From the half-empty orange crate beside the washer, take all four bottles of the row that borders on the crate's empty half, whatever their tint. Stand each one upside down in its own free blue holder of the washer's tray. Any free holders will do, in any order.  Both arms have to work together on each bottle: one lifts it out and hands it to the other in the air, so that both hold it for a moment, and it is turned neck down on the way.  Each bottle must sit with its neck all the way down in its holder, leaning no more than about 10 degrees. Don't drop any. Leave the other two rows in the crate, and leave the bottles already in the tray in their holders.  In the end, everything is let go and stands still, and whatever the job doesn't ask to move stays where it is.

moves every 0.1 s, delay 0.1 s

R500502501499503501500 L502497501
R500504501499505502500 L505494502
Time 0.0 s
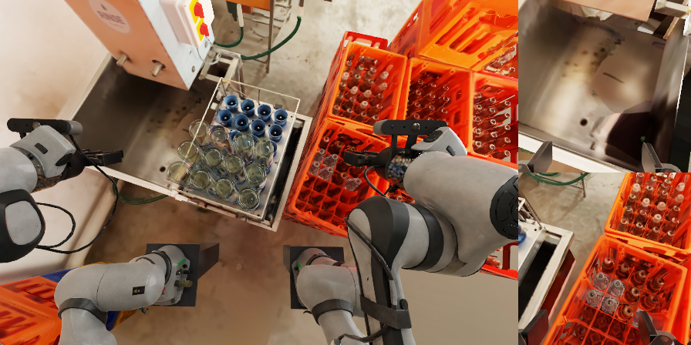C576 R571635298501587550600500498090e549595147 L392640300502588547600500496089e402595150

R500509503497512505500 L510487504
R501514505495518507500 L516480505
R501518507494523509494 L523470508
R501520509493525510494 L528463510
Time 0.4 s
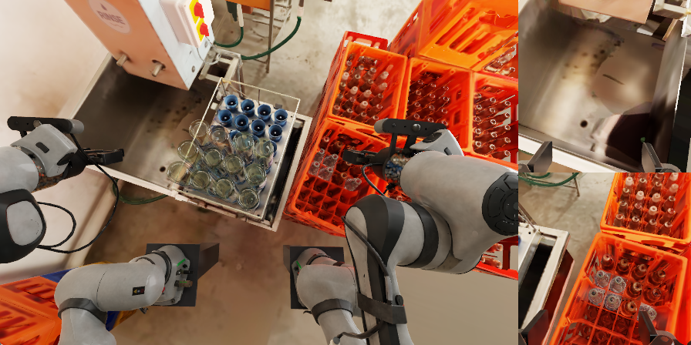C576 R571638298502588548599505487089e548594148 L394637301501588548600502495089e402595150

R501520511493526510492 L532460512
R501519512493526511500 L535459513497500498500
R500512511495519508500 L526471511497500498500
R500510512495518508500 L529474513496500498500
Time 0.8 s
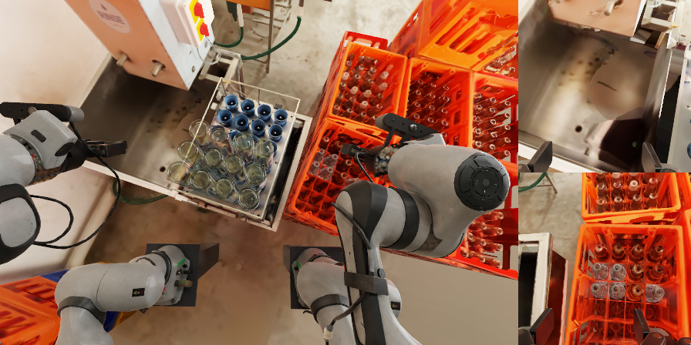C576 R571645299505591541592512462081e543590154 L402627303500587549600502495089e401593152

R499510512495520509500 L532475514496501498500
R499506511497516508500 L527480511496500498500
R499508511496518508495 L532480512495501499500
R499510512495520509495 L537480513494502499500
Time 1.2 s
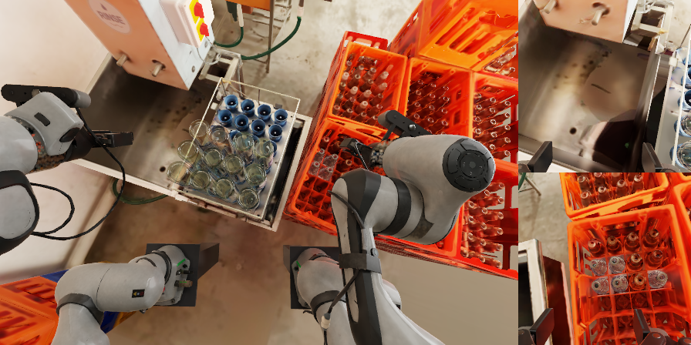C576 R572649300505593536583516446081e540586159 L409621306501588548600502494089e401589157

R499507511496516507495 L530484511495502499500
R499509511495518508500 L535486513494502499500
R498511512495520509500 L539488515493503498500
R498508510496516508500 L532491512494502498500
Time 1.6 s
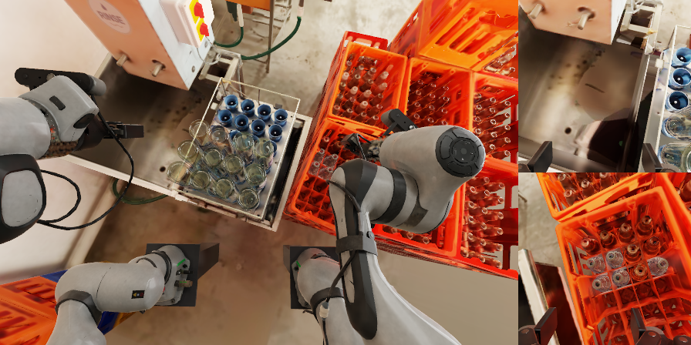C576 R572652301505595531571518432076e538583164 L418618309501589545600503491089e402584162

R498510511495518509495 L537491514494503499500
R498511511495520510495 L541492515493503499500
R498508510496516508495 L533493511494502499500
R498509510495518508500 L537492513493503499500
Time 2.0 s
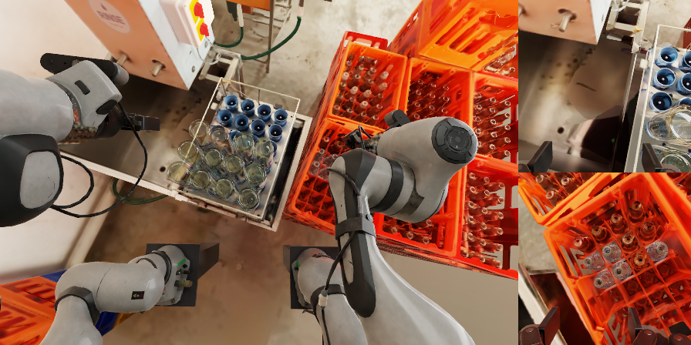C576 R572657303503596526556520420071e537579170 L427617312502591541599504487089e402579169

R497511511494520510500 L540492514492503499500
R497508510495516508500 L532492511494503498500
R497510510494518509495 L537492514493503498500
R497511510494520510495 L541492515493503499500
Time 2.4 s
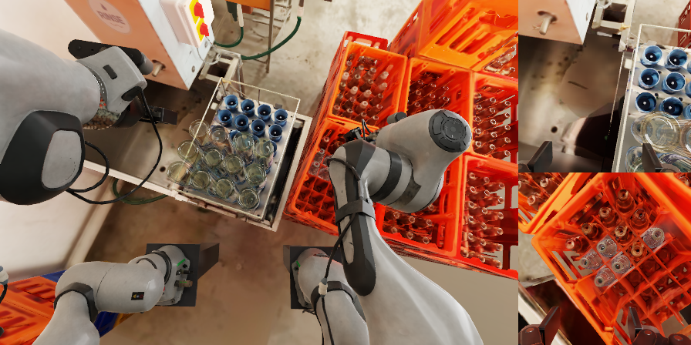C576 R572660304501598522540520411071e537577176 L437616315502593536599504483089e403575177

R497508509495516508495 L533493511494502499500
R497510509494518509500 L538492513493503499500
R496511510494520510500 L541492514492503499500
R496508509495516509500 L533492511493502499500
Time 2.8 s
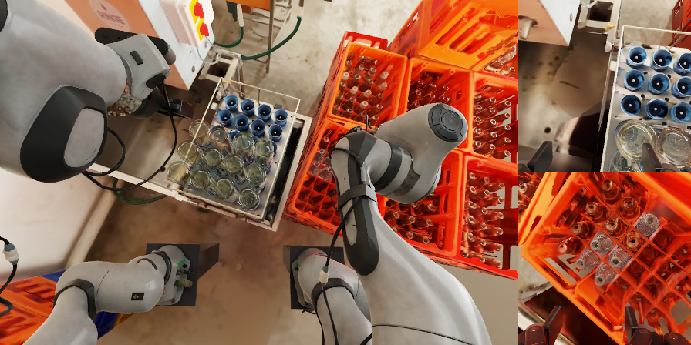C576 R572664305498598518522518404066e537574181 L446616318503595532598504480089e405572185

R496509510495518509495 L538492514493503499500
R496511510494520510495 L541492515493503499500
R496508509495516508495 L533492512494502499500
R496510510495518509500 L537492513493503499500
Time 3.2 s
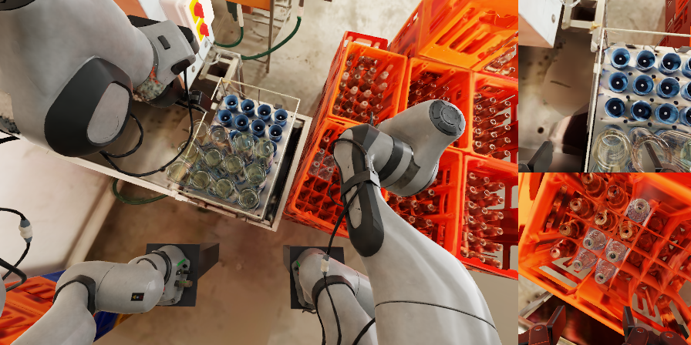C576 R572668307493599515503515401061e538572187 L456615321504596527597503476089e407570194

R496512511494520511500 L539492515493503500500
R496516511493524512495 L543491516492504500500
R496521512493525512495 L545491518492504500500
R493530513494522511494 L538491517493503501500
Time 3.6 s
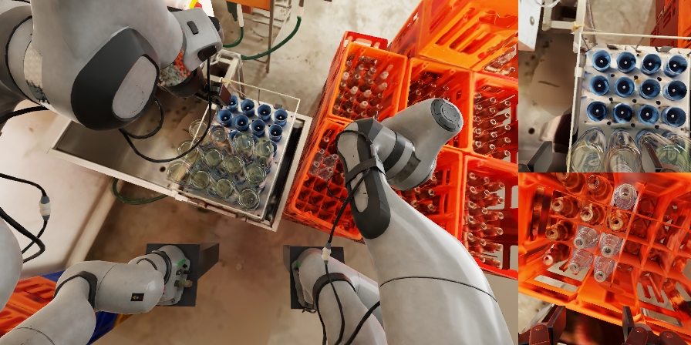C576 R572673308488599511482509402058e540571193 L467614324505598521596501471089e409568204

R491537515495518509500 L529492516495502501500
R491539515496514507500 L521492514496501502500
R492532512498510505500 L513492510498500502500
R493528509499507504500 L510492508498500502500
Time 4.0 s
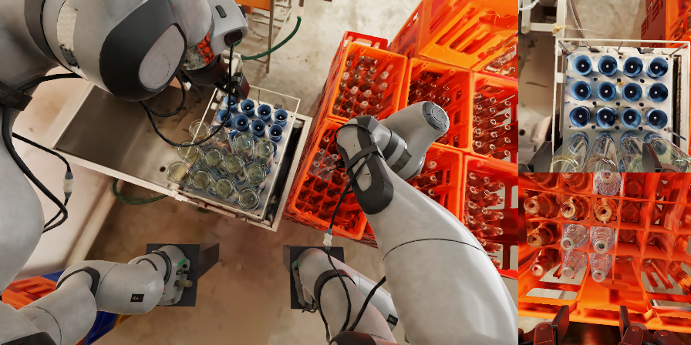C576 R570682310482598509465502406054e544569201 L477614327506599516595499468089e411568215

R494523507500505503500 L508492507
R494520505500504502500 L507493506
R494517505500503501500 L506494506
R494515505501503501500 L506495505499500502500
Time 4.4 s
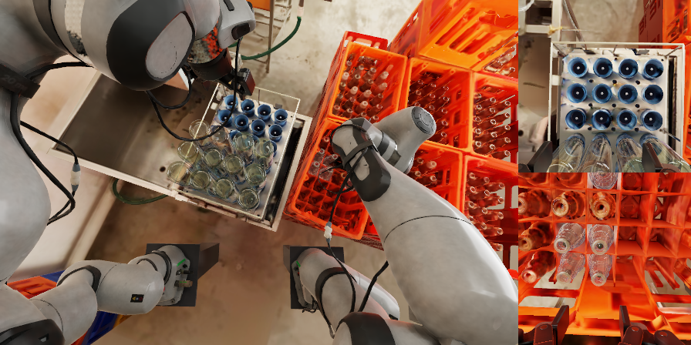C576 R569690311480598508462500407054e547568207 L479613328507599515594499467089e412569219

R494512505501503501500 L504495505
R494511504501503502500 L504495505
R494510504 L503495505
R494511504 L504495505
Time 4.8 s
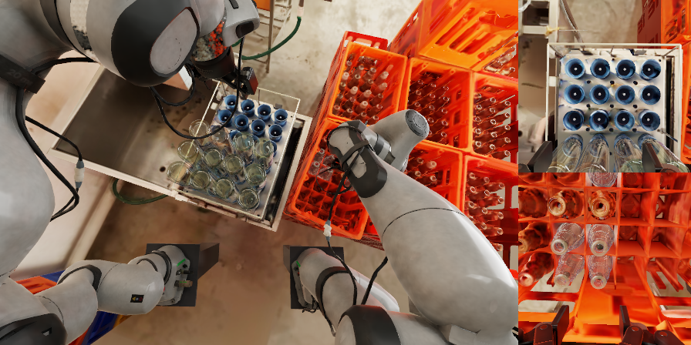C576 R569693312480598508461500408054e548568209 L481613329507599514594498466089e412569221

R494511504 L504495504
R494509504 L503495504
R494506504 L501495504
R494503504 L500495504
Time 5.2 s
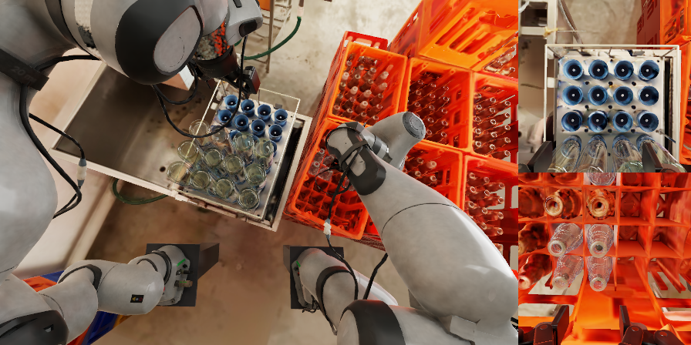C576 R569695312480598508460500408054e549568210 L482613329507599514594498466089e413569222

R495502504 L500495503
R495501504 L500495503
R495501504 L499495503
R495501504 L499495503
R495501504 L499495503
R495501504 L499495503
R495502503 L499495503
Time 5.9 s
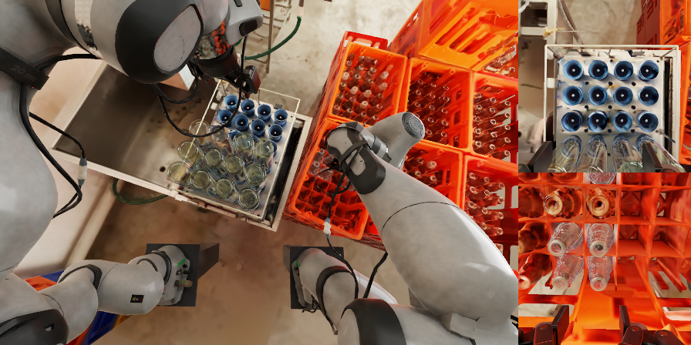C576 R568696312479597509460500408054e549568211 L482613329506599514594499466089e413569222

R496502502 L501496503
R498502501 L502498502
L502500501
L500500501
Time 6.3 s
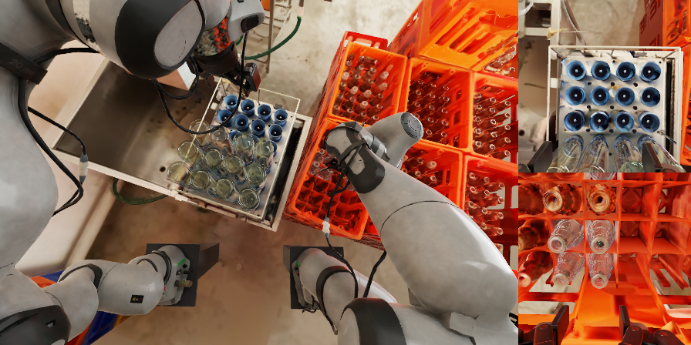C576 R567696313479597509460500409054e549568211 L482612330505599514594500467089e413569224

hold
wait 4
R499507500 L501500499499500499500
R498514500 L502500499498500497500
R496528501 L505499499497500493500
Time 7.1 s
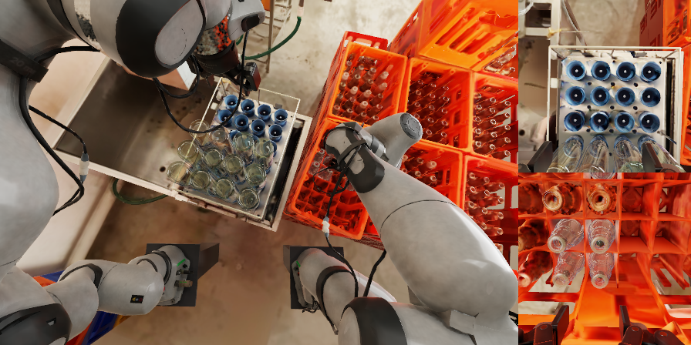C576 R567697313479597510459500409054e549568212 L482612330505599514594500467089e413569224

R494540502 L507498499496500489500
R494540503 L508498499496500487500
R493543503 L509497500495500483500
R493544505 L511496501495501480500
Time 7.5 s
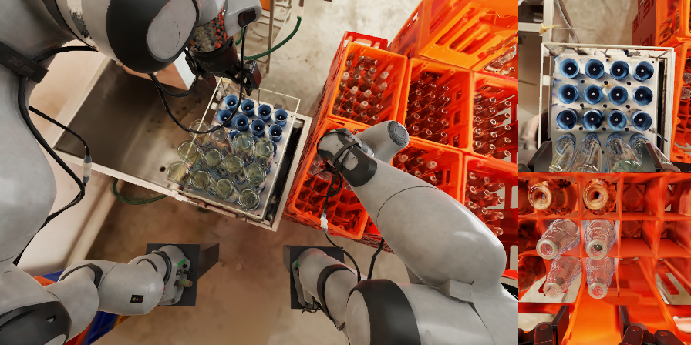C576 R566707313480597510458501409054e553568218 L483611330511599510595493469089e413569224

R495532504 L507497501496501484500
R494530504 L506498501497501483500
R494528505 L509498499496501480500
R494523506 L511498498496501477500
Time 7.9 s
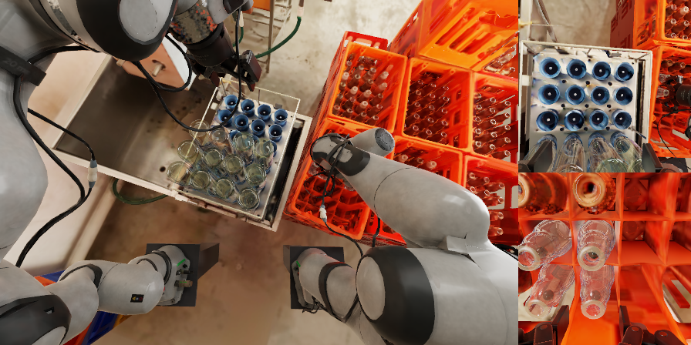C576 R564718313479597509458500409054e558570228 L486610330526597504592477470089e412569225

R494520506 L509498498496500476500
R494516507 L507498498496499476500
R495513508 L506496496496498476500
R496508508 L505495495496498476500
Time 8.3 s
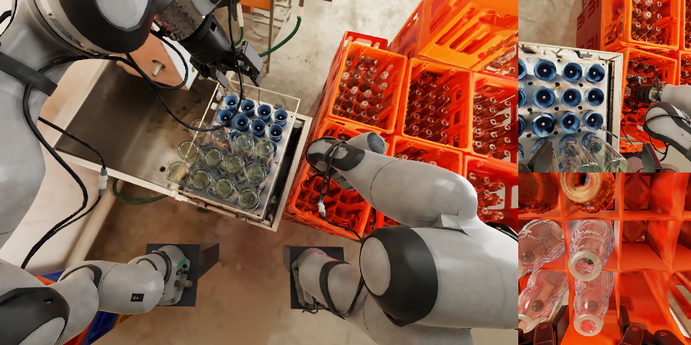C576 R563724313480598509458500409054e560572234 L491609330546589497585455472089e411569226

R497503508 L504494494496498476500
R498500507 L504494494497497476500
R498498507 L503494495497497476500
R498498506 L503494495497496476500
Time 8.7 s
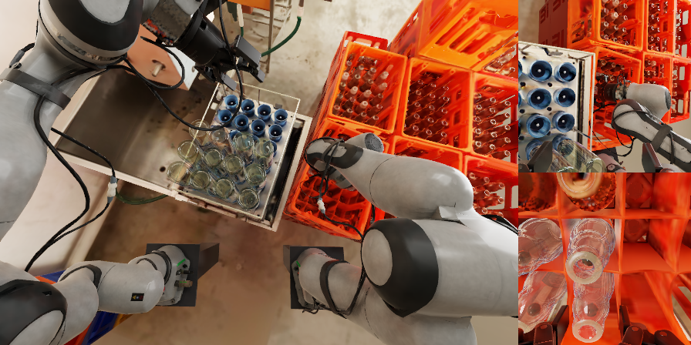C576 R562726314480597509458499409054e561573236 L495608330564576490573436476089e409569226

R498498506 L502493495497496476500
R498498506501499500460 L502493496497495476500
R498498506501499500460 L501493497497495476500
R499490505501499500460 L501493497496494476500
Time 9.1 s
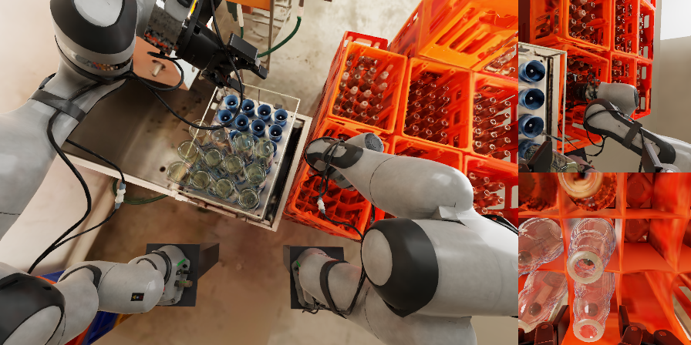C576 R562726314480598509458500409045e561573236 L499606329579559485557420481089e408569226

R499482504500499501464 L500493497496494476500
R499467504500499501468 L499493498496494478500
R500452504500499501468 L498493498497494480500
R502442503501499500468 L497493498497495482500
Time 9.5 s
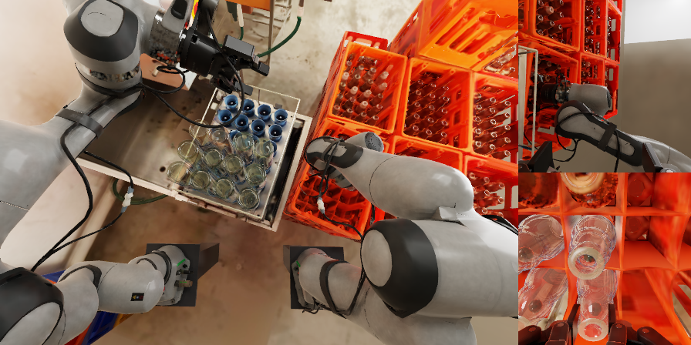C576 R562725314479597509459499409032e560572235 L503605329590540483539409488089e408569226

R505434501 L496493498497495483500
R505431498501498498490 L496493498497495483500
R506431496500497497490 L496494500497495483500
R506444496500498497490 L494496501499496487500
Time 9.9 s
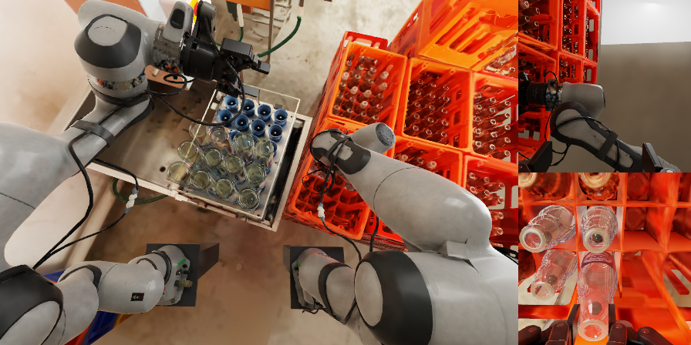C576 R561712316477597509460499408032e556569225 L505603328595526482525404493089e408569226

R508445496500495497490 L494497502499496488500
R510445495499492497490 L494496503498495487500
R512441495499490498490 L495495504498495486500
R512450496500491498490 L494498505499495489500
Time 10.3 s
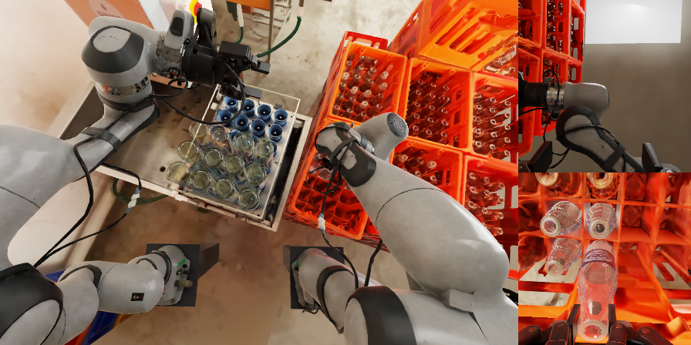C576 R561699315477597508464499407031e551568215 L506602327597517482516401496089e407569226

R514448495500489497490 L494499505499495490500
R514447493500487497490 L494498505499495490500
R515442492499485497490 L494497505499495489500
R515450493500488497490 L493498505499495491500
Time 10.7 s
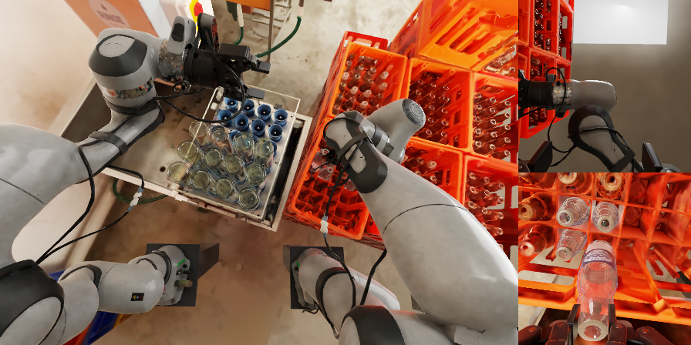C576 R561687316475597506474500403031e549568209 L507602327598509481509400498089e408569227

R516447492500488496490 L493499506499495492500
R516446491500487496490 L493499506500495493500
R516441490499486496490 L493499506500495493500
R515450491499489496490 L492499506500495494500
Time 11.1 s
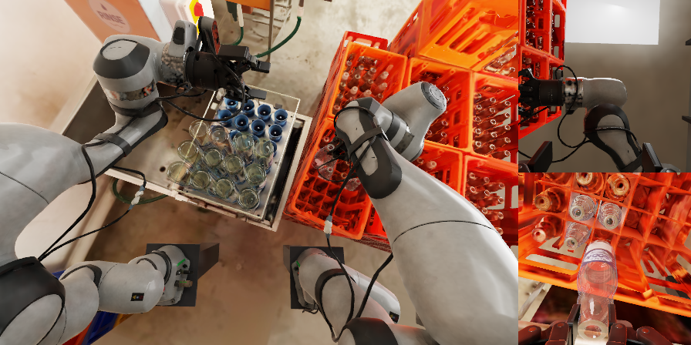C576 R562675315474597504486500401031e548568205 L507601327598505481505400500089e408569228

R515448491500488497490 L492500506500495495500
R515447490501487497490 L492500506500495495500
R516442489501485497490 L492499506501495495500
R516451489501489497490 L492499506501495495500
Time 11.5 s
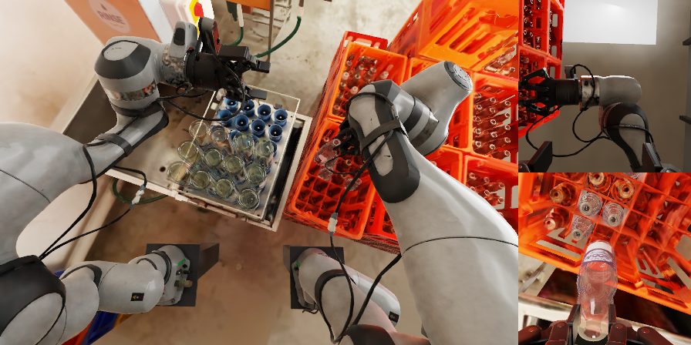C576 R563664315473596502498501400031e547568203 L508601327598504481504400500089e408570228

R514449489504489499490 L491500506501495496500
R513447488507487501490 L491500506500495496500
R511450488508488502490 L491500506500495496500
R507447488511488506490 L491500506500495496500
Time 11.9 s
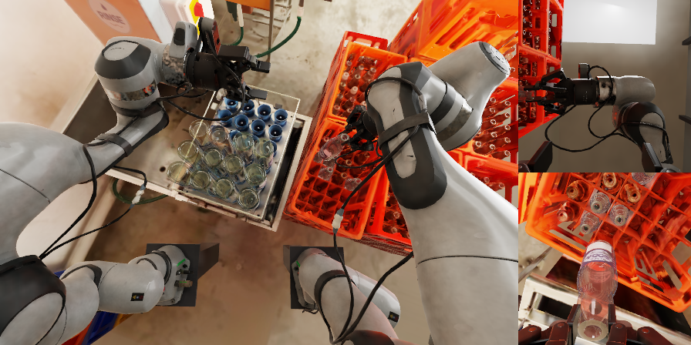C576 R566652315471596503509506401031e547568200 L508601327598504481504400500089e408570228

R503446489515488510490 L491500506500495496500
R500445489517488513490 L491500506500495496500
R499444489519488514490 L493501504501496497500
R498445489519488514490 L495500501501497498500
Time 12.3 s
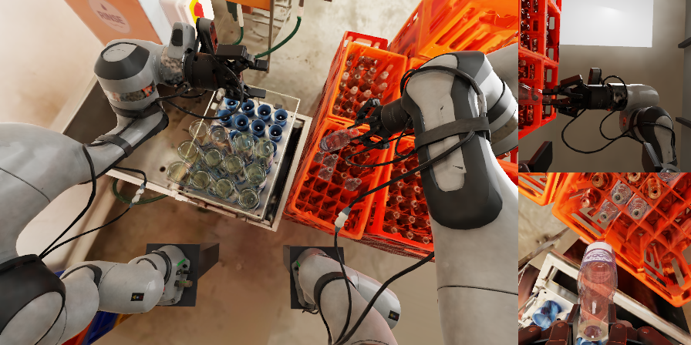C576 R567641314461591513520522404031e548569195 L506601328599501483502400500089e408570228

R496446489519487514490 L498499499
R494449490519487514490 L499497498
R493451490519487515490 L499497498
R492453491520487515490 L499497498
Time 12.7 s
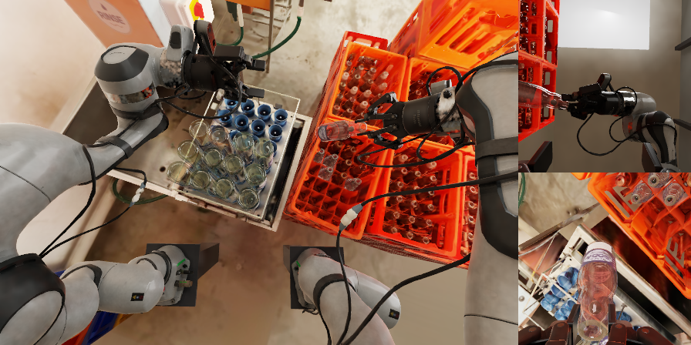C576 R566629314446580524526543414031e549570191 L506602329599500484500400500089e407570228

R492454491520487515490 L499497498
R491456492520487515490 L499497498
R489458491520487515490 L499498497
R488460492520486515490 L499498497
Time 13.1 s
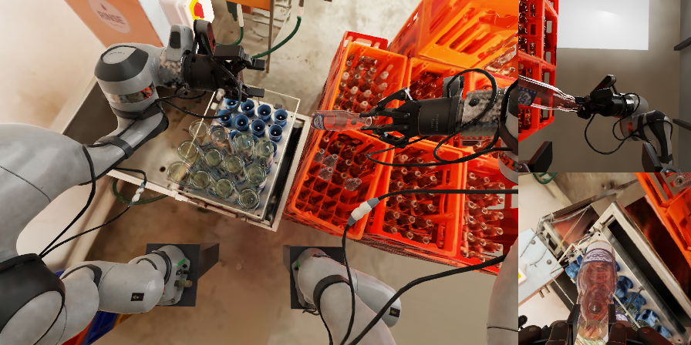C576 R564620314431565530528563427031e552570189 L506602329599500485500400500089e407570228

R487463493520486515490 L500499497
R486468494520486515490
R486472496519486516490
R486475497519486516490
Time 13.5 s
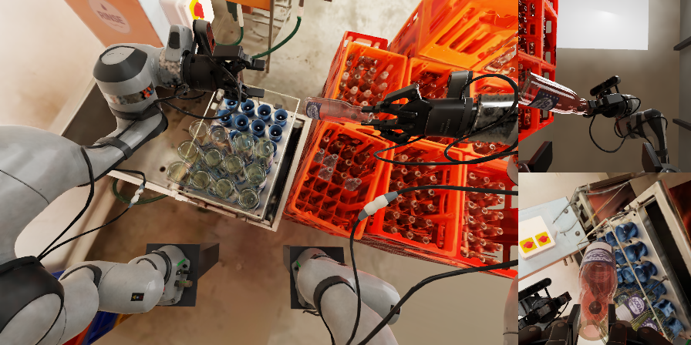C576 R560612313419548532526580445031e556570188 L505601328599500485500400500089e407569227

R486477498519486516490
R487477498520486516490
R487476497520486516490
R487476496520486517490
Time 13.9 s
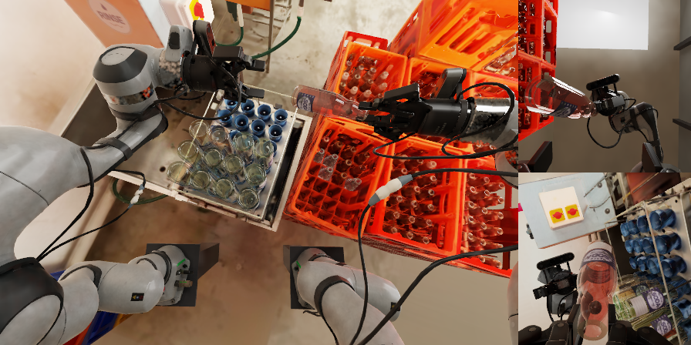C576 R556608313409529529519592465031e560569192 L505601328599500485500400500089e407569227

R487475496520486517490
R488475496519486516490
R489475497519486516490
R491476497517488514490
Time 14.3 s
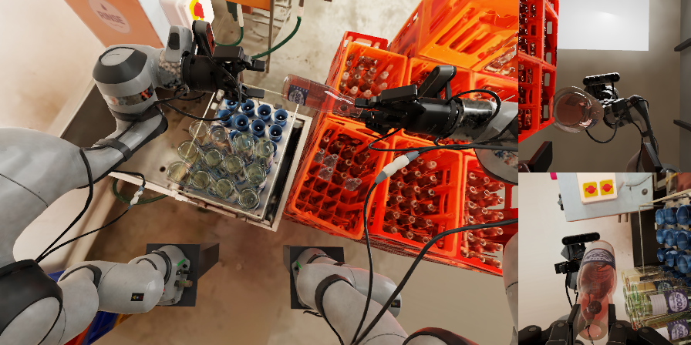C576 R551604313403510520507599485031e563569199 L505601328599500485500400500089e407569227

R494477498515489512490
R497479497512491509490
R499480496509493507490
R502485495506495503490
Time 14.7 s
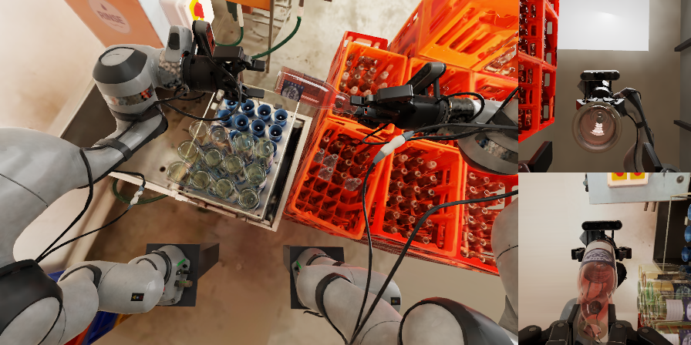C576 R547602314401497512497600498031e565568206 L505601328599500485500400500089e407569227

R503489495504496501490
R504492494502497499490
R504494493501497498490
R504496493501497497490
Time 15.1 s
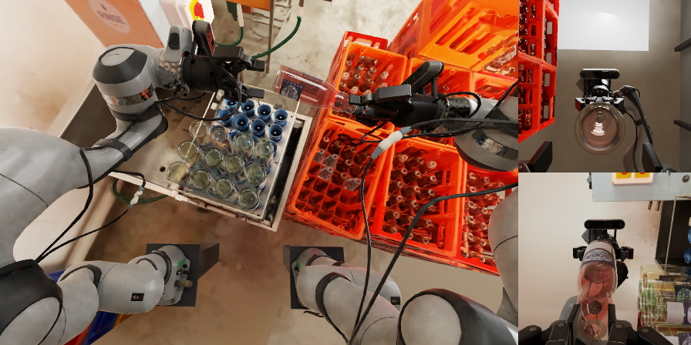C576 R547602315401496511496600500031e565568208 L505601328599500485500400500089e407569227

R504496493501497497490
R504496493501497497490
R504496493501497497490
R504496492501497497490
R503495493501497498490
R502495493501497499490
R501496493
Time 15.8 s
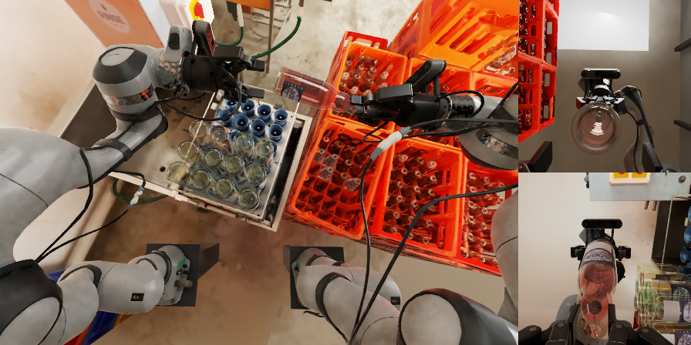C576 R548602314401499511499600500031e565568208 L505601328599500485500400500089e407569227

R501497493
R501497494
R501497494
R501497496
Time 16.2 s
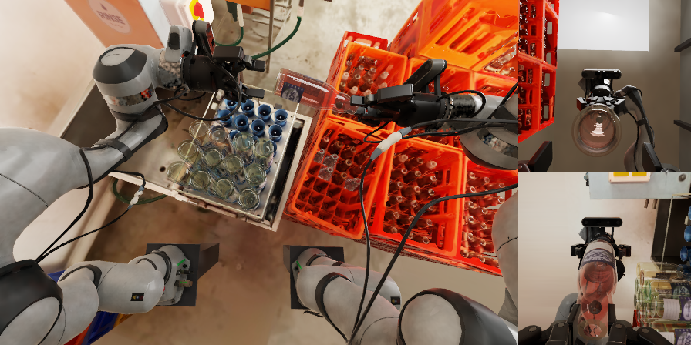C576 R548602314400499510499600500031e565568208 L505601328599500485500400500089e407569227

R500498497
R500498497
R500498497
R500498497
R500498497
R500498497
R501499498
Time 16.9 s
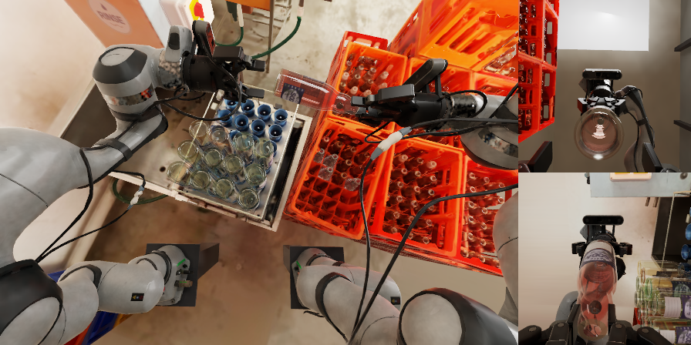C576 R548601313400499509499600500031e565568208 L505601328599500485500400500089e407569227

hold
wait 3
L503500500
L507500500
L515500498500500501500
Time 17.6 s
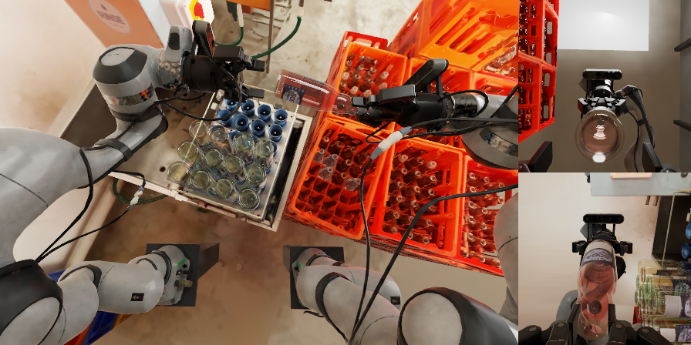C576 R548601313400499508499600500031e565568208 L506601328599500485500400500089e407569227

L522500497501500502500
L527500495
L529498494
L526497494
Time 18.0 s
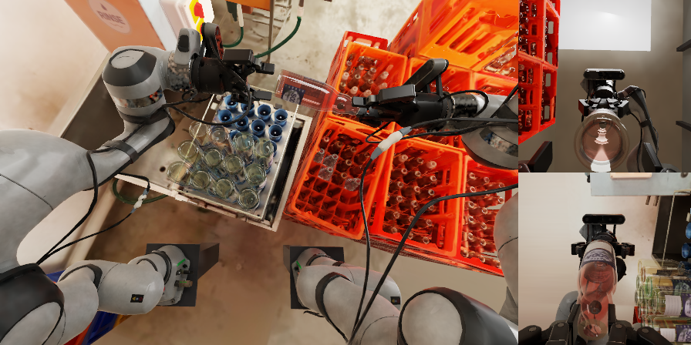C576 R548601313400499508499600500031e565568208 L511602326599501486501400499089e408569226

L522497495
L516497497
L512497499
L508497501
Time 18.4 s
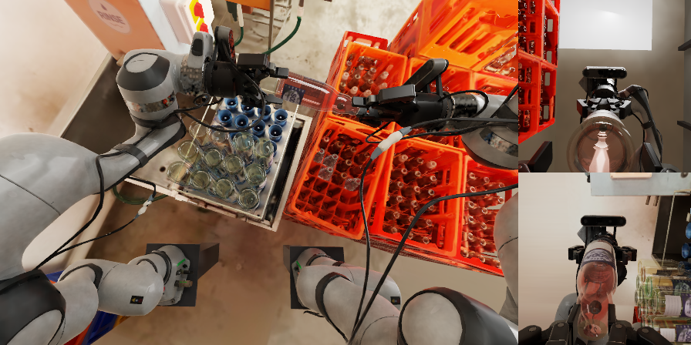C576 R548601313400499508499600501031e565568208 L518602324599502485502400499089e409569226

L505497502
L503497502
L503497502
L503497502
L503497502
L503497502500500500460
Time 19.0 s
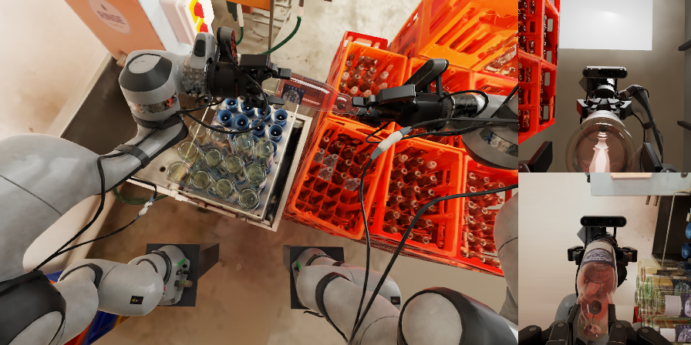C576 R548601313400499508499600501031e565568208 L519602324599502485502400499089e409569226

L503497502500500500460
L502498502500500500460
L501499502500500501460
L500499502500500501460
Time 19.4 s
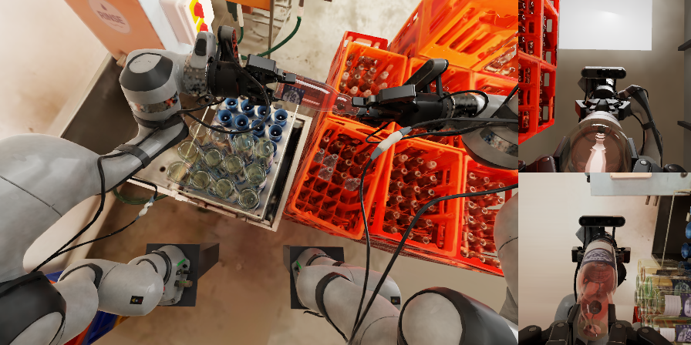C576 R548601313400499508499600501031e565568208 L519601324599502485502400499059e409569226

L500499502500500501460
L500499502500500501460
L500499502
L500500502
L500500502
L499500502
R498501500500500500533 L499500502
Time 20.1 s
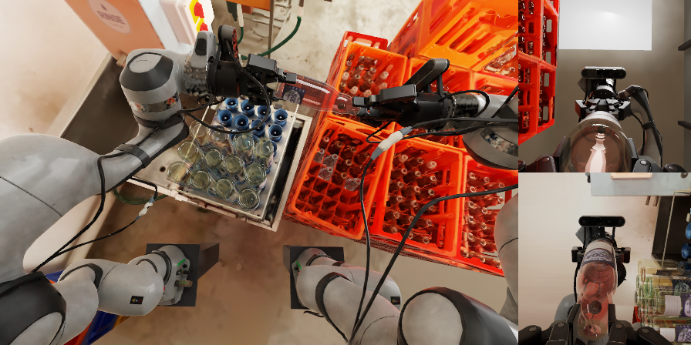C576 R548601313400499508499600501031e566568208 L519601324599502486502400499059e409569226

R498501500500500500533 L499500502
R498501500500500500533 L499500502
R499501501500501500524
R500502502499501500511
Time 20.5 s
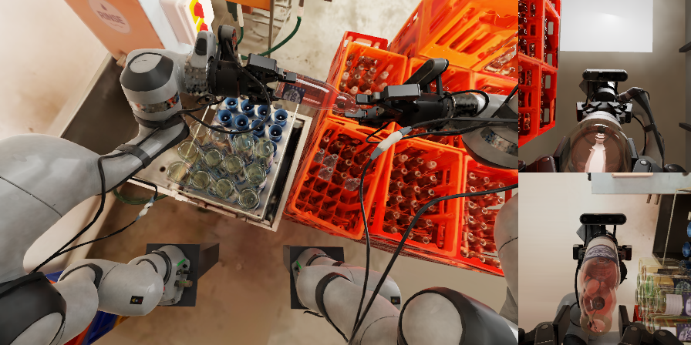C576 R548601312400498507499600501059e566568208 L519602324599502487502400499059e409569226

R501502502 L499498499
R501502502 L499498499
R501502502
R501502502
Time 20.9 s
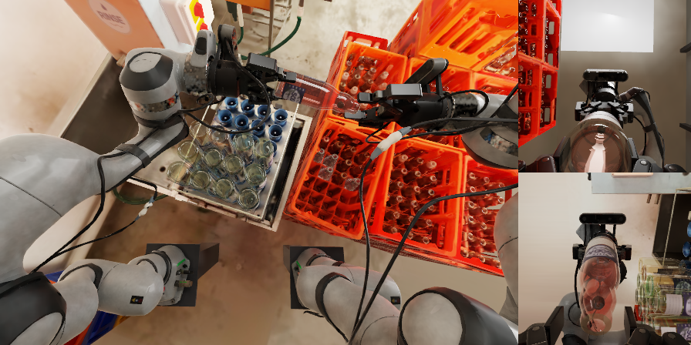C576 R548601312400498507499600501064e566568208 L519601324599503487503400499059e409569226

R501502502
R501502502
R501502502
R509502499
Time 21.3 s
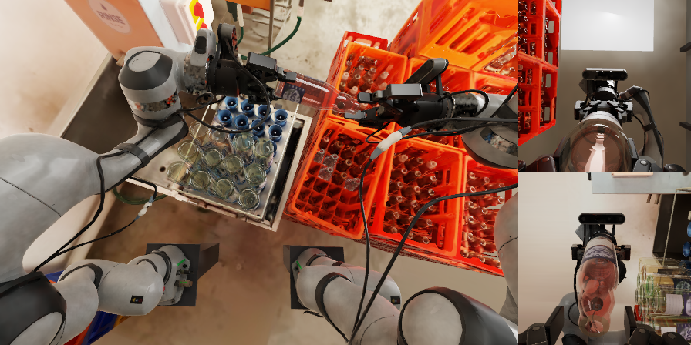C576 R548601312400498507499600501064e566568208 L519601324599503486503400499059e409569226

R516502496
R528507492497504498500 L493501503
R537513488494506496500 L485502506
R533521488489509493500 L478503512502500507490
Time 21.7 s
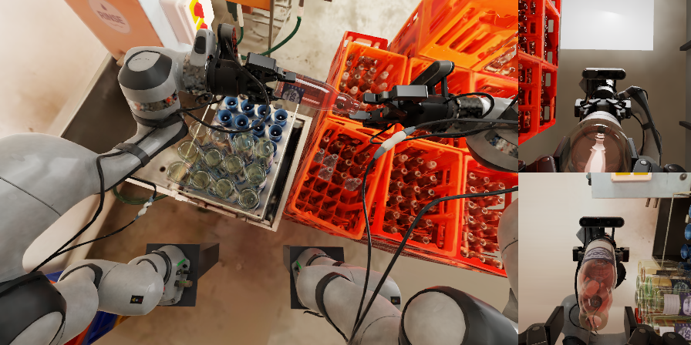C576 R552602312401499511499600500064e566568208 L519601324599503485503400499059e409569226

R524527491484512491500 L474505517505499513490
R513531494482515489500 L474504520507499519490
R504531493482516488500 L476501522509499521490
R499530490482517488500 L478501524509498523490
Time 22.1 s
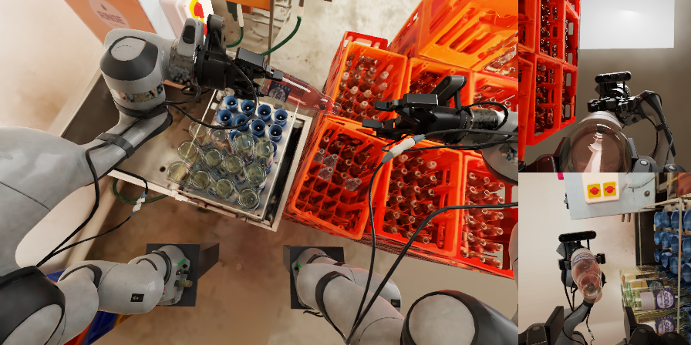C576 R562610312403509522506599485064e566568205 L511604328597518485517402494059e408569226

R498528488482517488500 L479501525510498523490
R498529487482518488500 L480502526510498523490
R499530487482518488500 L480503528510498523490
R500532488482518488500 L481503529510498522490
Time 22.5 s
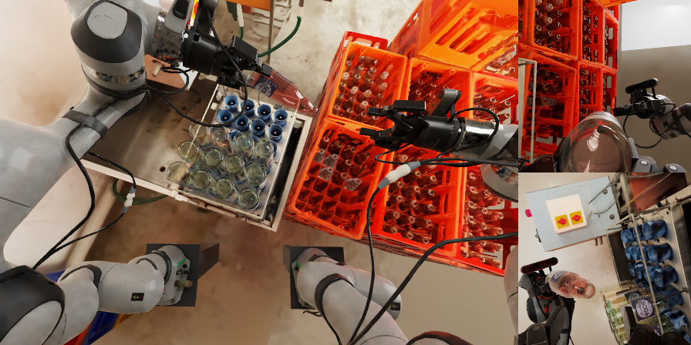C576 R564620313410525535512593465064e562569195 L503606333589544487542411485059e408569227

R501533488482518488500 L481503530510498522490
R502533489481518487500 L482503530511498522490
R503533489481518487500 L484502529511499522490
R504533489481518487495 L486501528511499522490
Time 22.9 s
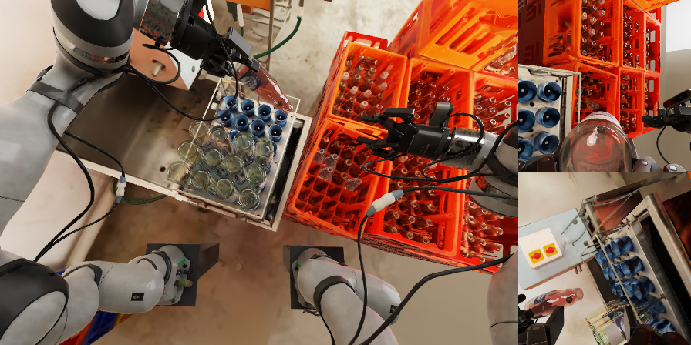C576 R565629313420542543513583445064e556571187 L494609340574567494564427478059e409570230

R504533489482518487495 L487500527511500522490
R505534489482518486495 L488500526510501522490
R506534489482518486500 L488500525510501522490
R507534489482518486500 L488500524510501522490
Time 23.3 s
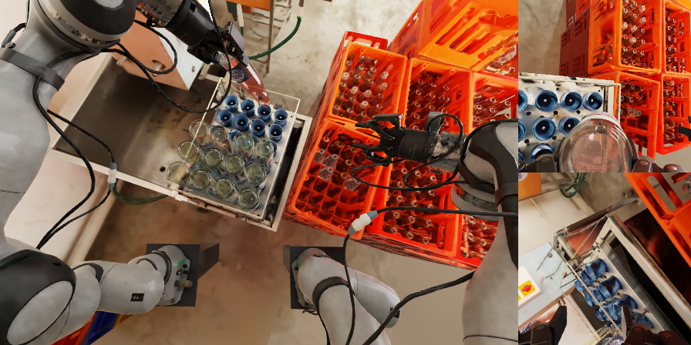C576 R567639312433558546511569428059e550572183 L486611347554584502581448473059e410571234

R508534489482518486500 L488500524510502522490
R509534490482519486500 L489500523510502522490
R510534490481519486500 L489500523510502523490
R510534489481519486500 L490504522509502522490
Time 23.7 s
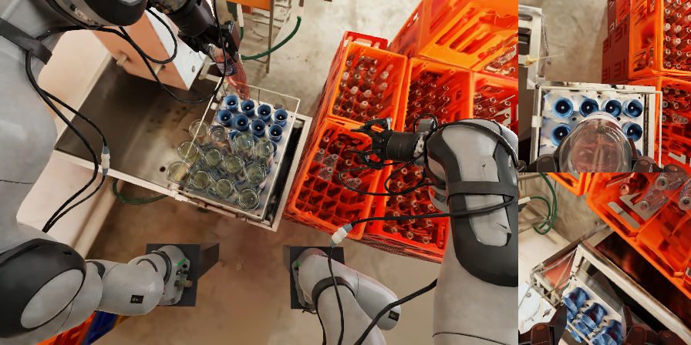C576 R569649312448574543504553415059e544573182 L478612354531594511592473470059e412573238

R511533489482518486500 L491508521509502521490
R512533490482518485500 L497519517507503516490
R513533490482518485500 L501529512505503511490
R514534491482518485500 L506528507504503506490
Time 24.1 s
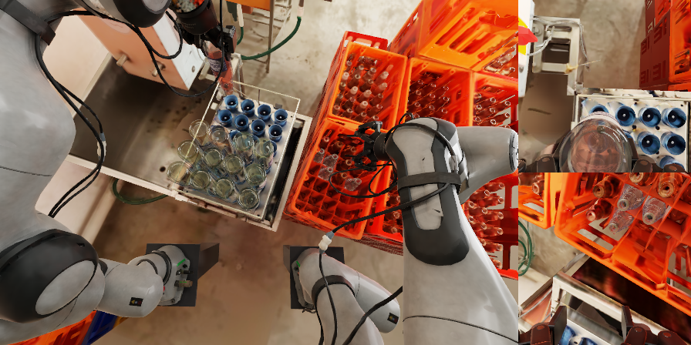C576 R570659311464586535494535407059e539573184 L472617360510598517595496469059e414574242

R515535492481518486500 L508525504504503503490
R516536494481518486500 L509515501504503501490
R517537496481518487500 L509506498504504501490
R517541498481518487496 L508500498504503501490
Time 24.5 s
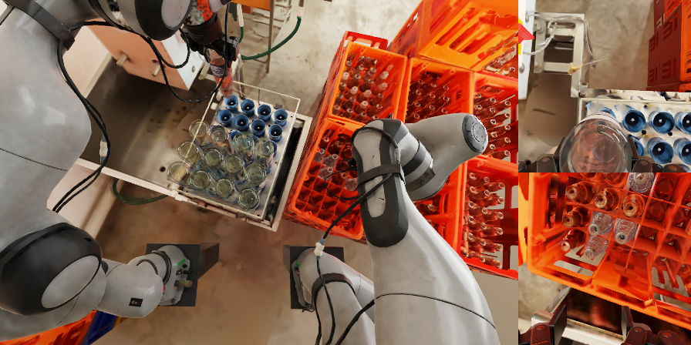C576 R572668309481595523480519404059e535573189 L472624362507598517595499469059e415575243

R517544500481518487500 L508497497504503500490
R515547502484514490495 L509497497504503500490
R513547504488510492500 L509497497504503500490
R511545504491507495500 L509497497504503500490
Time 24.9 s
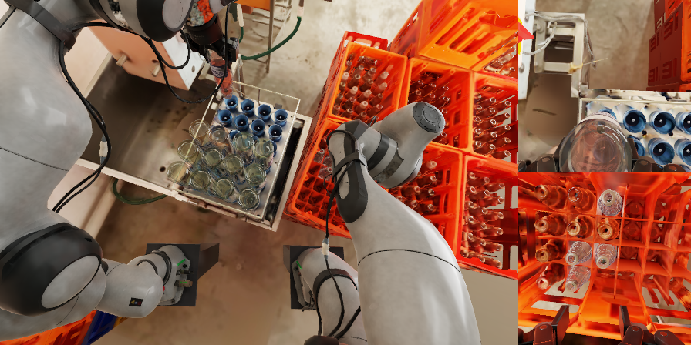C576 R574680308495600508465506406054e535571198 L471625362507598517595499469059e415575243

R510535503493505496500 L509497497504503500490
R509529502495504497500 L509497497504504500490
R508524502497503497500 L506498496503503501490
R507520502498502497500 L502498495502503501490
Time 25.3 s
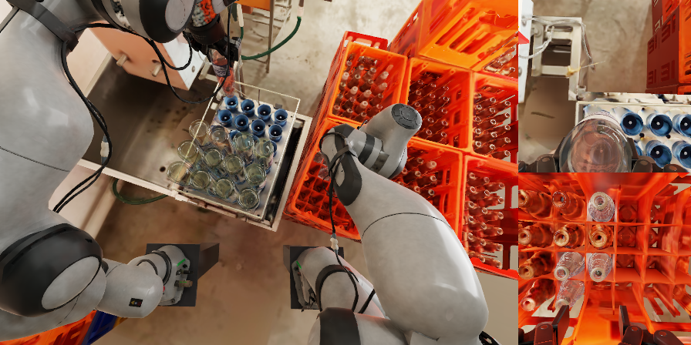C576 R575691308497600502460500408054e540569208 L474624362508598519595499468059e415575243

R507518501499501497500 L498498496
R506516499499500497500 L497498497
R507514498499500497500 L497498497
R507513497498500497500 L497498496
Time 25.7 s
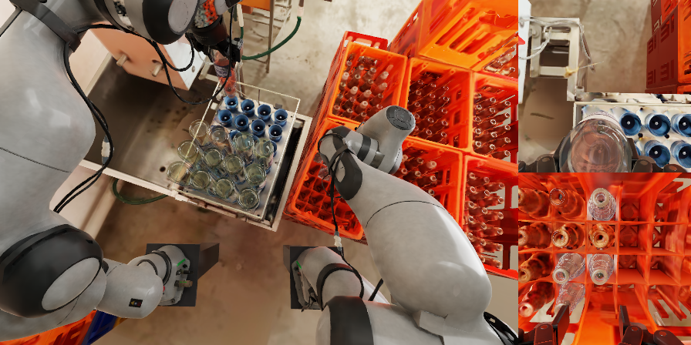C576 R575696309497600501460500408054e543569211 L474625362507598519595499468059e416575243

R507513497499501497500 L497498496
R506514497499501497500 L497498496
R506514497499500497500 L497498496
R506511496499500497500 L498498496
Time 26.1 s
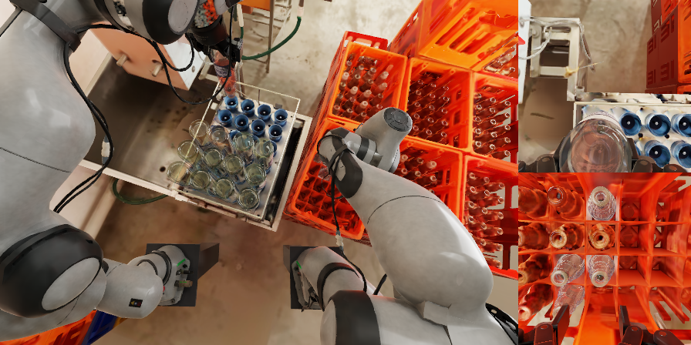C576 R576698309497600501459500409054e544568213 L474625362507598519595499468059e415575243

R506508497499500497500 L498498496
R507506497499500497500 L498499497
R507505497499500497500 L499499498
R507504497499500497500
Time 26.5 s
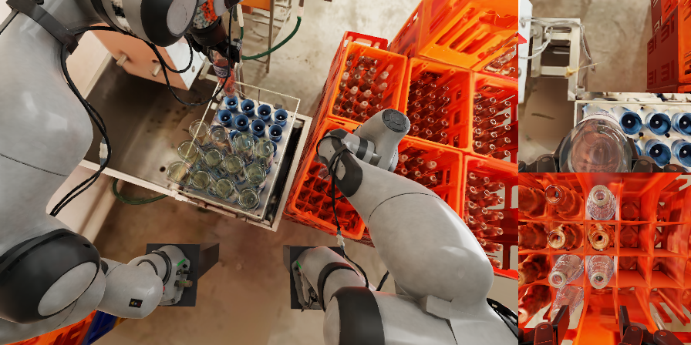C576 R576699309497600501460499408054e545568214 L474624361507598520595499467059e415575242

R506504497499500497500
R506504497499500497500
R506504497499500497500
R506504497499501497500
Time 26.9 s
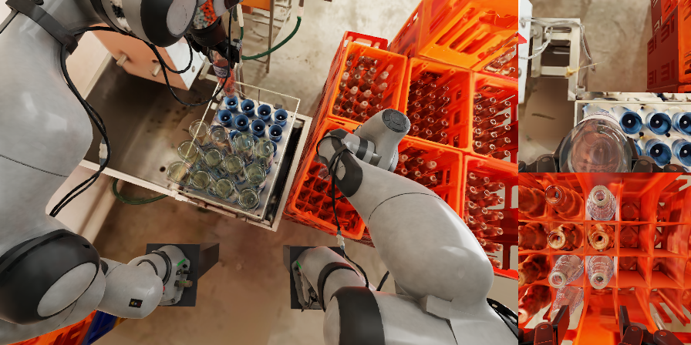C576 R576699309497600501460499408054e545568214 L474624361507598520594500467059e415574242

R506504497499501497500
R505504497
R504504498
R504503498
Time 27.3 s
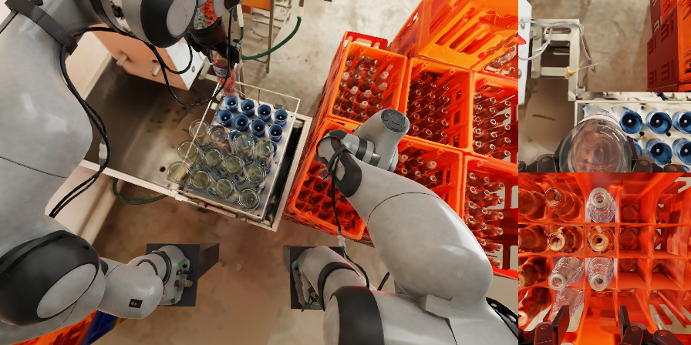C576 R576700309498600500459499409054e545568214 L474624361507598520594500466059e415574241

R504503498
R504503498
R504503498
R504503498
R503503498
R502503498
R501502499
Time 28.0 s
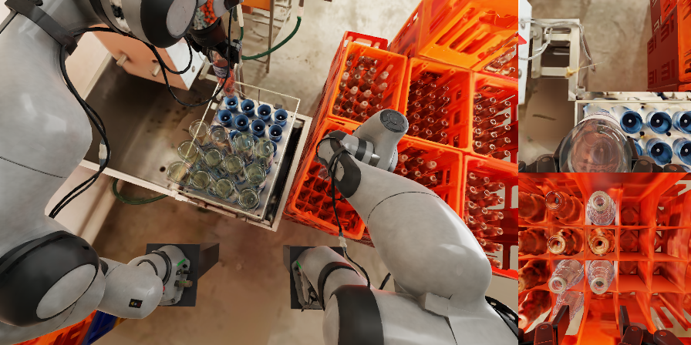C576 R577700309499600500459500409054e545568214 L474624361507598520594500466059e415574241

hold
hold
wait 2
R500506500 L499501499
R500512500 L498502498501500499490
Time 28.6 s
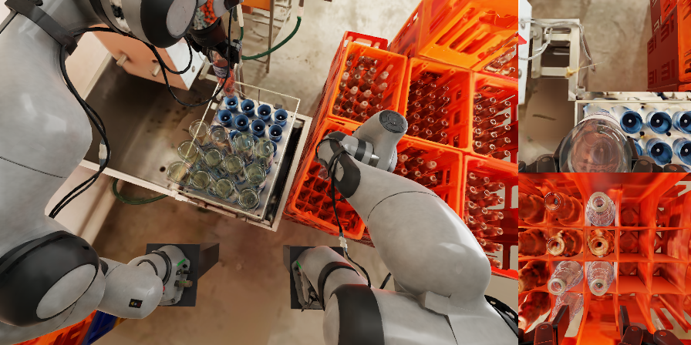C576 R577701309500600500459500409054e545568215 L474624361507598520594500466059e415574241

R500526500 L498507498
R499539500 L498512497
R499533500 L499510496
R498535500 L499513496
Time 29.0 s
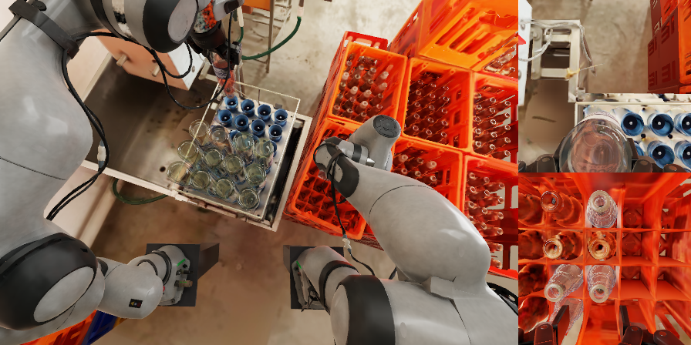C576 R578707308501600500459501409054e549569219 L473626361507597521594500466059e415574240

R499535501 L499515497
R499534501 L499518497
R498533501 L499520497
R498528500 L499521497
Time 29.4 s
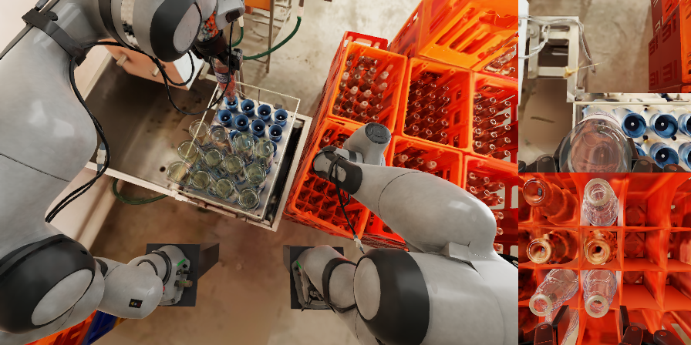C576 R578717308501600500459500409054e557570226 L473631361507597521594500466059e415574239

R499522500 L499520497
R500516500 L499520498
R502513500 L499519498
R504507500 L499517499
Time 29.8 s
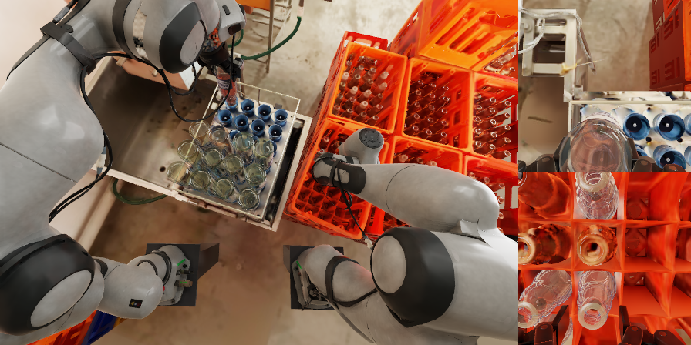C576 R576724308500600500459500409054e564572232 L473638361507598521594501466059e414573239

R504504500 L499515498
R504501501 L499508499
R504500501 L499503499
R504499501 L498501499
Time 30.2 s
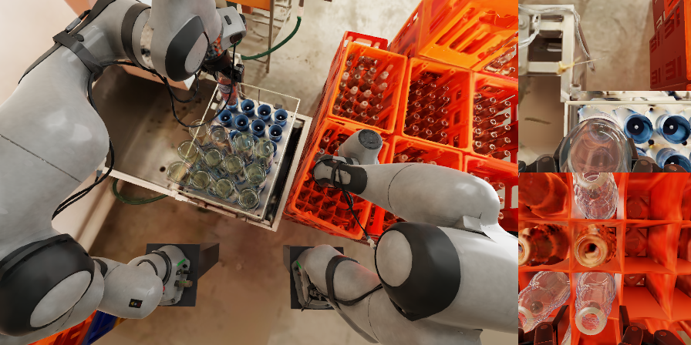C576 R576726308499600500459500409054e565572233 L474642360507597521594500465059e414573239

R504499501 L498501499
R504499501500500499460 L498501499500499499530
R504499501500500499460 L498501499499499499530
R504499501500500499460 L498501499499499499530
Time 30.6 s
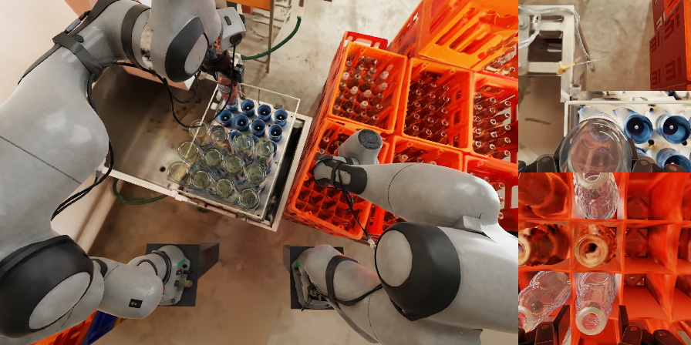C576 R576726308499600500460500409044e565572233 L474642360507597522594501465063e414573239

R503500501500500500465 L498502499499499499522
R503500500500501500469 L500503498499499499510
R503500500500501500469 L501504498
R503500500500501500469 L501505497
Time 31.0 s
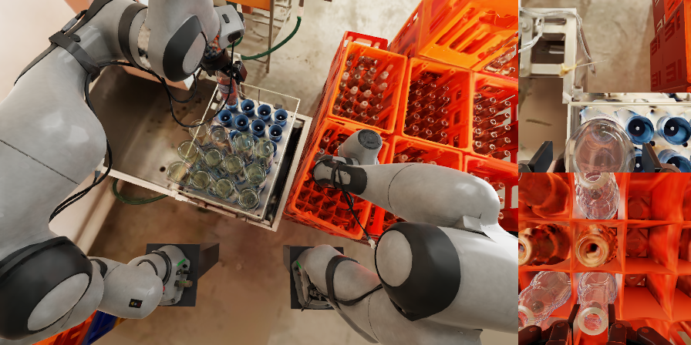C576 R576726308500600500460500409031e565572233 L473641361508597523594501466088e414573238

R503500500 L500506497
R503500500 L500506497
R503500500 L500506497
L500505497
L500505497
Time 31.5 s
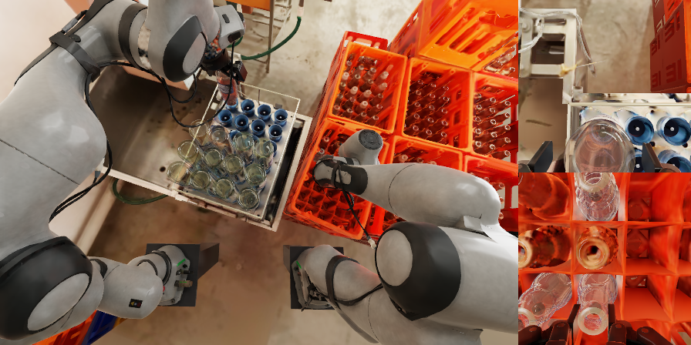C576 R577726308500600500459500409031e565572233 L473641361508597523594501466088e414573238

R501491500 L501498497
R501483500 L501491497
R501461500 L501476497
R501440500 L501462497
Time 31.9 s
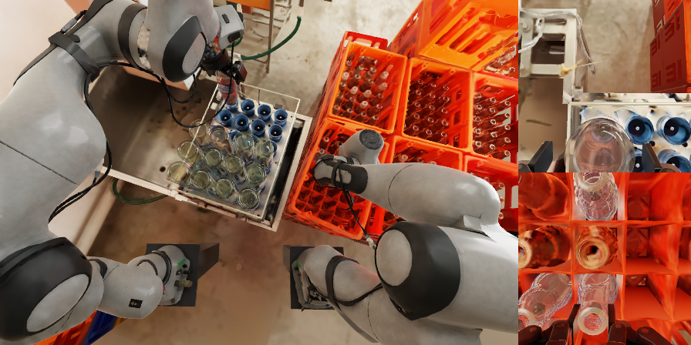C576 R577726309498600500458500409031e564572232 L473640361508597523594501466088e414573238

R501418500500496498490 L503449495496500496500
R499429499501496496490 L504460496495500496500
R497423498502495495490 L508458495494500493500
R497430497502492496490 L511472493493501490500
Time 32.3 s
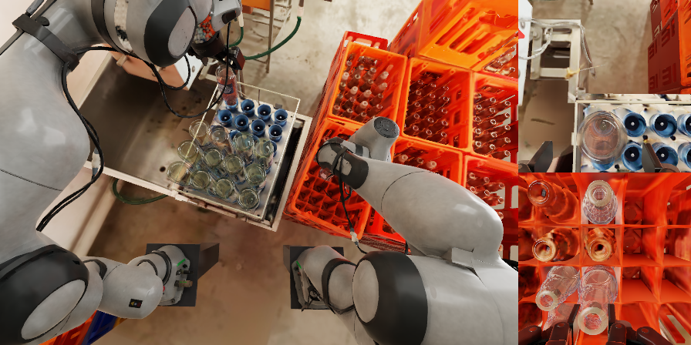C576 R578710309497600498459498409031e554569223 L473627360509597524594500467088e413572236

R498432497502488498490 L514481492491501487500
R498434497502486499490 L514489491491502486500
R497448497502489500490 L511495492492502489500
R494450497501488501490 L511496491492502489500
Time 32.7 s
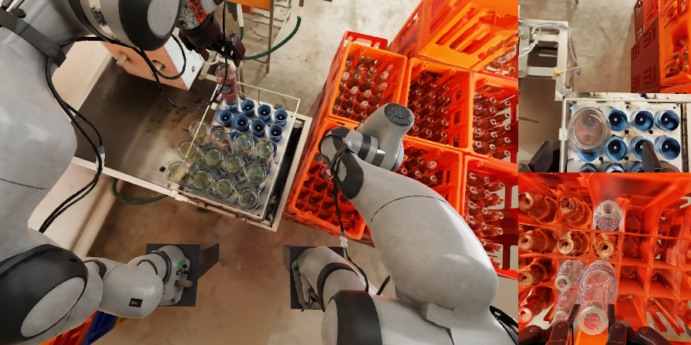C576 R579694309501600499468499405031e544568212 L475621358519596520594488467088e413572237

R492449497501486502490 L512495488492502487500
R491444497501483502490 L513494486491502486500
R491451498501486502490 L510495488493501489500
R490448498502486501490 L509496486493501488500
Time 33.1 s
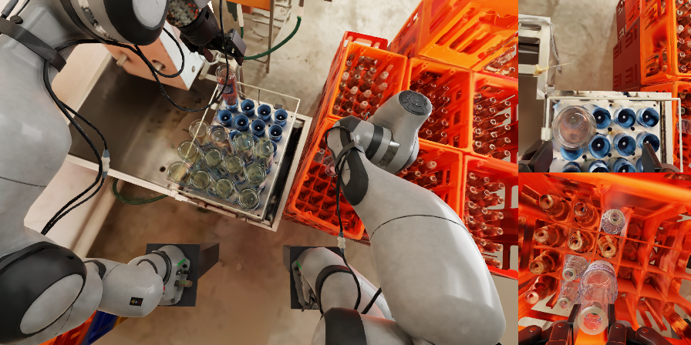C576 R580682309501600499480499402031e540569206 L478619356530594515591476467088e412572237

R490447497502485501490 L511496484492502487500
R490443497501483501490 L512496482492502486500
R491451497501486501490 L508498485493502489500
R491449497503486502490 L509497484493502488500
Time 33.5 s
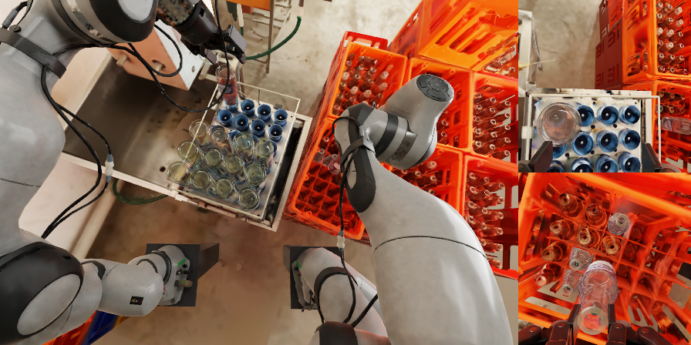C576 R579670310500600499492499400031e538570201 L481617354540591511588465468088e411572236

R490448496505484504490 L511496482492502486500
R489445496507483505490 L512496481492502485500
R485443496512483508490 L513494480491502483500
R481443497516483512490 L515493478490503480500
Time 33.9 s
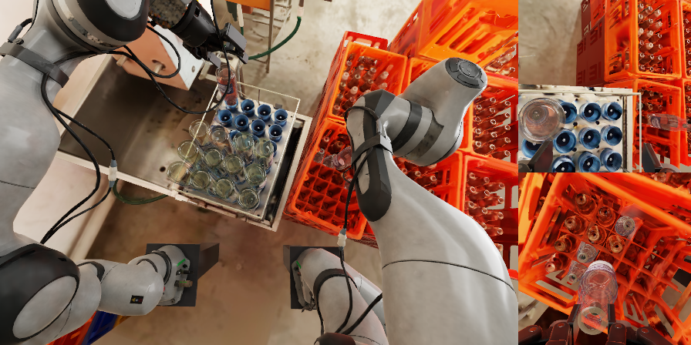C576 R580658310497600503506503400031e538570197 L484615352552585507583453470088e410571234

R478445496519484514490 L516491476489503478500
R477447495521484515490 L516491476489503478500
R475449496522485516490 L516490476489503477500
R474452496522485516490 L517489475490502477500
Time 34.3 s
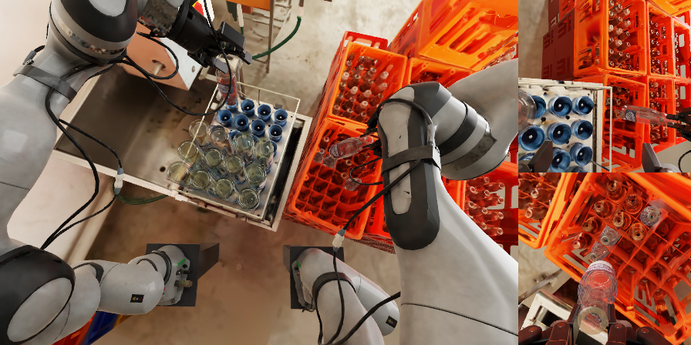C576 R578645310483597519518521404031e538572189 L489613347568573499571434474088e409571233

R473454496522485516490 L517488475490502477500
R472456496522484516490 L517488475490502477500
R470456497523484516490 L517487475490503477500
R470456498524484516490 L516486476490503477500
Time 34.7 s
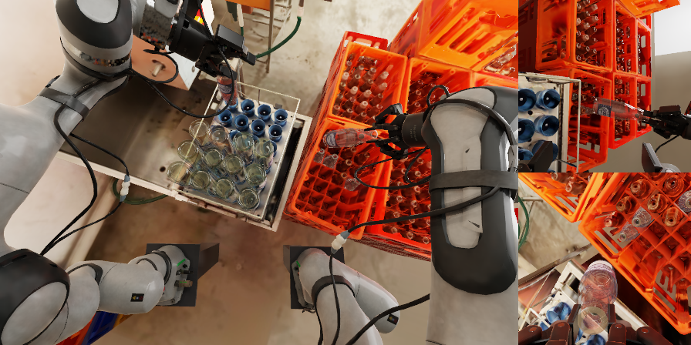C576 R575634311466588533524543413031e540573183 L494610342582556493554418480088e408570231

R469457498524485516490 L516486477491503476500
R468457497524485516490 L516485477491502476500
R467457497524485516490 L515484477491502476500
R466457497525485517490 L515483477491502476500
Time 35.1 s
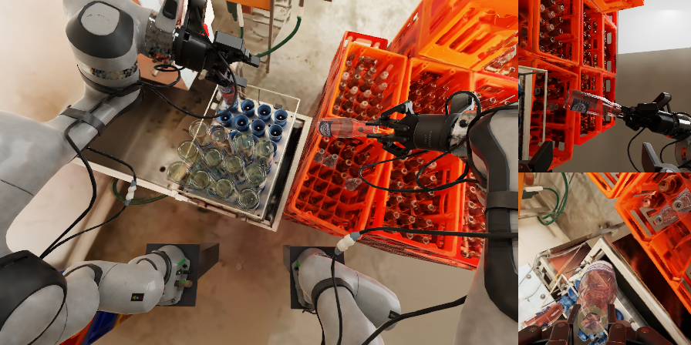C576 R571626311449574544527562427031e544574178 L499608337593536488534407487088e407570230

R466457498525485517490 L514483479492502477500
R466458498525485517490 L512483480492502479500
R466458498525485517490 L511484483493502481500
R466458498525485517490 L510485485494502483500
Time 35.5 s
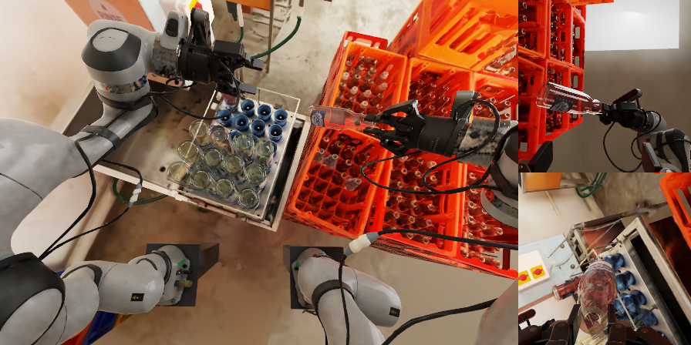C576 R566619312433555549524579444031e549574176 L503605332598516485515401495088e407570229

R467458499526485517490 L508486488496502487500
R469458500526485518490 L507487490497502489500
R470459501525486518490 L506487492498501492500
R472460503525486518490 L505488494498501494500
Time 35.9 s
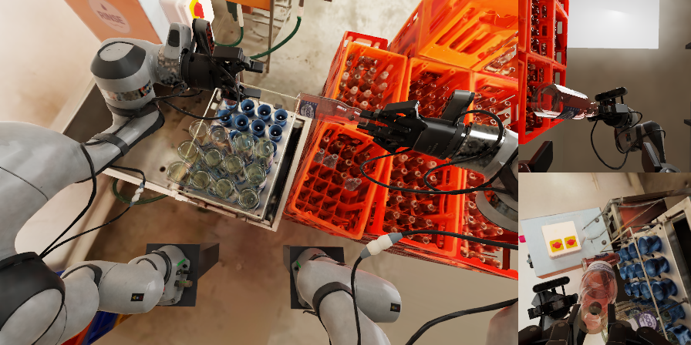C576 R559612311419533549517592465030e555575175 L504604329599505484505400499088e407570229

R474460504525486518490 L505489495499501495500
R475460504524486517490 L505489495499501495500
R481466504519490513490 L505489496499501495500
R485467504517492511490 L505489496499501495500
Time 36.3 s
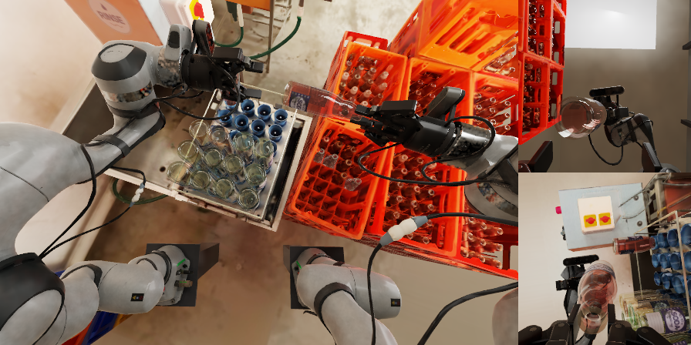C576 R553607312410512542506599484030e561573178 L504604329599504484504400499088e407570228

R486465503516493511490 L504489496499501496500
R489466501514494509490 L504489495499502496500
R491467501512495508490 L504490495499502496500
R492469502512495507490 L504490496499502496500
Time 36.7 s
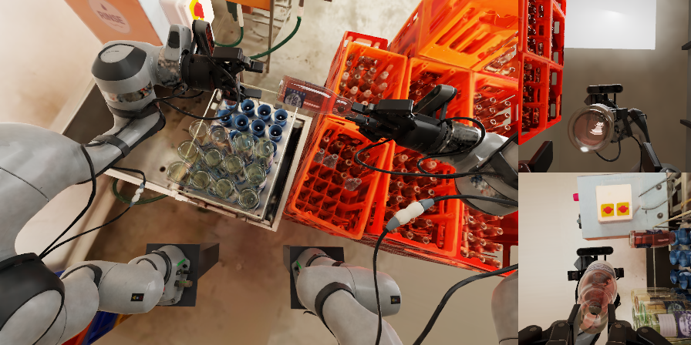C576 R550605312407502538499600493030e564572182 L504604329599504484504400499088e407570228

R493473502510496505490 L504490496499501496500
R494478502508497503490 L504490496499501496500
R495482502507498502490 L504490496499501496500
R495484501506498501490 L504490496499501496500
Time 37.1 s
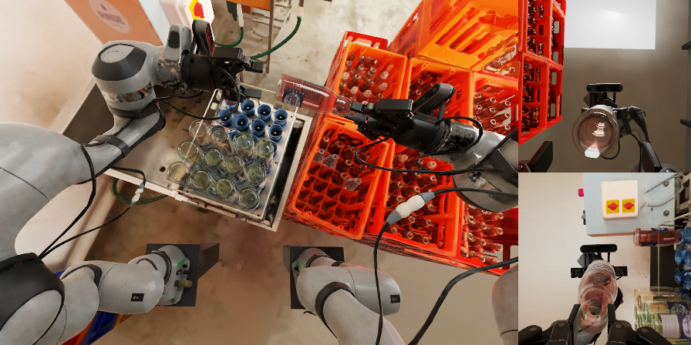C576 R549605313407500536498600495030e565572184 L504604329599504484504400499088e407570228

R495485500506498500490 L504490496499501496500
R495484500506498500490 L504492496500501496500
R495484500506498500490 L503495497
R495483499506498500490 L502498498
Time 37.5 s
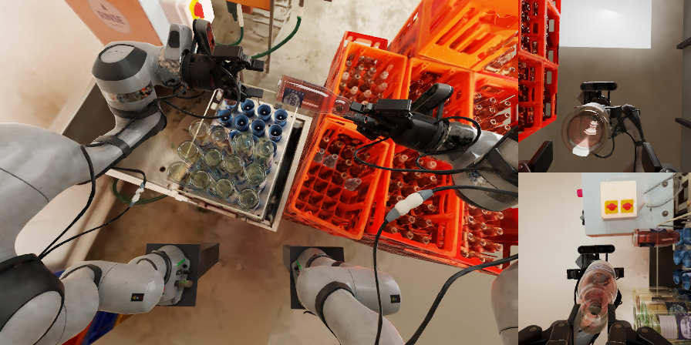C576 R549605313407500536498600495030e565572184 L505602328599501484501400500088e407569228

R495483499506498500490 L500499499
R495483499506498500490 L500499500
R495483499506498500490
R495483499506498500490
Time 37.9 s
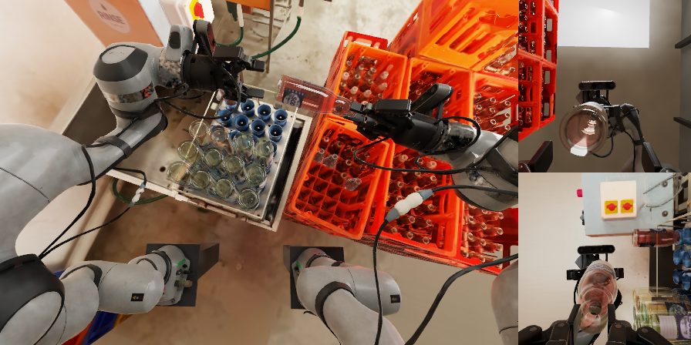C576 R549605313407500536499600496030e565572185 L505602328599500483500400499088e407569228

R494483499505498500490
R495486499504498501490
R496490500
R497493500
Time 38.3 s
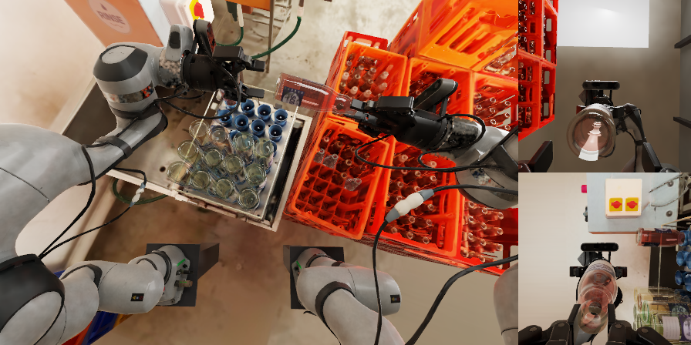C576 R548603313406500534500600499030e565572185 L505601328599500483500400499088e407569228

R498495500
R498495501
R498495501
R498495501
R498495501
R498495501
R498495501
R499496501
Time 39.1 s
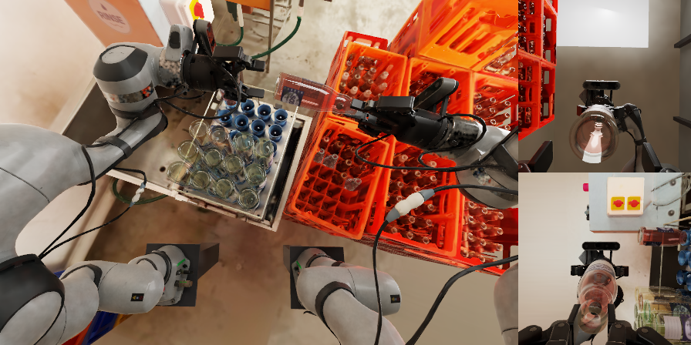C576 R548602313406500534500600500030e564572185 L505601328599500483500400499088e407569228

R499498501
hold
hold
L503500500
L506500499
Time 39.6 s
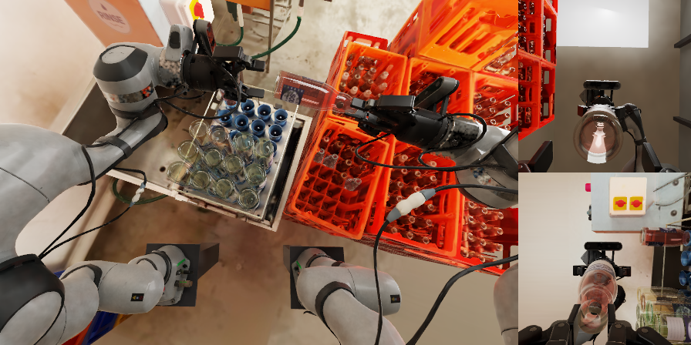C576 R548601313406499534499600501030e564572185 L505601328599500483500400499088e407569228

L514501498500500501500
L521502497
L526502496
L529503497
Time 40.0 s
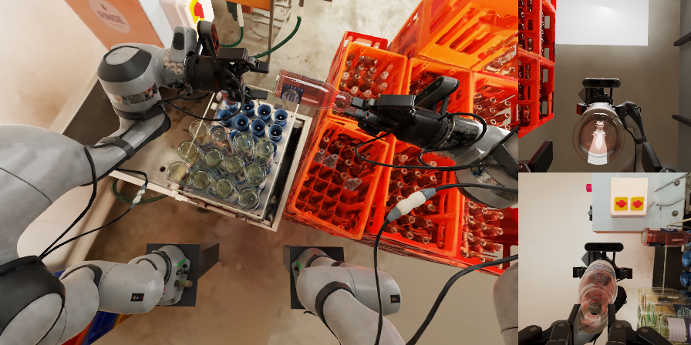C576 R548601313406498534499600501030e564572185 L508601326598500482499400499088e408569228

L527503497
L524503498
L519502500
L515502502
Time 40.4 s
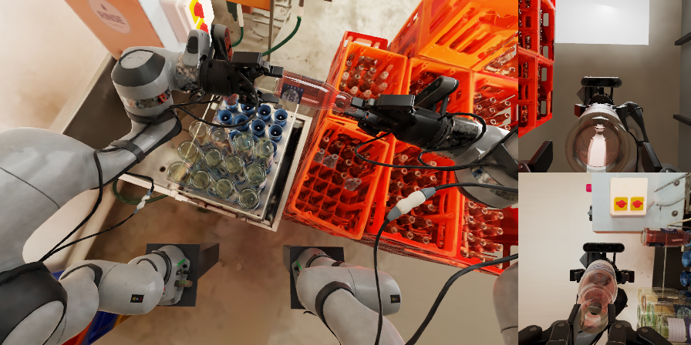C576 R548601313406498534499600501030e564572185 L515601324598500482500400500088e409569228

L510502503
L507502504
L506502505
L505502505
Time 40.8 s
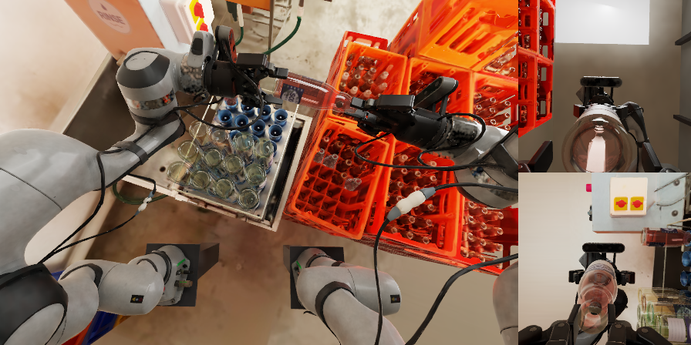C576 R548601313406498534498600501030e564572185 L517601323598500482500400500088e409569227

L505502505
L505502505
L505502505500499501460
L505502505500499501460
L505501504500499501460
L505501504500499501460
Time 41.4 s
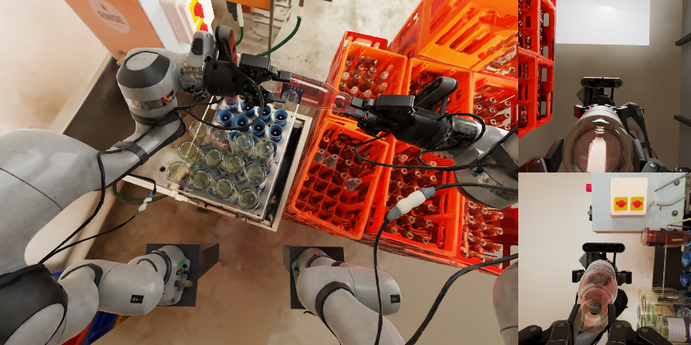C576 R548601313406498534498600501030e564572185 L517601323598500482500400500064e409569227

L505501504500499501460
L505501504500499501460
L505501504500499501460
L505501504
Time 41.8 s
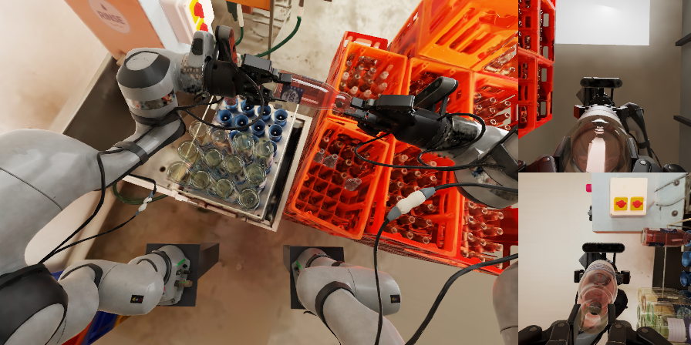C576 R548601313406498534498600501030e564572185 L517601323598500482500400500058e409569227

L505501504
L504501504
L504501504
R499499499499500500534 L503501503
R498499499499500500534 L502501503
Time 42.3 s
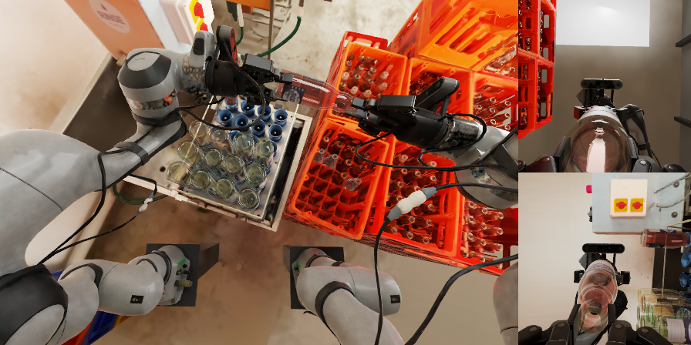C576 R548601313406498534499600501030e564572185 L518601324599500483500400500058e409569227

R498499499499500500534 L502501503
R498502499499500499524 L501500502
R499505499498500498511 L500498500
R500506499 L498497500
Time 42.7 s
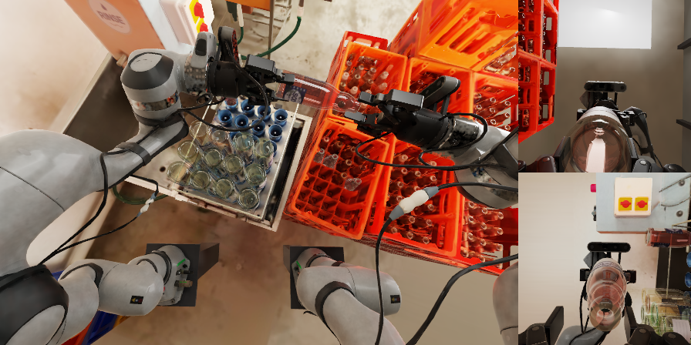C576 R548600313406496534497600502064e564572185 L519603324599501484501400500058e410570228

R501506500 L498496500
R501506500 L498496500
R501506500498501498500 L498496500
R501506500498501498500 L498496500
R501506500498501498500 L498496500
R501507500498501498500 L498496500
R509507497498501498500 L499496499
R516507494498501498500 L499498499
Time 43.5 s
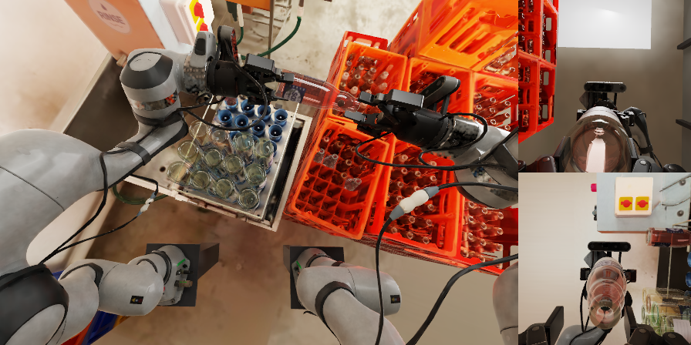C576 R548599313406496534496600502064e564572185 L518602325599501484501400500058e409570228

R530512490495503496500 L493500502
R540518487492505495500 L486501505500501501490
R535519487492504494500 L486502505
R527526490487506492500 L484504506502501509490
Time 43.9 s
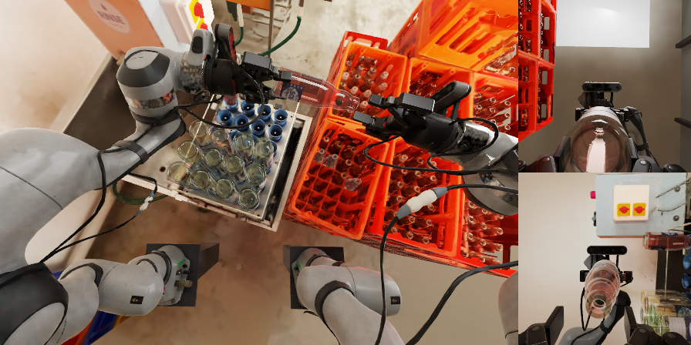C576 R555601311407496538496600500064e564572184 L517601325599500484500400499058e409570228

R519533492483509490500 L483506507504501515490
R516540494479512488500 L482506508506500521490
R514543493477515487500 L481504510507499523490
R513544490477516487500 L481503511508498525490
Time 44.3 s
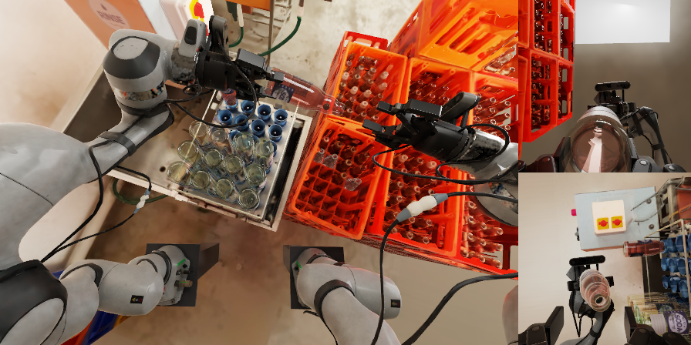C576 R562608311411507546501599486064e561572182 L512604327597515481514401494058e409570228

R514544489477516487500 L481503510509497526490
R515544488477516487500 L481502509509497526490
R516545489477516487500 L481501508510497525490
R517545490477517487500 L482501508510497525490
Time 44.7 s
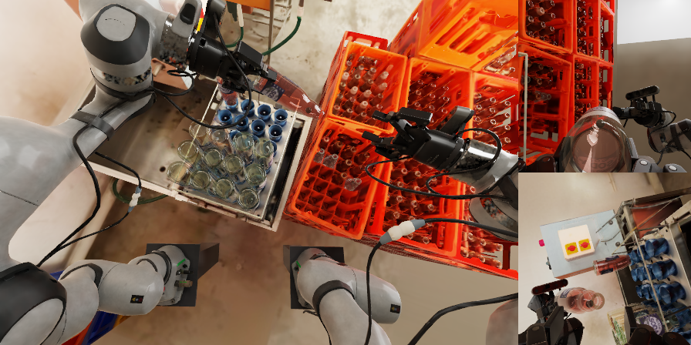C576 R565618310420526555506593464064e554574176 L506606330589542483540409485058e408569228

R518545491477517487500 L483502508510497525490
R518545490477517487495 L483502508510497525490
R519544490477517487495 L484501509510497525490
R520543490478517487495 L484500510511497524490
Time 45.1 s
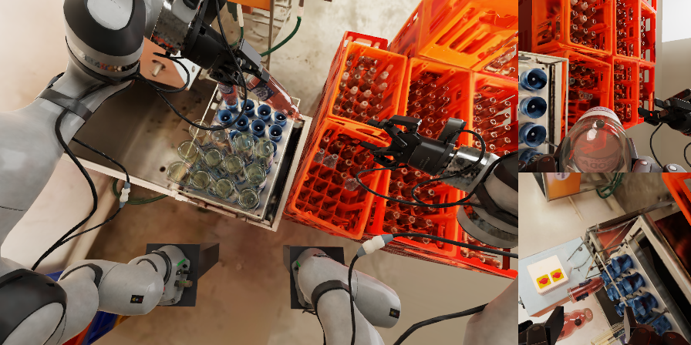C576 R569629309432545558506582444062e547576173 L500609332575565488562425477058e409569227

R521542490478517487500 L485500510511498524490
R522542489478517486500 L485501510510498524490
R522541489478517486500 L486501510510499524490
R523540489478517486500 L487501510509499524490
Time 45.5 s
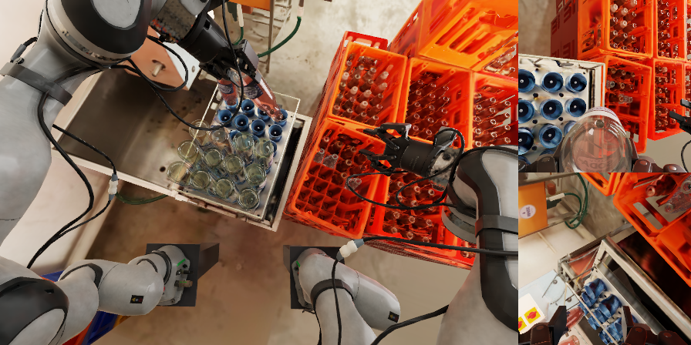C576 R573641308446563556502568426059e541576174 L493610334555583497580447472058e410569227

R523539489478517486500 L487502512509500524490
R524539489478516486500 L488502513509500524490
R525539489478516487500 L488502513509500524490
R526539490478516487500 L489505513509500524490
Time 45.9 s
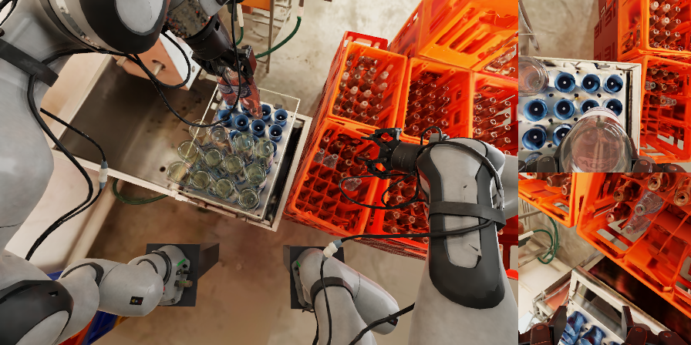C576 R577651307461579548494550414059e535576177 L487612337531595505591472468058e412570228

R527539492478516487500 L490509512509500523490
R528540494477516487500 L494519510507500517490
R528540496477515487500 L498529508506501512490
R529540497477515488500 L500529505504501507490
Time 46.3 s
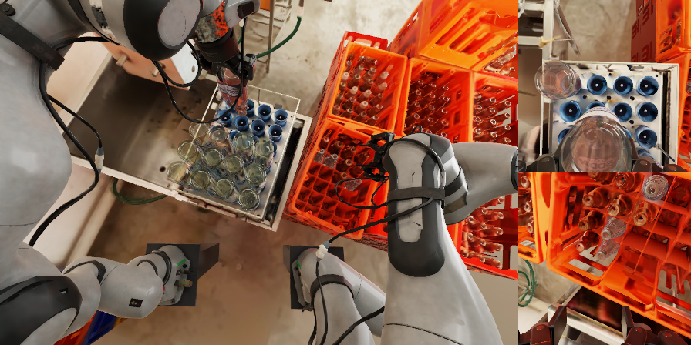C576 R581662304477590536483532407059e531576182 L483616339510599512594495467058e414571231

R529538498477515488500 L500527504504501504490
R529540500478514488495 L501517502504501502490
R529542502478514489495 L501507501504501502490
R524532505484509492500 L501501501504501501490
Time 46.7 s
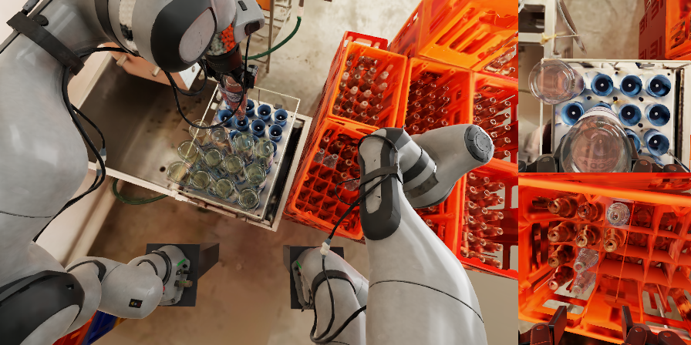C576 R585674301490598517469513406057e531573192 L483624340506599511594498467058e415571232

R520534506488506494500 L501498501505501501490
R519535507491504494500 L501498501505501501490
R518537505492503494500 L501498501505501501490
R515531505494502495500 L501498500504501501490
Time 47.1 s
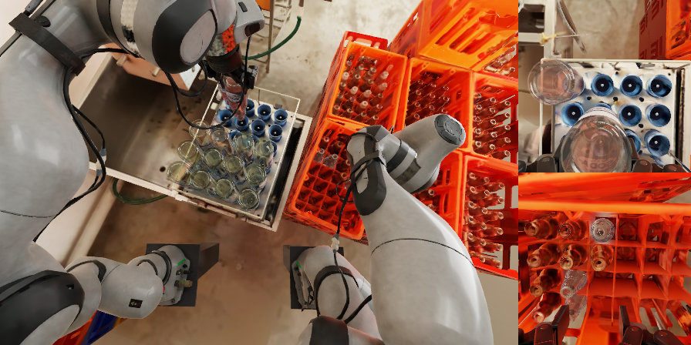C576 R588684301496600506461503408054e535570202 L483624340506599512594498467058e415571232

R513529504495501496500 L501499500504501501490
R512525503497500496500 L501499499504500501490
R511522503497499496500 L500499498503500501490
R511520502498498496500 L500499498503500501490
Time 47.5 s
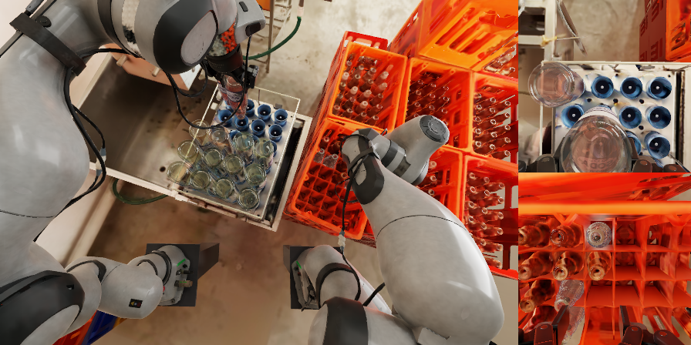C576 R589692301496600502458500409054e540569208 L483624341506599513594498467058e415571232

R510517502498498496500 L500499498503500501490
R510514502498498496500 L500499498503500501490
R510513502498498496500 L500499498503500501490
R510512502499498496500 L500499497503501501490
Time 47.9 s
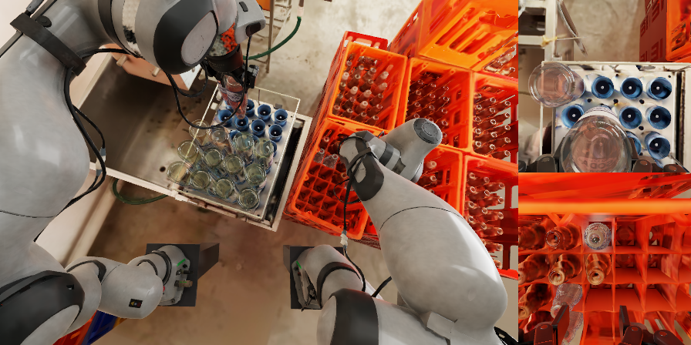C576 R589696301496600501457499410054e543569211 L483624341506599513594498467058e415571232

R509513502499498496500 L500499497503501501490
R509513502499497496500 L499499497
R509510502499497496500 L498498497
R509508502499497496500 L498498497
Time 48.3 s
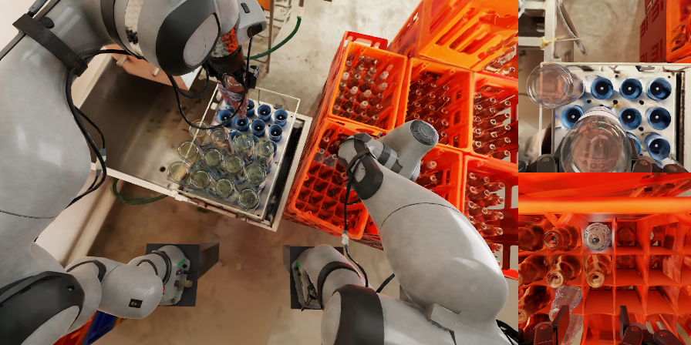C576 R590699301497600501457500410054e544568212 L484624341506599514594499466058e415571232

R509505502499498496500 L498498497
R509504502499498496500 L498498497
R509504502499498496500 L498498497
R509504502499497496500 L498498497
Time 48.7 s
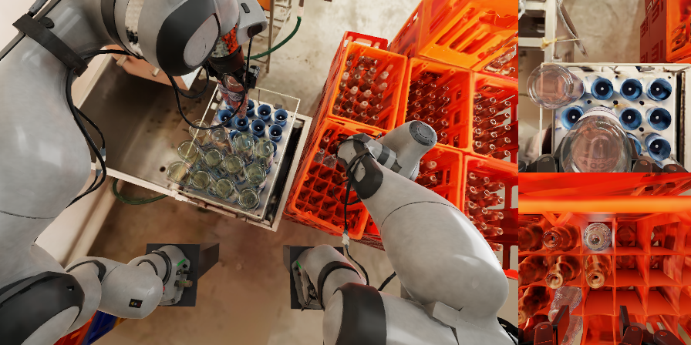C576 R590699301497600501457500410054e544568212 L484624341506599514594499466058e415571232

R509504502499497496500 L497498497
R507504501499498497500 L498499498
R506504501499498498500 L498500499
R506503501499498498500
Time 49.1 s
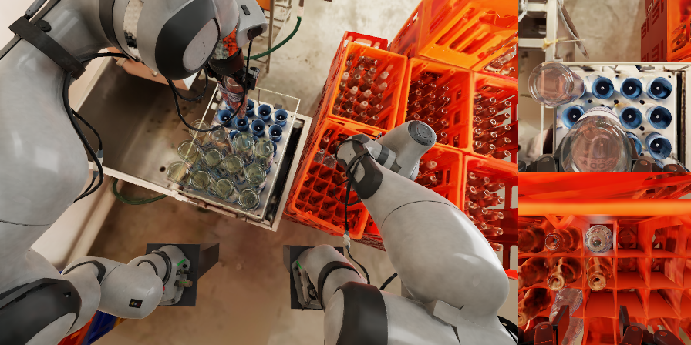C576 R590700302498600501458500409054e545568213 L483624340505599515594500466058e414571230

R506503501499498498500
R506502502499498498500
R506502502499498498500
R506502502499498498500
R506502502499498498500
R506502502499498498500
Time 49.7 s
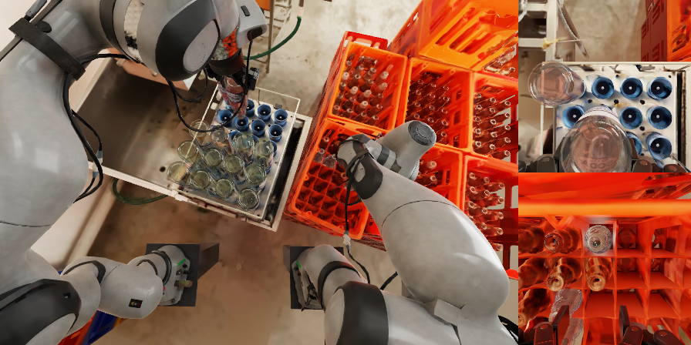C576 R591700301498600501458500409054e545568213 L483624340505599515594500466058e414571230

R505502502
R503501503
R502500503
R501499503
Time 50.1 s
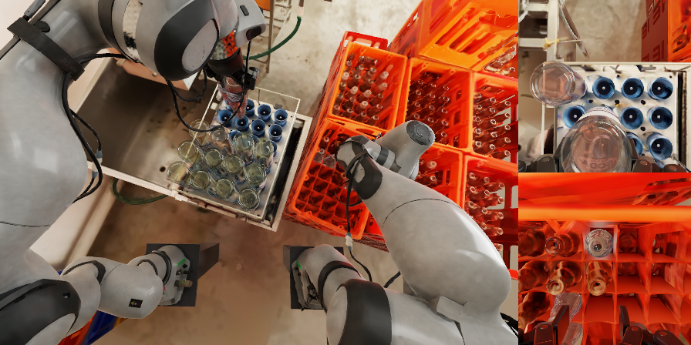C576 R592701301499600500459500409054e546568214 L483624340505599515594500466058e414571230

R501499503
R501499502
R501499502
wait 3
R501506501 L499501497500500498490
R500512501 L498502493500500497490
R500527500 L498502493500500497490
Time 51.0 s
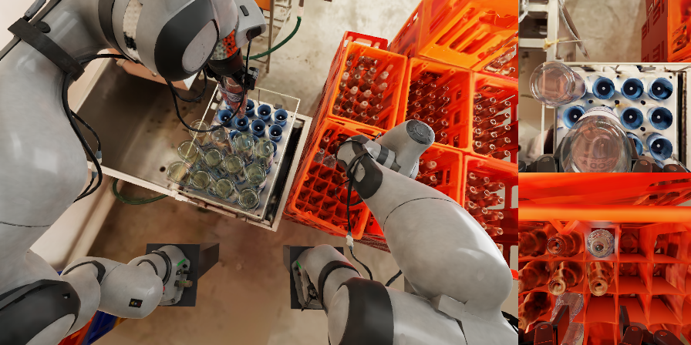C576 R592701302500600500459500409054e547568215 L483624340505599516594500466058e414571230

R500540499 L499501493499500497490
R499535498 L501500494499501497490
R498537497 L503499495498501497490
R498537497 L505500496498501496490
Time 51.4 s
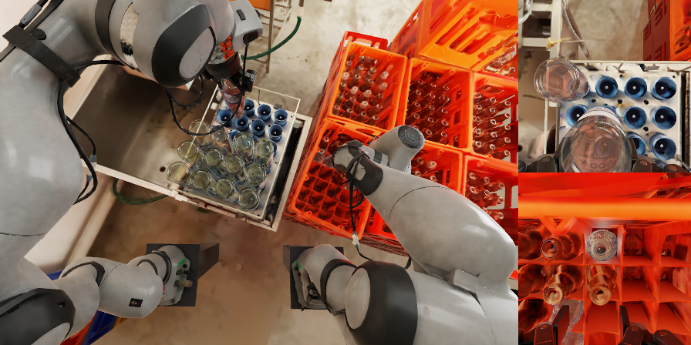C576 R592710303500600500459500409054e553569220 L481624340505598517594501467058e413570227

R499535497 L505500497498501496490
R498534496 L505500497498501496490
R497528496 L505505496498501497490
R498522496 L505510496498501497490
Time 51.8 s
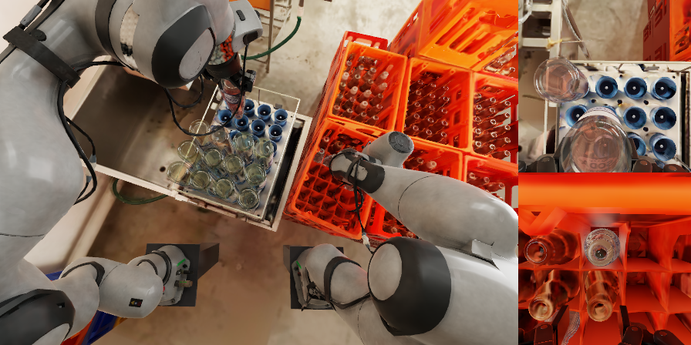C576 R592720303500600500459500409054e562570227 L482625340506598517594500467058e413570227

R499516496 L503515497498501497490
R500513496 L503519497499501498490
R501508496 L502521497
R501504496 L501521497
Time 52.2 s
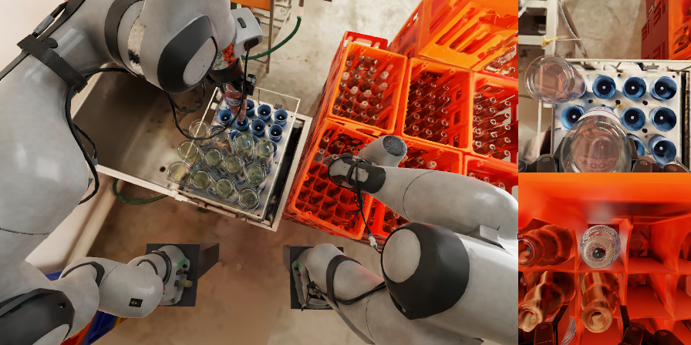C576 R592725303499600500459500409054e567572230 L482629340506598517594500467058e413570227

R502502496 L501520496
R502500496 L501520497
R503500496 L500520498
R503500496 L500520498
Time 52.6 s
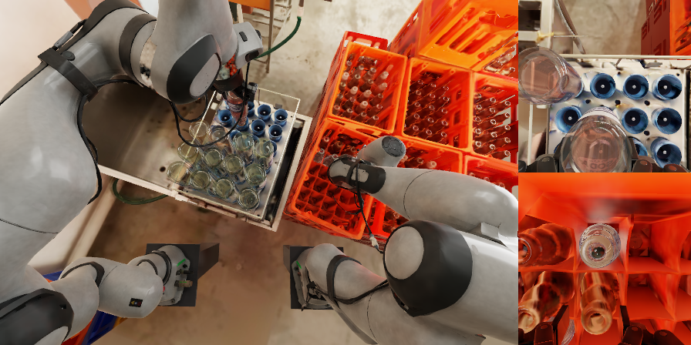C576 R591726303499600500459500409054e568572231 L483636339507598517594499467058e413570227

R503500496 L500518498
R502500496 L500515498
R502500496 L499509499
R502500496 L499505499
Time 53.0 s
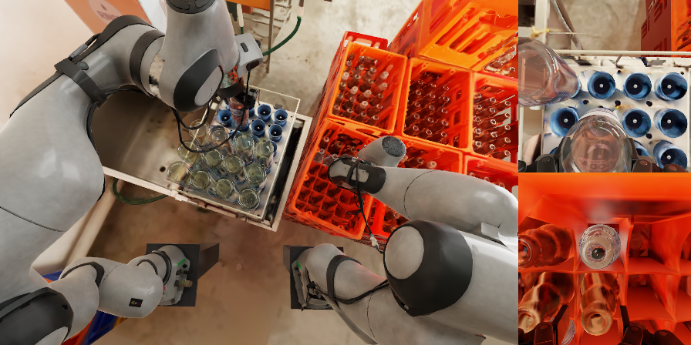C576 R592726303499600500459500409054e568572231 L483641339507598517594499467058e413570226

R501500496500500499460 L499505499499501499531
R501500496500500499460 L499505499498501499531
R501500496500500499460 L499505500498501499531
R501500496500500499464 L499505499498501499523
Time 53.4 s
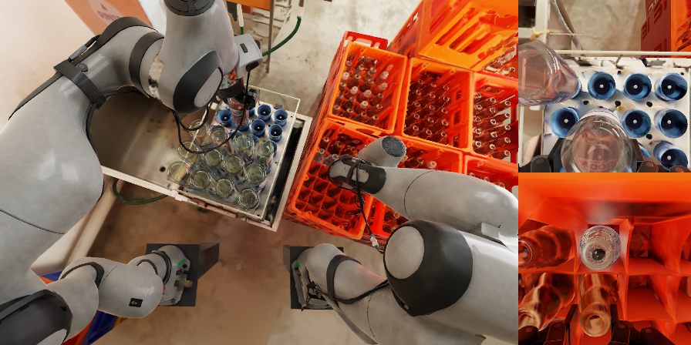C576 R592726303499600500459499409033e568572231 L483641339508598517594499467072e413570226

R500497497501500499470 L500505498498501499510
R500497497501500499470 L501505498
R500497497501500499470 L501505497
R500497497 L501505497
R500497497 L501505497
R500497497 L501505497
R500497497 L501505497
R500497497 L501505497
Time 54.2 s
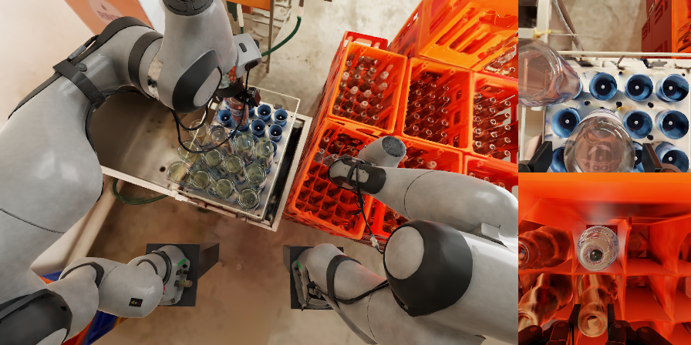C576 R592726302499600499459499409030e568572231 L482641339508598517594498467089e413570226

R500488497 L501497498
R500480497 L501490499
R500459497 L501474499
R500438497 L502459499
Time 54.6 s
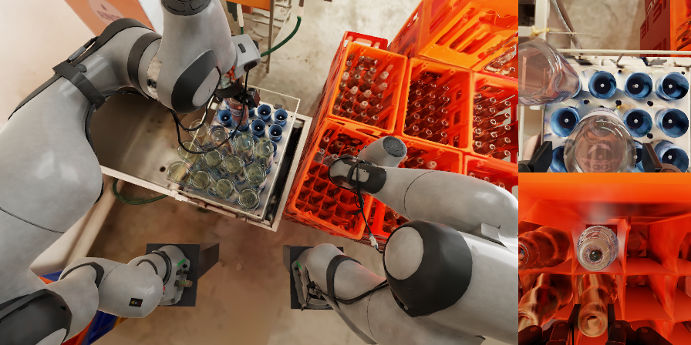C576 R592725302498600500458499409030e566571230 L482641339508598517594498467089e413570226

R500418497500497498490 L503445498497501497500
R498429497500497497490 L504456499497501497500
R497424497501496497490 L505454499496501495500
R496431497501492498490 L506468499495501493500
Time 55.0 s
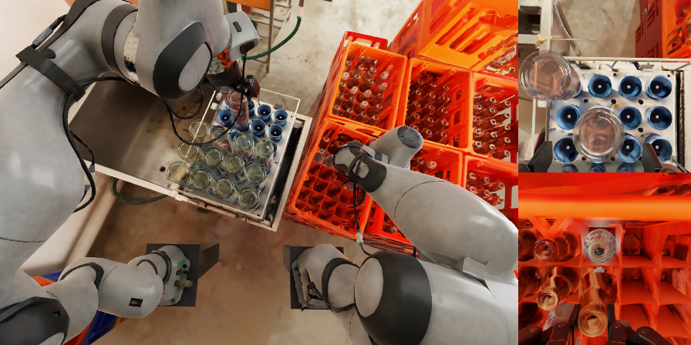C576 R593710302499600499459498409030e554569221 L483628338511598517594495467089e412569225

R497433497501489500490 L508477498494501490500
R497435498502487501490 L508485499493501488500
R495449499502489502490 L505492499494501491500
R492450500502488503490 L504493498494501491500
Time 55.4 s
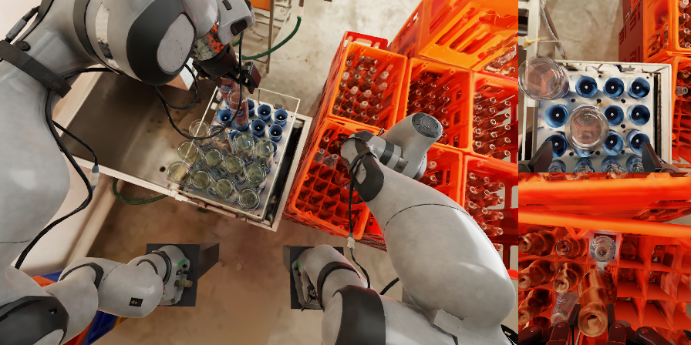C576 R594693302502600498468499405030e543568211 L485621338522597513593484467089e412569225

R490449500501486503490 L506493497494501490500
R489444501501484503490 L507492496494501489500
R490450501502486503490 L504494497495501492500
R490448501502486503490 L504494496495501491500
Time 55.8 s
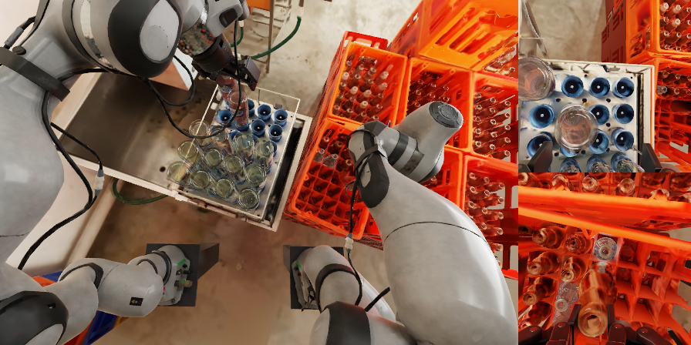C576 R594682302502600498479499402030e539569205 L487619337532594509590472467089e411569225

R490446499502485503490 L505494495495501490500
R490442499502483503490 L506494494494501489500
R491450499502486502490 L503497494495501492500
R489449500504485503490 L504498493495501490500
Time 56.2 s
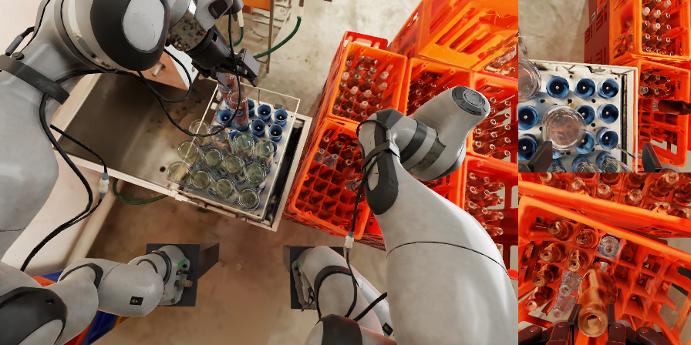C576 R594670302501600499492499400030e537570201 L489617337543590505586461468089e410569225

R486448499506483505490 L505497491494501488500
R484448499507483506490 L505497491494501488500
R478449501512483510490 L505495492493500486500
R472451503516484513490 L508494491492501484500
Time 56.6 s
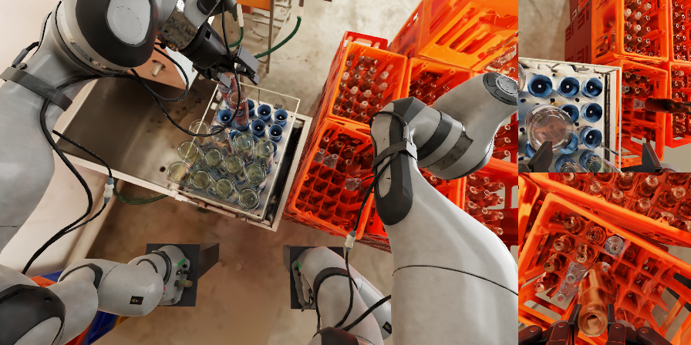C576 R593658302499600503506503400030e536571196 L491615336554584501581449470089e409569225

R467454504519484516490 L509493490492501481500
R465457503521484517490 L509493490491501481500
R464458504522484518490 L509493488491501480500
R463460503522484518490 L509493487491502480500
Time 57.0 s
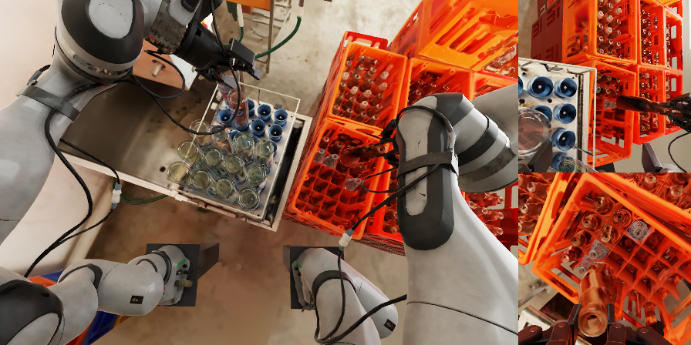C576 R588648304485597518518521404030e536572190 L494612335570571496568431475089e408569225

R463461503522484518490 L510492487491502480500
R462461503523485518490 L510492487491502480500
R462460503523485518490 L510492487491502480500
R462458503524485518490 L510491487491503480500
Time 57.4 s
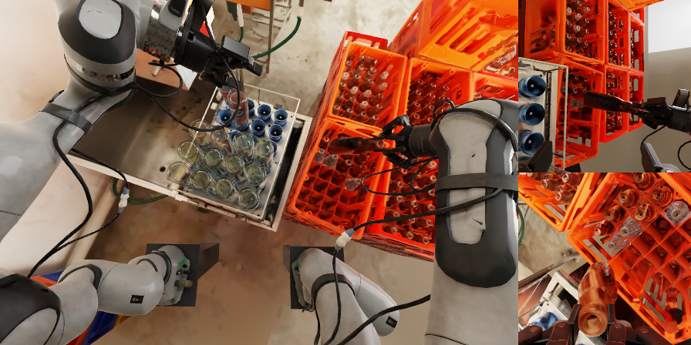C576 R582640306467588533525542413030e538573184 L498609334584553491551416481089e407569225

R462457503524484518490 L510491487491503480500
R462456503525484518490 L511491488491503480500
R462455503525484518490 L511491489491503480500
R462454503525485518490 L512492489491503480500
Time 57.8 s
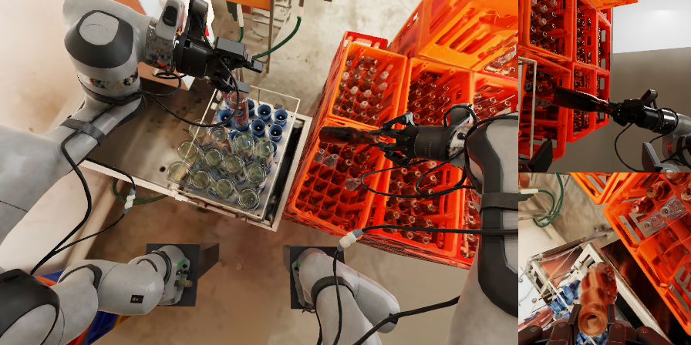C576 R575632308450574544528562426030e542574179 L500605331594533488532406488089e407569225

R462453502525485519490 L511492491492503481500
R462452502525485519490 L511494492492503481500
R463451501525485519490 L510495494493503484500
R465450502526485519490 L509497495494504486500
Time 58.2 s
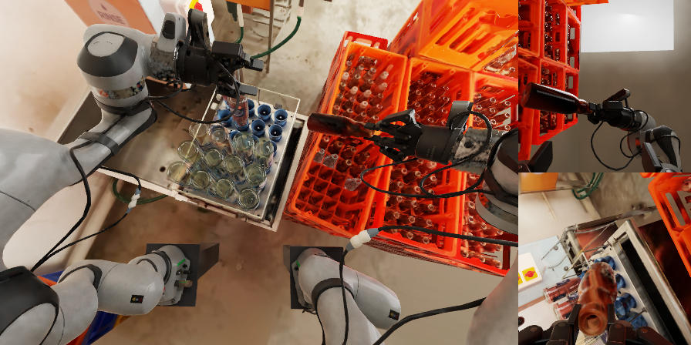C576 R568625309433556549525579444030e546574177 L503602329598513486512401495089e407569225

R466450503526485519490 L508498497495504490500
R468450503526485519490 L507498498496504492500
R469451504525485520490 L506499499497504494500
R471452506525485520490 L505500499498504496500
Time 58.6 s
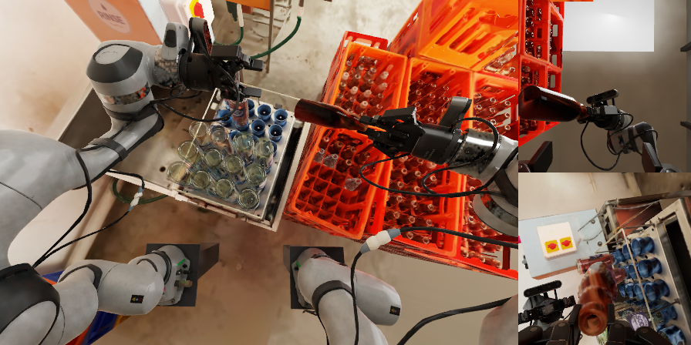C576 R560615310420535549518592465030e552575175 L504601328599503486503400498089e407569225

R473453507524485519490 L505502500498504497500
R476455508523486518490 L505502500498504498500
R483461507518490514490 L505502500498504498500
R487462507517491513490 L505502500499504498500
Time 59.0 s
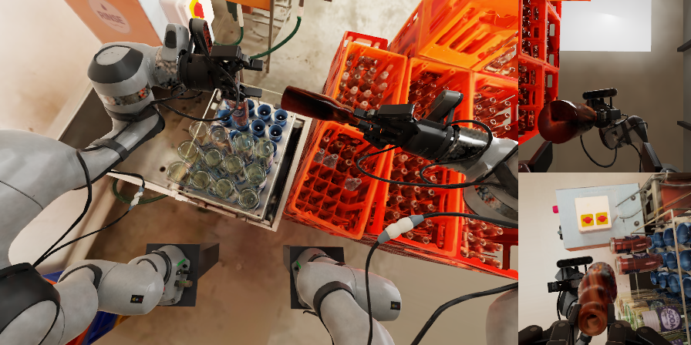C576 R552608310411514543507598484030e558573178 L504601328599502486502400498089e407569226

R489461506516492512490 L505502500499504498500
R492463505514494511490 L505502500498504498500
R494466505512495510490 L505502500498504498500
R495468504511495509490 L505502500498504498500
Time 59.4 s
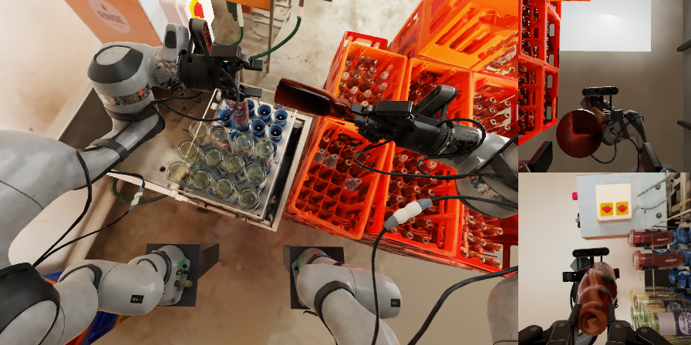C576 R549605311408503538501600493030e561572182 L504601328599502486502400498089e407569226

R496473503509496507490 L505502500498504498500
R497478503508497504490 L505502500498504498500
R498482503507497503490 L505502500498504498500
R498484503506498502490 L504502502498503499500
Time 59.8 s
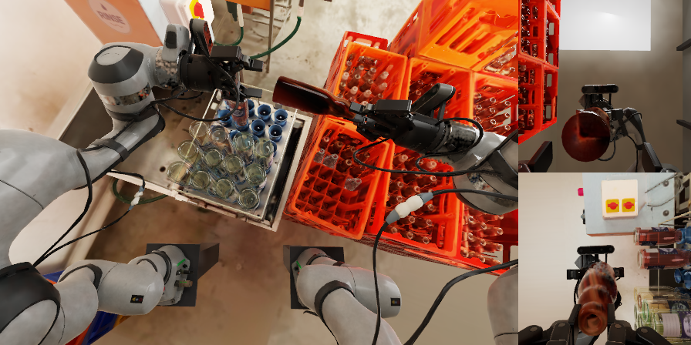C576 R548604312407501536499600496030e562572183 L504601327599501485501400499089e407569226

R498486503505498501490 L504501503
R498485502505498501490 L503498504
R498485502505498501490 L503496503
R498484502505498501490 L502495502
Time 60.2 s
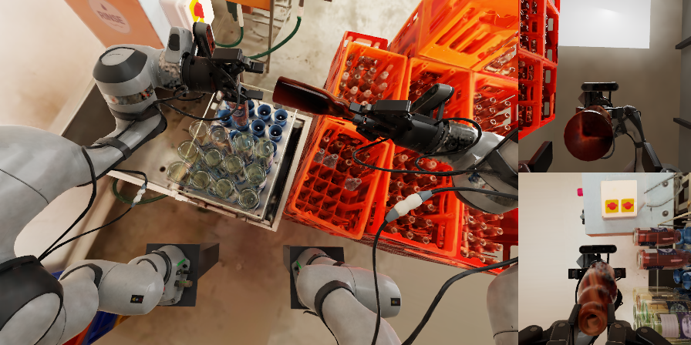C576 R548604312407501536499600496030e562572184 L505602327599500484500400500089e407569228

R498484502505498501490 L502496502
R498484502505498501490 L502496502
R498484502505498501490 L502496502
R498484502505498501490 L502496502
R498485502505498501490 L502496502
R498488501504498502490 L502497502
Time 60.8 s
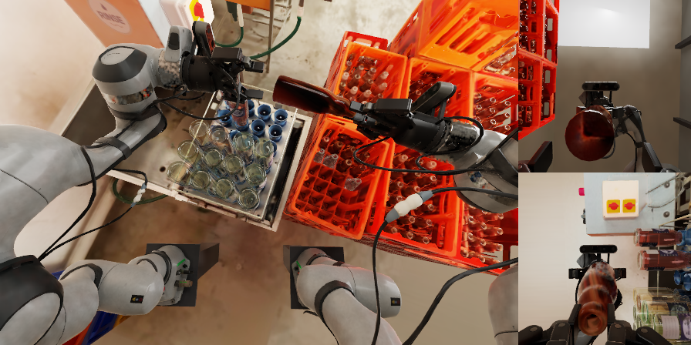C576 R548603312407501536500600498030e562572184 L505602328599500484500400500089e407569228

R499492501502498502490 L502499501
R500495501502499503490 L502500501
R501495501501499503490 L502501500
R501495500
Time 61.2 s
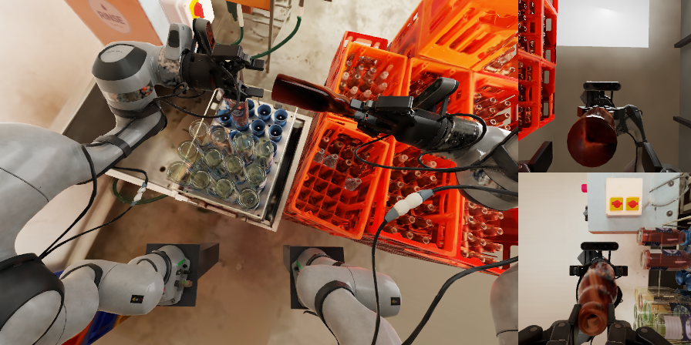C576 R547602312406501534501600499030e562571184 L505601328599500483500400499089e407570228

R501494500
R501494500501500503490
R501494500501500503490
R501494500501500503490
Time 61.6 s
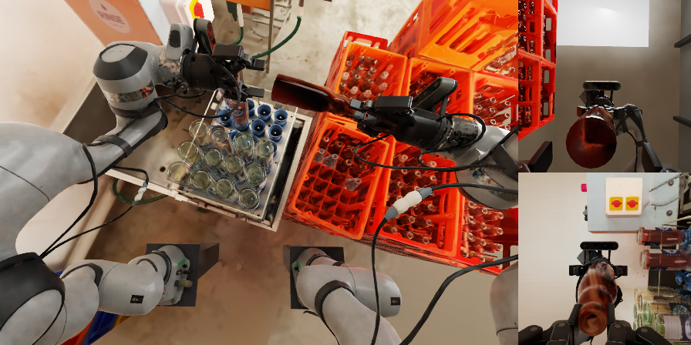C576 R547602312406501534501600499030e562571185 L505601328599500483500400499089e407570229

R501494500501500503490
R501494500501500503490
R501494500
R501495500
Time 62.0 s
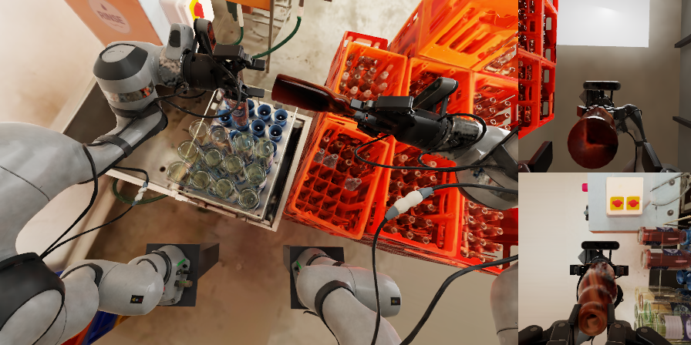C576 R548601312406500534500600500030e562571185 L505601328599500483500400500089e407570229

R500497501
hold
hold
hold
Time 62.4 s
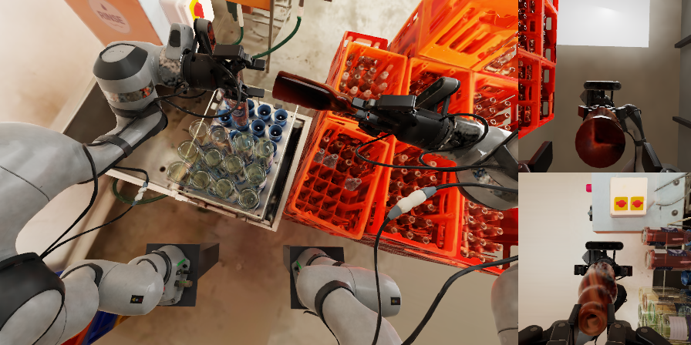C576 R548600312406498534498600500030e563571185 L506601328599500483500400500089e407570229

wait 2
L503501498
L506501497
L513500494
L519500493
L524500492
L527499492501498501500
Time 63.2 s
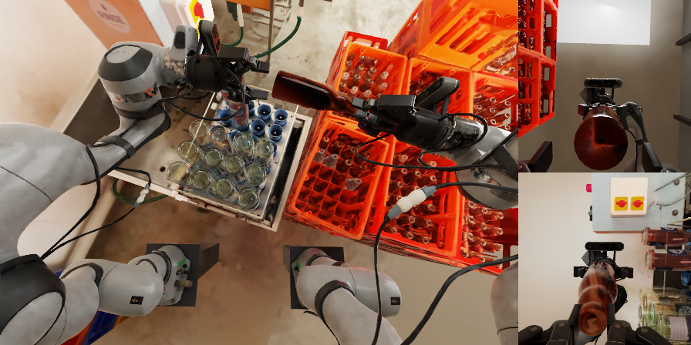C576 R548600312406498534498600500030e563571185 L509601326598501481501400500089e408570228

L525498494
L522496495
L516495497
L511495498500498498500
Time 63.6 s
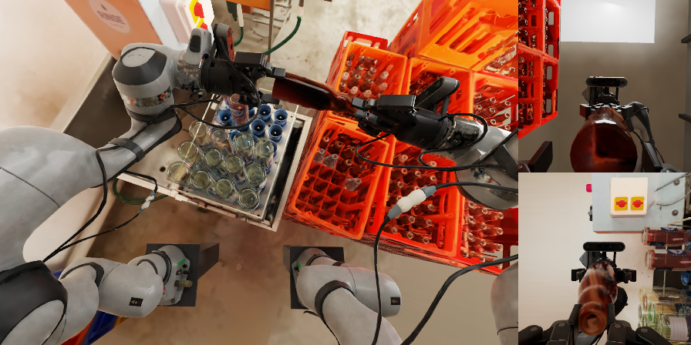C576 R548600312406498534498600500030e563571185 L516602323598503481503400499089e409570228

L507495500499497498500
L504496502499497498500
L503496502499497498500
L503496502500497498500
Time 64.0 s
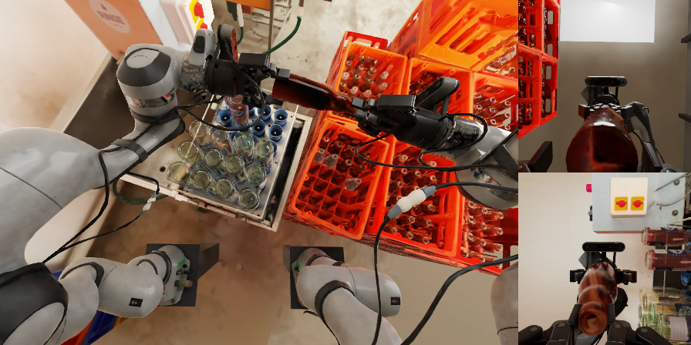C576 R548600312406498534498600500030e563571185 L518602323598503481503400499089e409570228

L503496502500497498500
L503496502500497498500
L503496502500497498460
L503496502500497498460
L502498500500498499460
L500499499500499499460
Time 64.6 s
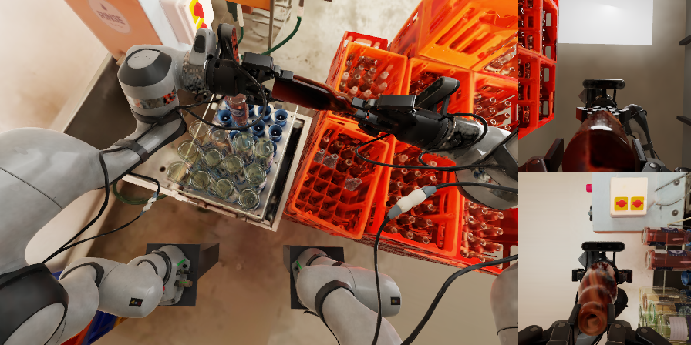C576 R548600313406498534498600500030e563571185 L518601324598501482501400500065e409570228

L498501498500499500460
L498501498500500500460
L498501498500500500460
L499501498
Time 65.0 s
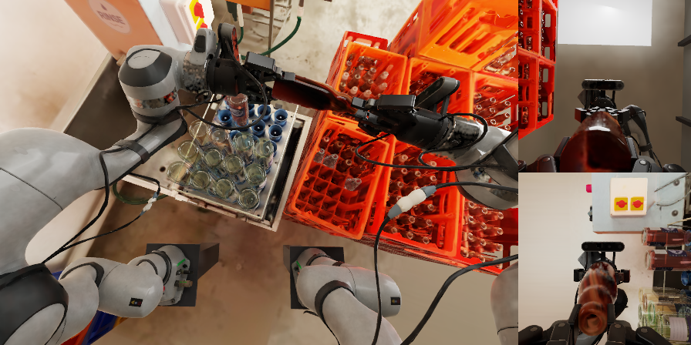C576 R548601313406498534498600500030e563571185 L519601324598501483501400500058e409570228

L499501498
L499501498
L499501498
R500500499500500500534 L498501498
R500500499500500500534 L498501498
R500500499500500500534 L499501498
R500503499500500499525 L498500498
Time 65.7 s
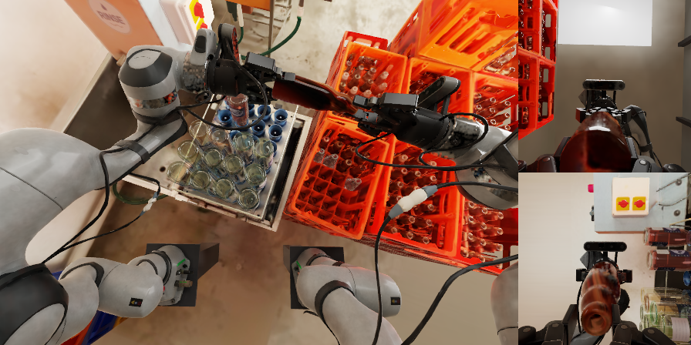C576 R548599313406497534497600501045e563571185 L519601324598501483501400500058e409570228

R500506499499500498511 L497498499
R500506499 L496496499
R500506499 L496496499
R500506499 L496496499
R500506499 L496496499
R500506499 L496496499
R500506499 L496496499
R500506499 L497496499
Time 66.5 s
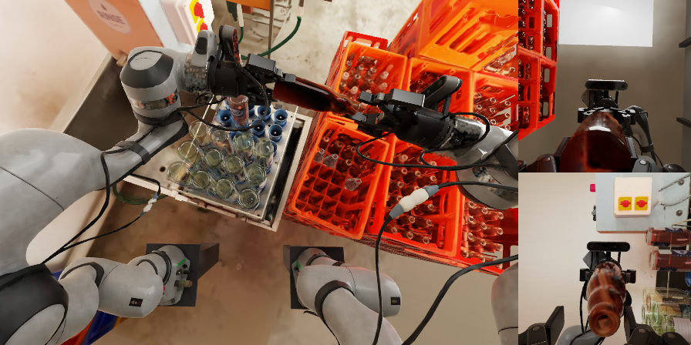C576 R548599313406497534497600501064e563571185 L519602324599502483502400500058e409570228

R508506497 L498496498
R516506495 L499496497
R530509491497503497500 L492496499
R541512488495505496500 L485496502501501500490
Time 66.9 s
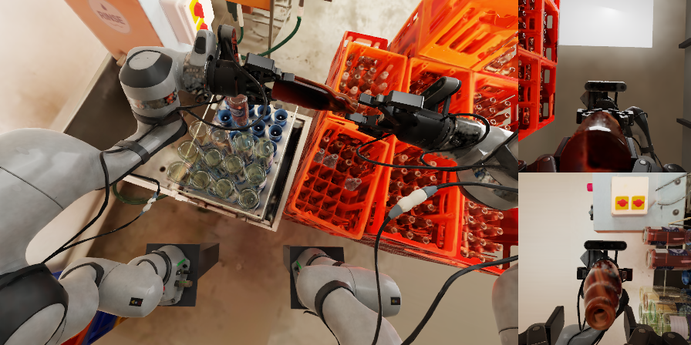C576 R549600312406499534499600500064e563571185 L518602324599502483502400500058e409570228

R537509489495505497500 L485497502
R529514491490508496500 L486500505504501507490
R521521493486511494500 L488503507506501515490
R517527493482514492500 L490504509508501521490
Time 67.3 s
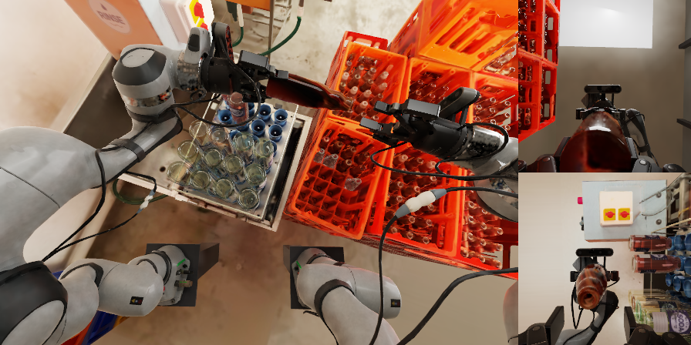C576 R559605310409505540503600494064e562572184 L515602326599504483504400499058e409570228

R514529491482516490500 L492502515508500525490
R512529488482518490500 L493501517508500526490
R512529486482518490500 L495502519508499526490
R512530486482519490500 L497503520508499526490
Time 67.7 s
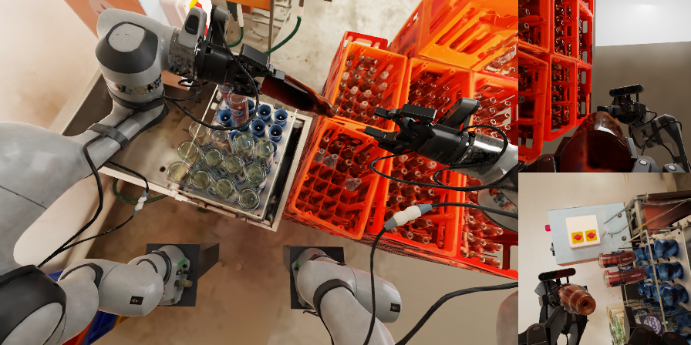C576 R565615311417523551511596475064e557573180 L511604328594528483527404490058e409569227

R512531486482519491500 L499505521508499526490
R512532487482519491500 L499506523508499526490
R513533487481519490500 L500507525508500526490
R514533488481519490500 L502508528508500526490
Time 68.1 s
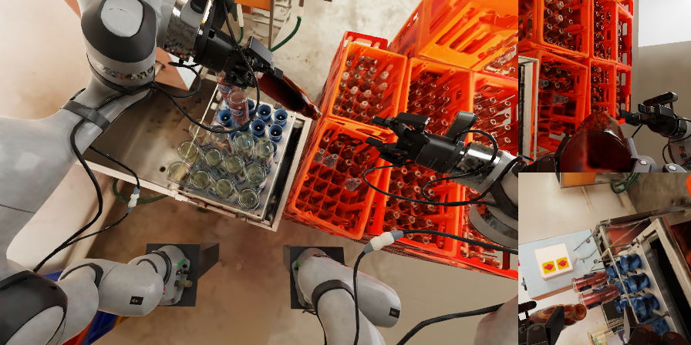C576 R570624309430541558515588455064e548576174 L508606331583554487552416482058e410570228

R514533488481519490500 L503508530508500525490
R514533488482519490500 L503508531508500525490
R515534488482519490500 L503507531508500525490
R516534487482519489495 L502507529508500525490
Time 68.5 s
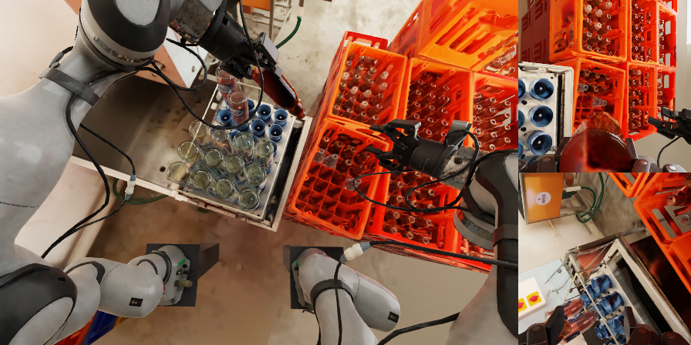C576 R574634308446560559514576436064e540577172 L507608335566575493572435475058e412571232

R516534487482520489495 L501506528508500525490
R517534487482520489495 L501506528508500525490
R517534487482520489500 L501506528508500526490
R518534487482520489500 L501506529509500526490
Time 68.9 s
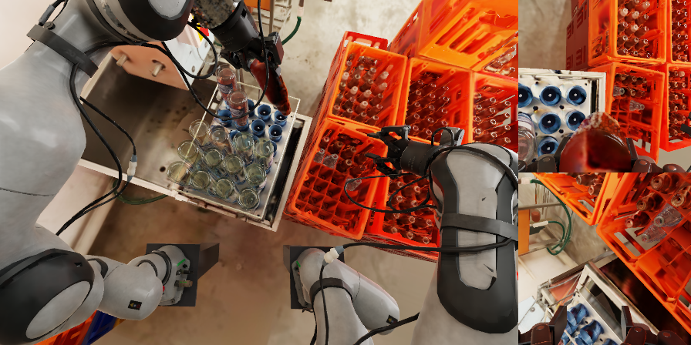C576 R579644307463576554510561421058e533578174 L505610340544590500586458470058e416573238

R519534487482520489500 L502506530509500526490
R519534486482520489500 L503510530509500525490
R520534487482520489500 L503514529509499524490
R521534487482520489500 L504526526507499518490
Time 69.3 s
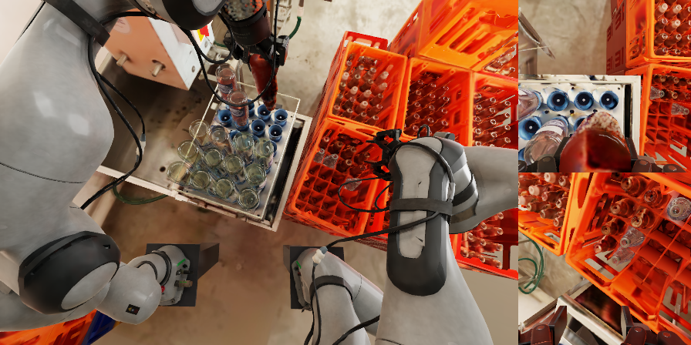C576 R583654305481588543501544410058e527579178 L502612344519598508593485466058e423578246

R522535489481520489500 L504535522505499513490
R523536490481519490500 L503534517504499508490
R524537492481519490500 L501528514504499506490
R524537493481519491500 L500518512504499504490
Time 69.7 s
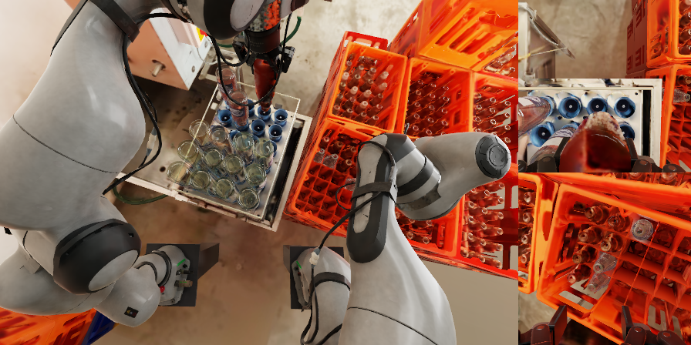C576 R588663302499596528488528405058e522578185 L504621348508599510594496466058e428582250

R524536495481519491500 L499510509504499504490
R524538496481519491500 L500504508505499503490
R524541497482519491500 L500503508505500503490
R519532499487514495500 L500503508505500503490
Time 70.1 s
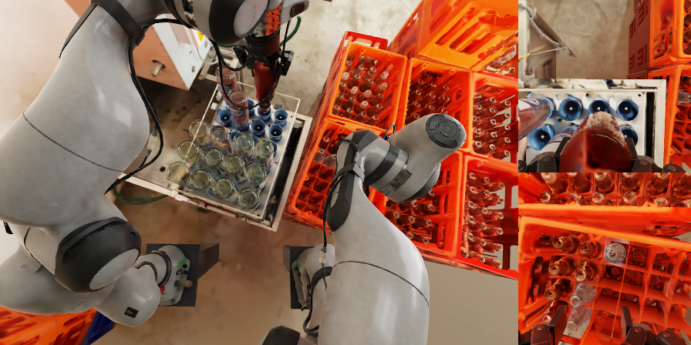C576 R593674299514599508473512404058e521576196 L503623349507599509594496466058e428582250

R517535500491511497500 L500503507504500503490
R517536499493509499500 L500503507504500503490
R517538497494508498500 L500503507504500503490
R514532497495507499500 L500503507504500503490
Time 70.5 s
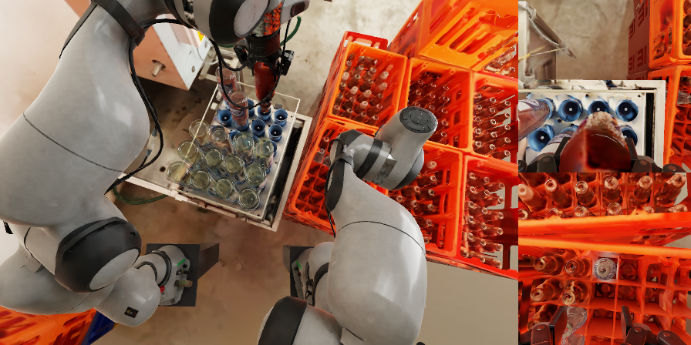C576 R597684298520598496465504407058e525574207 L504623349507599510594496466058e428582250

R511529497496505500500 L500503507504500503490
R510526496498504500500 L500503505504500503490
R509523496498504500500 L501502503503500502490
R508521495499504500500 L501502502
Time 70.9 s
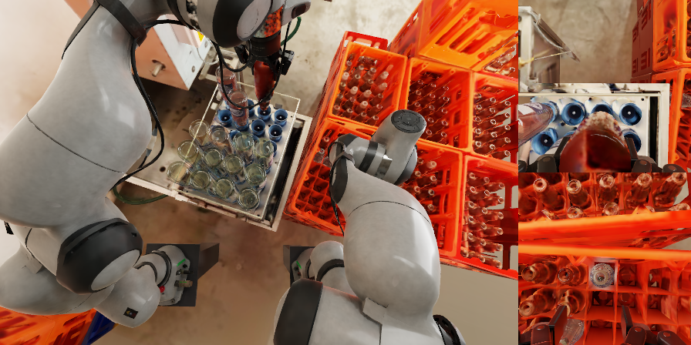C576 R599692298521598493462501407058e530572213 L503624350505599512594499466058e428582250

R507519494499503500500
R507515494499503500500
R507514493499503500500
R507514493499503500500
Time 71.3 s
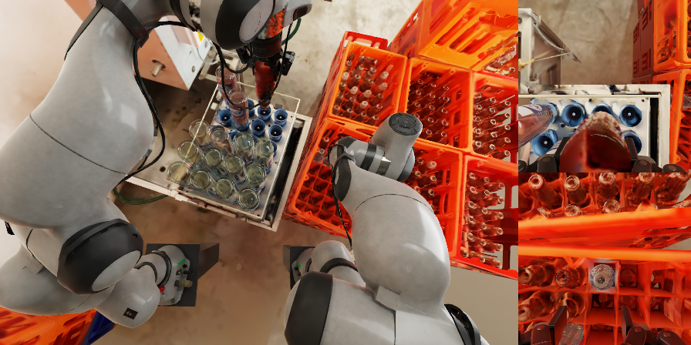C576 R600696299520598492462501408058e533571215 L504624350505599513594500466058e428582250

R507515493499503499500
R506515493499503499500
R505513494499503500500
R505510494499503500500
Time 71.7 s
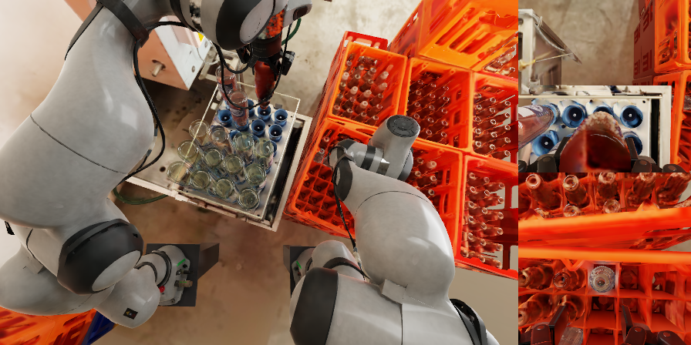C576 R601698298521598492461501408058e535571217 L504624351505599514594500466058e428582250

R505507494
R505506494
R505506494
R505505495
R505505494
R505505495
R505505495
R505505495
R505506495
R505505495
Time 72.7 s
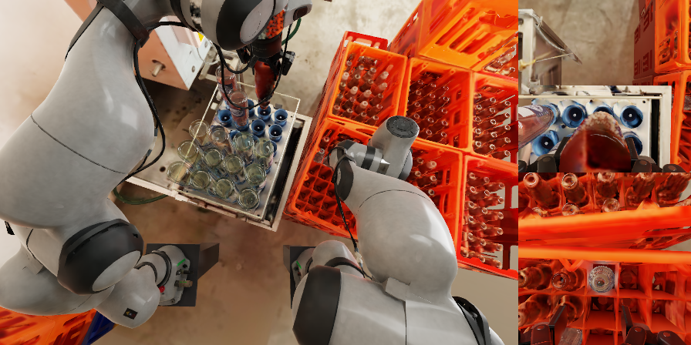C576 R601699298520598492461500408058e536570217 L504624351505599514594500466058e428582250

R504505495
R503505496
R503504496
R503504496
R503504496
R503504496
R503504496
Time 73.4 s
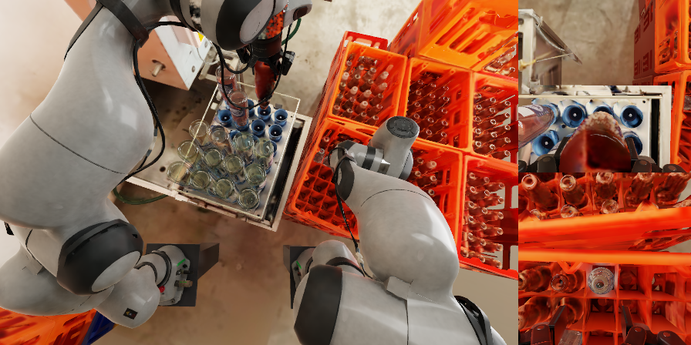C576 R601699298521597491460500408058e536570217 L504624351505599514594500466058e428582250

R502504497
R501503498
R500502499
hold
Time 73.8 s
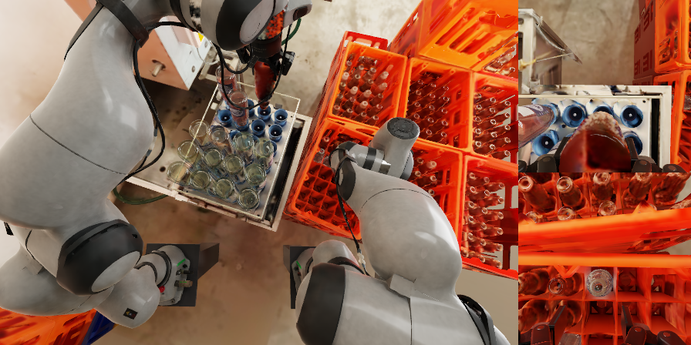C576 R602700297520597491459500409058e537570218 L504624351505599514594500466058e428582250

hold
hold
R501506499 L500501499
R503512499 L500502499499500500490
R505526498 L499507499
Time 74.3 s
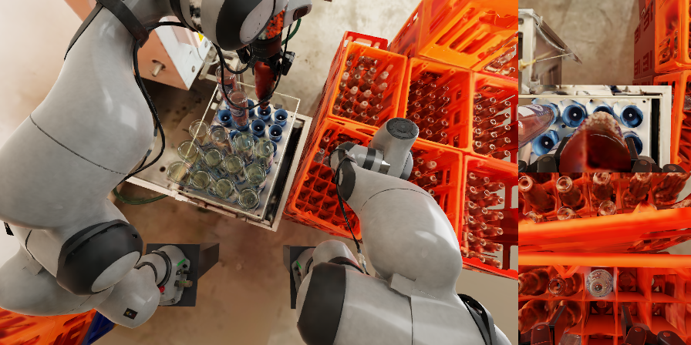C576 R602701297521597491459500409058e538570219 L504624351505599514594500466058e428582250

R506539498 L500511499
R503533499 L500510499
R502535500500500504500 L500513499
R503535501500500504500 L499516499
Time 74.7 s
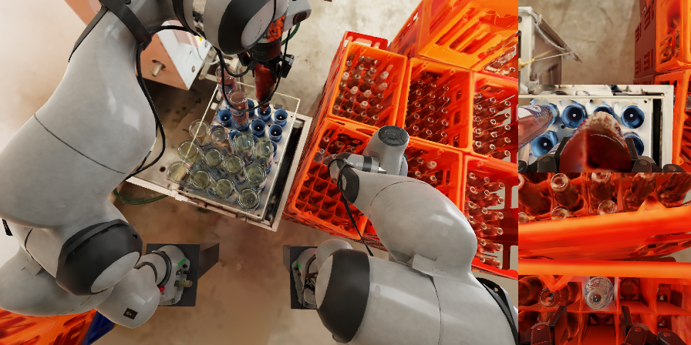C576 R604710296523597490459501409058e545570223 L504627351504599513594501466058e428582249

R505534501 L499518499
R503533501501501503500 L499520498
R501527503501501504500 L499521497
R500521505501502504500 L499521497
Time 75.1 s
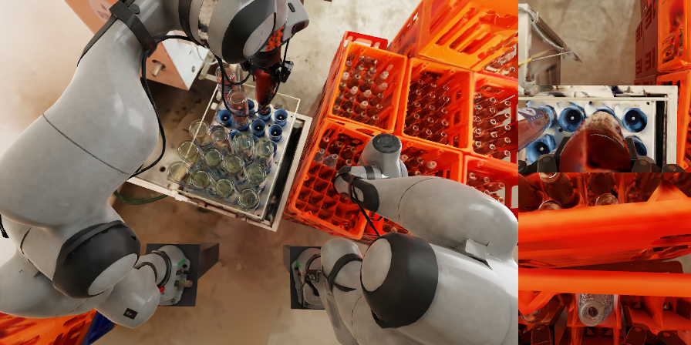C576 R607719294524597490460501408058e560570226 L504633351504599514594501466058e428581249

R501515505501501504500 L498521497
R504512504 L498520497
R505507502 L498517498
R505503501 L499515498
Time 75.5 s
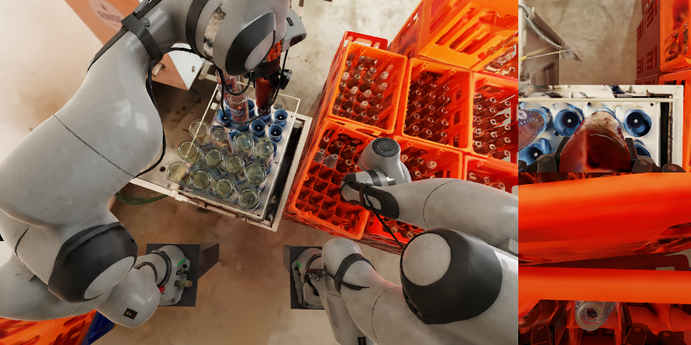C576 R606725295521598492460501408058e572572227 L504639351504599514594501466058e427580248

R503501502 L499509498
R504499501 L498504498
R504499501 L497501498
R504499501 L497501498
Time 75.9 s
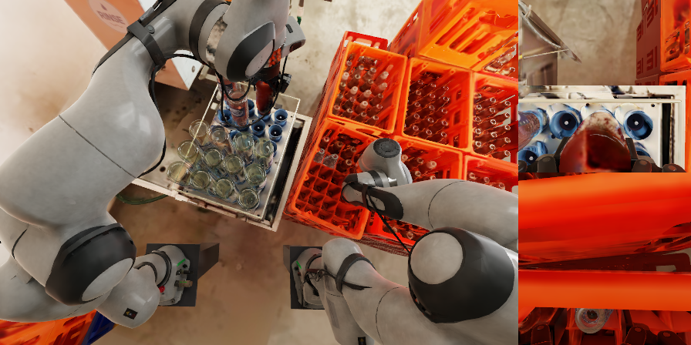C576 R606725295519598492460500409058e575572227 L504642351504599514594501466058e427580247

R504499501499501499460 L497501498498499500531
R504499501499501499460 L497501498498499500531
R504499501499500499460 L497501499498499500531
R504499500499500499460 L498501498498499500523
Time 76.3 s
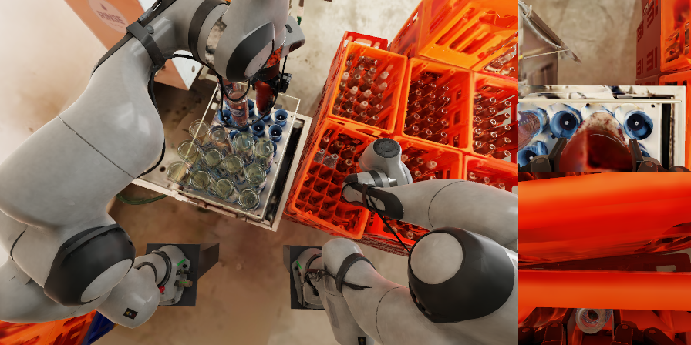C576 R606725295520598492459501409035e575572227 L504642351504599514594501466072e426580247

R503499500499500499470 L499503498498500500511
R503499500499500499470 L500504497
R503499500499500499470 L500505497
R503499500 L500506497
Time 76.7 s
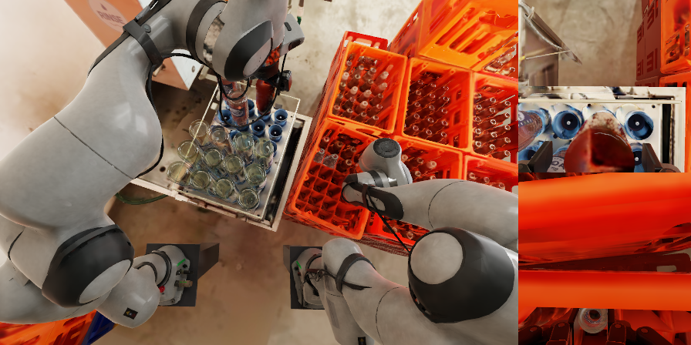C576 R606725295520598492459501409030e575572227 L503641351504599515594501466089e426580247

R503499500 L500506497
R503499500 L500505497
R503499500 L500504498
R503499499 L500503498
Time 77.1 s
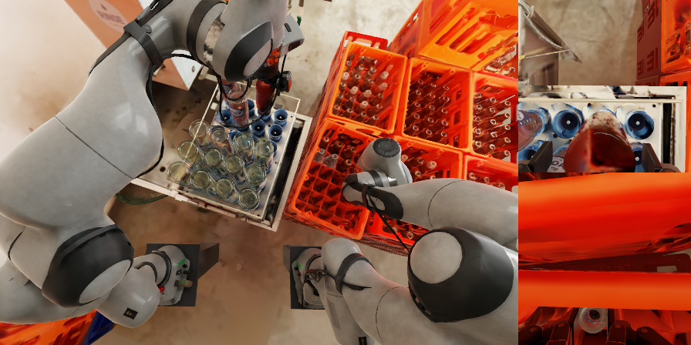C576 R606725295520598492460501409030e575572227 L503642351504599515594501466089e426580247

R503490499 L501497498
R503482499 L501491498
R502460500 L501475498
R504439499 L502460498
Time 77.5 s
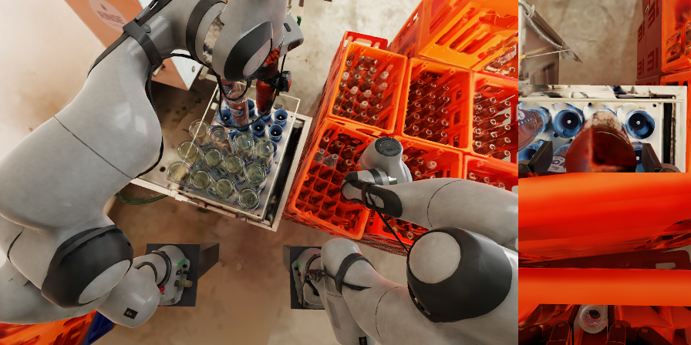C576 R605725296517598492458499409030e572572227 L503641351504599514594501466089e426580247

R505419498499497494490e367493474 L503446498497500496500
R504428497499496491490e384497475 L505458499497500496500
R503419497500495490490 L507457498496501493500
R502426496501492492490 L508472496494501490500
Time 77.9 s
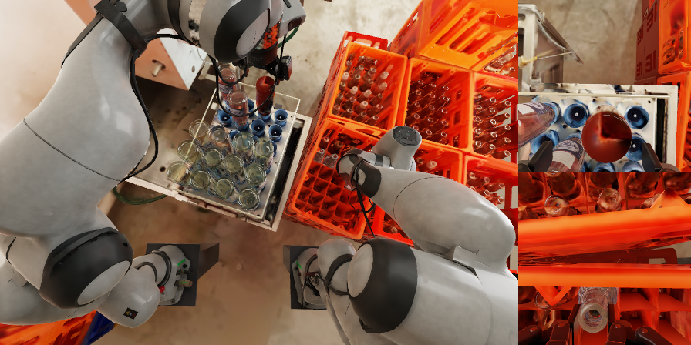C576 R605710297515598490460497409030e551569224 L502627350505599515595500468089e426579247

R502432495501489495490 L508481495493502487500
R501436496501487497490 L507489494493503485500
R501450496501489499490 L506494495494503488500
R499451497501488499490 L505496494495502488500
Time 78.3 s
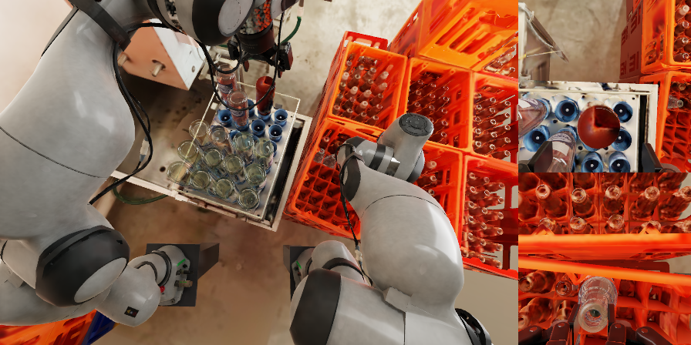C576 R605692297521597492469499405030e534571214 L502620349516598510594488469089e424579247

R498449497501487500490 L507497492495502487500
R496444497501485500490 L507497490495503485500
R495451498502488500490 L505498491496503488500
R493449499502487500490 L503498491496502488500
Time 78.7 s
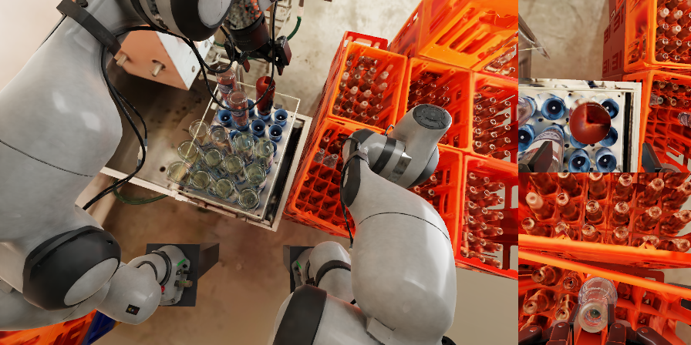C576 R606681297522597494481498402030e529572208 L503619348527596506592476470089e421577245

R491448499502486501490 L504497490496502487500
R490444499502484501490 L505496490496502485500
R491451499503486502490 L504497491496502488500
R487451501506485504490 L503496491496502487500
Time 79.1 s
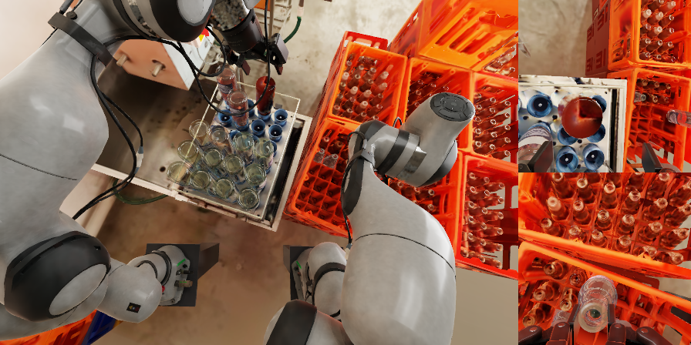C576 R606668297523597496494498400030e525574203 L503617346537593502589465471089e418575242

R482450502508484506490 L505495490496502485500
R480452502509484507490 L505494491496502484500
R474453504513484509490 L503493490495501482500
R469456506517484512490 L503492489495501480500
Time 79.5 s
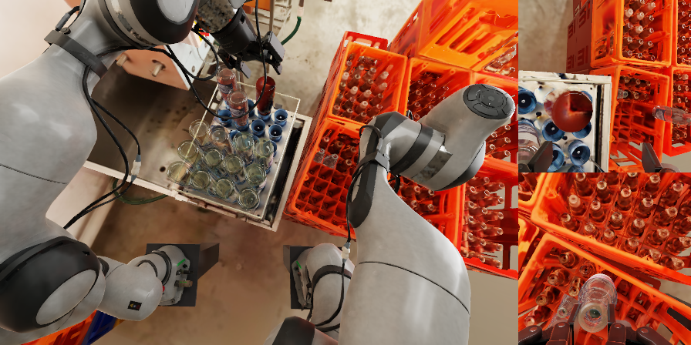C576 R604657298519598504507503400030e524575196 L504616343549587498583452473089e415574240

R464459507520484515490 L503490488494501478500
R462460507521484516490 L502490487494501477500
R462462507522484516490 L501489488494501477500
R461463507523484516490 L501489488495500476500
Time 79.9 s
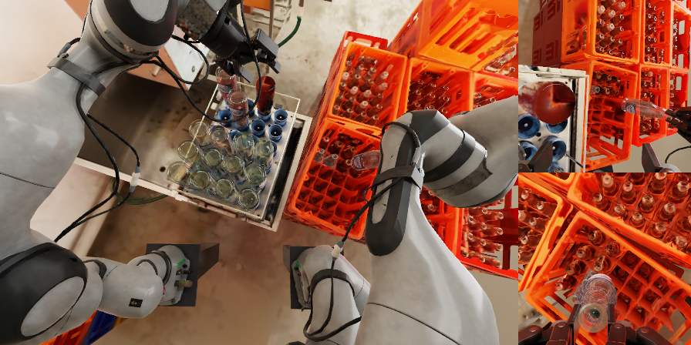C576 R597647300503598522519521404030e524576188 L505613340566574491571434477089e412572236

R461463507523484516490 L502488488495500476500
R460463506524484516490 L502488488495500476500
R460461507524484516490 L501487488494500477500
R459460507524484517490 L501486487494500477500
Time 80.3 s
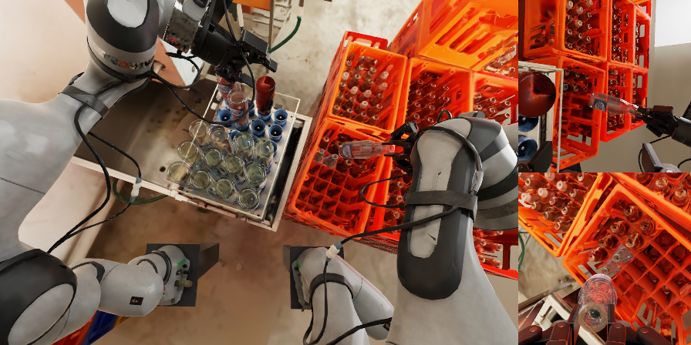C576 R589639303484591539526542413030e527578180 L505610337582556487554418483089e410571232

R459459507525485517490 L500485486494500476500
R459458508525485517490 L500484486494501476500
R459457507526485517490e516510470 L500484485494501476500
R459456507526485517490e517510472 L499483486494501476500
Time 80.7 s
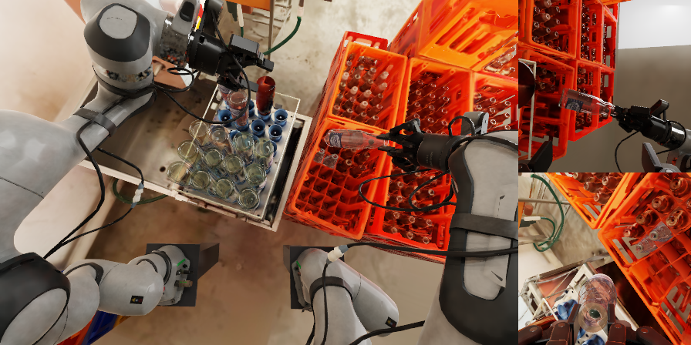C576 R581632305464578551528561426030e532579174 L506608333592536485535407490089e408570230

R459454507526485517490 L499483487495500477500
R459453506527485518490 L499483489496500478500
R460452506527486518490 L499483490497500481500
R461451505527486518490 L498484492497500484500
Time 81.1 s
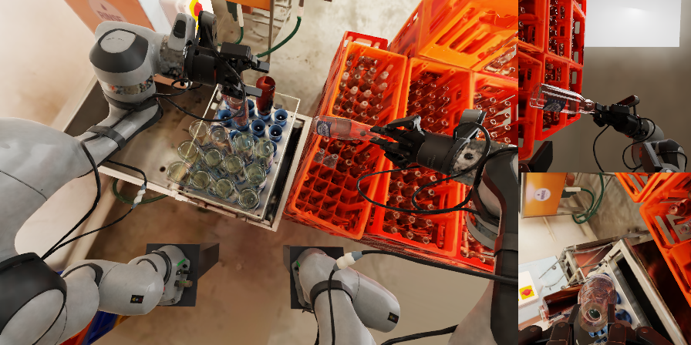C576 R572624307445560558526578444030e539579170 L506605330597515483515401497089e408570229

R462450505527486518490 L498485494498500487500
R463449506527486518490 L498486496499500489500
R465449506526486518490 L498487498501500492500
R467450507526486519490 L498488499501500494500
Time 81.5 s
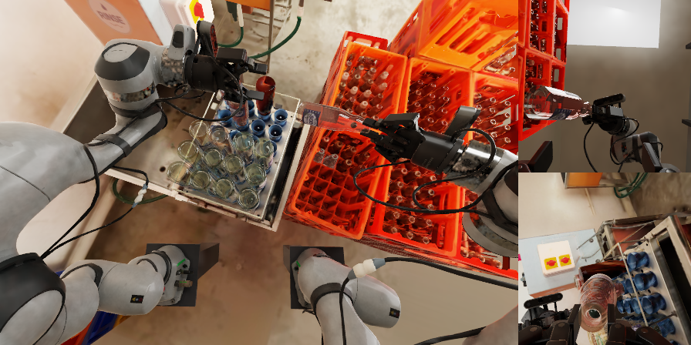C576 R562616309429538559519591464030e546579168 L506604328598505483505400501089e407570229

R470451509526487519490 L498488500502500495500
R474454510524488518490 L498488501502500495500
R482461509519492514490 L498488501502500495500
R485463508518493513490 L498488501501500495500
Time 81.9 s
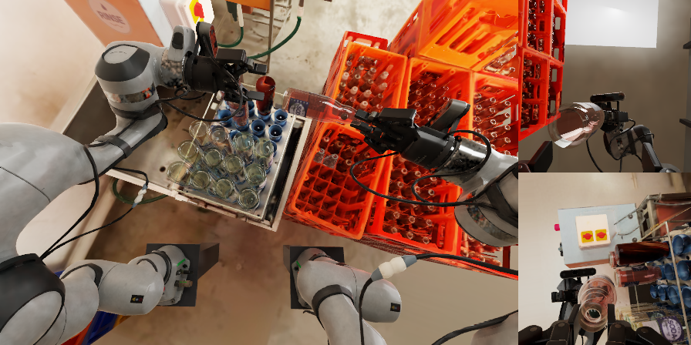C576 R553608310417515554507598483030e553578168 L506604328598504483504400501089e407570228

R487463507517494512490 L499489501501500495500
R490463506515496510490 L499489501501500495500
R493465506514497509490 L499489501502500496500
R495466506513498508490 L499489501502500496500
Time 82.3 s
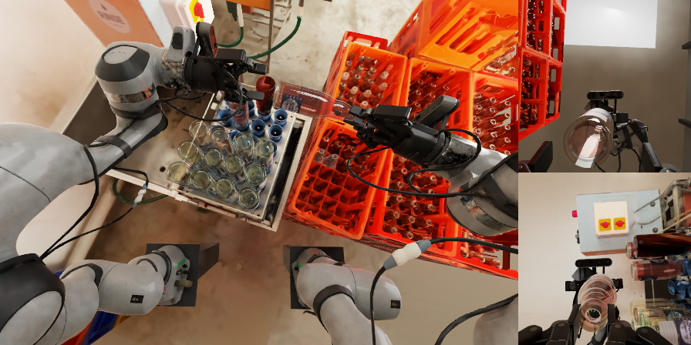C576 R549605311413505549500600491030e557576171 L506604328598504483504400501089e407570228

R497470505511498506490 L499489501502500496500
R500476505510499504490 L499490501502500496500
R501480505508500502490 L499490501502500496500
R501483505508500501490 L499490501501500496500
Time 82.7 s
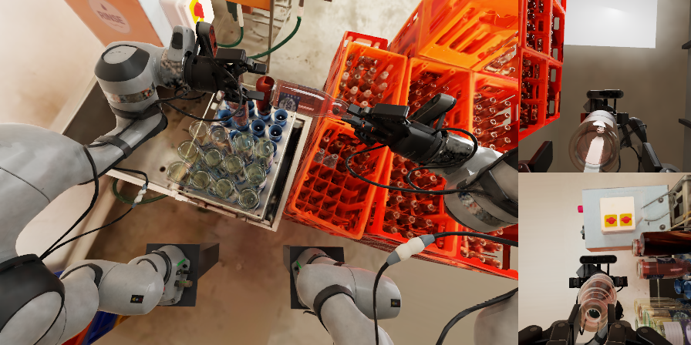C576 R547604311412502547499600494030e559576173 L506604328598504483504400501089e407570228

R501484504507500500490 L499490501501500496500
R501483504507500500490 L499490501501500496500
R501482503507500501490 L499490501501500496500
R501481503507500501490 L499490501502500496500
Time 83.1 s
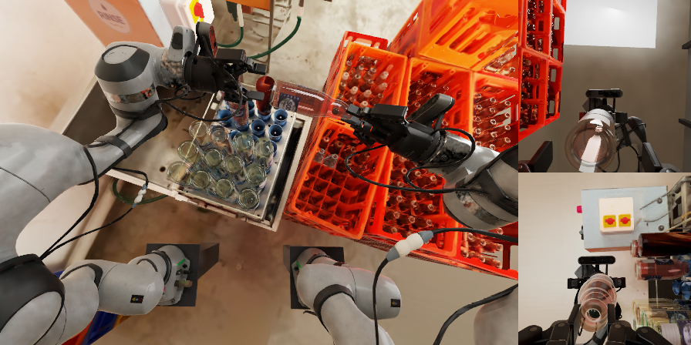C576 R547605311412502547499600495030e559576173 L506604328598503483504400501089e407569228

R501481503507500501490 L499491501502500496500
R501480502507500501490 L499494501
R501480502507500501490 L499495501
R501480502507500501490 L499496501
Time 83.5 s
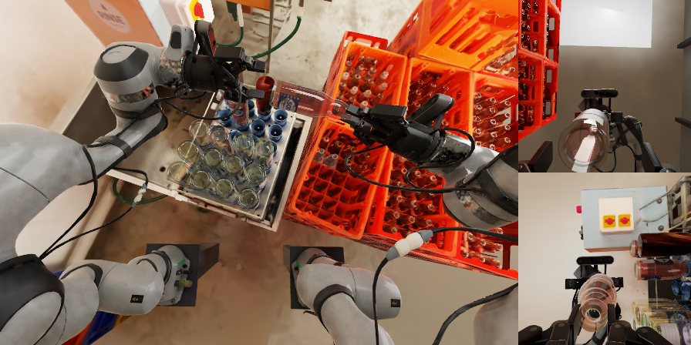C576 R547605312412502547499600494030e559575173 L506602328599501483501400500089e407569228

R501480502507500501490 L499497501
R501480502507500501490 L499498501
R500482502506500501490
R500485502504501502490
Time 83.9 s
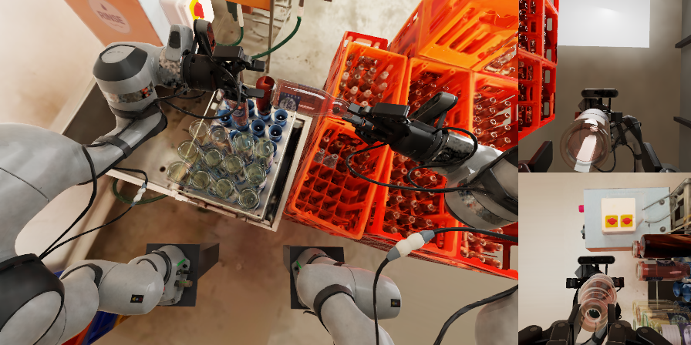C576 R548604312412502547500600497030e559575173 L505601328599500483500400500089e407569228

R499490502503501502490
R499493502502501502490
R498494502
R498495502
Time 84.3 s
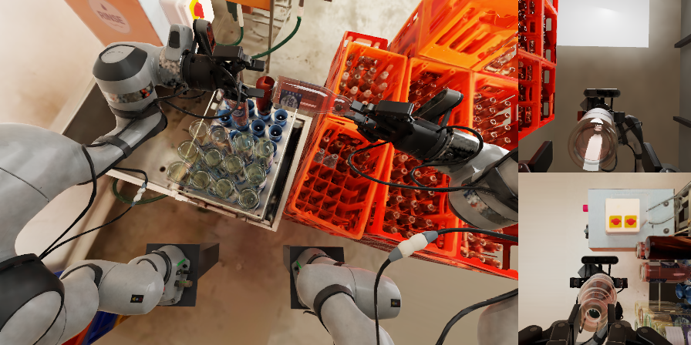C576 R548602312412501547501600499030e559575173 L505601328599500483500400499089e407569228

R498495502
R498495502
R498495502
R498495502
R498496501
R499498501
hold
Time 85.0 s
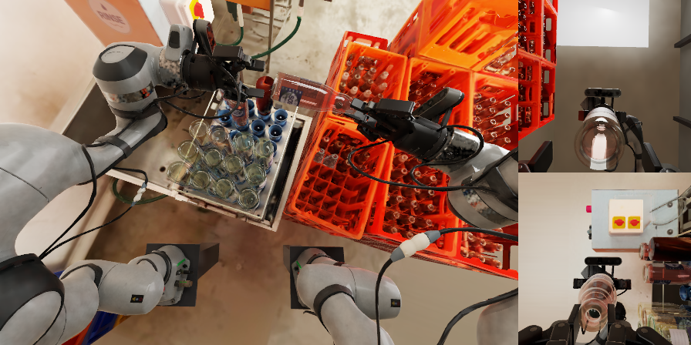C576 R548600312412499547499600500030e559575174 L505601328599500483500400499089e407569228

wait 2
L503500499
L506499497
L514499493
L521499490
L527500488
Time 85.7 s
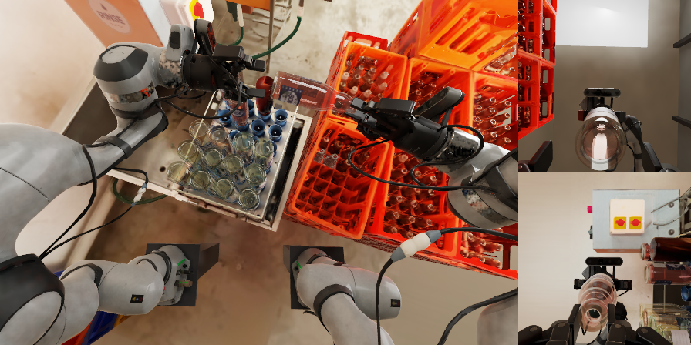C576 R548600312412499547499600501030e559575174 L506601327598499483499400500089e407569228

L530501488500499502500
L528501491
L525501493500498503500
L519500495
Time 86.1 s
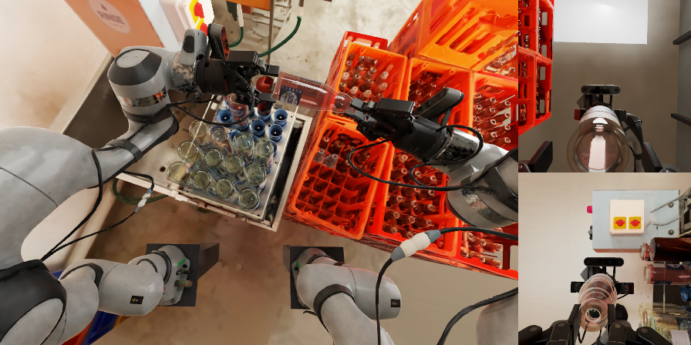C576 R548600312412499548499600501030e558575174 L513601324598499481499400500089e408569228

L515500496
L510499498
L507499499
L505498500
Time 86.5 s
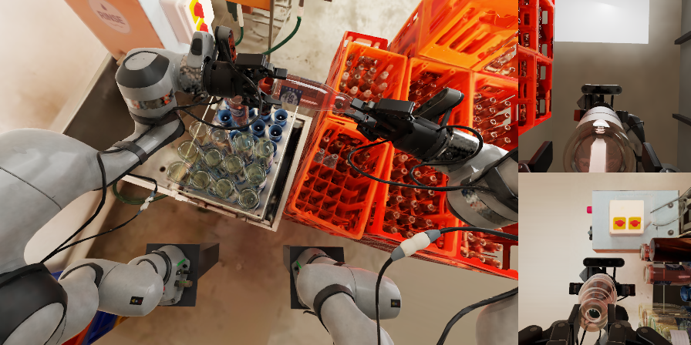C576 R548601312412499548499600500030e558575174 L517601323598499481499400500089e409569228

L505498500
L505498499
L504498499
L504498499500499501460
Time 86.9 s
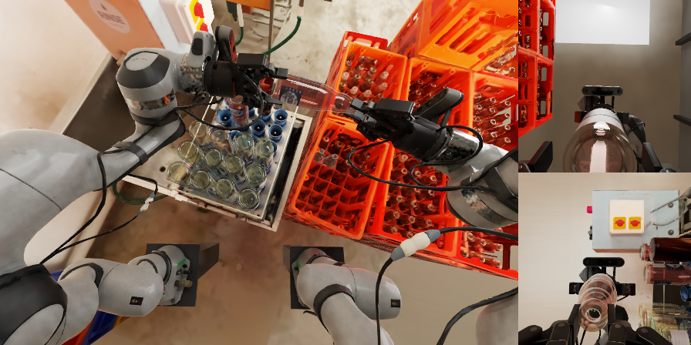C576 R548601312412499548499600501030e558575174 L517601323598500482500400500089e409569227

L503498498500499501460
L502498499500500501460
L501499499499500500460
L500500500499500500460
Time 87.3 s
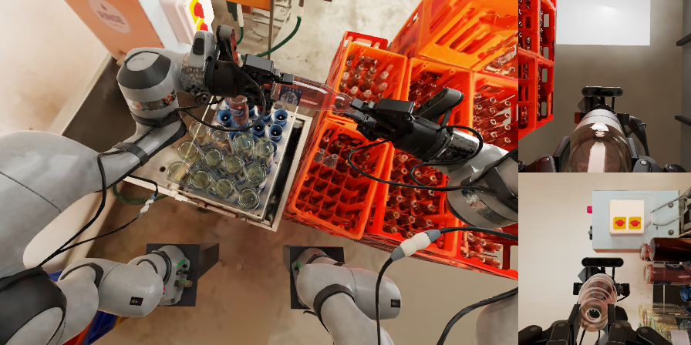C576 R548601312412499548499600501030e558575174 L518601323598500483500400499059e409569227

L500500500499500500460
L500500500499500500460
hold
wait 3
R500500499500500500534
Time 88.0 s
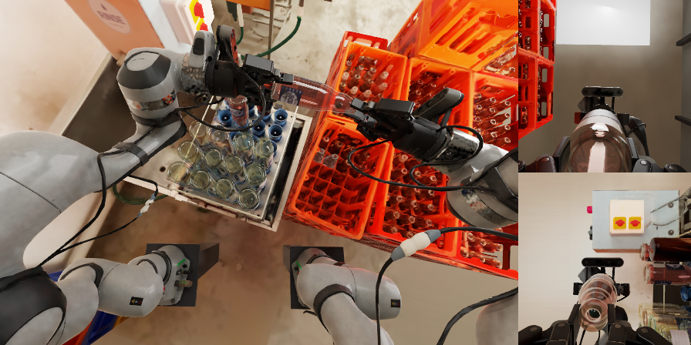C576 R548601312412499548499600501030e558575174 L518601323598500483500400499059e409569227

R500500499500500500534
R500500499500500500534
R500502500499500499525
R500505500499500499511 L501495500
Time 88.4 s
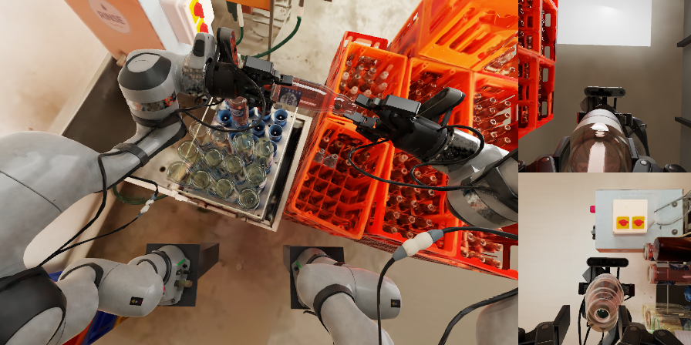C576 R548599312412497547497600501058e558575174 L518602323599501483501400500059e409569227

R500505500 L501494500
R500505500 L501494500
R500505500 L501494500
R500505500 L500494501
R500505500 L500494501
R500505500 L500494501
R500505500 L500494501
R508505497 L500494501
R516505495 L500494501
R530504491 L494495503501500500490
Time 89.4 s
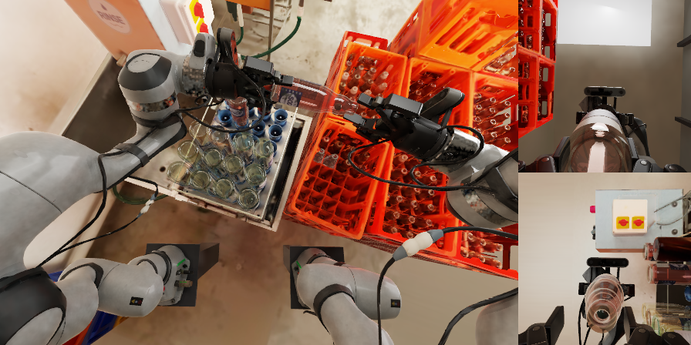C576 R548600312412497548497600501064e558575174 L518602322598501483501400500059e409569227

R540504486 L488497505
R540502487 L485499505501500501490
R541502489 L486503505502501508490
R540503490499498497500 L489506503504501515490
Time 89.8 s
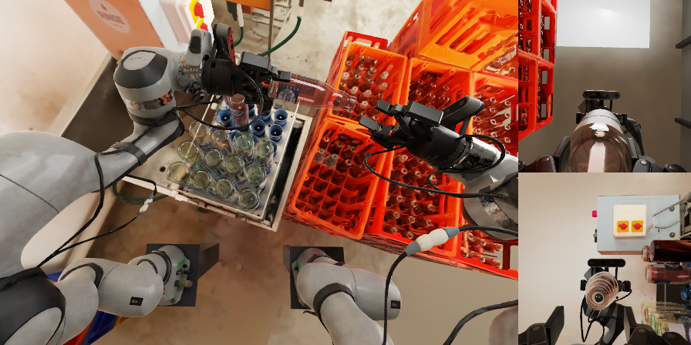C576 R558600308413496549496600501064e559575174 L516600324599501484501400499059e409569226

R534504492499498497500 L493509502507502522490
R528504494499498497500 L495509503509501526490
R517505497499498497500 L497510503509501527490
R509505498499498497500 L499511504509501527490
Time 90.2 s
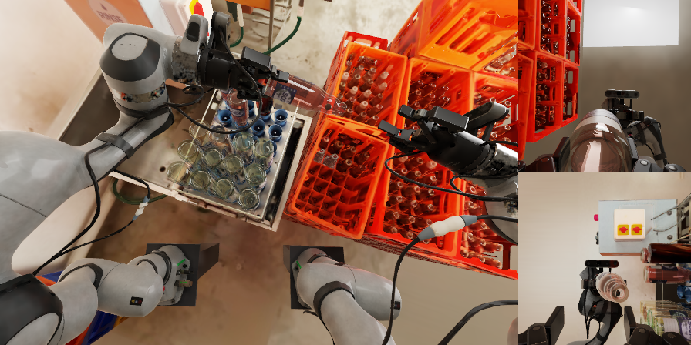C576 R567599306413496549496600501064e561574176 L514602325597520484520402494059e408569225

R504505499499498497500 L500512505509501527490
R503504498499498497500 L499514506510501527490
R503504498499498497500 L499514507510501527490
R503504498500498497500 L499513508510501527490
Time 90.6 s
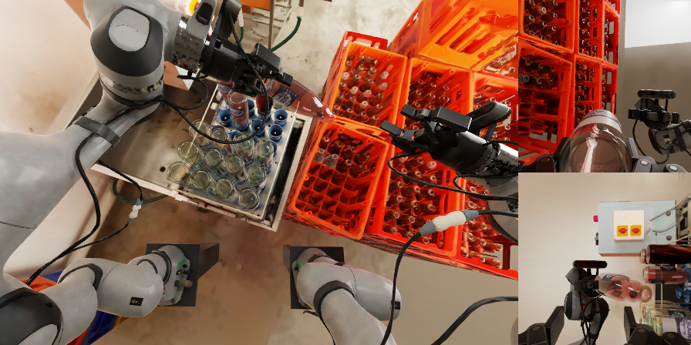C576 R568600306413496549496600501064e561574177 L514604325587546486545412486059e409569223

R503504498500498497500 L499513510509501527490
R502504498499498497500 L499513512509501527490
R502504498499498497500 L500514514509502527490
R503504498499498497500 L501515517509502527490
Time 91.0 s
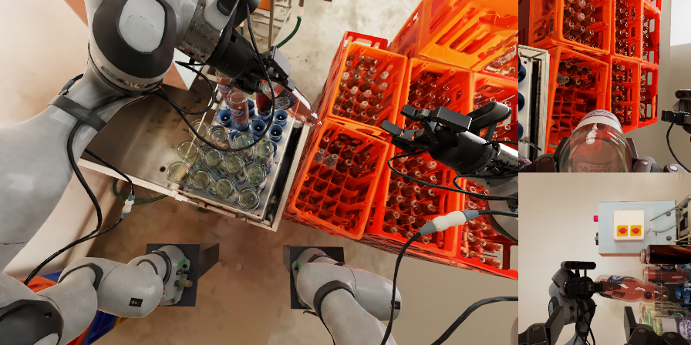C576 R568600306413496549496600501064e561574177 L513605324572569492567429478059e411569223

R503504498499498497500 L501516518508502527490
R503504498499498497500 L501516518507503527490
R503504498499498497500 L500515518507503527490
R503504498499498497500 L499514519507503527490
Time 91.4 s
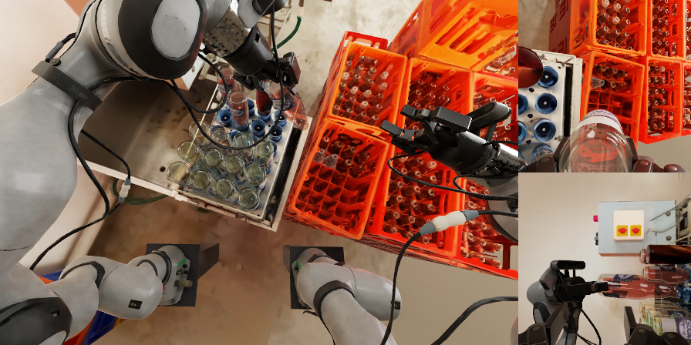C576 R568600306413496549496600501064e561574178 L514607324551586499583451472059e414570226

R503502499500498498500 L499514519508502527490
R502501499 L499513519508502528490
R501501500 L499517519507502527490
L499520519507502526490
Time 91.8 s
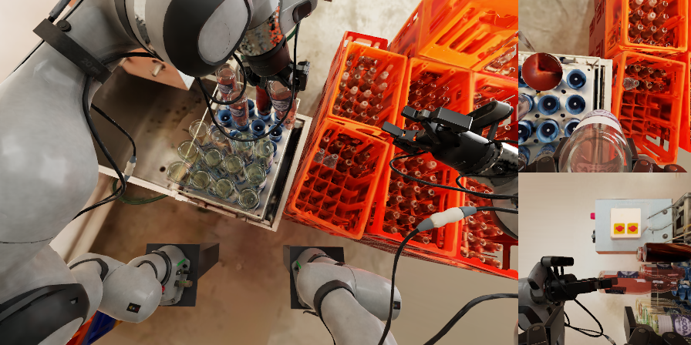C576 R569600305412498548498600501064e562573179 L513610325527596507592477468059e419572233

L499525520505501520490
L499528519503501514490
L496527518502501509490
L493524517502501508490
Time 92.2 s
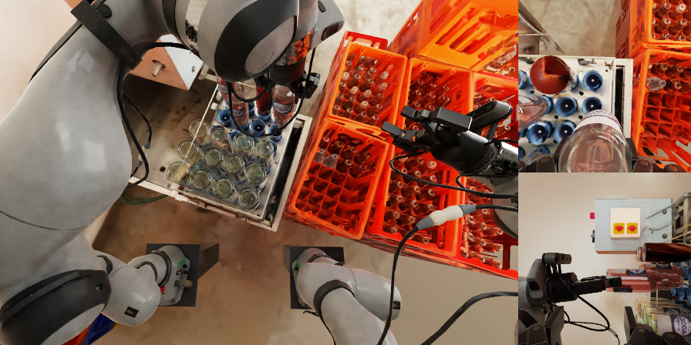C576 R569601305412498548498600501064e562573179 L515615326511599511594493467059e424575238

L492520515502501507490
L493517513502501506490
L494518512502501505490
L494519511503501505490
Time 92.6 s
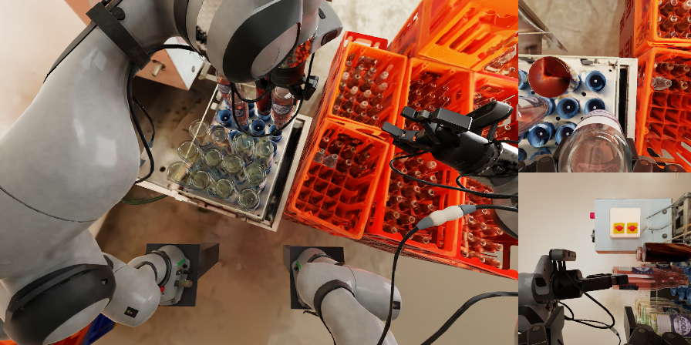C576 R569601305412498548498600501064e562573179 L515618327509599510595495468059e425576239

L494521511503502505490
L493521511503502505490
L492517511503502505490
L492514511503502505490
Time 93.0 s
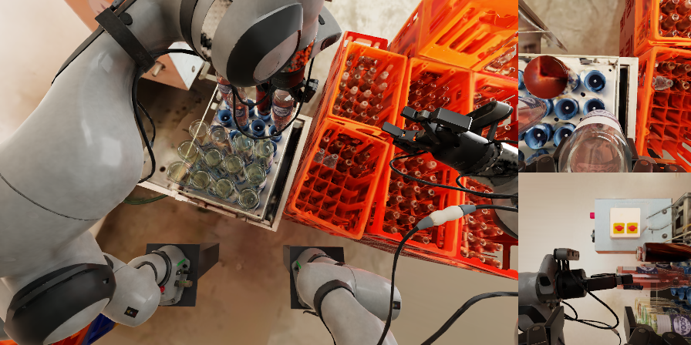C576 R569601305412498548498600501064e562573179 L515621328508599510595495468059e425576239

L491511511503501505490
L491510511503501505490
L492510511503501505490
L492510511503502505490
L492510511503502505490
L492510511503502505490
L492510511503502505490
L492510511503502505490
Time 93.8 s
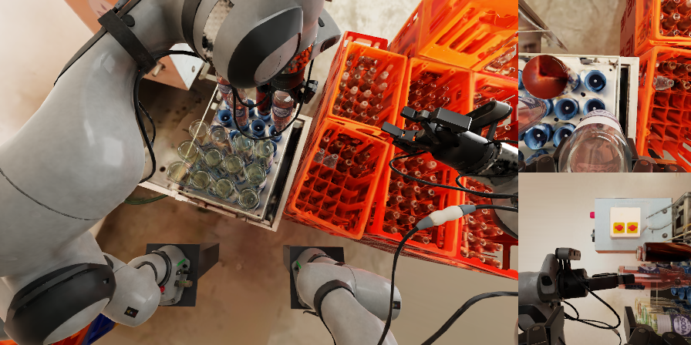C576 R569601305412498548498600501064e562573179 L515622328508599511595496468059e425576239

L494509509502502504490
L497507506501502502490
L500504504
L500502503
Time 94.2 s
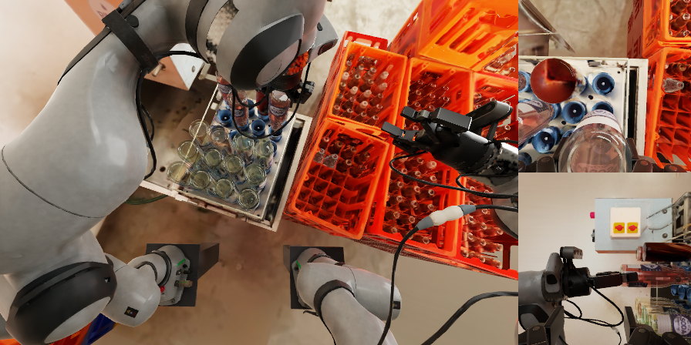C576 R569601305412498548498600501064e562573179 L513624330504599512595500468059e425576240

L500501503
L500501503
L500501503
L500501503
L500501503
L500501502
hold
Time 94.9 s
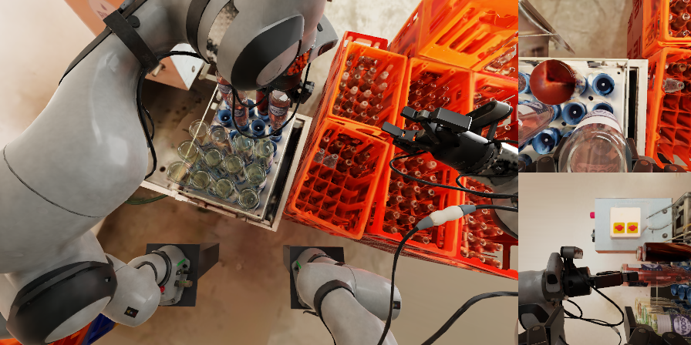C576 R569601305412498548498600501064e562573179 L513624330504599513594500467059e425576240

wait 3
L499501500
L499502500500500499490
L499507500
L499512499
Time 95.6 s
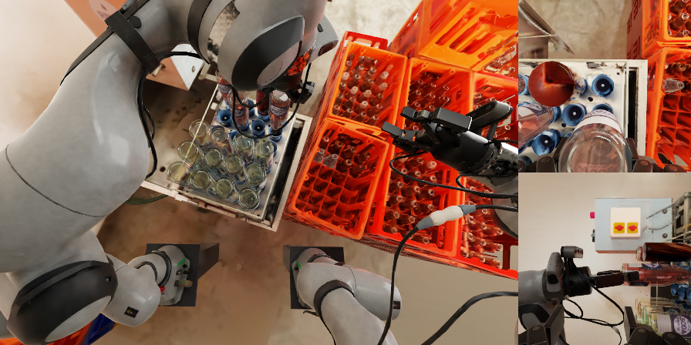C576 R569601305412498548498600501064e562573179 L514624330505599513594500466059e425576240

L498517498
L497519497
L496520497
L495520496
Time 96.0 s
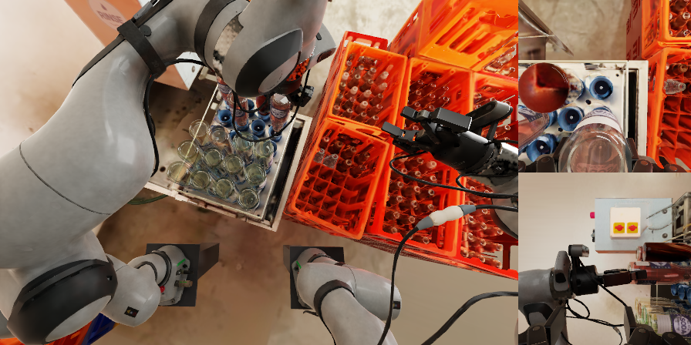C576 R569601305412498548498600501064e562573179 L514630331505599513594500466059e425576240

L495519495
L494518495
L495517495
L495517496
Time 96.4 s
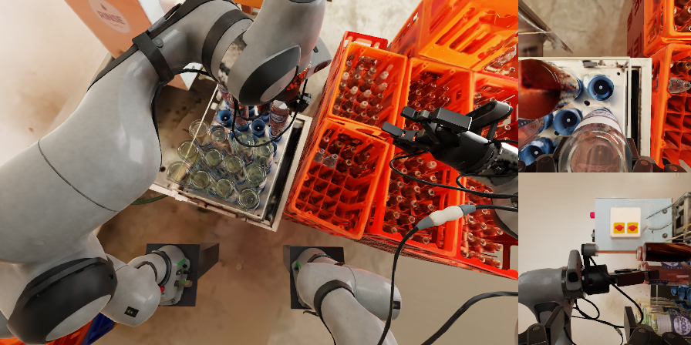C576 R569601305412498548498600501064e562573179 L514637331504599512594500465059e425576240

L494514495
L494512495
L495505495
L496500495
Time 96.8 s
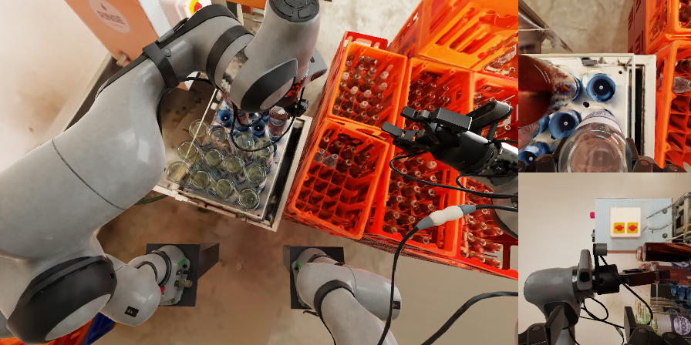C576 R569601305412498548498600501064e562573179 L514642331504599512594501465059e425576240

L496499495501499498530
L496499495500499498530
L496499495500499498530
L494500494500499499522
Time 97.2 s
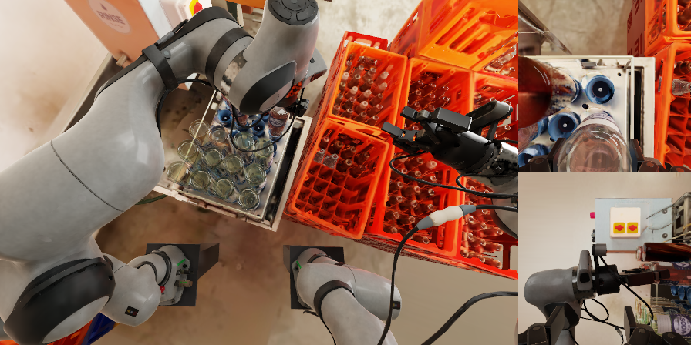C576 R569601305412498548498600501064e562573179 L515642332505599513594500465073e424576239

L493501492499499500510
L492502492
L492502492
L492502492
L492502492
L492502492
L492502492
L492502492
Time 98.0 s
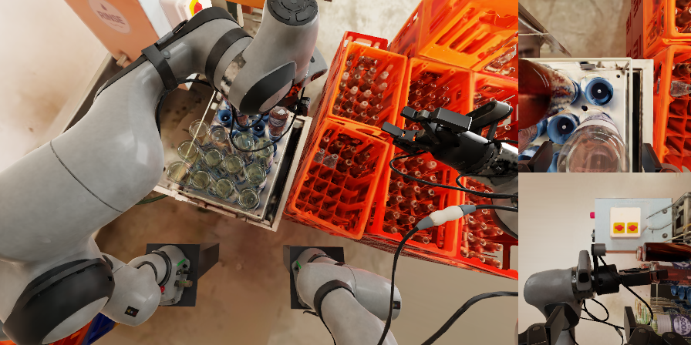C576 R569601305412498548498600501064e562573179 L515642332505599514594500465089e424576239

L494493493
L497484495
L499465496
L499449496
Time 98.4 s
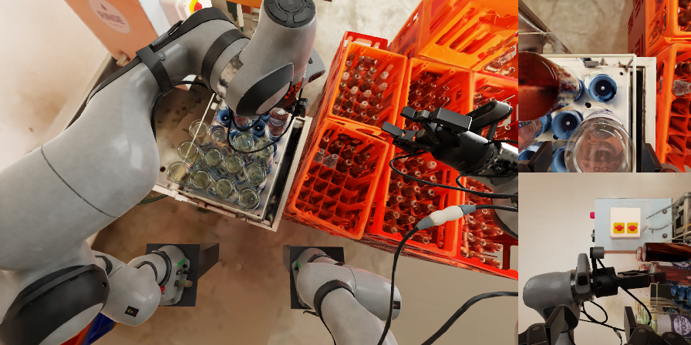C576 R569601305412498548498600501064e562573179 L513640331505599515594501465089e423575237

L496437491
L495432486497499499500
L494441482497500499500
L494451479497500498500
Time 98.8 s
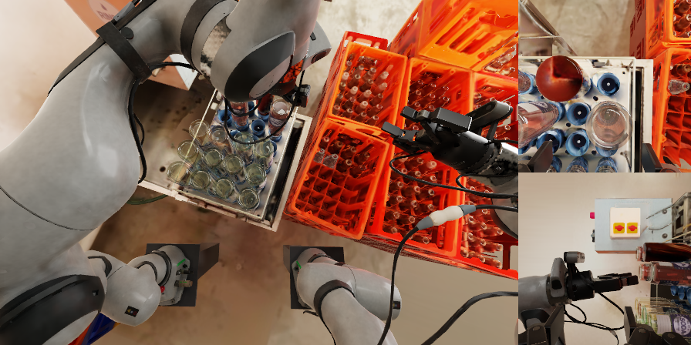C576 R569601305412498548498600501064e562573179 L510623329504599516594502467089e422574235

L497466482497501498500
L498477485496501499500
L501488490496501499500
L503494494496501499500
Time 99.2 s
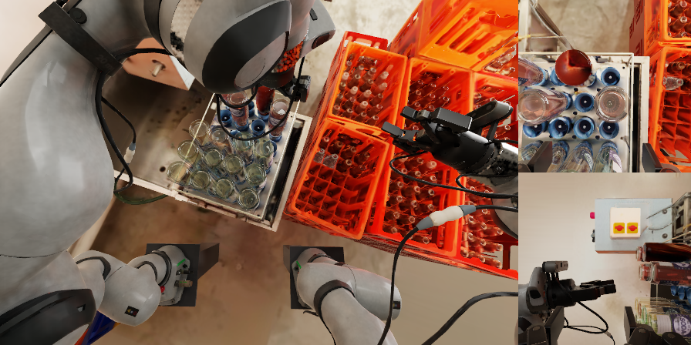C576 R569601305412498548498600501064e562573179 L507612324504599516594501467089e421573232

L505498496496501499500
L505498496496501499500
L505498497496500499500
L505498497496500499500
L505498497496500499500
L506498497496500499500
L506498497496500498500
L506498498497500498500
L506498498497500498500
L506498498497500499500
L506498498497500499500
L506498498497500499500
L506498498497500499500
L506498498497500499500
L506498498497500498500
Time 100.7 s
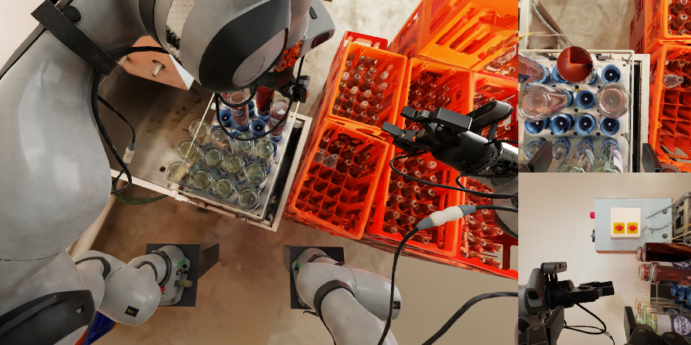C576 R569601305412498548498600501064e562573179 L507611323504599515594501467089e421572232

L506499500
L505501502
L504502503
L503503503
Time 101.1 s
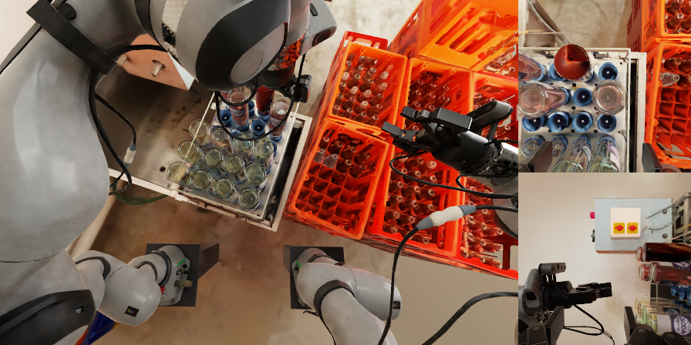C576 R569601305412498548498600501064e562573179 L507610322505599514594500467089e421572232

L503503503
L503502503
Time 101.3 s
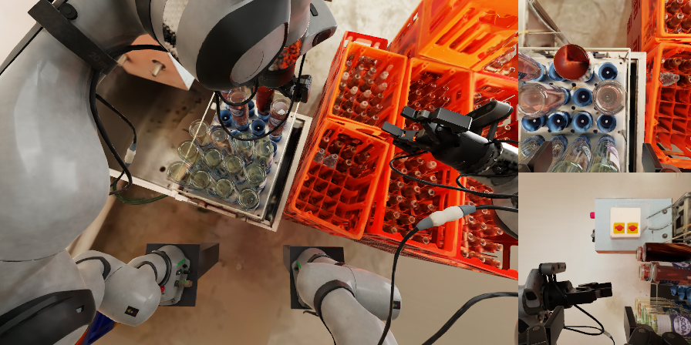C576 R569601305412498548498600501064e562573179 L507610322505599514594500467089e421573232

done
